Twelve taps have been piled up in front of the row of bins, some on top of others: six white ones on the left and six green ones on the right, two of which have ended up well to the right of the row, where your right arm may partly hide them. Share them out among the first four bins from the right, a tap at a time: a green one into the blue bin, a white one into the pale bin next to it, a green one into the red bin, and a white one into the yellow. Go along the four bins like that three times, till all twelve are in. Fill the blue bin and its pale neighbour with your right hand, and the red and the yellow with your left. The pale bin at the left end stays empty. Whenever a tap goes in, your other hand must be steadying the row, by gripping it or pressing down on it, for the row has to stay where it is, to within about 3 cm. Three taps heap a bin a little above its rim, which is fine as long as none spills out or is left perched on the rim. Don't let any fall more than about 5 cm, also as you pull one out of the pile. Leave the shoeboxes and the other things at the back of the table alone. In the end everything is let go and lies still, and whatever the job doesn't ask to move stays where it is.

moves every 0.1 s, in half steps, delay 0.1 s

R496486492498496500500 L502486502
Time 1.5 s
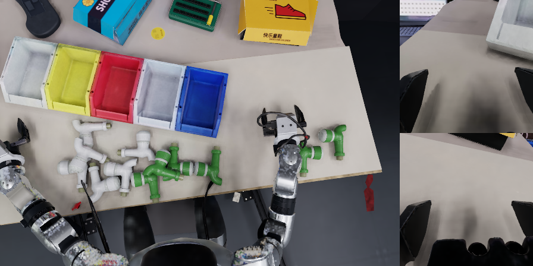C577 R575703316502535594595471509083e566694228 L380705299462521590592501539083e433683228

R493474486496494498500 L504470504
R478462471486480495500 L521438525496498496478
R464456462478468495500 L537410546494494492478
R443460448466456492500 L562412570489492487460
R426466439460448494500 L579428583483490485469
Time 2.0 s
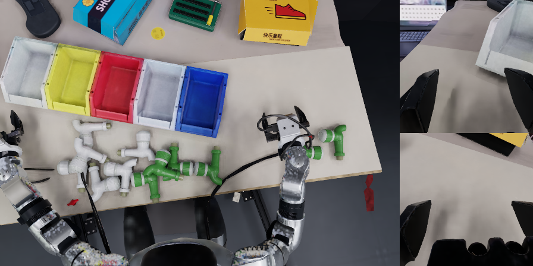C577 R571695309489545588590468528083e572688228 L385691307460525588591501541049e434681231

R412476433456444491500 L571472576479488487460
R406484428454442493500 L562510566477490487472
R404492428452444491493 L534534542480492493485
R406498426452446491493 L513540525486494497500
R406506426450446491493 L501528510492498500500
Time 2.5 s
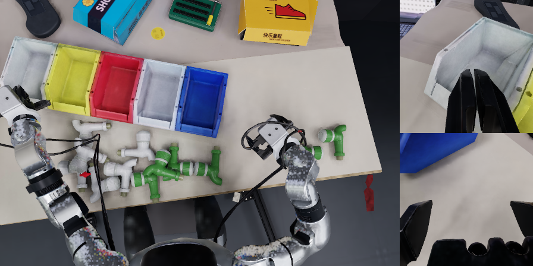C577 R550689295461572558564476573078e580672233 L397689320457538582588498547002e438675243

R410514424448446493500 L504510508
R412522425448448493494 L504500504
R416528425446450491500 L504496504
R426534431450456491494 L504494504
R434538438454460493500 L504494504
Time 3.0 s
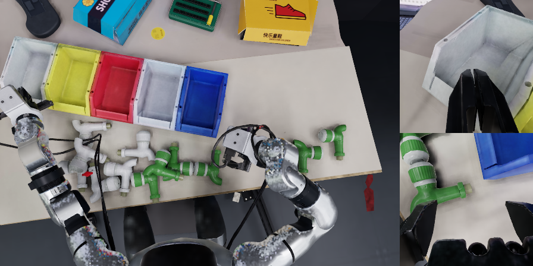C577 R530690280452587512525501597069e577662244 L396690320456539581588499548002e438675244

R449542451462468494500 L504496504
R458538463470472494500 L504498502
R471536478482484497500e481500519
R480534493492494500500e489506509
R488518495
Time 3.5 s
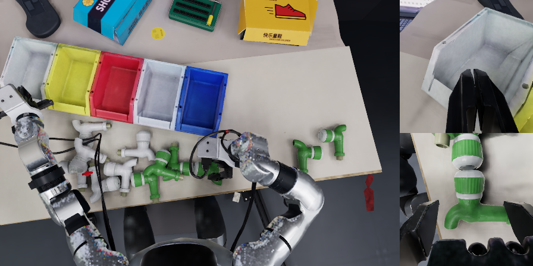C577 R521700271457589485506520598067e571662251 L397690321457539581588499547002e439674244

R492504502
R496496504
R498496504
R498496504
R498496504
R498496506
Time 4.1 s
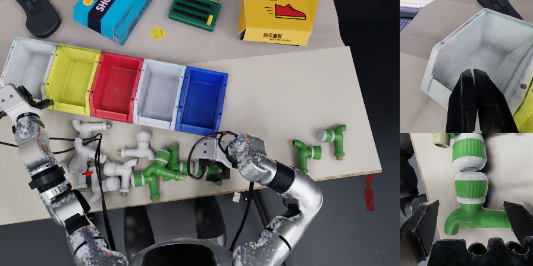C577 R520701271456588484506521598067e571662251 L397690321457539581588499547002e439674244

R498496504
R498496502
hold
hold
hold
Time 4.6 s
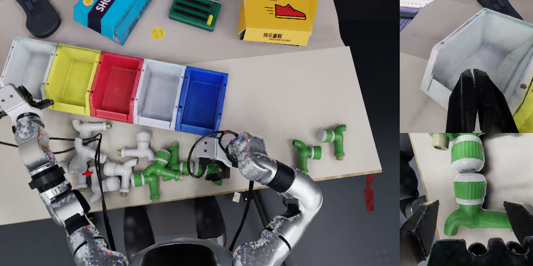C577 R520700271455588484507521598067e570664251 L397691321457539581588499547002e439675244

R488520499 L492546496500496500500
R476542495 L487590491
R476550495 L485584491
R486546497 L488554495
R496528500500500496460 L496538494
R500516502500500496460 L502538492492498498500
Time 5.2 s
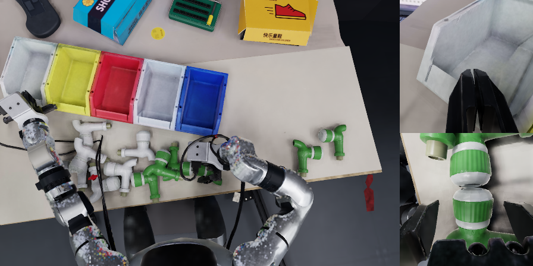C577 R515708270455588483506522597053e568668252 L395699321454533583587499549002e440677243

R502506502500500498460 L505538490490498495500
R502504502502500498461 L505538490488498495500
R502504502502500498461 L505538490488500493500
R502504502502500498461 L507538490488500493500
R504492502 L507538490488500495500
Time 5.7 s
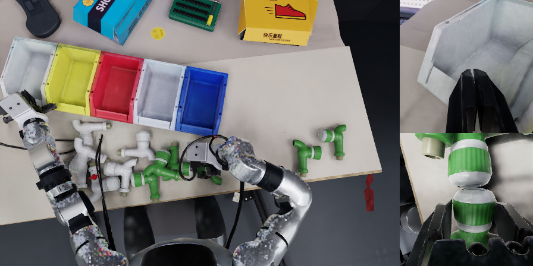C577 R515708270455588483506522597040e568668252 L394699321454532583587499549002e440677244

R506480502 L505536490488500495500
R508460506 L507536490488500495500
R507444508504500500490 L507536490488500495500
R505446510504500500490 L507536490488500495500
R505456510504498498490 L507536490490500495500
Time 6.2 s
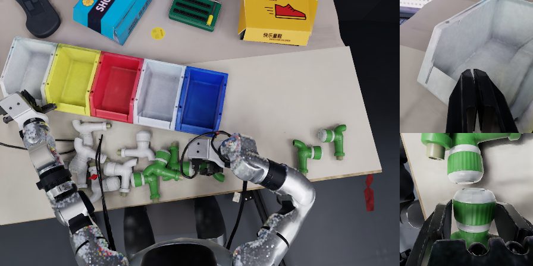C577 R517701272457589487507518598040e568664253 L394699321454533582587499549002e440677244

R504474506 L507536490490500495500
R504490502 L507536490488500495500
L507538490488500493500
L507538490488500493500
R500496500 L507536490488500493500
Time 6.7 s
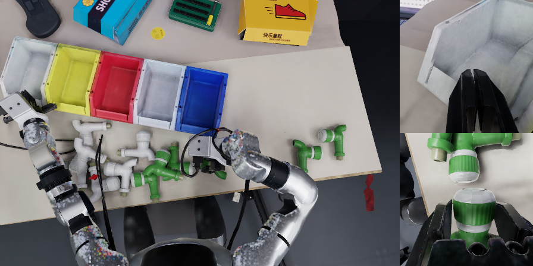C577 R517698273458590487506517598040e568660254 L394699321454532582587499549002e440677244

R500496500 L507536490488500493500
L507536490488500493500
L507536490488500495500
R499482510 L507536490490500495500
R499468520502502498490 L507536490490500495500
R495448546506510494490 L507536490490500495500
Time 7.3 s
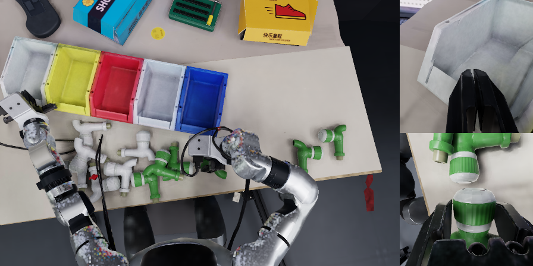C577 R517694275458590488505516599040e565657255 L395699321453532582587499550002e440677244

R492440564511518491490 L507538490488500493500
R484438597517526485490 L507538490488500493500
R481444617521532483490 L507538490488500493500
R482474635527530482490 L507536490488500493500
R489502644531526480490e410478523 L507536490488500493500
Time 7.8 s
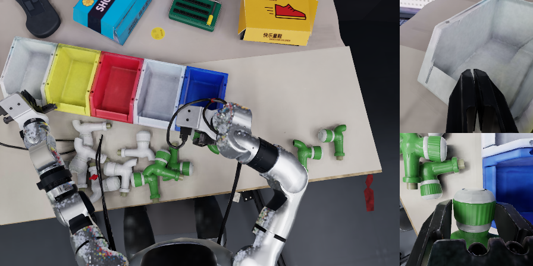C577 R510681295465593506521501598040e554648261 L395699321453532582587499550002e440678244

R500540628531516482490e431508518 L506536492488500493500
R511560613529508486490 L506538492488500493500
R515578581520500493490 L505538490490500495500
R516580563516496495490 L505536490490500495500
R515576543512496497490 L505538490488500495500
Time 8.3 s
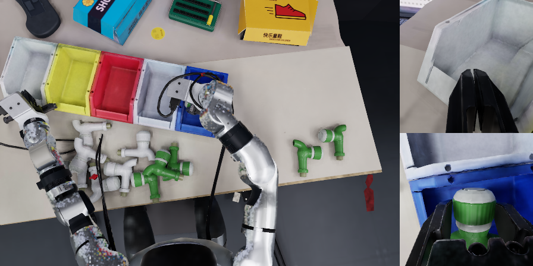C577 R510695316472593522526485595040e541652265 L394699321453532582587499550002e440677244

R508570533508496496490 L505538490488500495500
R503552522506496496490 L505538488488500495500
R503538514504496496490 L505538488488500495500
R507518510504498496514 L507536490488500495500
R504508506504498496513 L507536490488500493500
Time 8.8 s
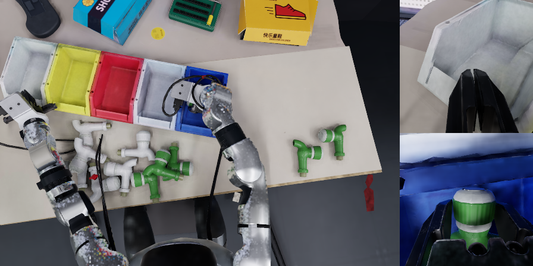C577 R511707320471593524525483595041e537658265 L394699321453532582587499550002e440677244

R502502504504498496510 L507538490488500493500
L507538490488502493500
L507536490488500495500
R504502500 L505538490488500495500
R504502500 L505536490488500495500
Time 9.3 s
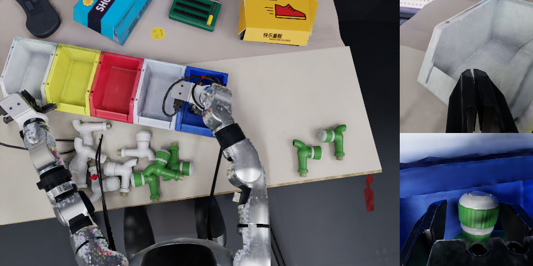C577 R511707320471592525524482595051e537659265 L394699321453532582587499550002e440677244

L507538490488500493500
L505538490488500495500
L505536490488500495500
L507536490488500495500
R502482496 L505538490488500495500
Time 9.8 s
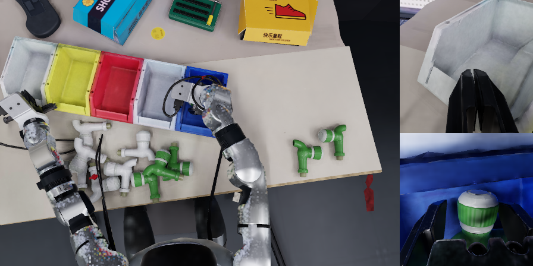C577 R511707320472593525524481595051e538658265 L394699321453532582587499550002e440677244

R504462494 L507536490488500495500
R499434488504482498500 L507538490488500495500
R491414483506464496500 L507536490488500495500
R476410474511442491500 L507536490488502493500
R462414468513430489500 L507536490488502493500
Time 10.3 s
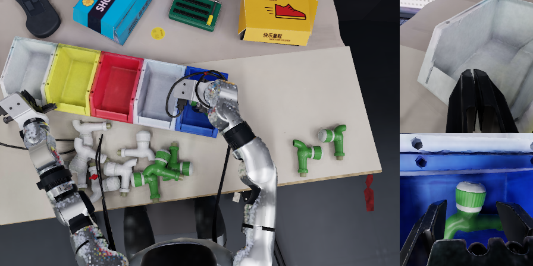C577 R512693318471593524507477597051e543653264 L394699321453532582587499550002e440677244

R448432459517418487500 L507538490488500495500
R441446452519414485500 L505536490488500495500
R427470443521406485500 L505536490488500495500
R418484437523400485500 L507538490488500495500
R412506431525398483500 L505536490488500495500
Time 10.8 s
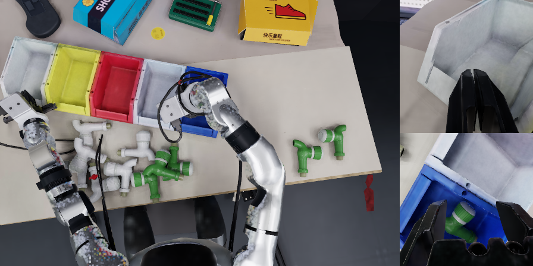C577 R499684307468593516444468576051e543647264 L394699321454532582587499550002e440677244

R410520428529400484500 L505536490488500495500
R418534435527408486500 L507538490488500495500
R425544441525416487500 L505536490488500495500
R443548456521432489500 L507536490488500495500
R458550469516444493500 L507538490488500495500
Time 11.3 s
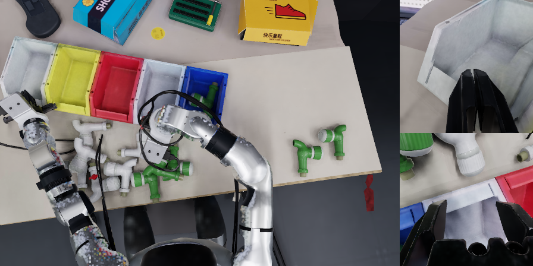C577 R481694292470595512406469511051e536650264 L394699321454532582587499550002e440677244

R473544484510462495500 L505536490488500495500
R480538493506476496500 L507536490488500495500
R490522499502490500500 L507538490488500495500
R496508500 L507536490488500495500
L507536490488500495500
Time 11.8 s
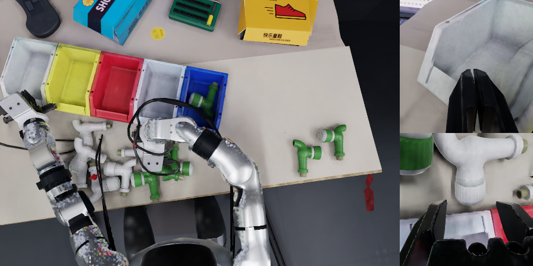C577 R478700291471595512404472496051e531653264 L394699321453533582587499550002e440677244

R496498498 L507536490488500495500
R496498498 L507536490490502495500
R496496498 L507536490490502495500
R496496500 L507536490490500495500
R496496500 L505538490488500493500
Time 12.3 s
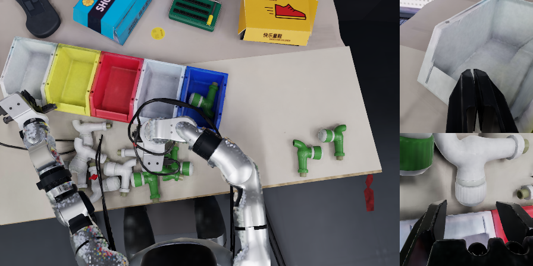C577 R478700291471595512404471496051e531653264 L394699321454532582587499549002e440677244

L505538490488500493500
R496498498 L505538490488500493500
R498500498 L505536490488500495500
L505536490488500495500
L505538490488500495500
R496514500 L505538490488500495500
R492528500 L505536490488500495500
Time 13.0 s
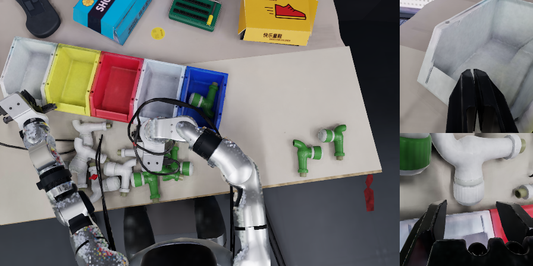C577 R478700291469595511405470496051e531654264 L394699321454532583587498549002e440677244

R490542503 L507538488488500495500
R494550508 L507538488488500495500
R495542510 L507536490488500495500
R499532510 L507538490488500493500
R504518508504500496460 L507536490488500493500
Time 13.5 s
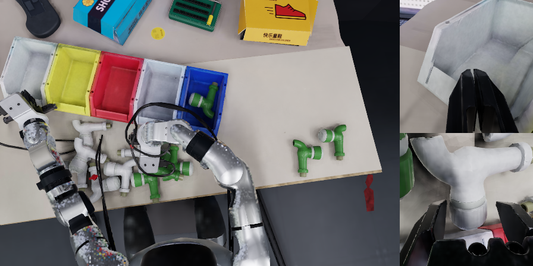C577 R474708291468594510405469497051e528657264 L394699321454532583587499549002e440678244

R506510506504500496460 L505534490488500493500
R506504504502500498463 L505534490488500493500
R506504504502500498462 L505536490490500495500
R506504504502500498462 L505534490490500495500
R506490504502504498490 L505534490490500495500
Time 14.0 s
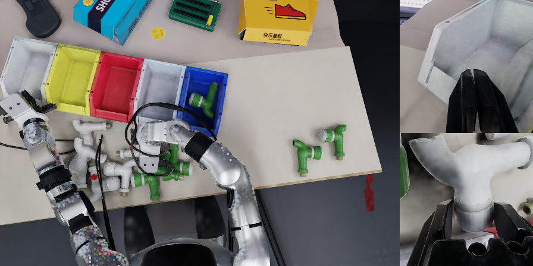C577 R474709291468594511405468496039e528657264 L394699321454532582587499549002e440677244

R506474504502510498490 L505536490490500495500
R502454504502522504490 L505534490490500495500
R492438504501532512490 L505534490490500495500
R490442503501532512490 L505536490488500495500
R490452501499530512490 L505536490488500495500
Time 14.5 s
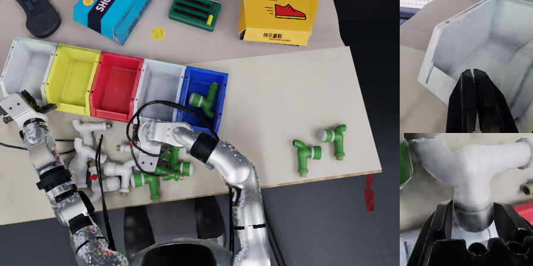C577 R476702293470594518406467512039e531655264 L394699321454532582587499549002e440677244

R492468502500518508490 L505536490488500495500
R494480502500508506490 L505534490490500495500
R494488502 L505532490490500495500
R494488500 L505532490490500495500
R494490500 L505534490490500495500
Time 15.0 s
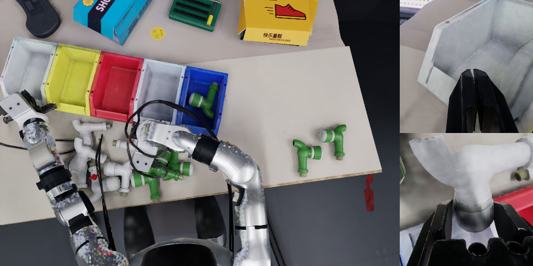C577 R476699293469593519408465519039e533654265 L394699321454532582587499549002e440677244

R494490500 L505534490490500495500
R496492500 L505536490488500495500
R498494500 L505536490488500495500
L505536490488500495500
L505532490490500495500
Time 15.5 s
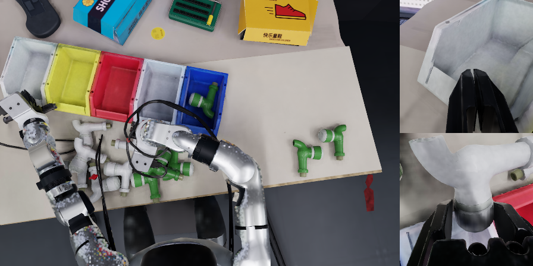C577 R475698293468593520409464519039e533653265 L394699321454532582587499549002e440677244

L505534490490500495500
L505534490490500495500
R504486508500506502490 L505534490490500495500
R507470516500512504490 L505534490490500495500
R516456531498534508490 L505536490488500495500
R524450540495554514490 L505534490490500495500
R535448552493582520490 L505536490490500495500
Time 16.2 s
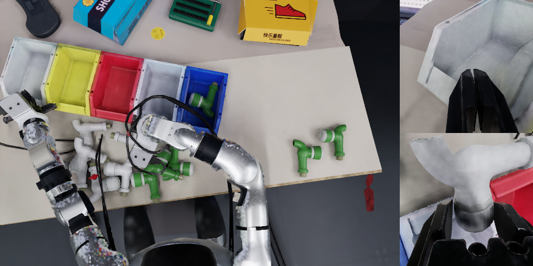C577 R478690299468591527418459540039e533651264 L394699321454532582587499549002e440677244

R539446558493596522490 L505534490490500495500
R544456563493606522490 L505536490488500495500
R550468565495612520490 L505534490488500495500
R550498561497610518490 L505536490488500495500
R552520559499606514490 L505534490490500495500
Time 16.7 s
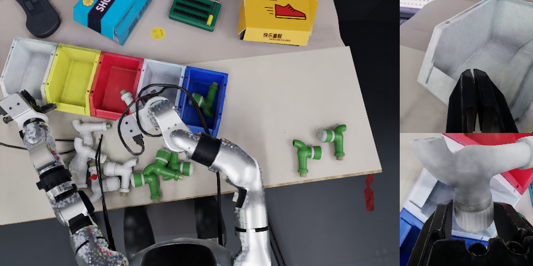C577 R485683311482588543477453585039e527649263 L394699321454532583587498549002e440677244

R547548551502586508490 L505534490490500495500
R543564543506570502490 L505534490490500495500
R534574534506540498490 L505534490488500495500
R530578526506520494490 L505534490488500495500
R519560519506504492490 L505536490488500495500
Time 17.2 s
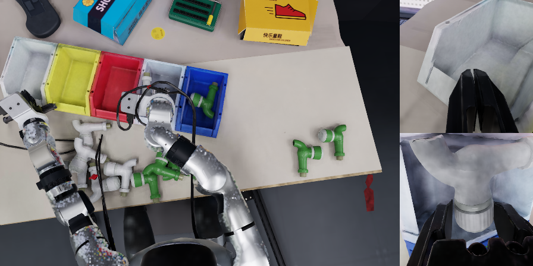C577 R490697318496588548512453587039e517654260 L394699321454532583587498549002e440677244

R509542513504500492490 L505534490490500495500
R505520510504498494514 L505534490490500495500
R508510506504498494513 L505534490490500495500
R508502506504498494511 L505534490488500495500
R506504502502498494500 L505534490488500495500
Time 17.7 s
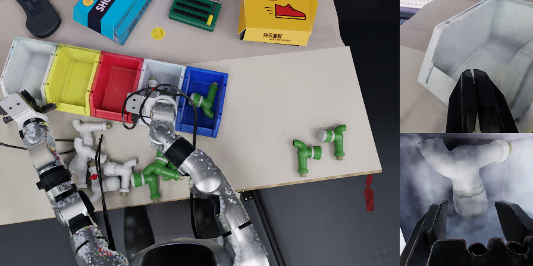C577 R490702319496587549513452587050e515658259 L394699321454532583587498549002e440677244

R506504502502498494500 L505536490488500495500
R504502502502498494500 L505534490490500495500
R506502502502498494500 L505534490490500495500
R506502502 L505534490490500495500
L505534490490500495500
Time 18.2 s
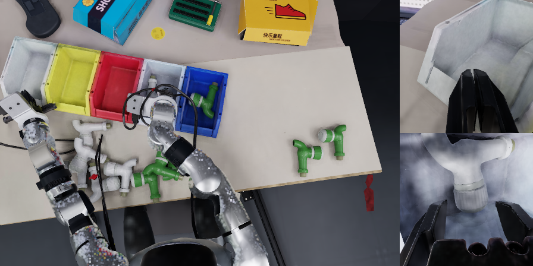C577 R491702319497587549511451586050e515658259 L394699321454532582587498549002e440677244

L505534490490500495500
L505534490488500495500
L507534490488500495500
L505536488488500495500
L505534490490500495500
L505534490490500495500
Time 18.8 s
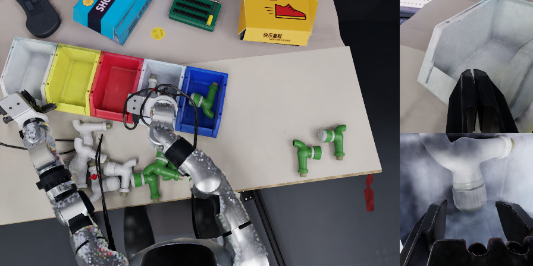C577 R491702319498587550511451586050e516658259 L394699321454533582587499550002e440677244

L505534490490500495500
R500486496500500502500 L505534490490500495500
R498472494502502506500 L505534490490500495500
R495444490501504518500 L505534490490500495500
R491424487500506530500 L505536490490500495500
R499408488501510550489 L504506492494504500500
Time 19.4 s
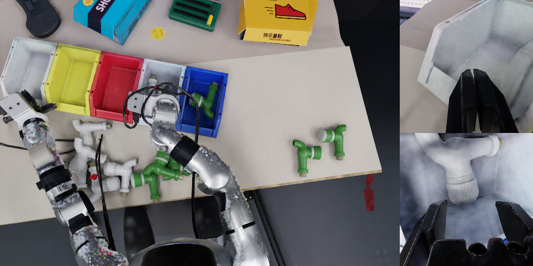C577 R493695319493586551517450585050e524658262 L394699321454533582587499550002e440678243

R505404488502512566489 L504476494500508504500
R535418490503516580483 L521456485499524514500
R557430487503520588488 L531434480501536522500
R583448485509524589483 L560418470502554530500
R595454484513526587488 L582414463502566534500
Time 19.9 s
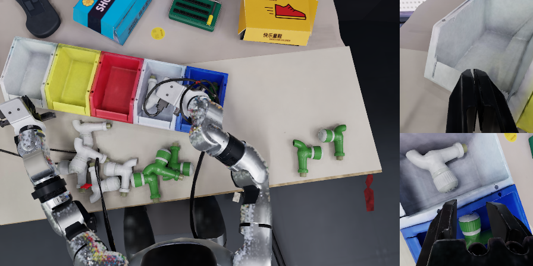C577 R507684317456570556557474578022e546667260 L400693314470533589595514527002e435680232

R601466486517528577484 L603432452500572536500
R599468488520528567489 L611440449500574536500
R579478493519524553493 L618450445500572534508
R564484496517522543500 L616452441504570532508
R536496498514512529500 L618460439504570528512
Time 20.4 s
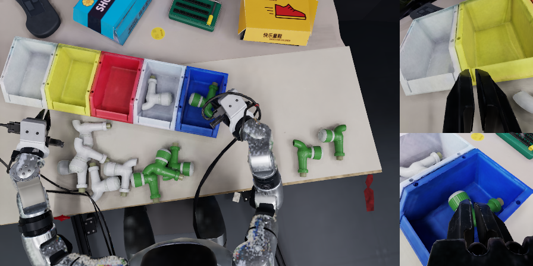C577 R525685314445546570577497563003e558684250 L420688303508537592591536478009e428680217

R522504501511508517500 L616466435504568528508
R508498502508502506500 L616472435504568528511
R502494500506500504500 L616478433504568526508
R502494498 L614484433506568526512
R502494498 L614490431506566526508
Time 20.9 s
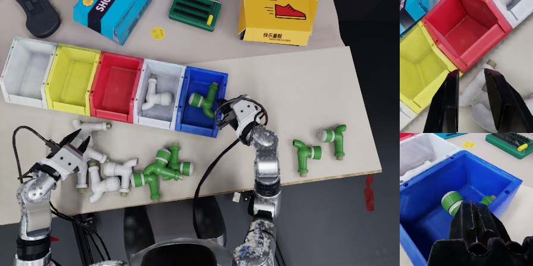C577 R528686315445540573580499560003e558689245 L449686286549545574555550433029e426676207

R500494498 L614498431506566526511
R500494498 L614506431506564528508
R500494498 L614516433506564526512
R498496498 L614522435504564526508
L606524444505560522511
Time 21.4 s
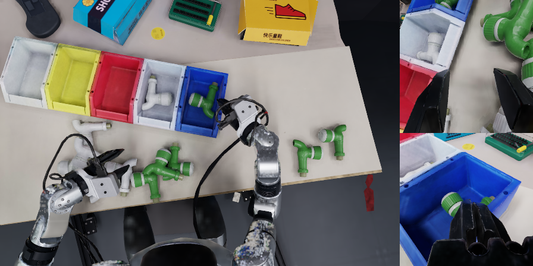C577 R528685314444539573580499561003e558689245 L473688273569554549512558420045e425674208

L597530450505554522508
L581534461503542516505
L570538470501532512500
L551538485500516506500
L539536492500506504500
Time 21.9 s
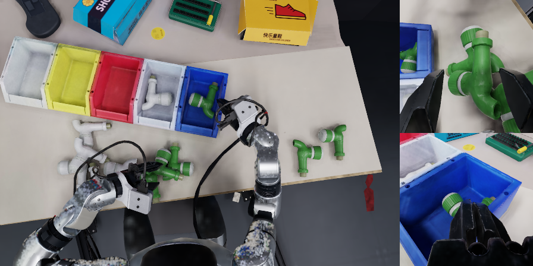C577 R528685314444538574579499561003e558689245 L492694266575561528479560423053e425674217

L518524499
L506508502
L500500504
L500494504
L500494504
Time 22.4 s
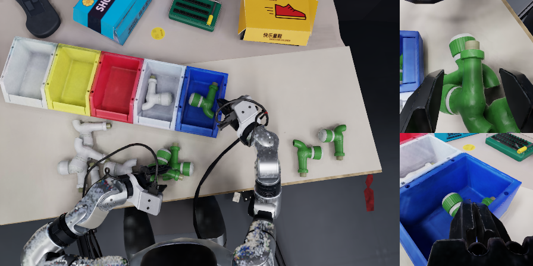C577 R528685314444538574580499561003e558689245 L494698265574562526478559422053e427677220

L500494506
L498494506
L498496504
L498498504
hold
hold
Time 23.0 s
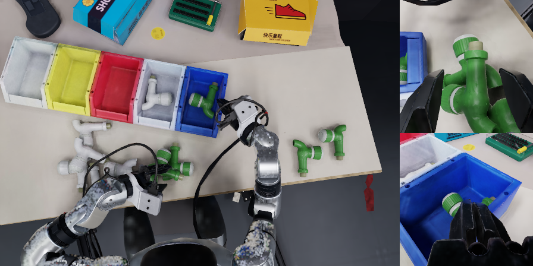C577 R528686314444539574580499561003e558690244 L494697266574561528479560423053e427678221

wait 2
R504514500 L510510501498502498500
R510526503 L520518499
R508534502 L530530502498504498500
R502534502 L532536506498504498500
R498534502 L528532508
R498540502 L522526503
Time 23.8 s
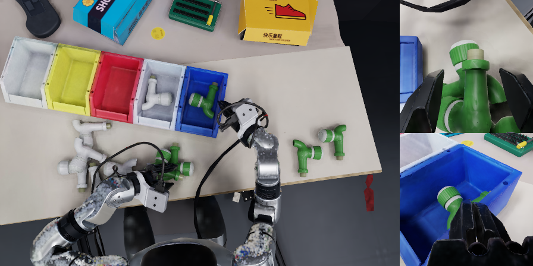C577 R529690315444535575579497561003e558692242 L500703267576560526479560423053e430681223

R500538498494502498500 L512514501500502502460
R502536496490504497500 L506506498500500502460
R504534494488504497500 L502500498502500500461
R504534494488504497500 L502500498502502500473
R504534494488502497500 L504500496502502500472
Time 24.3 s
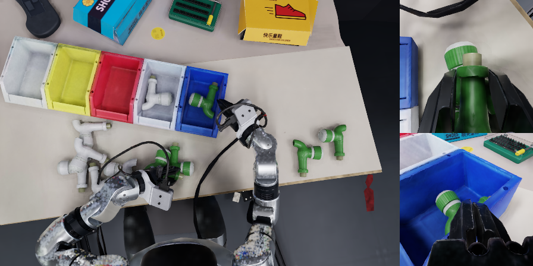C577 R528690316444533576579496561003e557692241 L501704267576560526479560423028e431682224

R504534492486502497500 L504500496500502500472
R504536492486502497500 L500486498
R504536492486502497500 L496472500
R504534492486502497500 L487450511
R504534492486504497500 L483436523500502496490
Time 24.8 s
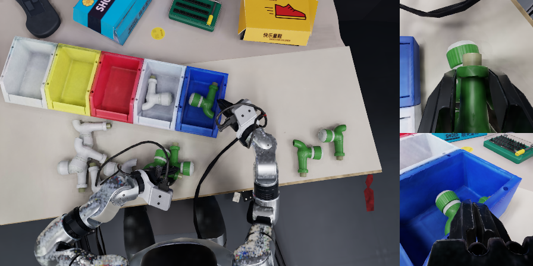C577 R528690316444533576579496561003e557692241 L499699268575561526477560423028e431681225

R504534494486504497500 L482444527498498494490
R504534494486502499500 L482458527496494492490
R504534492488502499500 L489476517496494494490
R504534492488502499500 L493486510
R504534492488502497500 L498492504
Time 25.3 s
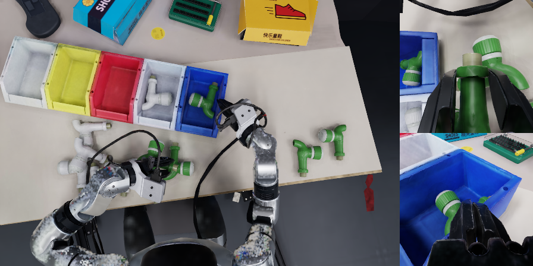C577 R528690316444533576579495561002e557692241 L497693272576559527481560422028e430678227

R502536492486502497500 L500494504
R504536492486502497500 L500496502
R504536492486502499500 L500496502
R504536492486502499500 L500496502
R506534494486504497500 L500496502
R504536492486504497500
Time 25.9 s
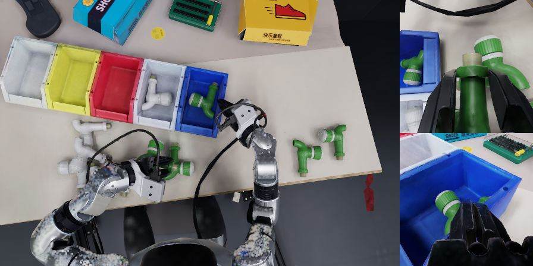C577 R528690316444533576579495561002e557692241 L497693272576559527481560422028e430678227

R504536492486502497500
R504534492486502499500
R504534492486502499500
R506536494486502499500 L491490515498498500490
R504536492486502497500 L482482531498494498490
R504536492486502497500 L467470556492476494490
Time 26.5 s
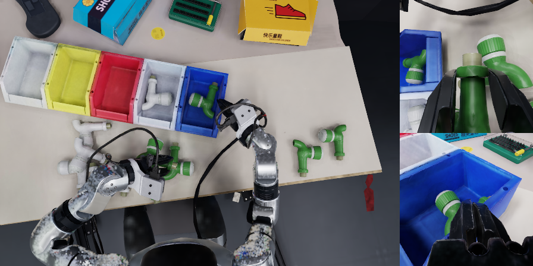C577 R528690316444533576579495561002e557692241 L496691275576559528483560422028e430677229

R504536492486504497500 L457464574487460491490
R504534492486504499500 L448456599479442487490
R504534492486502499500 L443454611475430484490
R504536492486502499500 L443454615473422480490
R504536492486502497500 L441458613473420478490
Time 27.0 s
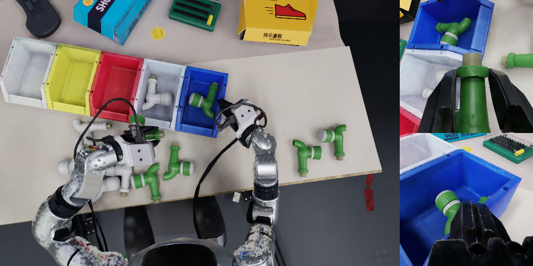C577 R528690316444533576580496560002e557692241 L485679298563556554528548417028e435672240

R504536492486502497500 L443470607471420476490
R504536492486502497500 L446478601471420476490
R506534494486502499500 L444488599472418474490
R506534494486502499500 L438496600474414470490
R506536492486502497500 L426518600474412466490
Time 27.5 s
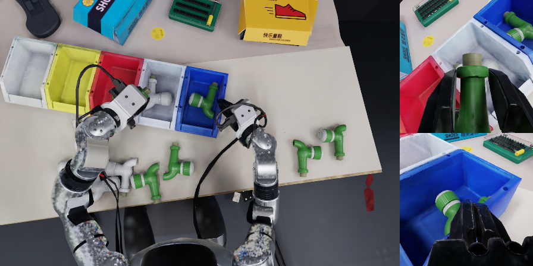C577 R528690316444533576579496561002e557692241 L477674318541557571575523438028e445667252

R504536492486502497500 L418536597474414464490
R504536492486504497500 L421564579478430469490
R506534492486504499500 L428580564483444475490
R504534492486502499500 L447580545493468488490
R504536492486502499500 L466572534500488496490
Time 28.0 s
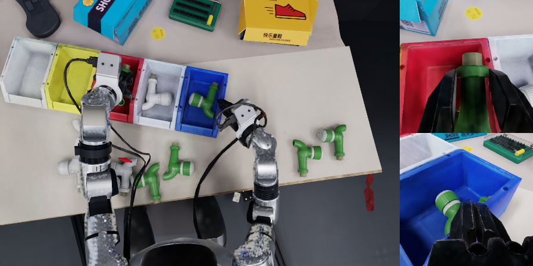C577 R528690316444533576579496561002e557692241 L463689333519564575598493481028e457665258

R504536492486502497500 L484546525506500504490
R504536492486502497500 L493534516506502506490
R504536492486502497500 L501512510506504506514
R504534492488502499500 L504498508506504506513
R506534492488504499500 L504490506504504506510
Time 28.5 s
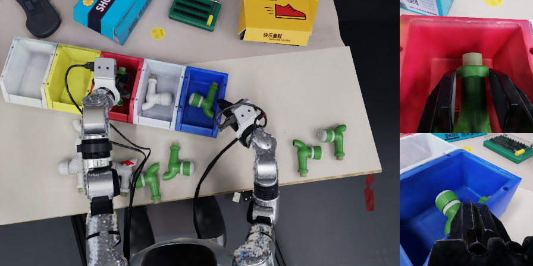C577 R528690316444533576579495561002e557692241 L460698336518562576598492483040e457667258

R506534492486504497500 L504490502502502506500
R504536492486502497500 L506488502502504506500
R502536492486502499500 L506486504504504506500
R504536492486502499500 L504490504504502506500
R504536494486502499500 L502492504
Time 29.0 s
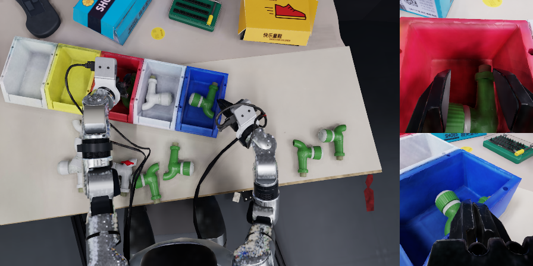C577 R528690316444533576580495560002e557692241 L460698336518562576598494482040e458667258

R502536492486502497500 L504494502
R504536492486502497500
R504536492486502499500
R504534492486502499500 L498504498
R506534492486502499500 L498504498
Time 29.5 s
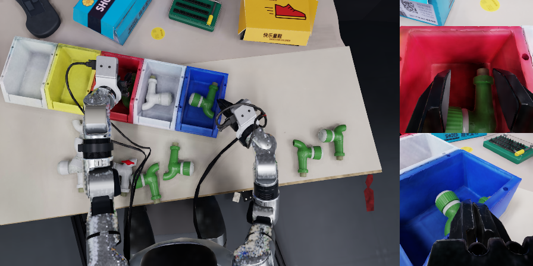C577 R528690316444533576579495561002e557692241 L461696337518561577598495481040e457667257

R504536492486502497500 L496496494
R504536492486502497500 L495488488
R504536492486502497500 L486472471502502500500
R506536492486504499500 L479462457504506500500
R506534492486504499500 L468452434508512502500
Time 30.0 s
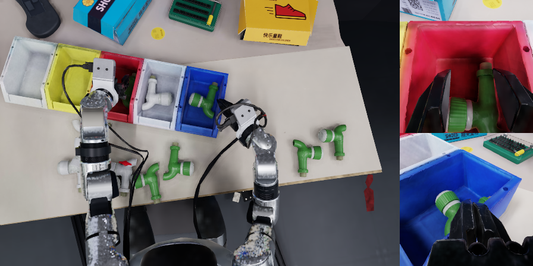C577 R528690316444533576579495561002e557692241 L457694332515562577598498482040e453671254

R504534492486502499500 L467450418512518501500
R502536492486502497500 L456454393516522503507
R502536492486502497500 L453458377520526503507
R504536492486502497500 L450464361524524503509
R504536492486502499500 L453468357526524502506
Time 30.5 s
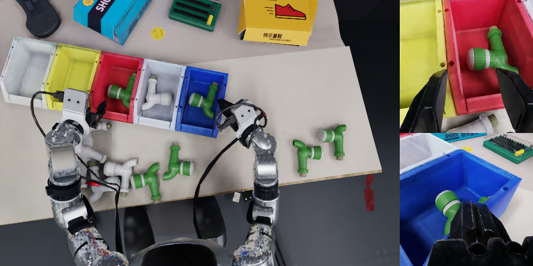C577 R528690316444533576579495560002e557692241 L444689308523556579595504469049e438680235

R504534492486502499500 L453474353528518502509
R504534492486502499500 L449476355532512504506
R504536492486502497500 L456484367532504506508
R504536492486502497500 L459492379530498508506
R504536492486502499500 L470506402523494509507
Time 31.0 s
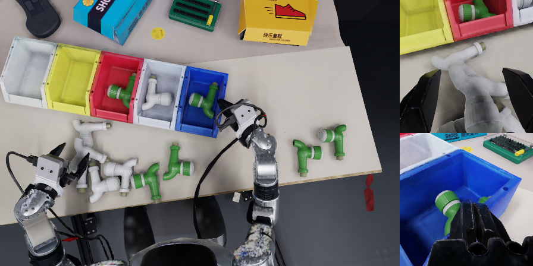C577 R528690316444533576579495560002e557692241 L435691276530543585592509463062e435689203

R506534494486502499500 L475520420517492511500
R506536494486502499500 L485528457509492509500
R504536492486502497500 L489532483504494508500
R504534492486504497500 L492524496500496506500
R504536492486504497500 L490520493496496502500
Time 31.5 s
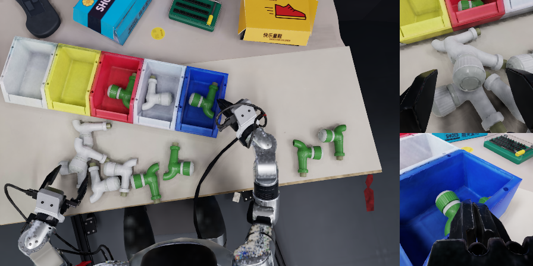C577 R528690316444533576579495561002e557692241 L434695268527535590593516466065e445693190

R504536492486502499500 L489512491494496500500
R504536492486502499500 L489512489494496500500
R504536492486502499500 L489512489494496500500
R504536492486502499500 L489510489494496500500
R504536492486502499500 L491506491
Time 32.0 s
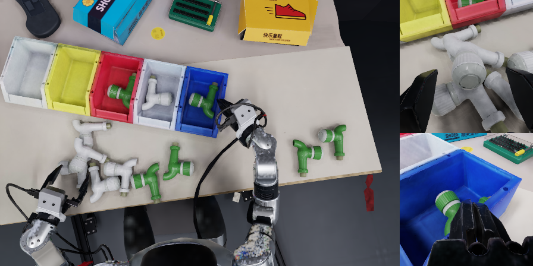C577 R528690316444533576579495561002e557692241 L434697267526537589593515466065e446694190

R504536492486502499500 L492502496
R504536492486502497500 L496502498
R502536492486502497500
R504536492486502499500
R504536492486504499500
R504536492486502499500
R504536492486502499500 L505512518502498502500
R502536492486502499500 L510524539502496504500
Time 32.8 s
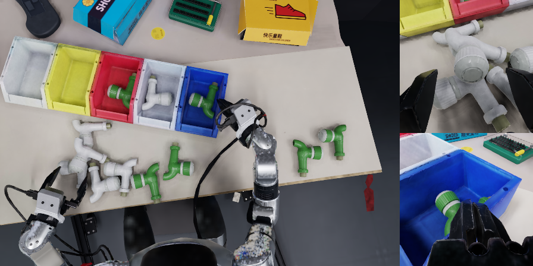C577 R528690316444533576579495561002e557692241 L433697267525538589593515468065e446694190

R504536492486502497500 L513530547
R504536492486502497500 L514528541
R504536492486502499500 L511518525500500500460
R506536492486504499500 L507510512500500500460
R504536492486502499500 L506502504502500500460
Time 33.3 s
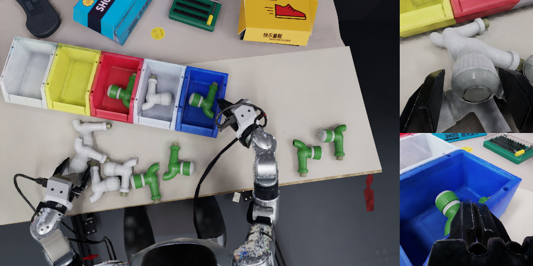C577 R528690316444533576579495561002e557692241 L435702274522538590594517470039e446696194

R502536492486502497500 L504500504502502500462
R502536492486502499500 L504500502502502500462
R504536492486502499500 L504500502500502500462
R504536492486502499500 L502484502
R502536492486502499500 L502470502502502500490
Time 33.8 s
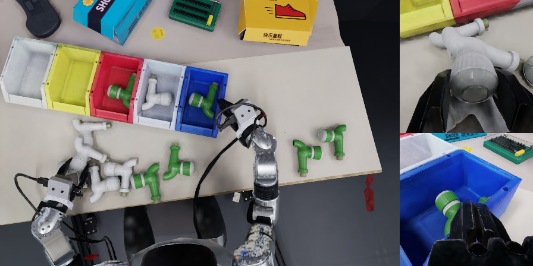C577 R528690316444533576579495561002e557692241 L435702275523538590594517469039e446696195

R504536492486502497500 L497448514508502498490
R504536492486502497500 L494432528516504497490
R502536492486502499500 L494440534518506497490
R504536492486502499500 L494456532514506497490
R504536492486502499500 L495478520508502496490
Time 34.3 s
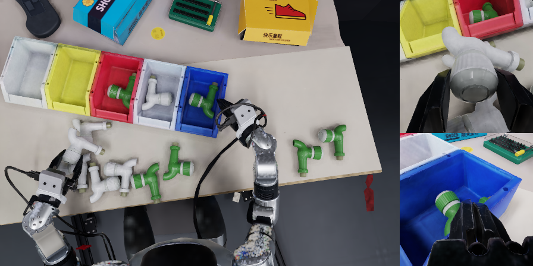C577 R528690316444533576579495561002e557692241 L433692280524532592593519469039e442695200

R504536492486502499500 L500486508506502498490
R504536492486502497500 L504494502
R504536492486502497500 L504494502
R504536492486502499500 L502494502
R506536492486504499500 L504494500
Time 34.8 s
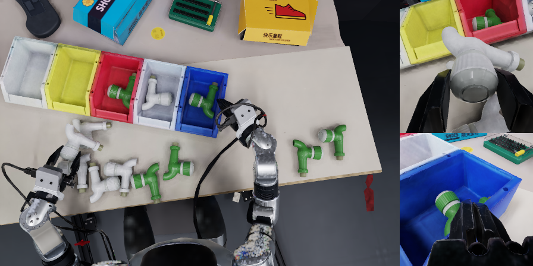C577 R528690316444532576579495561002e557692241 L432691281524530592593519469039e441695201

R504536492486504499500 L502496500
R504536492486502497500 L502496500
R503536490486502499500
R502536492486502499500
R504536492486502499500
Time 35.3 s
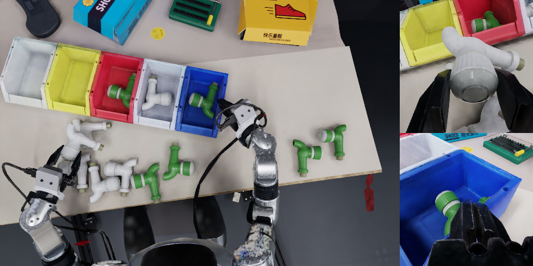C577 R528690316444532576579495561002e557692241 L433690281525529592593519469039e441694204

R503536490486502499500
R504536492486502499500 L497490518500498498490
R504536492486502497500 L496480536500496496490
R502536492486502497500 L492474566497484484490
R504536492486502499500 L489476583494474472490
R504536492486502499500 L488476601493462455490
R504536492486502499500 L487484607491454445490
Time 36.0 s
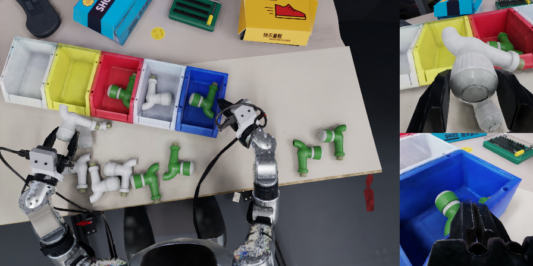C577 R528690316444532576579495561002e557692241 L431681296515523596598506483039e442692220

R504536492486502497500 L494490606488446435490
R504536492486502497500 L500498598482444429490
R504536492486502499500 L499504580477440422490
R506536492486502499500 L494510566471436418490
R506536492486502499500 L499520546461438419490
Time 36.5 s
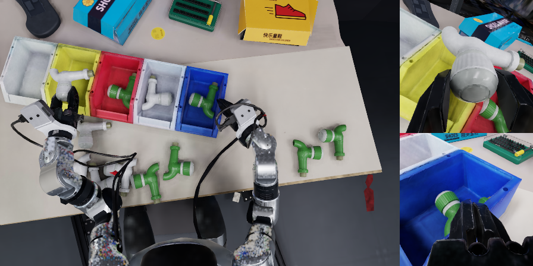C577 R528690316444532576579495561002e557692241 L432677318486530594582450528039e457682248

R504536492486502497500 L502526534457440423490
R504536492486502497500 L501538522452446437490
R504536492486502499500 L503542518453452445490
R506536492486504499500 L501550516456460459490
R504536492486504499500 L499550518462466470490
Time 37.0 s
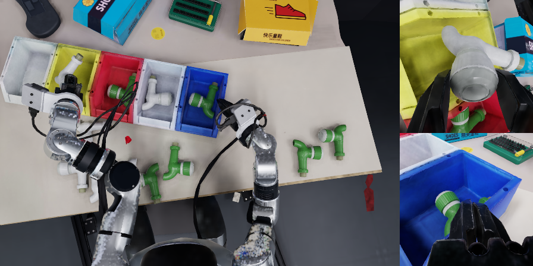C577 R528690316444532576579495561002e557692241 L431688322476573564523440577039e468662260

R502536492484502497500 L499552522475482488490
R503536490484502497500 L500548526486496501490
R505536490486502499500 L505534522496504508490
R506534492486502499500 L505518518499506510490
R504536492486502499500 L505496516504506508514
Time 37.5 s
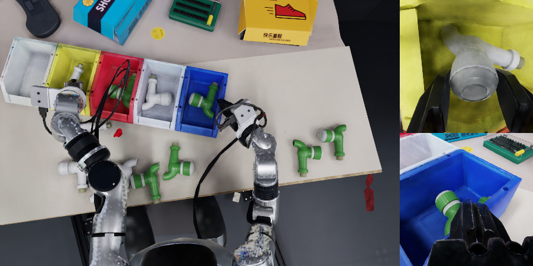C577 R528689316444533576579495561002e557692241 L430700325475580555514447583039e462660260

R504538492486502499500 L505494510500508508513
R504536492486502499500 L506490508500506508511
R502536492486502499500 L504484508500506508500
R504538492486502499500 L504484506500506508500
R504538492486502499500 L506484506500506508500
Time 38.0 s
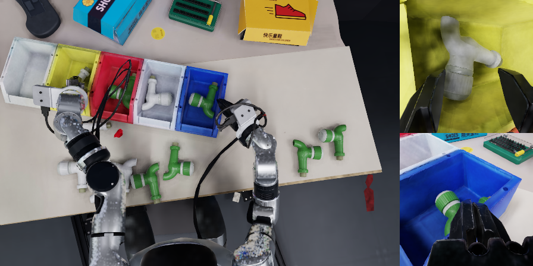C577 R528689316444532576579495561002e557692241 L430701325476580555515447584050e461661260

R503536490486502499500 L502484506502504506500
R503536490484502499500 L500486506
R503536490484502499500 L500488506
R502536492486502499500 L500490504
R504536492486502499500 L500494502
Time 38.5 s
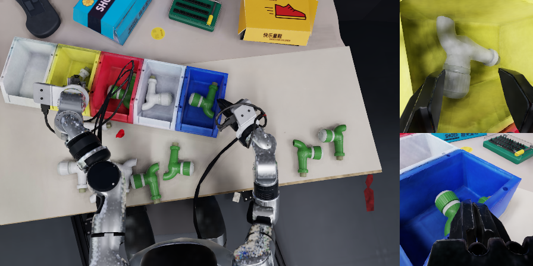C577 R528690316444533576579495561002e557692241 L430699326474579555518448583051e461661260

R504536492486502499500
R502536492486502499500
R504536492486502499500
R504536492486502499500
R502536492486502499500 L500482494
R504536492486502499500 L501464488
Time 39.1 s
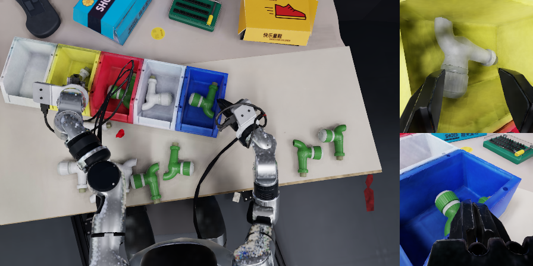C577 R528690316444533576579495561002e557692241 L430698326475579556518447583051e462660260

R502536492486502499500 L483446481499516520500
R502536492486502499500 L463438476500530540500
R511502487492504500500 L441446474500546560484
R519468483498504502500 L427460474502554572484
R551460457498510504500 L415484473503558578479
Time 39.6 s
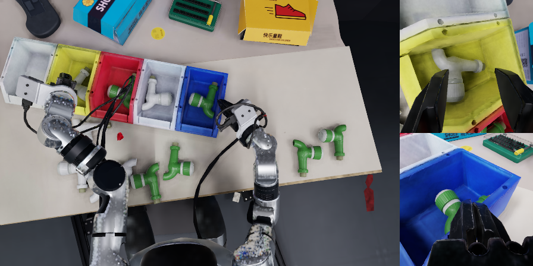C577 R531688314446535577581497558002e560692238 L419687321466566567557458571033e458664257

R574456436500516506500 L413490477507560583486
R602476408494522506508 L425498487509556579480
R619492393492526507508 L438504500512552571487
R625510385492530507516 L457508513515542553490
R627516388492532506512 L461514514514530541495
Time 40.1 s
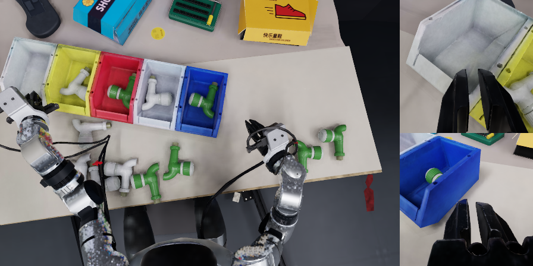C577 R553686295458538583590503544015e566693226 L402691317464546581590493544007e446677248

R627524392492534504518 L475520513511516521500
R627528395492536504513 L478522507507504508500
R620532409492538502518 L484512501
R615538419490538499513 L484504495
R600542438490536497516e488492441 L484496493
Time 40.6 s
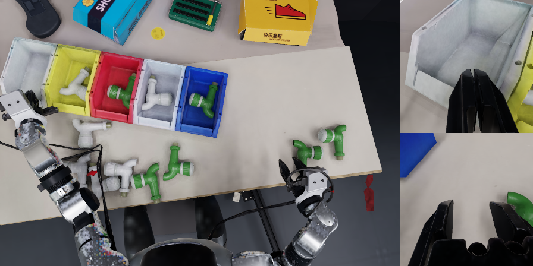C577 R581695271482545587598508516046e567694203 L400695320468540586594500535002e443679245

R587544451490534497511 L484494493
R560542476492522500505 L485494491
R539542492496514500500 L488496493
R524532495494508498500 L492498496
R512520495496504498500 L496498498
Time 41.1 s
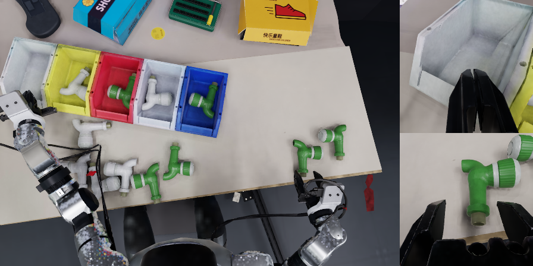C577 R590702268494547588600508503053e565694198 L399695320467540586593499536002e442679245

R506510494 L498498498
R506508492
R506508492
R504508492
R504506494
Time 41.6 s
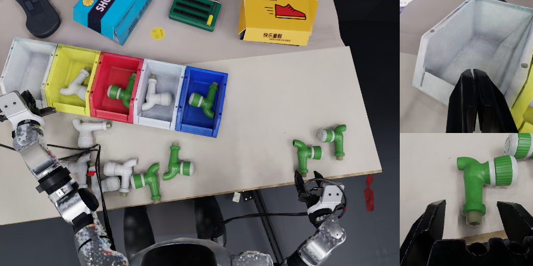C577 R591702268494547588600507503053e565694198 L398694320466539586593500537002e442679245

R502504496
R500502496
R500502498
hold
hold
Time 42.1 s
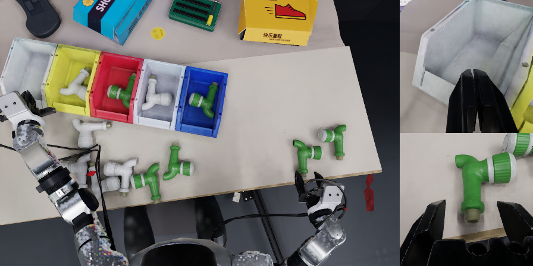C577 R591703268495548587600507502053e564695199 L398695319466539586593500537002e442679244

hold
R501516518500502498500 L500526500
R502530534500502494500 L498552498
R502536540 L500556498
R500530538 L500546500
R501518524498500500460 L502538498
R501510510498500500460 L504538494492500496500
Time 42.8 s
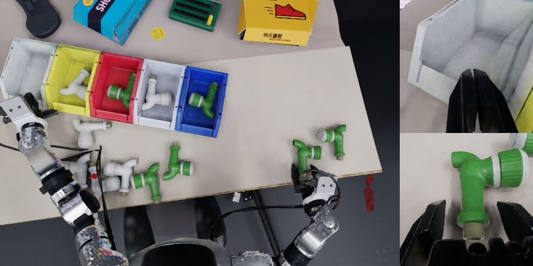C577 R591709274496549587600505501040e564696202 L397699320465533588593501537002e443680244

R500502502500500500461 L506538492490500493500
R500500502500500500473 L507538490490500493500
R500500502500500500473 L507538490490500493500
R500500502500502500473 L507538490488500493500
R498484504 L507538490488500493500
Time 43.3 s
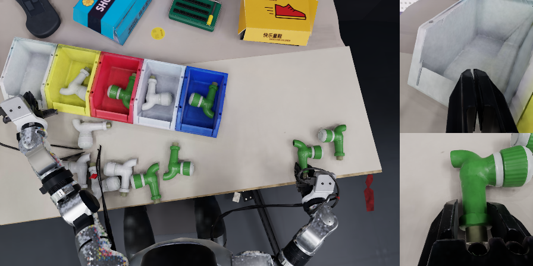C577 R591709275496549587600505501028e564696203 L397699320465533588593501537002e443680244

R494470504502500500490 L507538490488500493500
R477450517504496502490 L507538490488500493500
R464434530508494504490 L507538490488500493500
R458442532508494506490 L507538490488500493500
R462460526506496508490 L507538490488500493500
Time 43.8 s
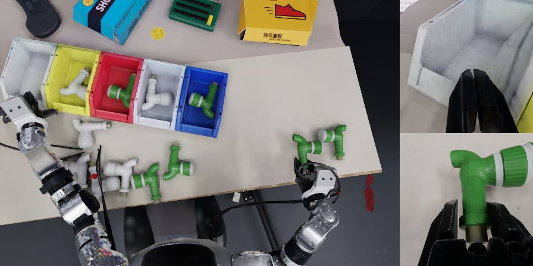C577 R587701279494547588600507503029e566696206 L397699320465533588593501537002e443680244

R477478515504498504490 L507536490488500493500
R488488507 L507538490488500493500
R494494502 L507538490488500493500
R494494504 L506536492490500493500
R494496504 L506538492488500493500
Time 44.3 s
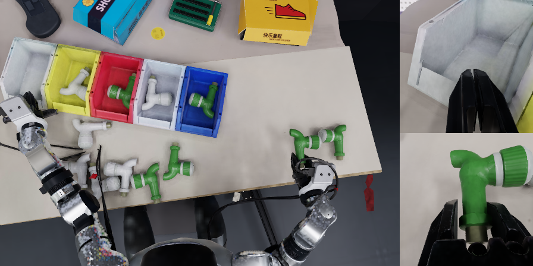C577 R585699280494547588600509502029e566696209 L397699320465533588593500537002e443680244

R494496504 L507538490488500493500
R496494502 L507538490488500493500
R498496502 L507536490488500493500
L507536490488500495500
L509538491488500495500
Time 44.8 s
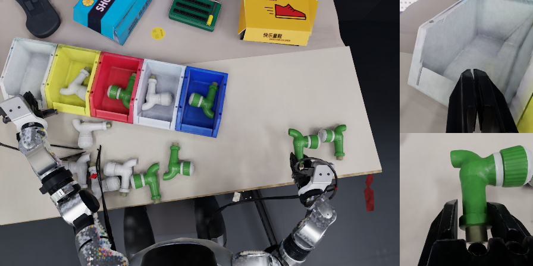C577 R584698280493546588600509503029e566696210 L397699320465533588593500537002e443680244

L507536490490500493500
L507536490490500493500
R485488511 L506536492490500493500
R471480522 L506538492488500493500
R439464544498496500490 L506538492488500493500
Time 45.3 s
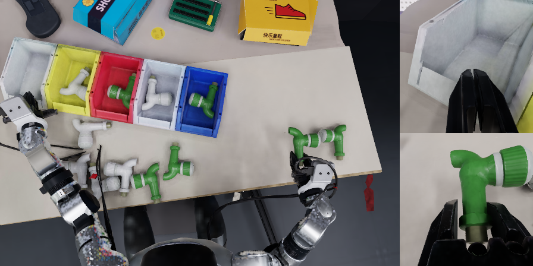C577 R581695284493544589600509504029e567695215 L397699320465533588593500537002e443680244

R418458561498492500490 L509538491488500493500
R425466554496492500490 L509536491490500493500
R444488535494494500490 L509536491490500493500
R438486536494492500490 L508538493490502493500
R415472549496486502490e519464547 L508538493488502493500
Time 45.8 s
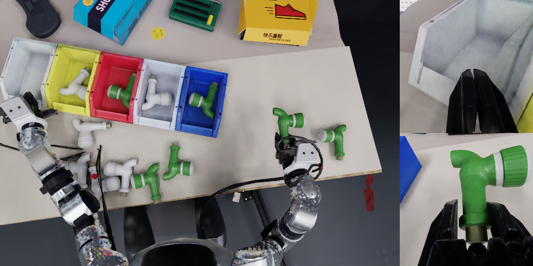C577 R567686296490544589600506508029e566692231 L397699320465533588593500537002e443681243

R384462559496482504490 L506538492488500493500
R366464564496482504490 L507538490488500493500
R346468565492486504490 L507536490488500493500
R332478562488490501490 L508536493488500493500
R331500552480504503490e417468577 L506538492488500493500
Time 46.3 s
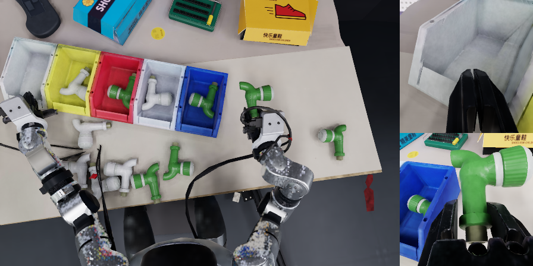C577 R540677309482544588598508516029e560686246 L397699320465533588593500537002e443680244

R337520540474516502490e404474558 L506538492488500495500
R375558520472524504490 L506538492488500495500
R411580509476528505490 L507536490488500493500
R467584508484528499490 L509538491488500493500
R486576507492518500490 L509538491488500493500
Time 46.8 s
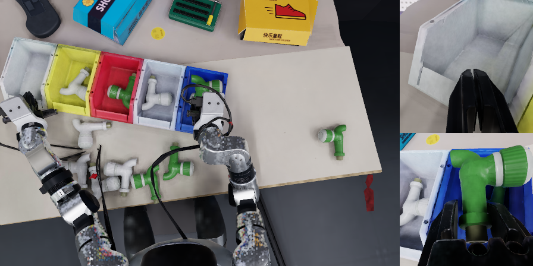C577 R514689314491560580599515499029e543686253 L397699320465533588593500537002e443680244

R496554508500510498490 L507536490490500495500
R492536507 L508536493490502495500
R490512507504500498514 L508536493490502495500
R492502504504498498513 L507538490488500493500
R492498502502498498510 L507538490488500493500
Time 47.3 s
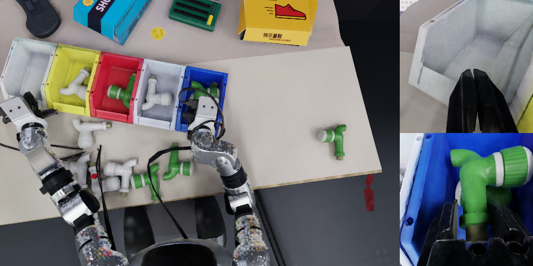C577 R514699315496561579599515494039e542690250 L397699320465533588593500537002e443680244

R492494502 L507538490488500493500
R492492502 L506536492488500493500
R492492500 L506538492488500493500
R494494500 L506538492488500493500
R496496500 L507536490490502495500
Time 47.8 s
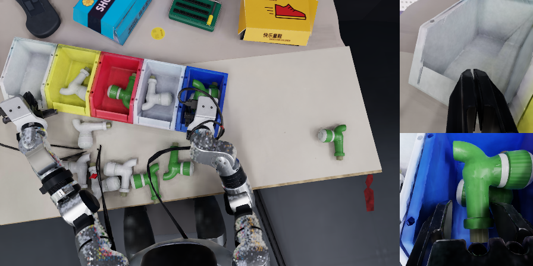C577 R514699315496561579599515494040e542690250 L397699320465533588593500537002e443680244

R496496502 L509536491490502495500
L507536490488500495500
L506536492488500493500
L508538493488500493500
L508538493488500493500
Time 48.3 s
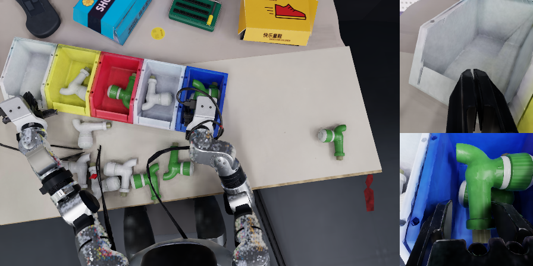C577 R513698315495560580599515495040e541690250 L397699320465533588593500537002e443680243

L508536493490500493500
L508536493490500493500
R503486488502498500500 L508536493488500493500
R505472476504496500500 L508536493488502493500
R502466466508478496500 L508538493488500493500
R502468462511462491500 L508536493490500493500
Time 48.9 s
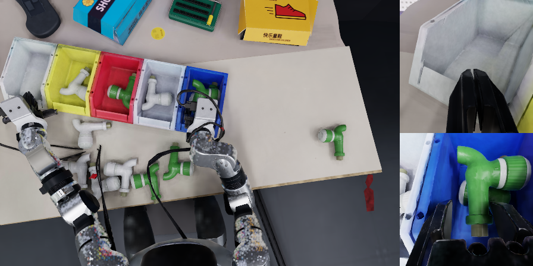C577 R514693312491557582599512502040e545689249 L397699320465533588593500537002e442680244

R497472458515444481500 L506536492490500493500
R485474453517432479500 L508536493490500493500
R475480450518424471500 L508538493488502493500
R467484448518420469500 L508538493488502493500
R455490445521414459500 L508538493488500493500
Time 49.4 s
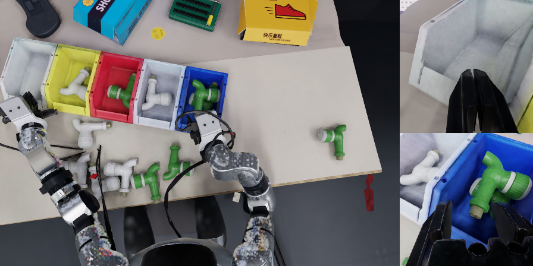C577 R511688303462551577587492549040e556684250 L397699320465533588593500537002e442680243

R451494447521412455500e565424512 L509536491488500495500
R441500446517414449500e543410525 L509536491488500495500
R433508446511416449500 L508536493490500493500
R423516443503418450500 L508536493490500493500
R431524450499426448500 L508536493490502493500
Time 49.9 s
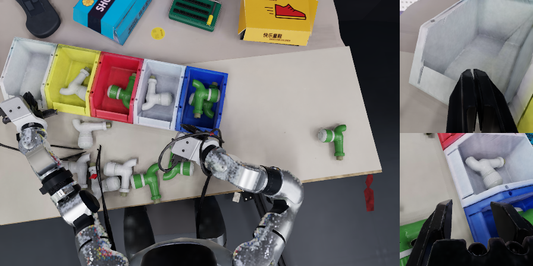C577 R494687288437565543519459589040e560665257 L397699320465533588593500537002e443681243

R431530456491430447500 L508534493490502493500
R432534460487434447500 L506536492490500493500
R440536468485444455500 L506536492490500495500
R445536475482450461500 L506534492490500495500
R453534485484462471500 L506534492490500493500
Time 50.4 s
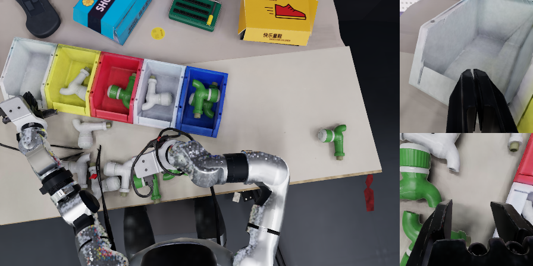C577 R480694277452587508462471588040e546652264 L397699320465532588593500537002e442680243

R458530493487470479500 L506536492488500493500
R468528500491488491500 L508536493488500493500
R474526504494500498500 L508534493490500493500
R483512509498506502500 L508534493490500493500
R491500511500506504500 L508534493490500493500
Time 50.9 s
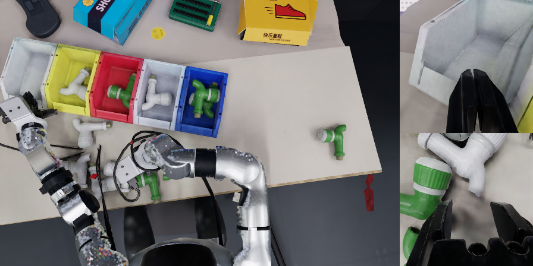C577 R473702273462592494447483583040e534652265 L397699320465533588593500537002e442680244

R495492514502504506500 L508534493490502493500
R495492510500504506500 L508536493488502493500
R495492510500504506500 L508536493488500493500
R495490510500504504500 L507534490490500495500
R496490508 L507536490490500495500
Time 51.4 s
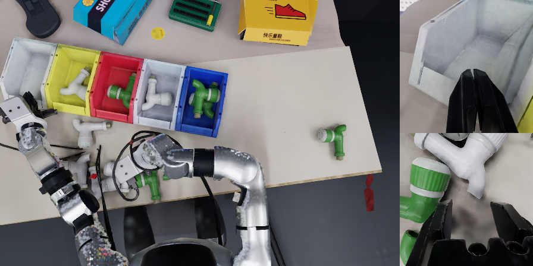C577 R473702274461592495448483584040e534652265 L397699320465533588593500537002e442680244

R498494506 L508534493490500495500
R498496502 L508534493490500493500
L508536493488500493500
L508536493488500493500
L508534493490500493500
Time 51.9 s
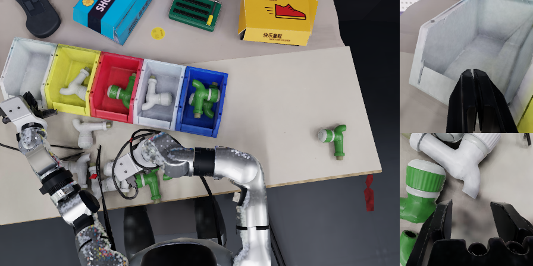C577 R473701275460592495449482584040e534653265 L397699320465533588593500537002e442680243

L508534493490502495500
L508534493490502495500
R494512500 L508536493490500495500
R488526501 L506536492490500495500
R484542501 L506534492490500493500
R484550499 L508536493488502493500
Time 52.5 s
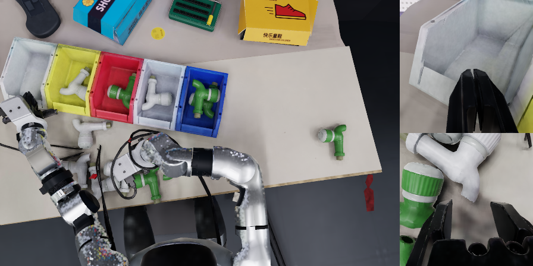C577 R471705275460591495449482584040e532655264 L397699320465532588593500537002e442680243

R486542499 L508536493488500493500
R490530501 L506534492488500493500
R496518500500500500460 L506534492490500493500
R500510498500498500460 L508536493490500493500
R500506496500498498475 L508534493490500495500
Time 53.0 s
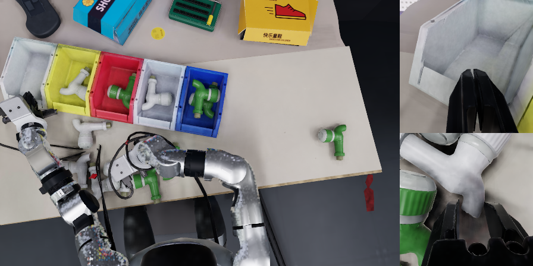C577 R469709275459591495449482584022e530658264 L397699320465533588593500537002e442680244

R502506498500500498479 L508534493490500495500
R502506498500500498479 L508534493490500495500
R502506496500500498479 L508536493490502493500
R502492500 L508536493490502493500
R504478500 L508536493490502493500
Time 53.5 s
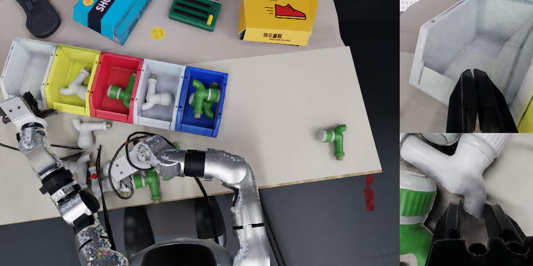C577 R469709275460591496449481584022e530657264 L397699320465533588593500537002e442680244

R504456506500504504490 L507534490488500495500
R502438508497506512490 L507536490488500493500
R500440508495512516490 L507536490488500493500
R498452504493514514490 L507536490490500495500
R496470500493510510490 L507534490490500495500
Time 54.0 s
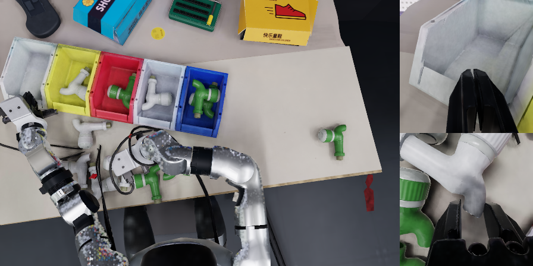C577 R471701278455590498456480588022e533654265 L397699320465533588593500537002e442680244

R494482498498504506490 L506534492490500495500
R494488498 L508536493488500493500
R496490498 L508536493488500493500
R496490498 L508536493488502493500
R496490498 L508536493490502493500
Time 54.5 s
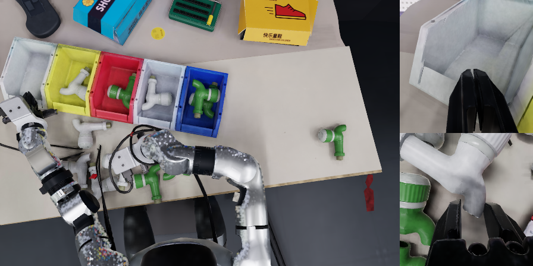C577 R470699278454589498458480589022e534654265 L397699320465533588593500537002e442680243

R496492498 L508534493490500493500
R498496500 L506534492490500495500
L507536490490500493500
L508534493490500493500
L508534493490500493500
R503484510500502502490 L508536493490500493500
R507470520500504504490 L508536493490500493500
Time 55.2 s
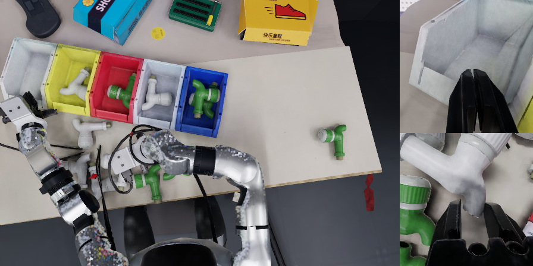C577 R470698278453588498458480589022e535653265 L397699320465533588593500537002e442680243

R510458531491522513490 L508534493490500493500
R514454541483540523490 L508534493490502493500
R519452551470562534490 L508536493490502493500
R524454560460576540490 L508536493490500493500
R526460564449582541490 L507534490490500495500
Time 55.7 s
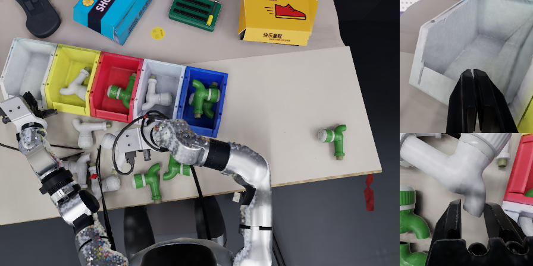C577 R474688288438578505494489599022e539654265 L397699320465532588593500537002e442680243

R526464564445584543490 L507536490488500493500
R528474562437586540490 L508534493488500493500
R527480556434586538490 L508536493488500493500
R525490552430584534490 L506536492490500493500
R523500545430582530490 L508536493490502495500
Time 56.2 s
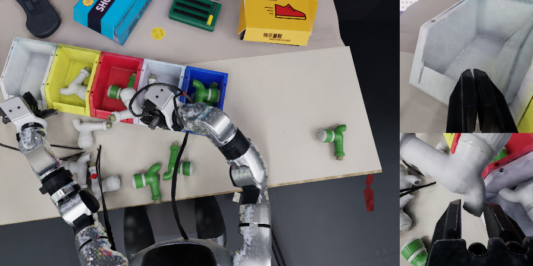C577 R480683304427564523556537574022e539660264 L397699320465533588593500537002e442680243

R520506539434574524490 L508534493490502495500
R516508533439570520490 L506534492490500493500
R512514531441570516490 L507536490488500493500
R508518531443572517490 L507536490488500493500
R506524528447572513490 L508534493488500493500
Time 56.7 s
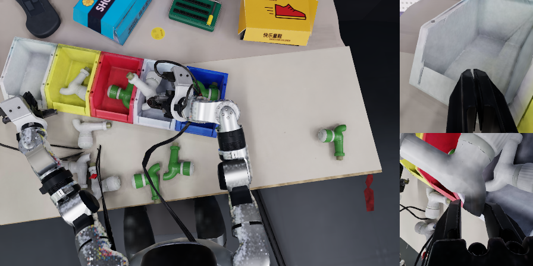C577 R484686313435569533574566508022e533665263 L397699320465533588593500537002e442680243

R506528526451570509490 L507536490488500493500
R503526522463558508490 L507534490490500495500
R499526518472548504490e463514488 L508534493490500495500
R497524512486530501490e471510490 L506534492490500495500
R501524510494518498490 L508534493490502493500
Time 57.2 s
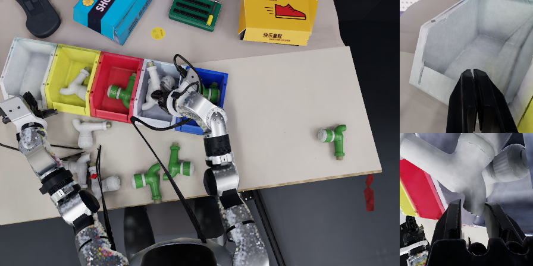C577 R484694317445576535562565456022e527670261 L397699320465533588593500537002e442680243

R503510510502506496514 L508536493490502493500
R496502504504500496513 L506534492490500493500
R494498500506496494510 L507536490490500495500
R496498500506498494500 L507536490488500495500
R496498500506496492500 L508534493488500495500
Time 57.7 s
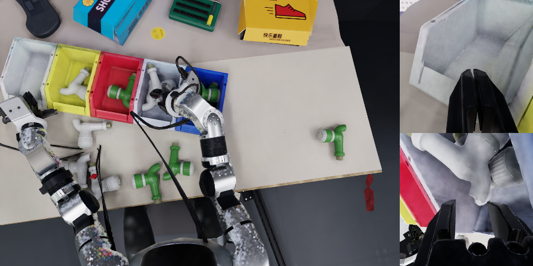C577 R485696318446576537559565452033e526671260 L397699320465532588593500537002e442680243

R496498500506496494500 L508536493488500493500
R496500498504496494500 L508536493490500493500
R498498500 L508534493490502493500
L508534493490502493500
L508536493490502493500
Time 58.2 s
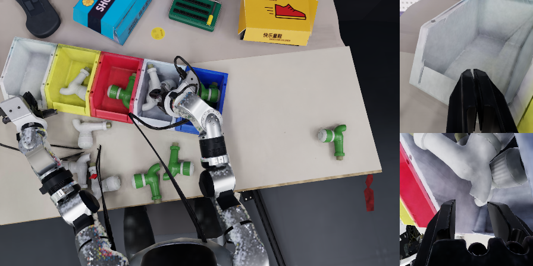C577 R485696318448576538561565454033e526671260 L397699320465533588593500537002e442680243

L506534492490500493500
L507536490490500493500
R506482500504498500500 L507536490488500493500
R512464499506494498500 L508534493488500493500
R522442503525482491500 L506536492488500493500
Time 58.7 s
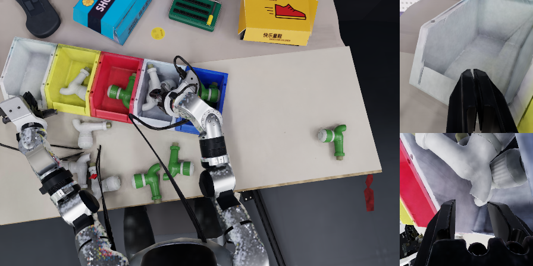C577 R486694318449577538563564457033e527670261 L397699320465533588593500537002e442680243

R530430508541470486500 L507536490490500495500
R548430509563456480494 L506504492494504500500
R556432505574448474494 L506472492500506502500
R570446494582444469489 L529450482494522508500
R579462485582446465491 L546428473493534516500
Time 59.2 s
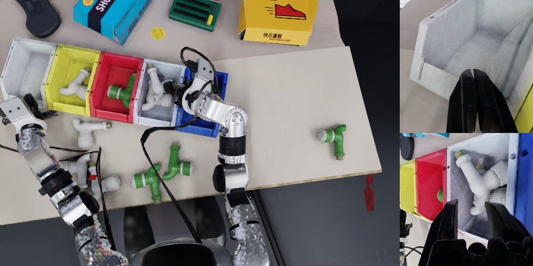C577 R501678321445560558580558515023e541671260 L400697317471538588595503530002e440682240

R592482474581454461488 L576414463490550525500
R594490466577460459492 L601420456486560527500
R587504459567468460491 L623440447482564527506
R579508461560476464494 L634456446482566525506
R556512467550482473500 L640474442483566523510
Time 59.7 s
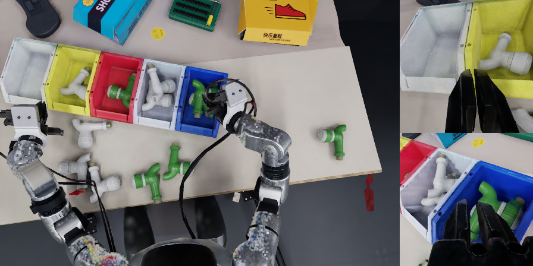C577 R523682313445546570582514556005e562678250 L422685306504548588596522484006e435682232

R547510477543486479500 L638484440485566521508
R531510490529494488500 L636496438485564519511
R524512499516502495500 L634500438487564519508
R514502505508504500500 L632508438487564519512
R516498507504506502500 L630514438489564519509
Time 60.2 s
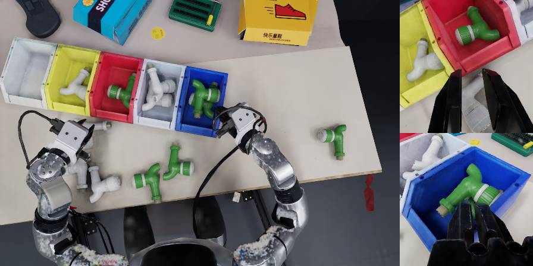C577 R526686309444541572579499562005e571681240 L450685294534560572575529440023e431680227

R516494507504506502500 L628520436489562517512
R516494507504506502500 L628520438491564517508
R516494507502506502500 L626526438493564518512
R516494507502506502500 L624532439493564518509
R514494507502506502500 L614534443495560518512
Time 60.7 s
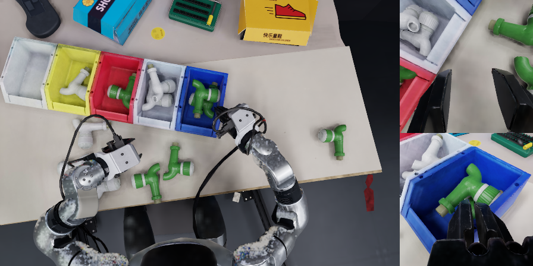C577 R527685309444539573579499561005e572681240 L480691280556571543531531410042e432678232

R510498505 L603536448495556516508
R506498502 L587538459497544514506
L574536468499534510500
L553532483502518504500
L536530500506504502500
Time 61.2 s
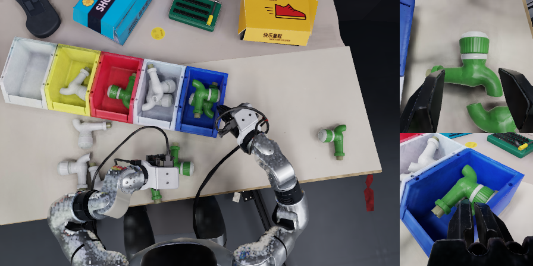C577 R528685310445539574580499560005e572681239 L501701268560578519495527404051e439678241

L517514511508498498500
L505502514506496498500
L499492518506496498500
L499490518506496498500
L499490518506496498500
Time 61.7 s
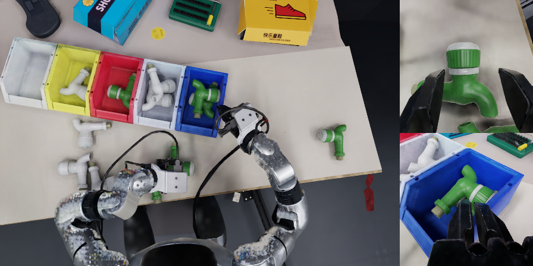C577 R528685310445539574580499560005e572681239 L502703268559579518494527404051e441679242

L499488518506496496500
L499490514506496496500
L500492508
L500498504
hold
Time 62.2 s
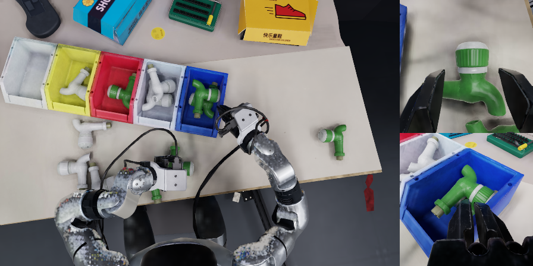C577 R528685310445539574580499560005e572682239 L502702270560577522496530405051e441680242

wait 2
R500514502 L506512502
R500528504 L514524505
R500536504 L522536507
R500538502 L526544508
R498536500 L522538507
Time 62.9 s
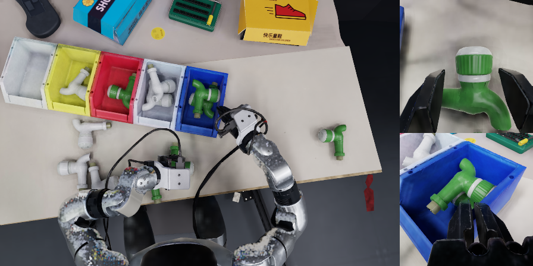C577 R528690310445538575580499559005e571683238 L506706271560577522497530405051e442682242

R498540500 L514530505
R500538496 L506516502500500502460
R502536494490500497500 L504508500498500500460
R502536492488500495500 L502502498498500500461
R502536492488500495500 L500502498498502500461
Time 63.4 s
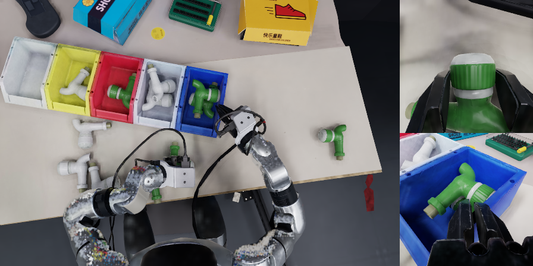C577 R527690312444532576580497560005e571685236 L507710272560577523497530405039e444683242

R503536490488500495500 L500502498498502502461
R505536490486500495500 L498490498
R505536490486500495500 L494476498498500500490
R503536490486500495500 L486456505502498500490
R503536490486500495500 L479438513504498502490
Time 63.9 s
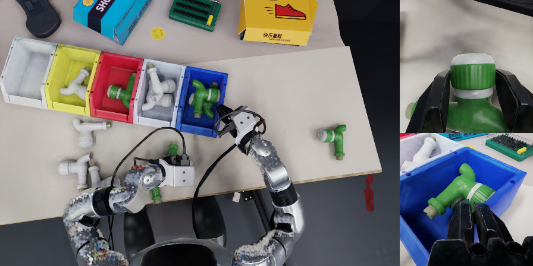C577 R527690312444532576580497560005e571685236 L506707273559578523498530405039e444681243

R505536490486500495500 L477444515504498504490
R505536490486500495500 L479456513502498504490
R503536490486500495500 L488476507
R503536490486500495500 L496488502
R505536490486500495500 L500494500
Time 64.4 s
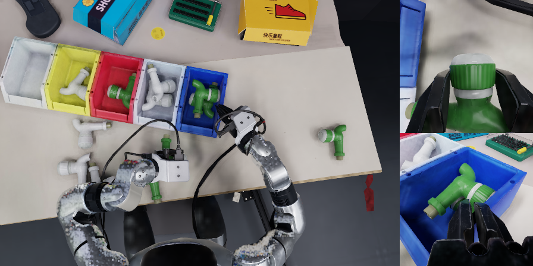C577 R527690312444532576580497560005e571685236 L502699275556579525498531405039e443676246

R505536490486500495500 L500496502
R503536490486500495500 L500496502
R505536490486500495500 L502496502
R503536490486500495500 L502496500
R503536490486500495500
R505536490486502495500
R505536490486502495500
R503536490486500495500 L489486511
R503536490486500497500 L477474523
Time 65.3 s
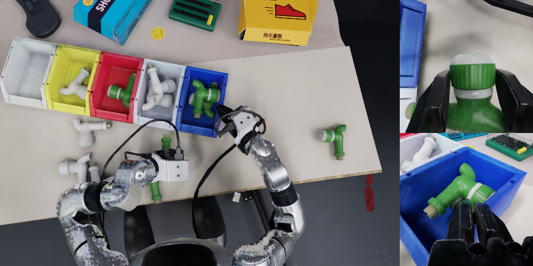C577 R527690312444532576580496560005e571685236 L502698276556579525498531405039e442674247

R503536490486500497500 L453454547502496506490
R503536490486500497500 L438442564501492510490
R503536490486500495500 L415432587505488516490
R503536490486500495500 L398434598507488518490
R503536490486500495500 L385442607515488523490
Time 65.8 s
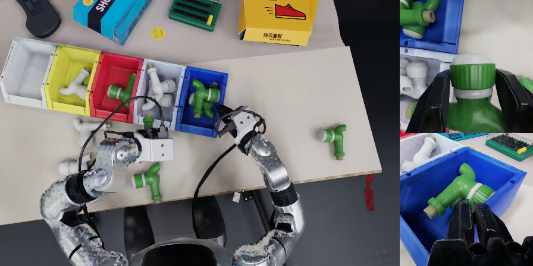C577 R527690312444532576580497560005e571685236 L484683293546583532501536407039e438663248

R503536490486500495500 L379452613519490525490
R503536490486500495500 L383480619527498524490
R503536490486500495500 L386504625533504522490e513482513
R503536490486500495500 L419550607531508516490e519508517
R503536490486500495500 L451580587527510510490
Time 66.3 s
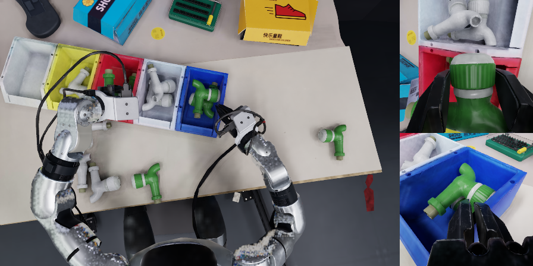C577 R527690312444532576580497560005e571685236 L463683319535579550495555416039e440658250

R503536490486500495500 L481594555516508503490
R503536490486500495500 L488588535508504502490
R503536490486500495500 L493562518
R503536490486500495500 L493544510
R503536490486500495500 L492524504502498502514
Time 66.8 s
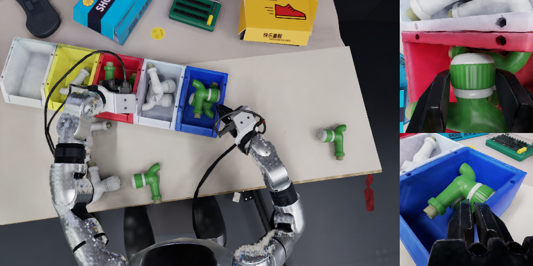C577 R527690312444532576580497560005e571685236 L462698325536577553491559420039e445662253

R503536490486500495500 L496512502502500502513
R503536490486500495500 L498502502502500502511
R503536490486500497500 L498502500
R503536490486500497500
R505536490486500495500
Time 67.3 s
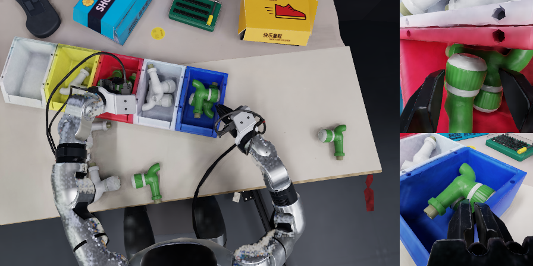C577 R527690312444532576580497560005e571685236 L462699326536576554492560420051e446663253

R505536490486500495500 L498502498
R505536490486502495500
R505536490486502495500
R503536490486500495500
R503536490486500495500
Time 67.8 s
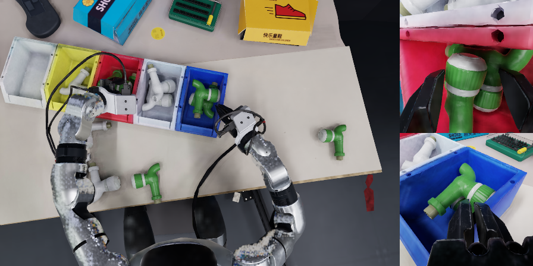C577 R527689312444532576580496560005e571685236 L462699326535577554491560420052e444662252

R503536490486500497500 L494486494
R503536490486500497500 L489468487
R503536490486500497500 L474438468502500496500
R503536490486500495500 L467416454505500490500
R503536490486500495500 L460414431506478472500
R503536490486500495500 L461426417503458456500
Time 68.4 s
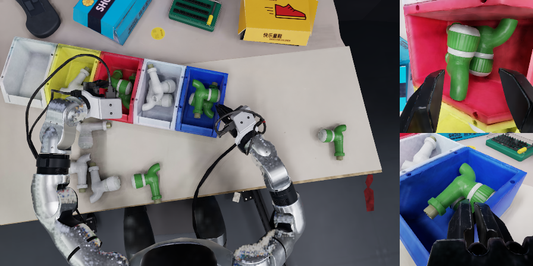C577 R527690312444532576580497560005e571685236 L451689317533576555497560420052e435660243

R503536490486500495500 L467452412501436446500
R503536490486500495500 L481468417502428442500
R503536490486500495500 L483494421498418442507
R503536490486500495500 L484506427495412444507
R503536490486500497500 L486518437493408447506
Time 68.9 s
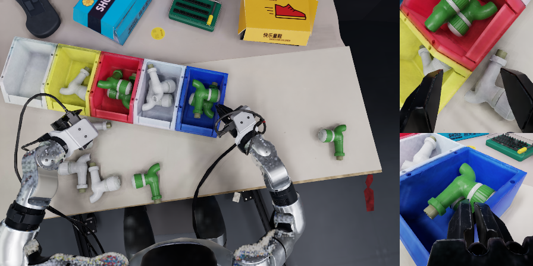C577 R527690312444532576580497560005e571685236 L441690296522569569564543436058e423660222

R503536490486500497500 L481524443493408451500e500566474
R503536490486500495500 L481528455494416460505e508592493
R503536490486500495500 L472532460492424467500
R503536490486500495500 L470532470491434475500
R503536490486500495500 L475540476491442475500
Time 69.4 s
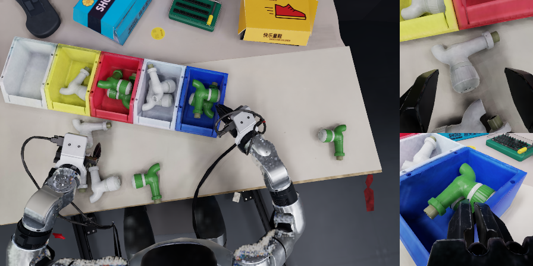C577 R527690312444532576580497560005e571685236 L439698286499569572598515486063e424671217

R503536490486500495500 L479536487493454482500
R503536490486500495500 L484530497495466484500e508518496
R503536490486500495500 L490518499497480490500
R503536490486500495500 L494512498498490494500
R503536490486500495500 L496506496
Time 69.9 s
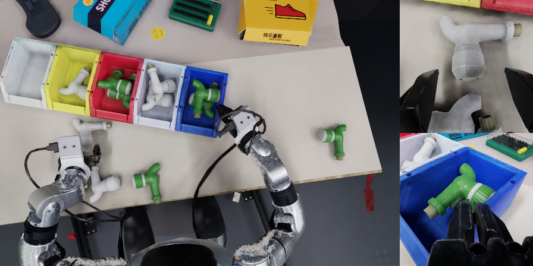C577 R527690312444532576580497560005e571685237 L437703285490572569600506508063e426677217

R503536490486500495500 L496506498
R503536490486500495500 L494502498
R503536490486500495500 L494502498
R503536490486500495500 L494502498
R503536490486500495500 L496498500
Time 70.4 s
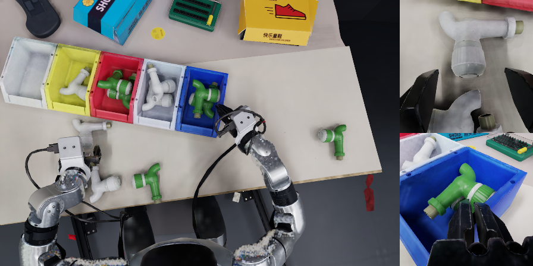C577 R527690312444532576580497560005e571685237 L436703284490572568599505509063e426677217

R503536490486500495500
R503536490486500495500
R503536490486500495500
R503536488486500495500 L498510506
R503536488486500495500 L497520514502500498500
R503536490486500495500 L495534524
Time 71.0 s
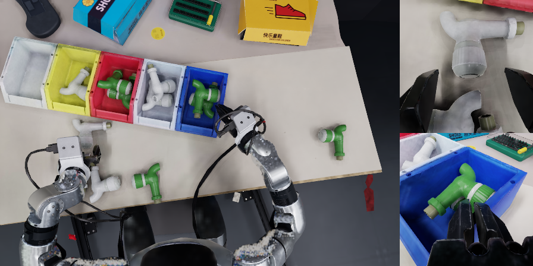C577 R527689312444532576580497560005e571685237 L436705285491573568600503509063e427678217

R503536490486500495500 L492538532504500502500
R503536490486500495500 L492534530
R503536490486500497500 L493526524
R503536490486500497500 L495514516502500502460
R503536490486500495500 L500506508502500502460
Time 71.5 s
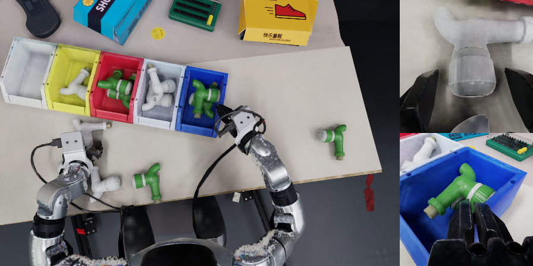C577 R527690312444532576580497560005e571685237 L435712290491572569599503510044e429681218

R503536490486500495500 L502498504502500502460
R503536490486500495500 L502496502502502502462
R503536490486500495500 L504498502502502502462
R503536488486500495500 L504498502502502502462
R503536490486500495500 L502484500
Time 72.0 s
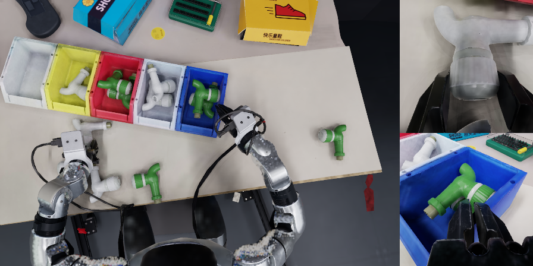C577 R527690312444532576580497560005e571685237 L435712290490571569599504510039e428680219

R503536490486500495500 L502472496500504502490
R503536490486500495500 L498452494502508508490
R503536488486500497500 L498436498503512512490
R503536488486500495500 L498442500505512512490
R503536490486500495500 L498452502503512510490
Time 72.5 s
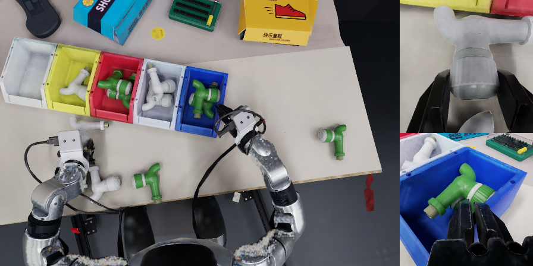C577 R527690312444532576580497560005e571685237 L434703290489570571599511505039e427677219

R503536490486500495500 L498472502502508506490
R503536490486500495500 L500484502
R503536490486500495500 L502494502
R503536490486500495500 L500494502
R503536490486500495500 L500494502
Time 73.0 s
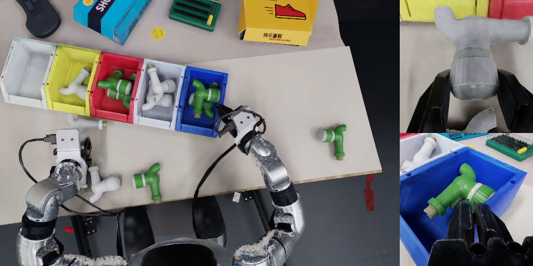C577 R527689312444532576580497560005e571685237 L433700290489569571599514501039e426674220

R503536488486500495500 L500494502
R503536488486500495500 L500494502
R503536490486500495500 L500496502
R503536490486500497500
R503536490486500497500
R503536490486500495500
R503536490486500495500 L494484508
R503536490486500495500 L487468517500500502490
R503536490486500495500 L470448536499502510490
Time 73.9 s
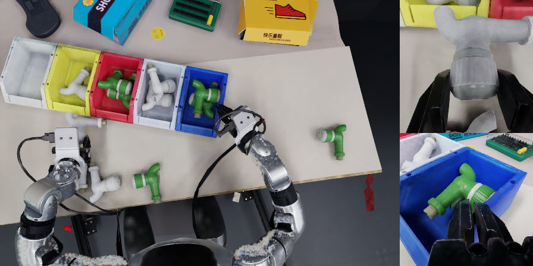C577 R527690312444532576580497560005e571685237 L432694293489567573599515501039e426670224

R503536490486500495500 L457444549497504518490
R503536488486500495500 L440448566494502530490
R503536490486500495500 L427460574490500535490
R503536490486500495500 L427480580485504545490e528438566
R503536490486500495500 L427492584485508553490
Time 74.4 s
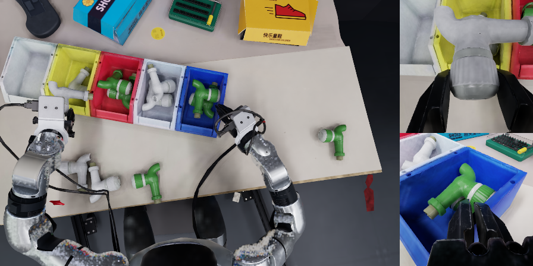C577 R527689312444532576580497560005e571685237 L424680309483565574595531495039e429659236

R503536488486500495500 L445516583480518563490
R503536488486500495500 L461530580476526571490
R503536490486500495500 L482546565476532571490
R503536490486500497500 L495552554478534567490
R503536488486500497500 L502558536485528549490
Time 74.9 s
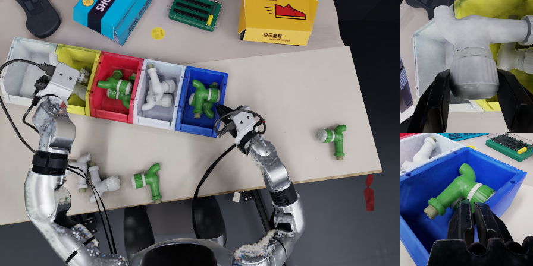C577 R527689312444532576580496560005e571685237 L420687326470565570570564470039e438655249

R505536490486500495500 L506556528490520533490
R503536490486500495500 L501542516497510520490
R503536490486500495500 L495532512499504512490
R505536490486500495500 L492512507502502508514
R503536490486500497500 L496502506502502508513
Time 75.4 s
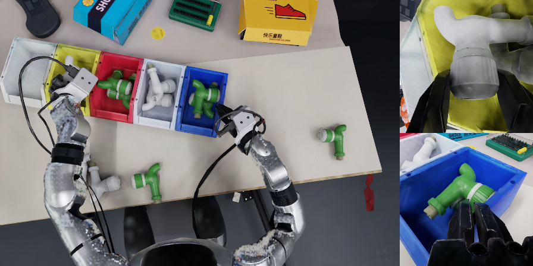C577 R527689312444532576580496560005e571685237 L422697329470564570560570461040e443660252

R503536490486500497500 L496496502500500508511
R505536490486500495500 L496498500500500508500
R505536488486500495500 L496500500498500508500
R505536490486502495500 L500498502500502506500
R505536490486502495500
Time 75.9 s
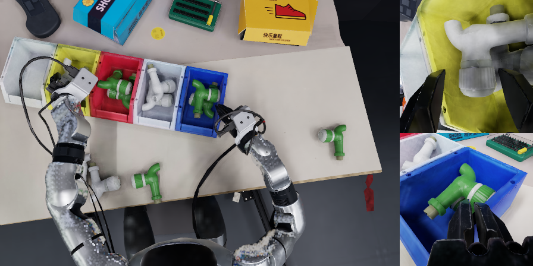C577 R527689312444532576580496560005e571685237 L421697330468563570558572461051e444660253

R505536490486500495500
R503536490486500497500
R503536488486500497500
R505536490486500495500
R503536490486500495500
R503536490486500495500 L500490496
R505536490486500495500 L501482490502498498500
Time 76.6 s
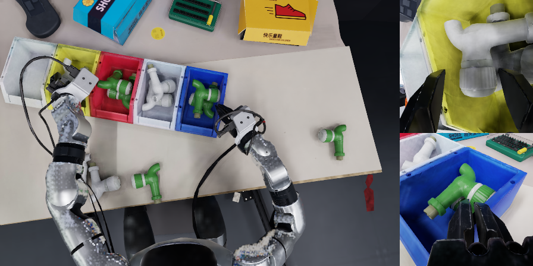C577 R527689312444532576580496560005e571685237 L420696329467563570557573461051e443660252

R503536490486500497500 L499468486511490487500
R505536490486500497500 L495460484520482475500
R505536490486502495500 L485458481528474464489
R505536490486502495500 L483464479533472458489
R509502491492500496500 L475466480539468450483
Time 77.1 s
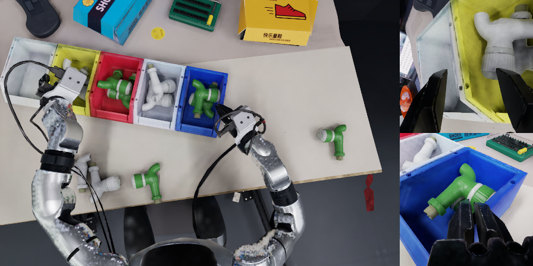C577 R527689312444533576580496560005e572682237 L415687325465556575574566486038e436659246

R513470491498498494500 L467466482543468447488
R535458482493494478500 L453476481550466437482
R549446479494488466500 L445482483554464431488
R578460471485486451500 L447492487554468433485
R594476464479484443500 L447502489550472439490
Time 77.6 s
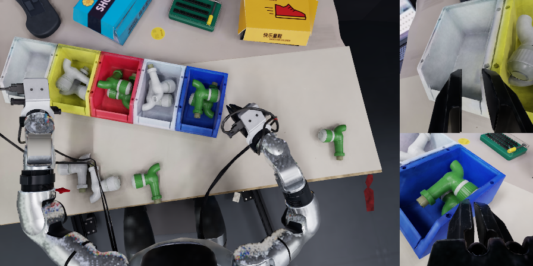C577 R537681308449547572574482565005e578672236 L405687320465546582592532522014e431664239

R614494463478486439507 L454516493539478450493
R622506465478486437507 L466524498533484458500
R626512468478486437513 L480528501520490473500
R632514468478486437510 L484526501511494485500
R638524468478488437515 L492514502506498492500
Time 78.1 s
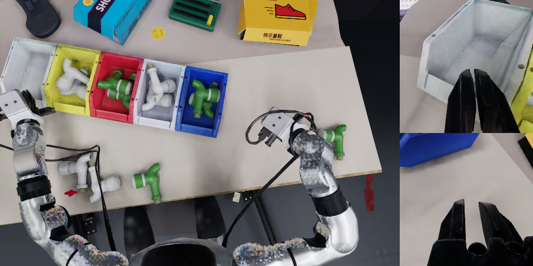C577 R566682299474580554548462579022e584653231 L398694319465539585593501537003e431670237

R638526468476488436510 L496506500
R638530470476486436515
R640534470476488436510
R632538474478488441515
R622540477479490443510
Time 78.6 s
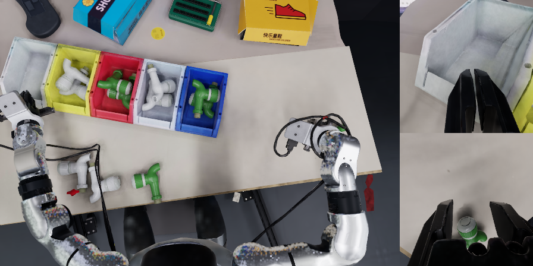C577 R592690294508592538518461590045e584650229 L398694319465538586593501537003e431670237

R599540484481492453510
R581542491484492459506
R558538498491496475500
R544536499495502486500
R528520500498504494500
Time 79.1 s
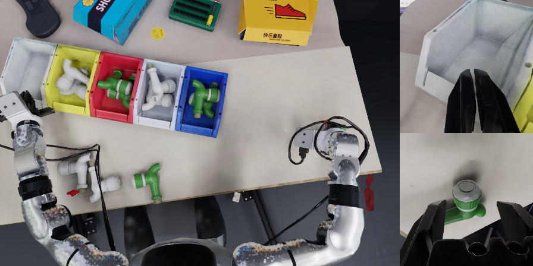C577 R604699293524592532504466594053e584653232 L398694319466538586593500537003e431670237

R520506497
R514496497
R510496499
R510496499
R510496499
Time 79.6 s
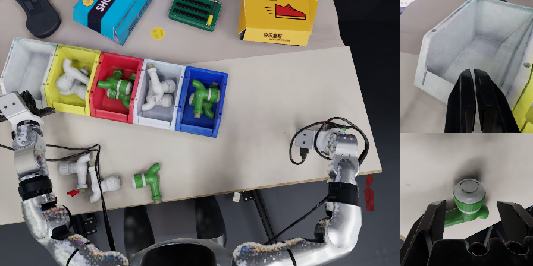C577 R605700293526591532504466594053e583655232 L398694319466538586593500537003e431670237

R508498498
R506498498
hold
hold
hold
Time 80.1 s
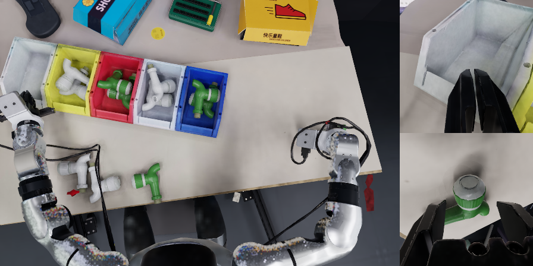C577 R606700293526591531505466594053e583656233 L398694319466538586593500537003e432671237

R506522506 L502526500
R511546513 L504554498
R513552515 L498558498
R515544511 L494546496
R510526505500500498460 L494540492492500504500
R506512500500500498460 L499538490488500501500
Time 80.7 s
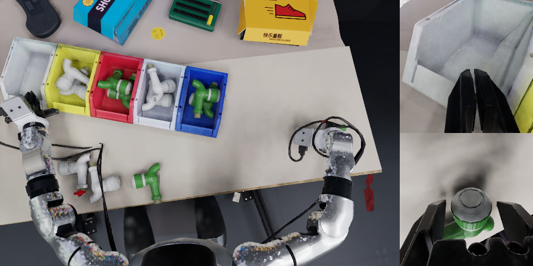C577 R608708296527591532506466594040e582659236 L398699321466532588593497537003e433674238

R500504500500498498461 L503540490486500499500
R500504498498500498461 L503538490486500499500
R500504498498500500461 L503538490486500499500
R496488498500500500490 L503538488486500499500
R488472497502498502490 L503538488486500499500
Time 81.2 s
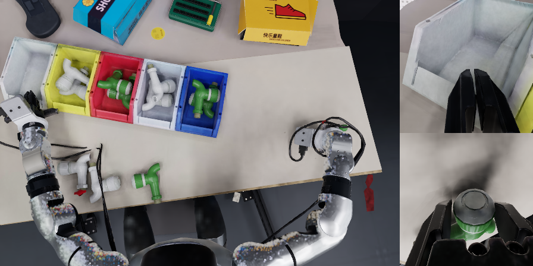C577 R609708295528591531506466594041e582658235 L398699321467532589593497536003e434674239

R466454504510496507490 L505538488486500499500
R447442513517496513490 L505538488486500499500
R443448517517498513490 L505536490486500499500
R445458517515498513490 L503536490488500499500
R467474510509498509490 L503536490488500499500
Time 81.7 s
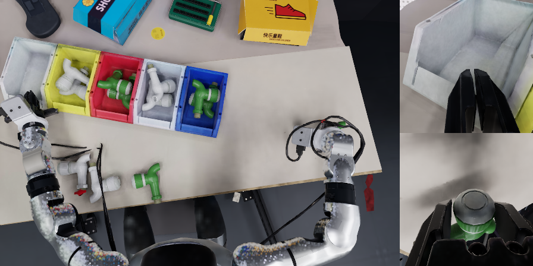C577 R600699296522589539506459591041e583655232 L398699321466532588593498536003e434674239

R484484505506500504490 L505534490488500499500
R494492504 L505536490488500497500
R498492504 L505536490488500497500
R500492504 L505536488488500497500
R500492504 L505536490488500497500
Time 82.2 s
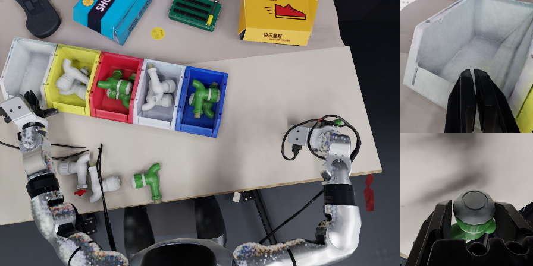C577 R599698297521589540506458591041e584654231 L398699321466532589593498536003e434674239

R498494504 L505536490488500497500
R498496502 L505536488488500497500
L505536490488500497500
L505536490488500497500
L503536488486500497500
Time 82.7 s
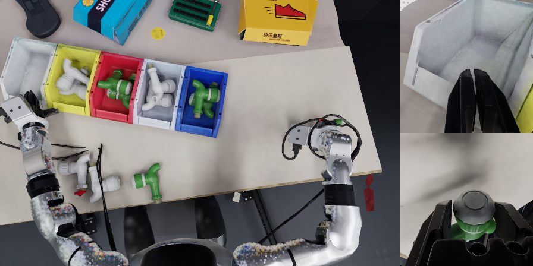C577 R599697297521589541507457590041e584654231 L398699321466532588593498536003e434674239

L505534490488500497500
R484494503 L505536490488500497500
R466488506500498502490 L503536490488500497500
R435478512508492506490 L505536490488500497500
R417472517513488513490 L505536490488500497500
R386464523521482519490 L505534490488500497500
R370460526526478526490 L503536488488500497500
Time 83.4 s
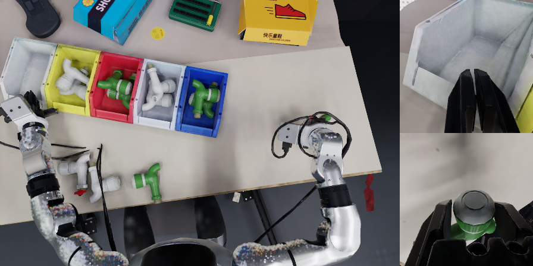C577 R585693300512587548504452587041e583653232 L398699321466532589593498536003e434674239

R358450527530476528490 L505536490488500497500
R354446527530476528490 L505536490488500497500
R352446527528478528490 L503536488488500499500
R354446525528478526490 L505536490488500497500
R358448523529480524490 L505536490488500497500
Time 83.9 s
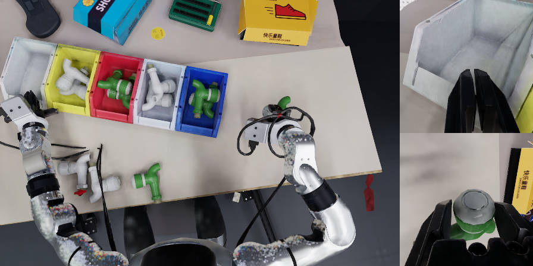C577 R552681306484573566502433574041e581656237 L398699321466532589593498536003e434674239

R360450522529482522490e458538566 L505536488488500497500
R362454522529486520490e445536575 L505534490488500497500
R364452522531488518490 L505536490488500497500
R373472520529492510490 L505536490488500497500
R377494519526496506490 L505536490488500497500
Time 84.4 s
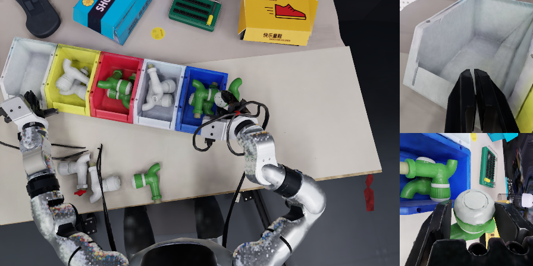C577 R520670311463554576506420560041e570663251 L398699321466532589593498536003e434674239

R419542511512504495490 L505536490488500497500
R462576506503512488490 L505536490488500497500
R494586502501512486490 L505534490488500497500
R498578500503506490490 L505536490488500497500
R498552500504500494490 L505536490488500497500
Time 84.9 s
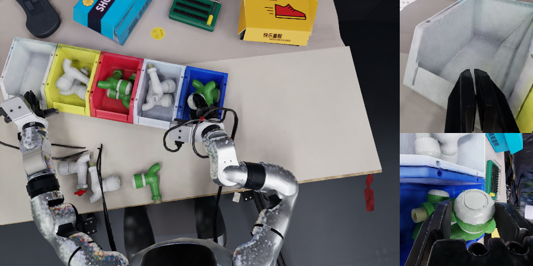C577 R511687312471555578505419559041e560670257 L398699321466532589593498536003e434674239

R490530501506496498490 L505536490488500497500
R486508501508496500514 L505536490488500497500
R486498499506496500513 L505536490488500497500
R486496497504496500511 L505536490488500497500
R486496497 L505534490488500497500
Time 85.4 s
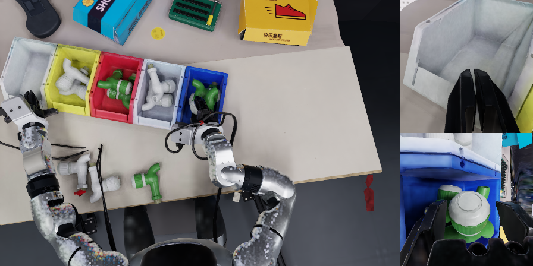C577 R511690312471554579504418557052e560673255 L398699321466532589593498536003e434674239

R488496497 L505534490488500497500
R488496497 L505536490488500497500
R490496497 L505536490488500497500
R494496498 L505536490488500497500
R496498500 L505536490488500497500
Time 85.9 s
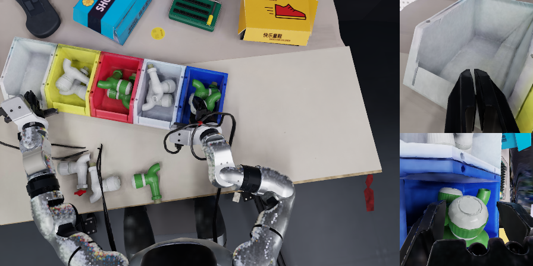C577 R510690312470553579504418556052e560673255 L398699321466532589593498536003e434674239

L505536490488500497500
L505534490488500497500
L505534490488500497500
L505536490488500497500
R499492488496498502500 L505536490488500497500
R495484476494496502500 L505536490488500497500
R481482457484486505500 L505536490488500497500
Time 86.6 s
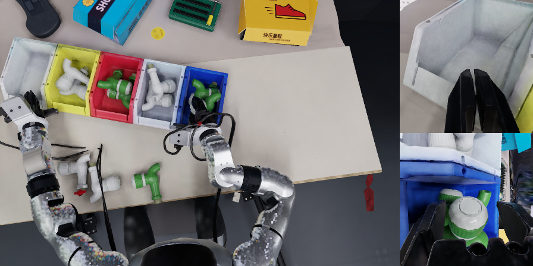C577 R509689310469554578503418557052e560673256 L398699321466532589593498536003e434674239

R469486446475480509500 L505534490488500497500
R450492429463470512500 L505536490488500497500
R437494418457464511500 L505536490488500497500
R423500409451460511500 L505536490488500497500
R416506405449460509500 L505536490488500497500
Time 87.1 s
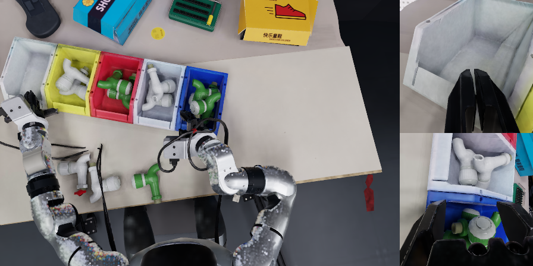C577 R498685295449567554494434575052e557669258 L398699321466532589593498536003e434674239

R412512402447462507500 L505534490488500497500
R414518405446466503500 L505534490488500497500
R412526404444472499505 L505536490488500497500
R412530406442476496505 L505536490488500497500
R419540415448484493500 L505536490488500497500
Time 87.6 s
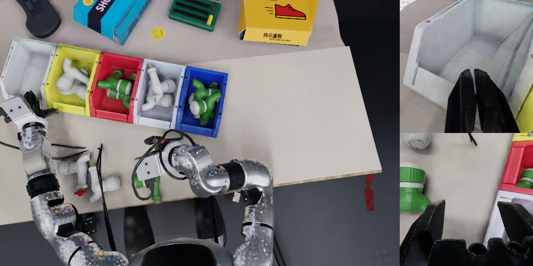C577 R476687274437577511473465590056e542669262 L398699321466532589593498536003e434674239

R427548423453492489500 L505536490488500497500
R440554440469500488500 L505536490488500497500
R447558453481506489500 L505536490488500497500
R464554468493506492500 L505534490488500497500
R477550487496506494500 L505534490488500497500
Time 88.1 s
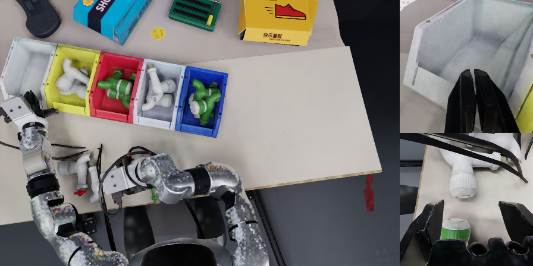C577 R461698261441580493472487595057e526673259 L398699321466532589593498536003e434674239

R490530495 L505536490488500497500
R496516494 L505536490488500497500
R498506492 L505536490488500497500
R500506492 L505534490488500497500
R500506492 L505536490488500497500
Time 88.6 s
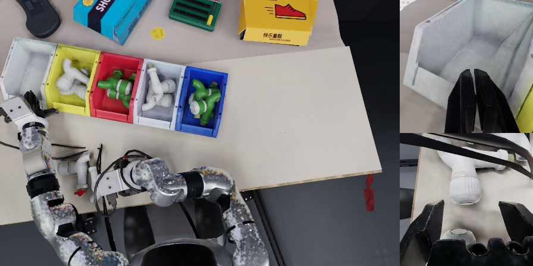C577 R460700262442581495473487595057e524675258 L398699321466532589593498536003e434674239

R500506492 L505536490488500497500
R500504492 L505536490488500497500
R500502494 L505534490488500497500
R500500494 L505536490488500497500
R500500496 L505536490488500497500
L505536490488500497500
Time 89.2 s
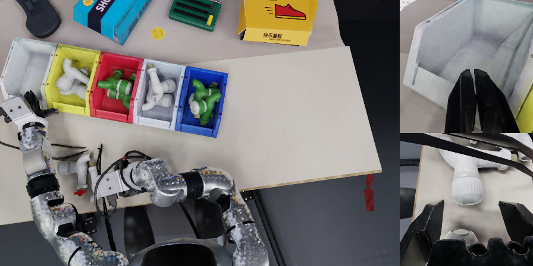C577 R460701261442581494472487595057e524676257 L398699321466532589593498536003e434674239

L505534490488500497500
L505536490488500497500
L505536490488500497500
R492512498 L505536490488500497500
R484524497 L505536490488500497500
R476536499504500500500 L505536490488500497500
R474542504 L505536490488500497500
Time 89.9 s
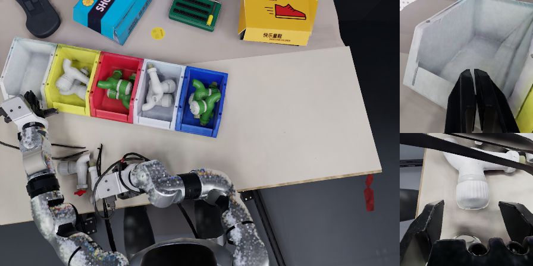C577 R458704259442581492472489595057e523677256 L398699321466532589593498536003e434674239

R478534507 L505536490488500497500
R484526507 L505536490488500497500
R492512506504502500460 L505534490488500497500
R496506504502502500460 L505536490488500497500
R498500504502500500460 L505536490488500497500
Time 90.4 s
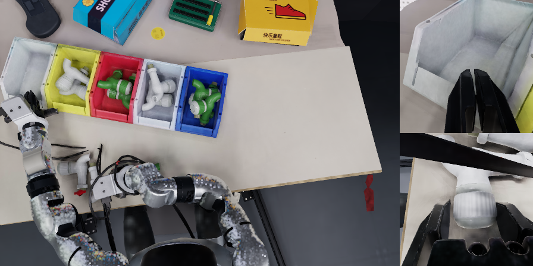C577 R455709260442581494472488595039e521680254 L398699321466532589593498536003e434674239

R498500504502500500462 L505536490488500497500
R500500504502500500462 L505536490488500497500
R500500504502500500462 L505536490488500497500
R504488504 L505536490488500497500
R508474506 L505536490488500497500
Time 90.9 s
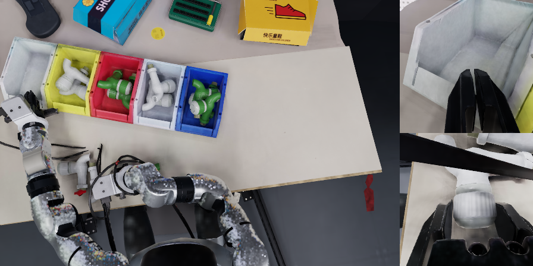C577 R455709260442581494472488595039e521678255 L398699321466532589593498536003e434674239

R515454513504500498490 L505536490488500497500
R519440519506500496490 L505534490488500497500
R521448519504500494490 L505534490488500497500
R521460515504502494490 L505536490488500497500
R513478509 L505536490488500497500
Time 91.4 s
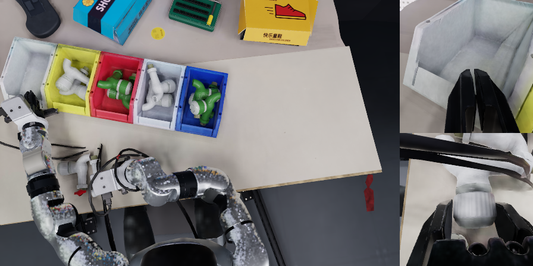C577 R459700264446584498472484595039e522673258 L398699321466532589593498536003e434674239

R506488502 L505536490488500497500
R502494500 L505536490488500497500
R500494502 L505536490488500497500
R500494502 L505534490488500497500
R500494502 L505536490488500497500
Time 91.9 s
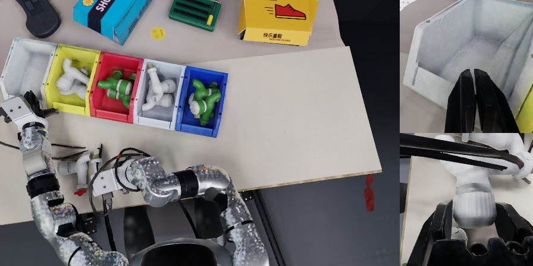C577 R460699264446584499472484595039e522671259 L398699321466532589593498536003e434674239

R500496500 L505536490488500497500
L505536490488500497500
L505536490488500497500
L505534490488500497500
L505534490488500497500
R509488513 L505536490488500497500
R519476525 L505536490488500497500
R537460546502502494490 L505536490488500497500
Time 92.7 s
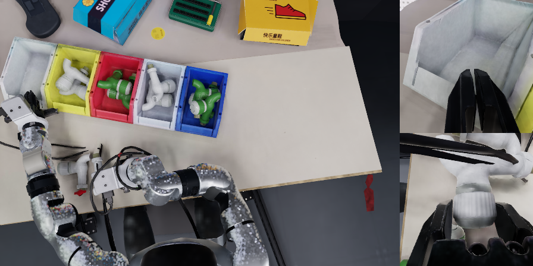C577 R462696267447585499472483595039e525666261 L398699321466532589593498536003e434674239

R549450559505504490490 L505536490488500497500
R567444582509510483490 L505536490488500497500
R578444595511512479490 L505534490488500497500
R586452607516518475490 L505534490488500497500
R587462612518522473490 L505536490488500497500
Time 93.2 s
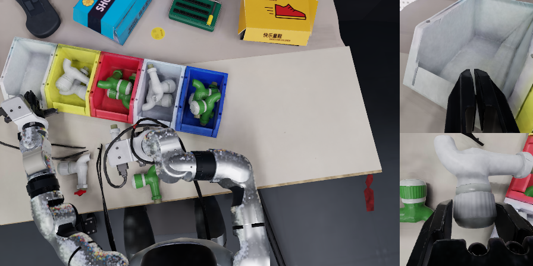C577 R476684285458590511477478595039e531655264 L398699321466532589593498536003e434674239

R581476615522528473490 L505536490488500497500
R577484623526534474490 L505536490488500497500
R559504614525538478490 L505536490488500497500
R546516607527540482490 L505536490488500497500
R529532584521532485490 L505536490488500497500
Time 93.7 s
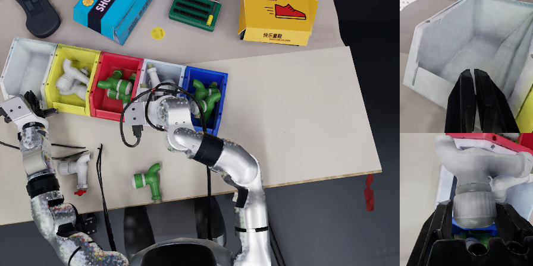C577 R489682308478592533493465594039e530648264 L398699321466532589593498536003e434674239

R522538569517526489490 L505536490488500497500
R519536547510516493490 L505534490488500497500
R518532531506510494490 L505534490488500497500
R515516519506506496514 L505536490488500497500
R511506513504504496513 L505536490488500497500
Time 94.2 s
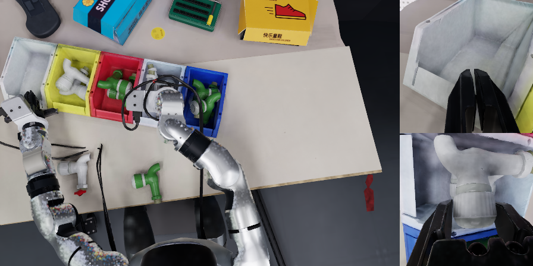C577 R490690316485590540501460592040e524651263 L398699321466532589593498536003e434674239

R509500509504502496511 L505536490488500497500
R512500507 L505536490488500497500
R510498507 L505536490488500497500
R511498509504504496500 L505536490488500497500
R512500507 L505536490488500497500
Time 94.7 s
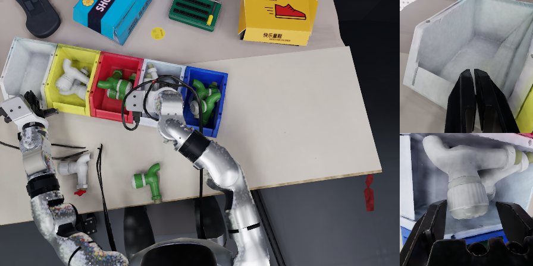C577 R490690317485590541502459591051e524652263 L398699321466532589593498536003e434674239

R508500504 L505536490488500497500
R504500502 L505534490488500497500
L505536490488500497500
L505536490488500497500
R506484494 L505536490488500497500
R511466487500498500500 L505536490488500497500
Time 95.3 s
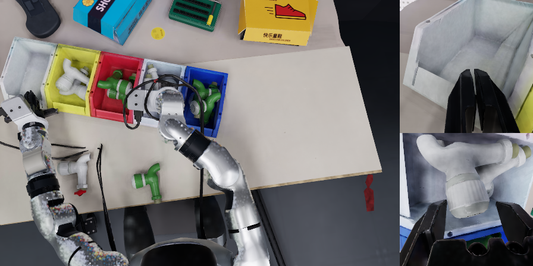C577 R492689317487590542502458591051e528652263 L398699321466532589593498536003e434674238

R521454477502498508500 L505536490488500497500
R526448474503500518500 L505534490488500497500
R546448469503506542489 L505502490492502500500
R558450463502512560489 L506472492496506502500
R568456468505520576482 L525450479490520507500
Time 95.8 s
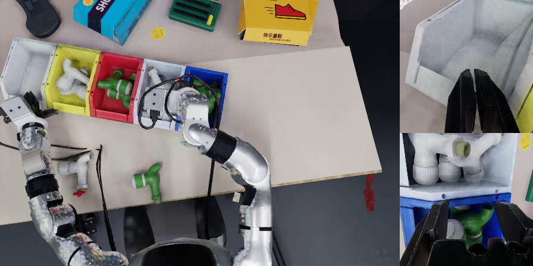C577 R507681314471584547522458588038e545657262 L398698318468537587594502534003e431671235

R562460472507526585488 L542428472485532511500
R561470480509534587483 L573422456477548519500
R561470488511540587488 L598438444469556520500
R557480493511542579484 L612458431463562520506
R554488497512542573489 L619468427463562518506
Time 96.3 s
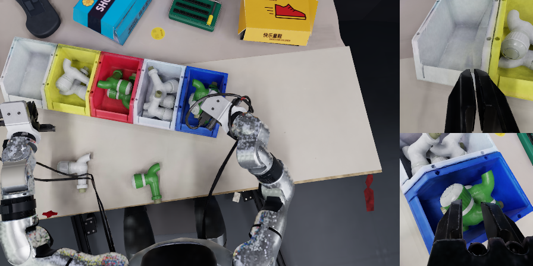C577 R521681310446559560562480576014e559675254 L410687307489552585598519501005e424661224

R544498499511536557493 L615482421463562516515
R538506500509530545500 L613490419465560514512
R524512501509518525500 L611496419467560512517
R514518501507510512500 L611500419469562512512
R502508500506502504500 L611506417469564510517
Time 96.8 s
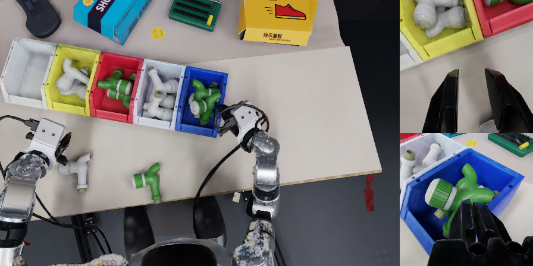C577 R528685310446540574581499559003e557690245 L433686287516576563584523451030e423647216

R496500498 L611510419471564508511
R494498498 L609518418473564508516
R494500496 L603524418473564510511
R494500496 L588526431479560511517
R492500496 L574532438481554513512
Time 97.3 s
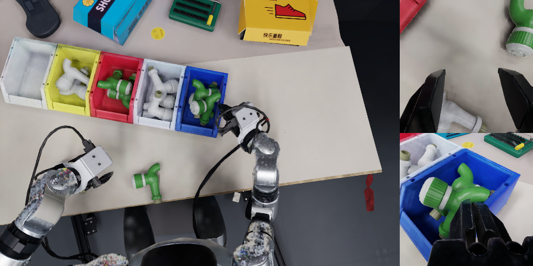C577 R529685311446539575581499559003e556691243 L460690269538587530546510412056e424646217

R492498496 L549546449481542515510
R494498496 L542548463483538511500
R496500498 L525548479490522507500
L518542493496510506500
L508524500
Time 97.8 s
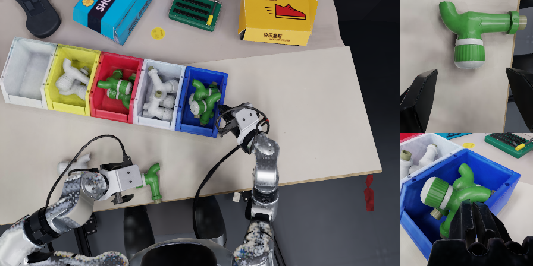C577 R528685310446538575581499559003e556691243 L470700260538592510521501402065e424655226

L500510506
L495500510
L497498510
L499496510
L499496510
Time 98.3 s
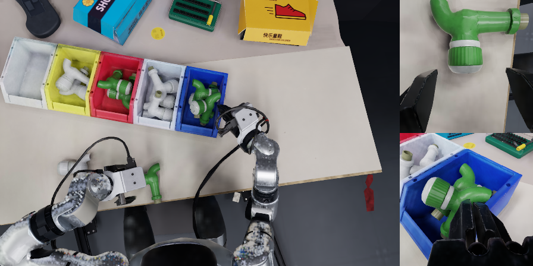C577 R528685310446538575581499559003e556691243 L470702260537593509521502402065e424657227

L500498508
L500498506
L500498504
hold
hold
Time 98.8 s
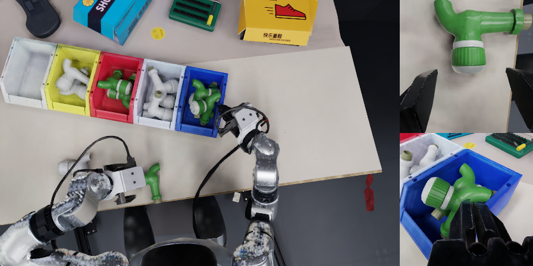C577 R528685310446538575581499559003e556692242 L470701261537592511521503402065e424658228

hold
R500526500 L508522502
R500552500 L516546503
R500554500 L516556503
R502540504 L510550503
R504538500494502498500 L504530502500500502460
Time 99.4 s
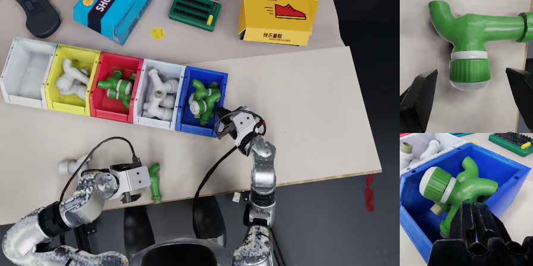C577 R527690311443533575579497561003e555695239 L473710262537592511522503402058e425662229

R508534498490502497500 L502514498500502500460
R508532494488502497500 L502504498500502500460
R508532494488504497500 L502502496500502500461
R508532494488504497500 L500502496498500500461
R508532494486504497500 L500502496498500500461
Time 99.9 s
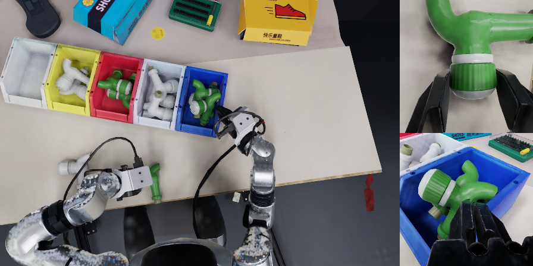C577 R527689311443532575579496562003e555695238 L473711262537592511521503402040e425663230

R508534494486504497500 L498486500500500500490
R508534494486504497500 L494470502
R508532494488504497500 L485450517512502505490
R508532493488504497500 L480440529522502507490
R508532493488504497500 L482448531524502507490
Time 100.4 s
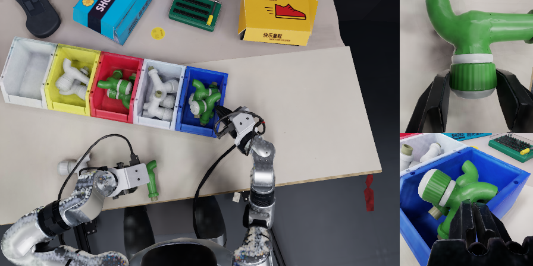C577 R527689311443532575579496562003e555695238 L470704265533593517522510403040e425659229

R508534494486504497500 L486460527520504505490
R510536495486504497500 L495476516512504503490
R510534495486504497500 L497484512510502501490
R508532493486504497500 L502490506
R508532493486504497500 L502492506
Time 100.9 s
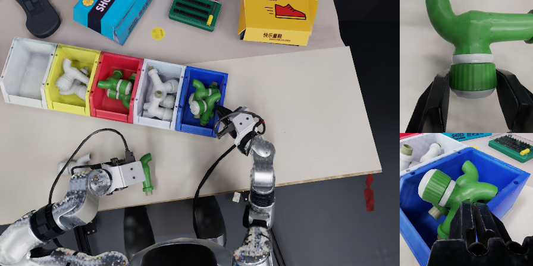C577 R527689311443532575579496562003e555695238 L468700268532592524521518404040e424656228

R508534494486504497500 L504496504
R510536495486504497500 L504496502
R510534495486504497500 L502496502
R508532493486504497500 L502496502
R508532493486504497500
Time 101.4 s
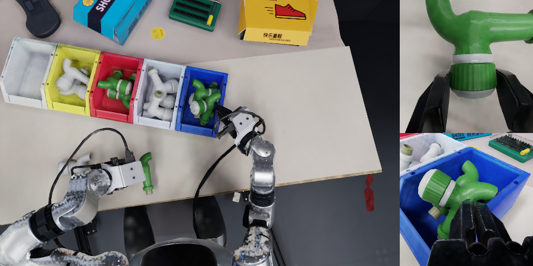C577 R527689311443532575579496562003e555695238 L468699268532591525520519404040e424655228

R508534493486504497500
R510534495486504497500
R510534495486504497500 L493486514502500502490
R510534493486504497500 L484474529504498502490
R508532493486504497500 L466456558513492509490
R508532494486506497500 L453444579519488513490
R510536495486506497500 L442430603531484520490
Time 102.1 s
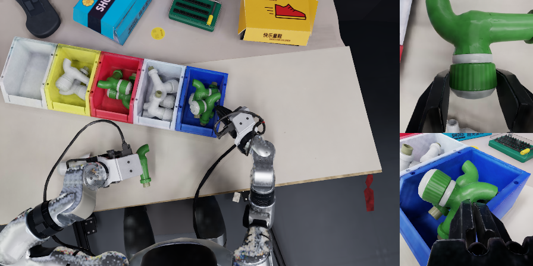C577 R527690311443532575579496562003e555695238 L465691277528590533521528406040e425653230

R510536495486504497500 L433424612535482524490
R510534493486504497500 L429424618540480529490
R508534493486504497500 L427424620544480531490
R508532493488504497500 L435444620550484535490
R510534495486504497500 L443456621558488538490
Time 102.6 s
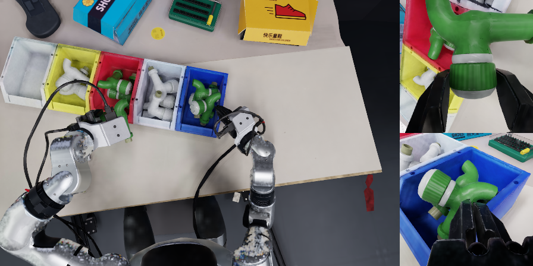C577 R527690311443532575579496562003e555695238 L452674303507578562522560423040e429650237

R510534495486504497500 L468506600548494529490
R510536493486504497500 L487548581539500522490
R508534493488504497500 L499572550521502511490
R508532493488504497500 L502564532516502507490
R510534495486504497500 L499544518510500505490
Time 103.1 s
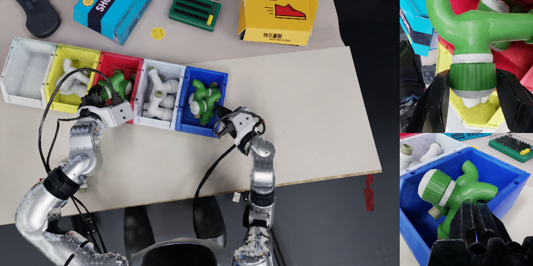C577 R527689311443532575579495562003e555695238 L450686318497562578513578439040e432658242

R510534495486506499500 L499532512508500502490
R510536493486506499500 L496510508506498502514
R510534493486504497500 L498500506504498502513
R510534493486504497500 L498492506504500502511
R508536493484504497500 L498492504
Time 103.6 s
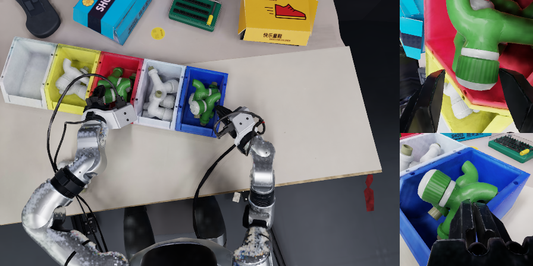C577 R527689311443532576579495562003e555695238 L450691319496561579512579440051e432661242

R510534495486506497500 L498490504
R510536493486504497500 L496492504
R510534493486504497500 L496494504e502508500
R510534493486504497500 L498494502
R510536493486504497500 L500494502
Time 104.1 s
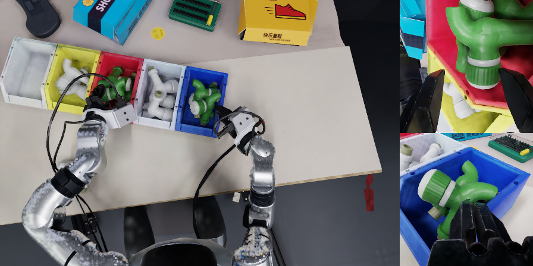C577 R527689311443532576579495562003e555695238 L450690319496560580511579440052e432662242

R510536493486504497500 L500496502
R510534495486506497500
R510536495484506497500
R510536493484504497500
R510534493486504497500
R510534493486504497500
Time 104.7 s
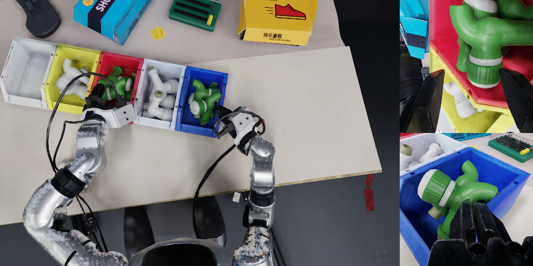C577 R527690311443532576579496561003e555695238 L450690319496559580511580441052e432662241

R510534493486504497500
R510536493486504497500
R510534495486504497500 L499496486500496492500
R510534495486504497500 L498490474501494484500
R510534493486506497500 L497490452504488464500
R510534493486506497500 L498492436505484446500
R510534493486504497500 L493492417508478428500
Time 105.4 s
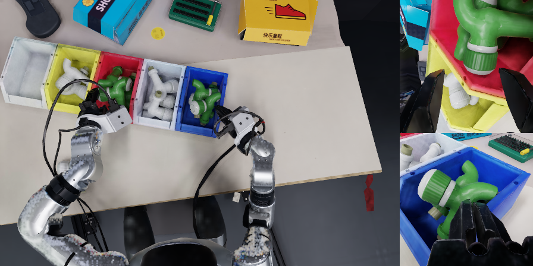C577 R527689311443532576579496561003e555695238 L447690312499559581530578444052e429665234

R510536493486504497500 L491484411513476419500
R510536493486504499500 L488480405515474417500
R510534495486504497500 L488472405517474417500
R510534495486504497500 L484468399515472419500
R510534493486504497500 L480472395513472419500
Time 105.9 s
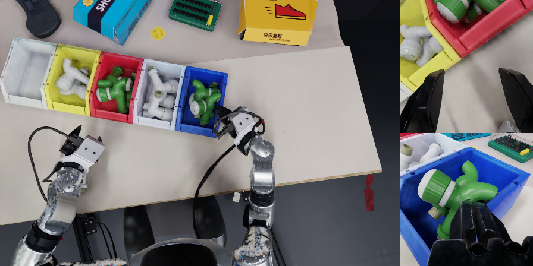C577 R527689311443532576579495562003e555695238 L440694288510552585582543463052e427675208

R510532493486504497500 L479484389509470424495
R510534493486504497500 L481498385504468428495
R510534495486506497500 L489512391500470438500
R510534495486506497500 L496526400494472441500
R510534493486504497500 L506536426493478451500e562494432
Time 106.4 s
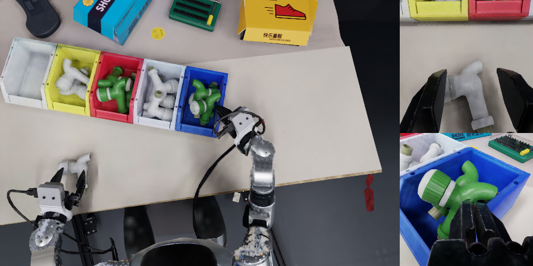C577 R527689311443532576579495562003e555695238 L432698262507544589600491497048e441684182

R510536493486504499500 L513542447495480456500e553492451
R510536493486504499500 L518542475498488470500
R510534495486504497500 L520542493497496480500
R508534493486504497500 L522528501497504490500
R510534493486504497500 L520518499496504494500
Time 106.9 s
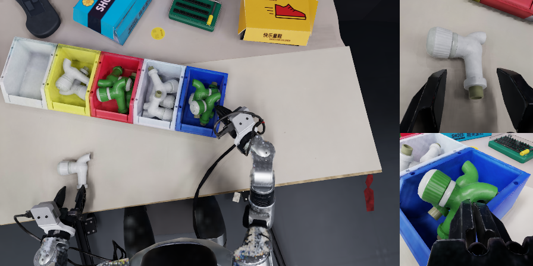C577 R527689311443532576579495562003e555695238 L432704258505544590597476507048e449685176

R510534493486506497500 L520510495498506494500
R510536495484506499500 L518508495498506496500
R510536493484504499500 L518506495498506494500
R510536493486504497500 L518506495496506494500
R510534493486504497500 L516504497498504496500
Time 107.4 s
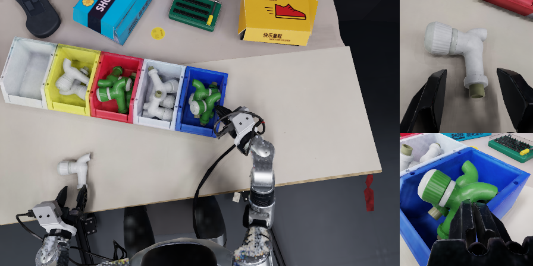C577 R527689311443532576579495561003e555695238 L433705257506545589597475506048e449685176

R510534495486504497500 L514502499
R510534493486504497500 L510500501
R510534493486504497500
R510532495486504497500
R512534495486506497500
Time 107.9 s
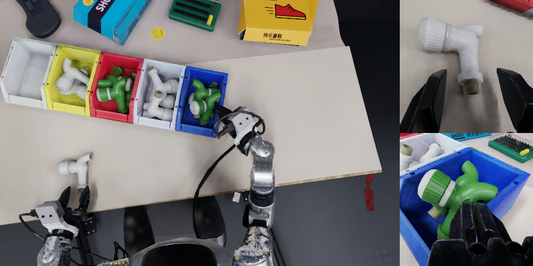C577 R527689311443532576579495561003e555695238 L435705257507545589597474505048e449686177

R510534495486506497500
R510534493486504497500 L501508512
R510536493486504499500 L501516522498498500500
R510536493486504499500 L500524534
R510534493486504497500 L498532538496496502500
R508534493486504497500 L496530530496496502500
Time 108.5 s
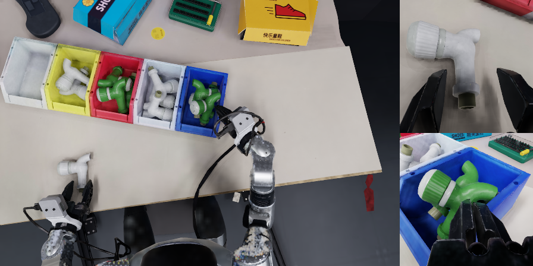C577 R527689311443532576579495562003e555695238 L436708263508544590596473505048e448688180

R510534493486504497500 L497526522
R510536495486506499500 L495516512496498502460
R510536495484506499500 L496508506498500502460
R510534493484504497500 L494504502498500502467
R510534493486504497500 L496504502500500502475
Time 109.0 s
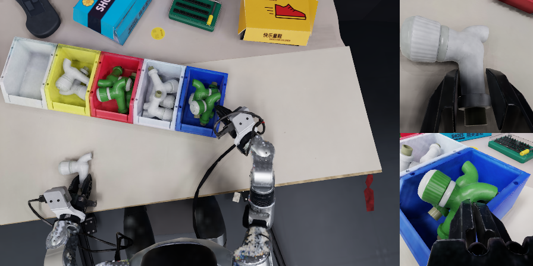C577 R527689311443532576579496561003e555695238 L436711266507545589596473506026e448690183

R510534493486504497500 L496504502500498502475
R510534493486504497500 L496502502500498502475
R510536493486504497500 L496490502
R510536493486504497500 L496474502
R510536493486504497500 L493452516498504506490
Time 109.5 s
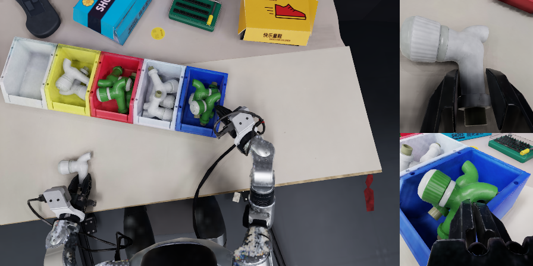C577 R527689311443532576579495562003e555695238 L434709266505548588597475508026e445690186

R510536493486506497500 L496432532501510510490
R510536493486506497500 L496440536501512510490
R510536493486504499500 L494458530500508508490e454476535
R510536493484504499500 L495478518e473482518
R510536493484504499500 L497488510
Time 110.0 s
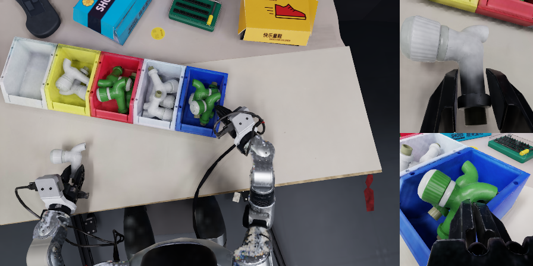C577 R527689311443532576579495561003e555695238 L433700272507549587599483502026e437687191

R510534493486504497500 L502492504
R510534493486504497500 L502492504
R510534493486504497500 L502492504
R510534495486504497500 L500492504
R510534493486504497500 L502492504
R510534493486504497500 L500494504
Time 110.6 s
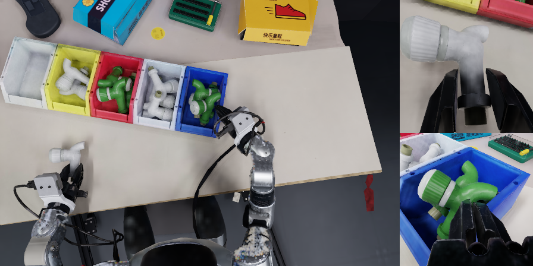C577 R527689311443532576579495561003e555695238 L433700272507549587598482502026e436686191

R510534493486504497500 L500496502
R512536495486504497500
R512534495486504497500
R510534493486504497500
R510534493486506499500
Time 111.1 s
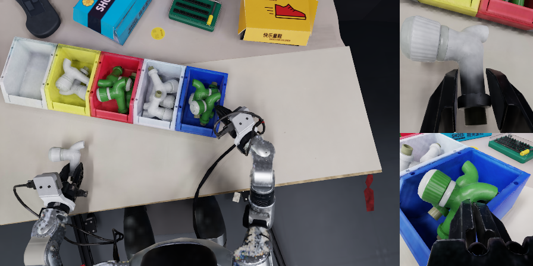C577 R527689311443532576579495562003e555695238 L433699272507548587598482502026e435686193

R510534493486506499500
R510536493484504499500 L495490518
R510536493484504497500 L492480538
R510536493484504497500 L482472571499504510490
R510534493486504497500 L476476591497508518490
R510534493486504497500 L467474614496514534490
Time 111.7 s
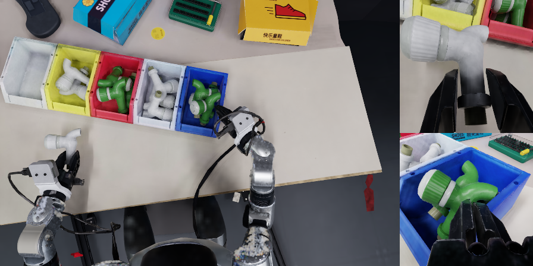C577 R527689311443532576579495562003e555695238 L432692284509545589599487497026e431682204

R510534493486504497500 L460476624495518546490
R510536493486506497500 L466482628495524556490
R510536493486506497500 L470494626490526560490
R510536493486504497500 L483522613486528557490
R510536493486504497500 L490544602484528557490
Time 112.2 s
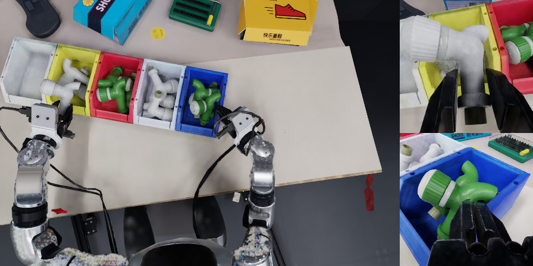C577 R527689311443532576579495561003e555695238 L429683315512547587594522476026e427670229

R510536493484504499500 L494568574487522545490
R510536493486504497500 L495572554490516535490
R510536493486504497500 L492558530495508520490
R510534493486504497500 L493534522499504512490
R510534493486504497500 L493510512504500506514
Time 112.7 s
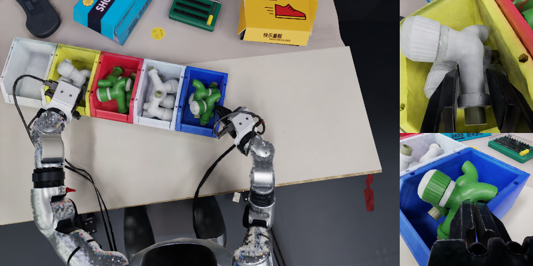C577 R527689311443532576579495561003e555695238 L429699325512556582585537462026e434669242

R510534493486504497500 L495494510504500506513
R512536495486506497500 L496490506502500504510
R512536495484506497500 L496492504
R510534493484504497500 L498492504
R510534493486504499500 L498492502
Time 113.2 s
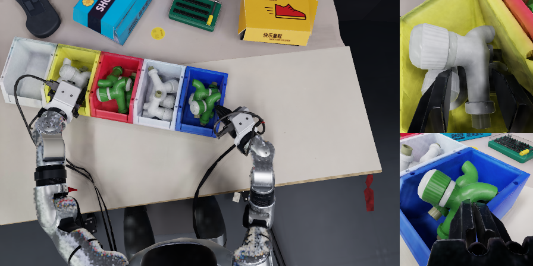C577 R527689311443532576579495561003e555695238 L429699326512555583584538462038e435670243

R510534493486504499500 L498494502
R510534493486504497500 L500494502
R508536493486504497500 L500494502
R510536493486504497500
R512536495486504499500
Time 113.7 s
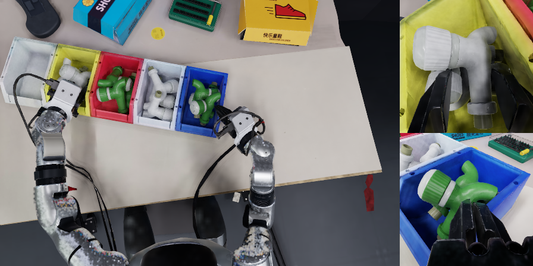C577 R527689311443532576579495561003e555695238 L429698327511555583584539462038e435669243

R510534493486504499500
R510534493486504497500 L496488492
R508534493486504497500 L493476482500498498500
R510536493484504497500 L484458461501492488500
R510536493484506499500 L479450445499488476500
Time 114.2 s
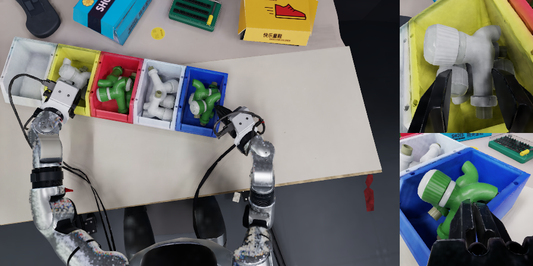C577 R527689311443532576579495562003e555695238 L425694323509556583584540464038e432668239

R510536493484506499500 L482446431502480466513
R510536493486504499500 L488448427504476460513
R511504491490502499500 L496450434504480466523
R511470489496502502500 L499444446506486474517
R525460478489512509500 L500452462505492484525
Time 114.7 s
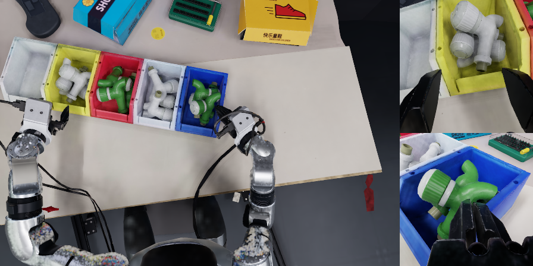C577 R528688310444535575580499560003e555694239 L421684307507554584596520480070e425666227

R536450470487522515500 L498466470503496490517
R542466464485528513507 L499480484502498494509
R542484461488530507507 L498492492
R543498459496524500529
R541500454504518494526 L498502496
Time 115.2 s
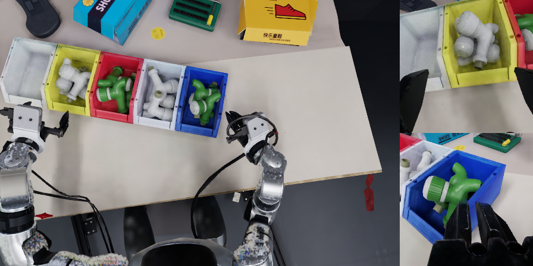C577 R535682303454536581588507546020e557693239 L421680305507552585596518481082e424664223

R545496453511506489538 L498502496
R547488451515498487526 L498502496
R538482462513496491538
R528482472508496494527e534492466
R517486487504500498514e525492481
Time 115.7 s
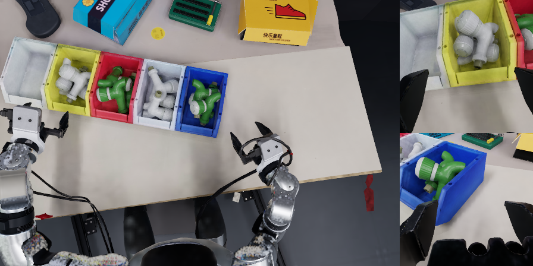C577 R545681294458533584589498545082e563695230 L420681304507552585597517481082e424664223

R508496493
hold
R504502498
R506502500
R506502500
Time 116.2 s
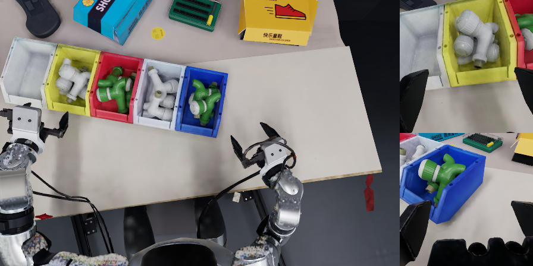C577 R545680293457532585589498546083e565694229 L420681304507552585597517481082e424664223

R504502500
R502502500
hold
hold
hold
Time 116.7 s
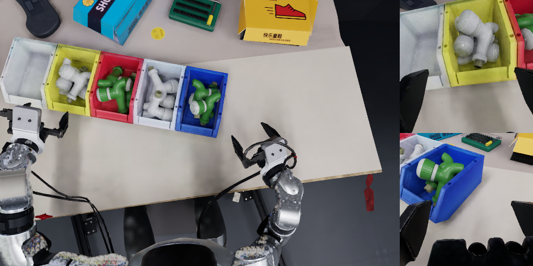C577 R545681293458533585589498545083e565694229 L420681304507552585597517481082e423664223

hold
hold
hold
hold
hold
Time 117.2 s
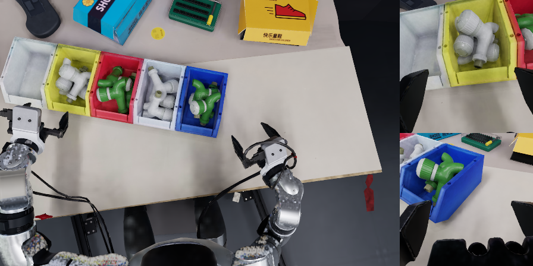C577 R545681293458533585589498545083e565694229 L420681304507552585597517481082e423664223

hold
hold
hold
hold
hold
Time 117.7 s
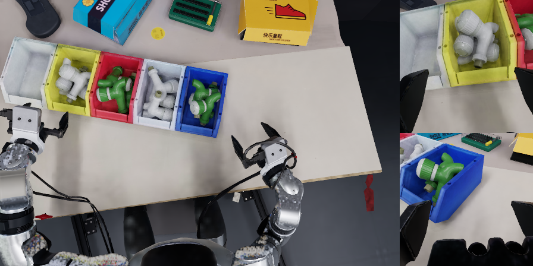C577 R545681293458533585589498545083e565694229 L420681304507552585597517481082e423664223

done
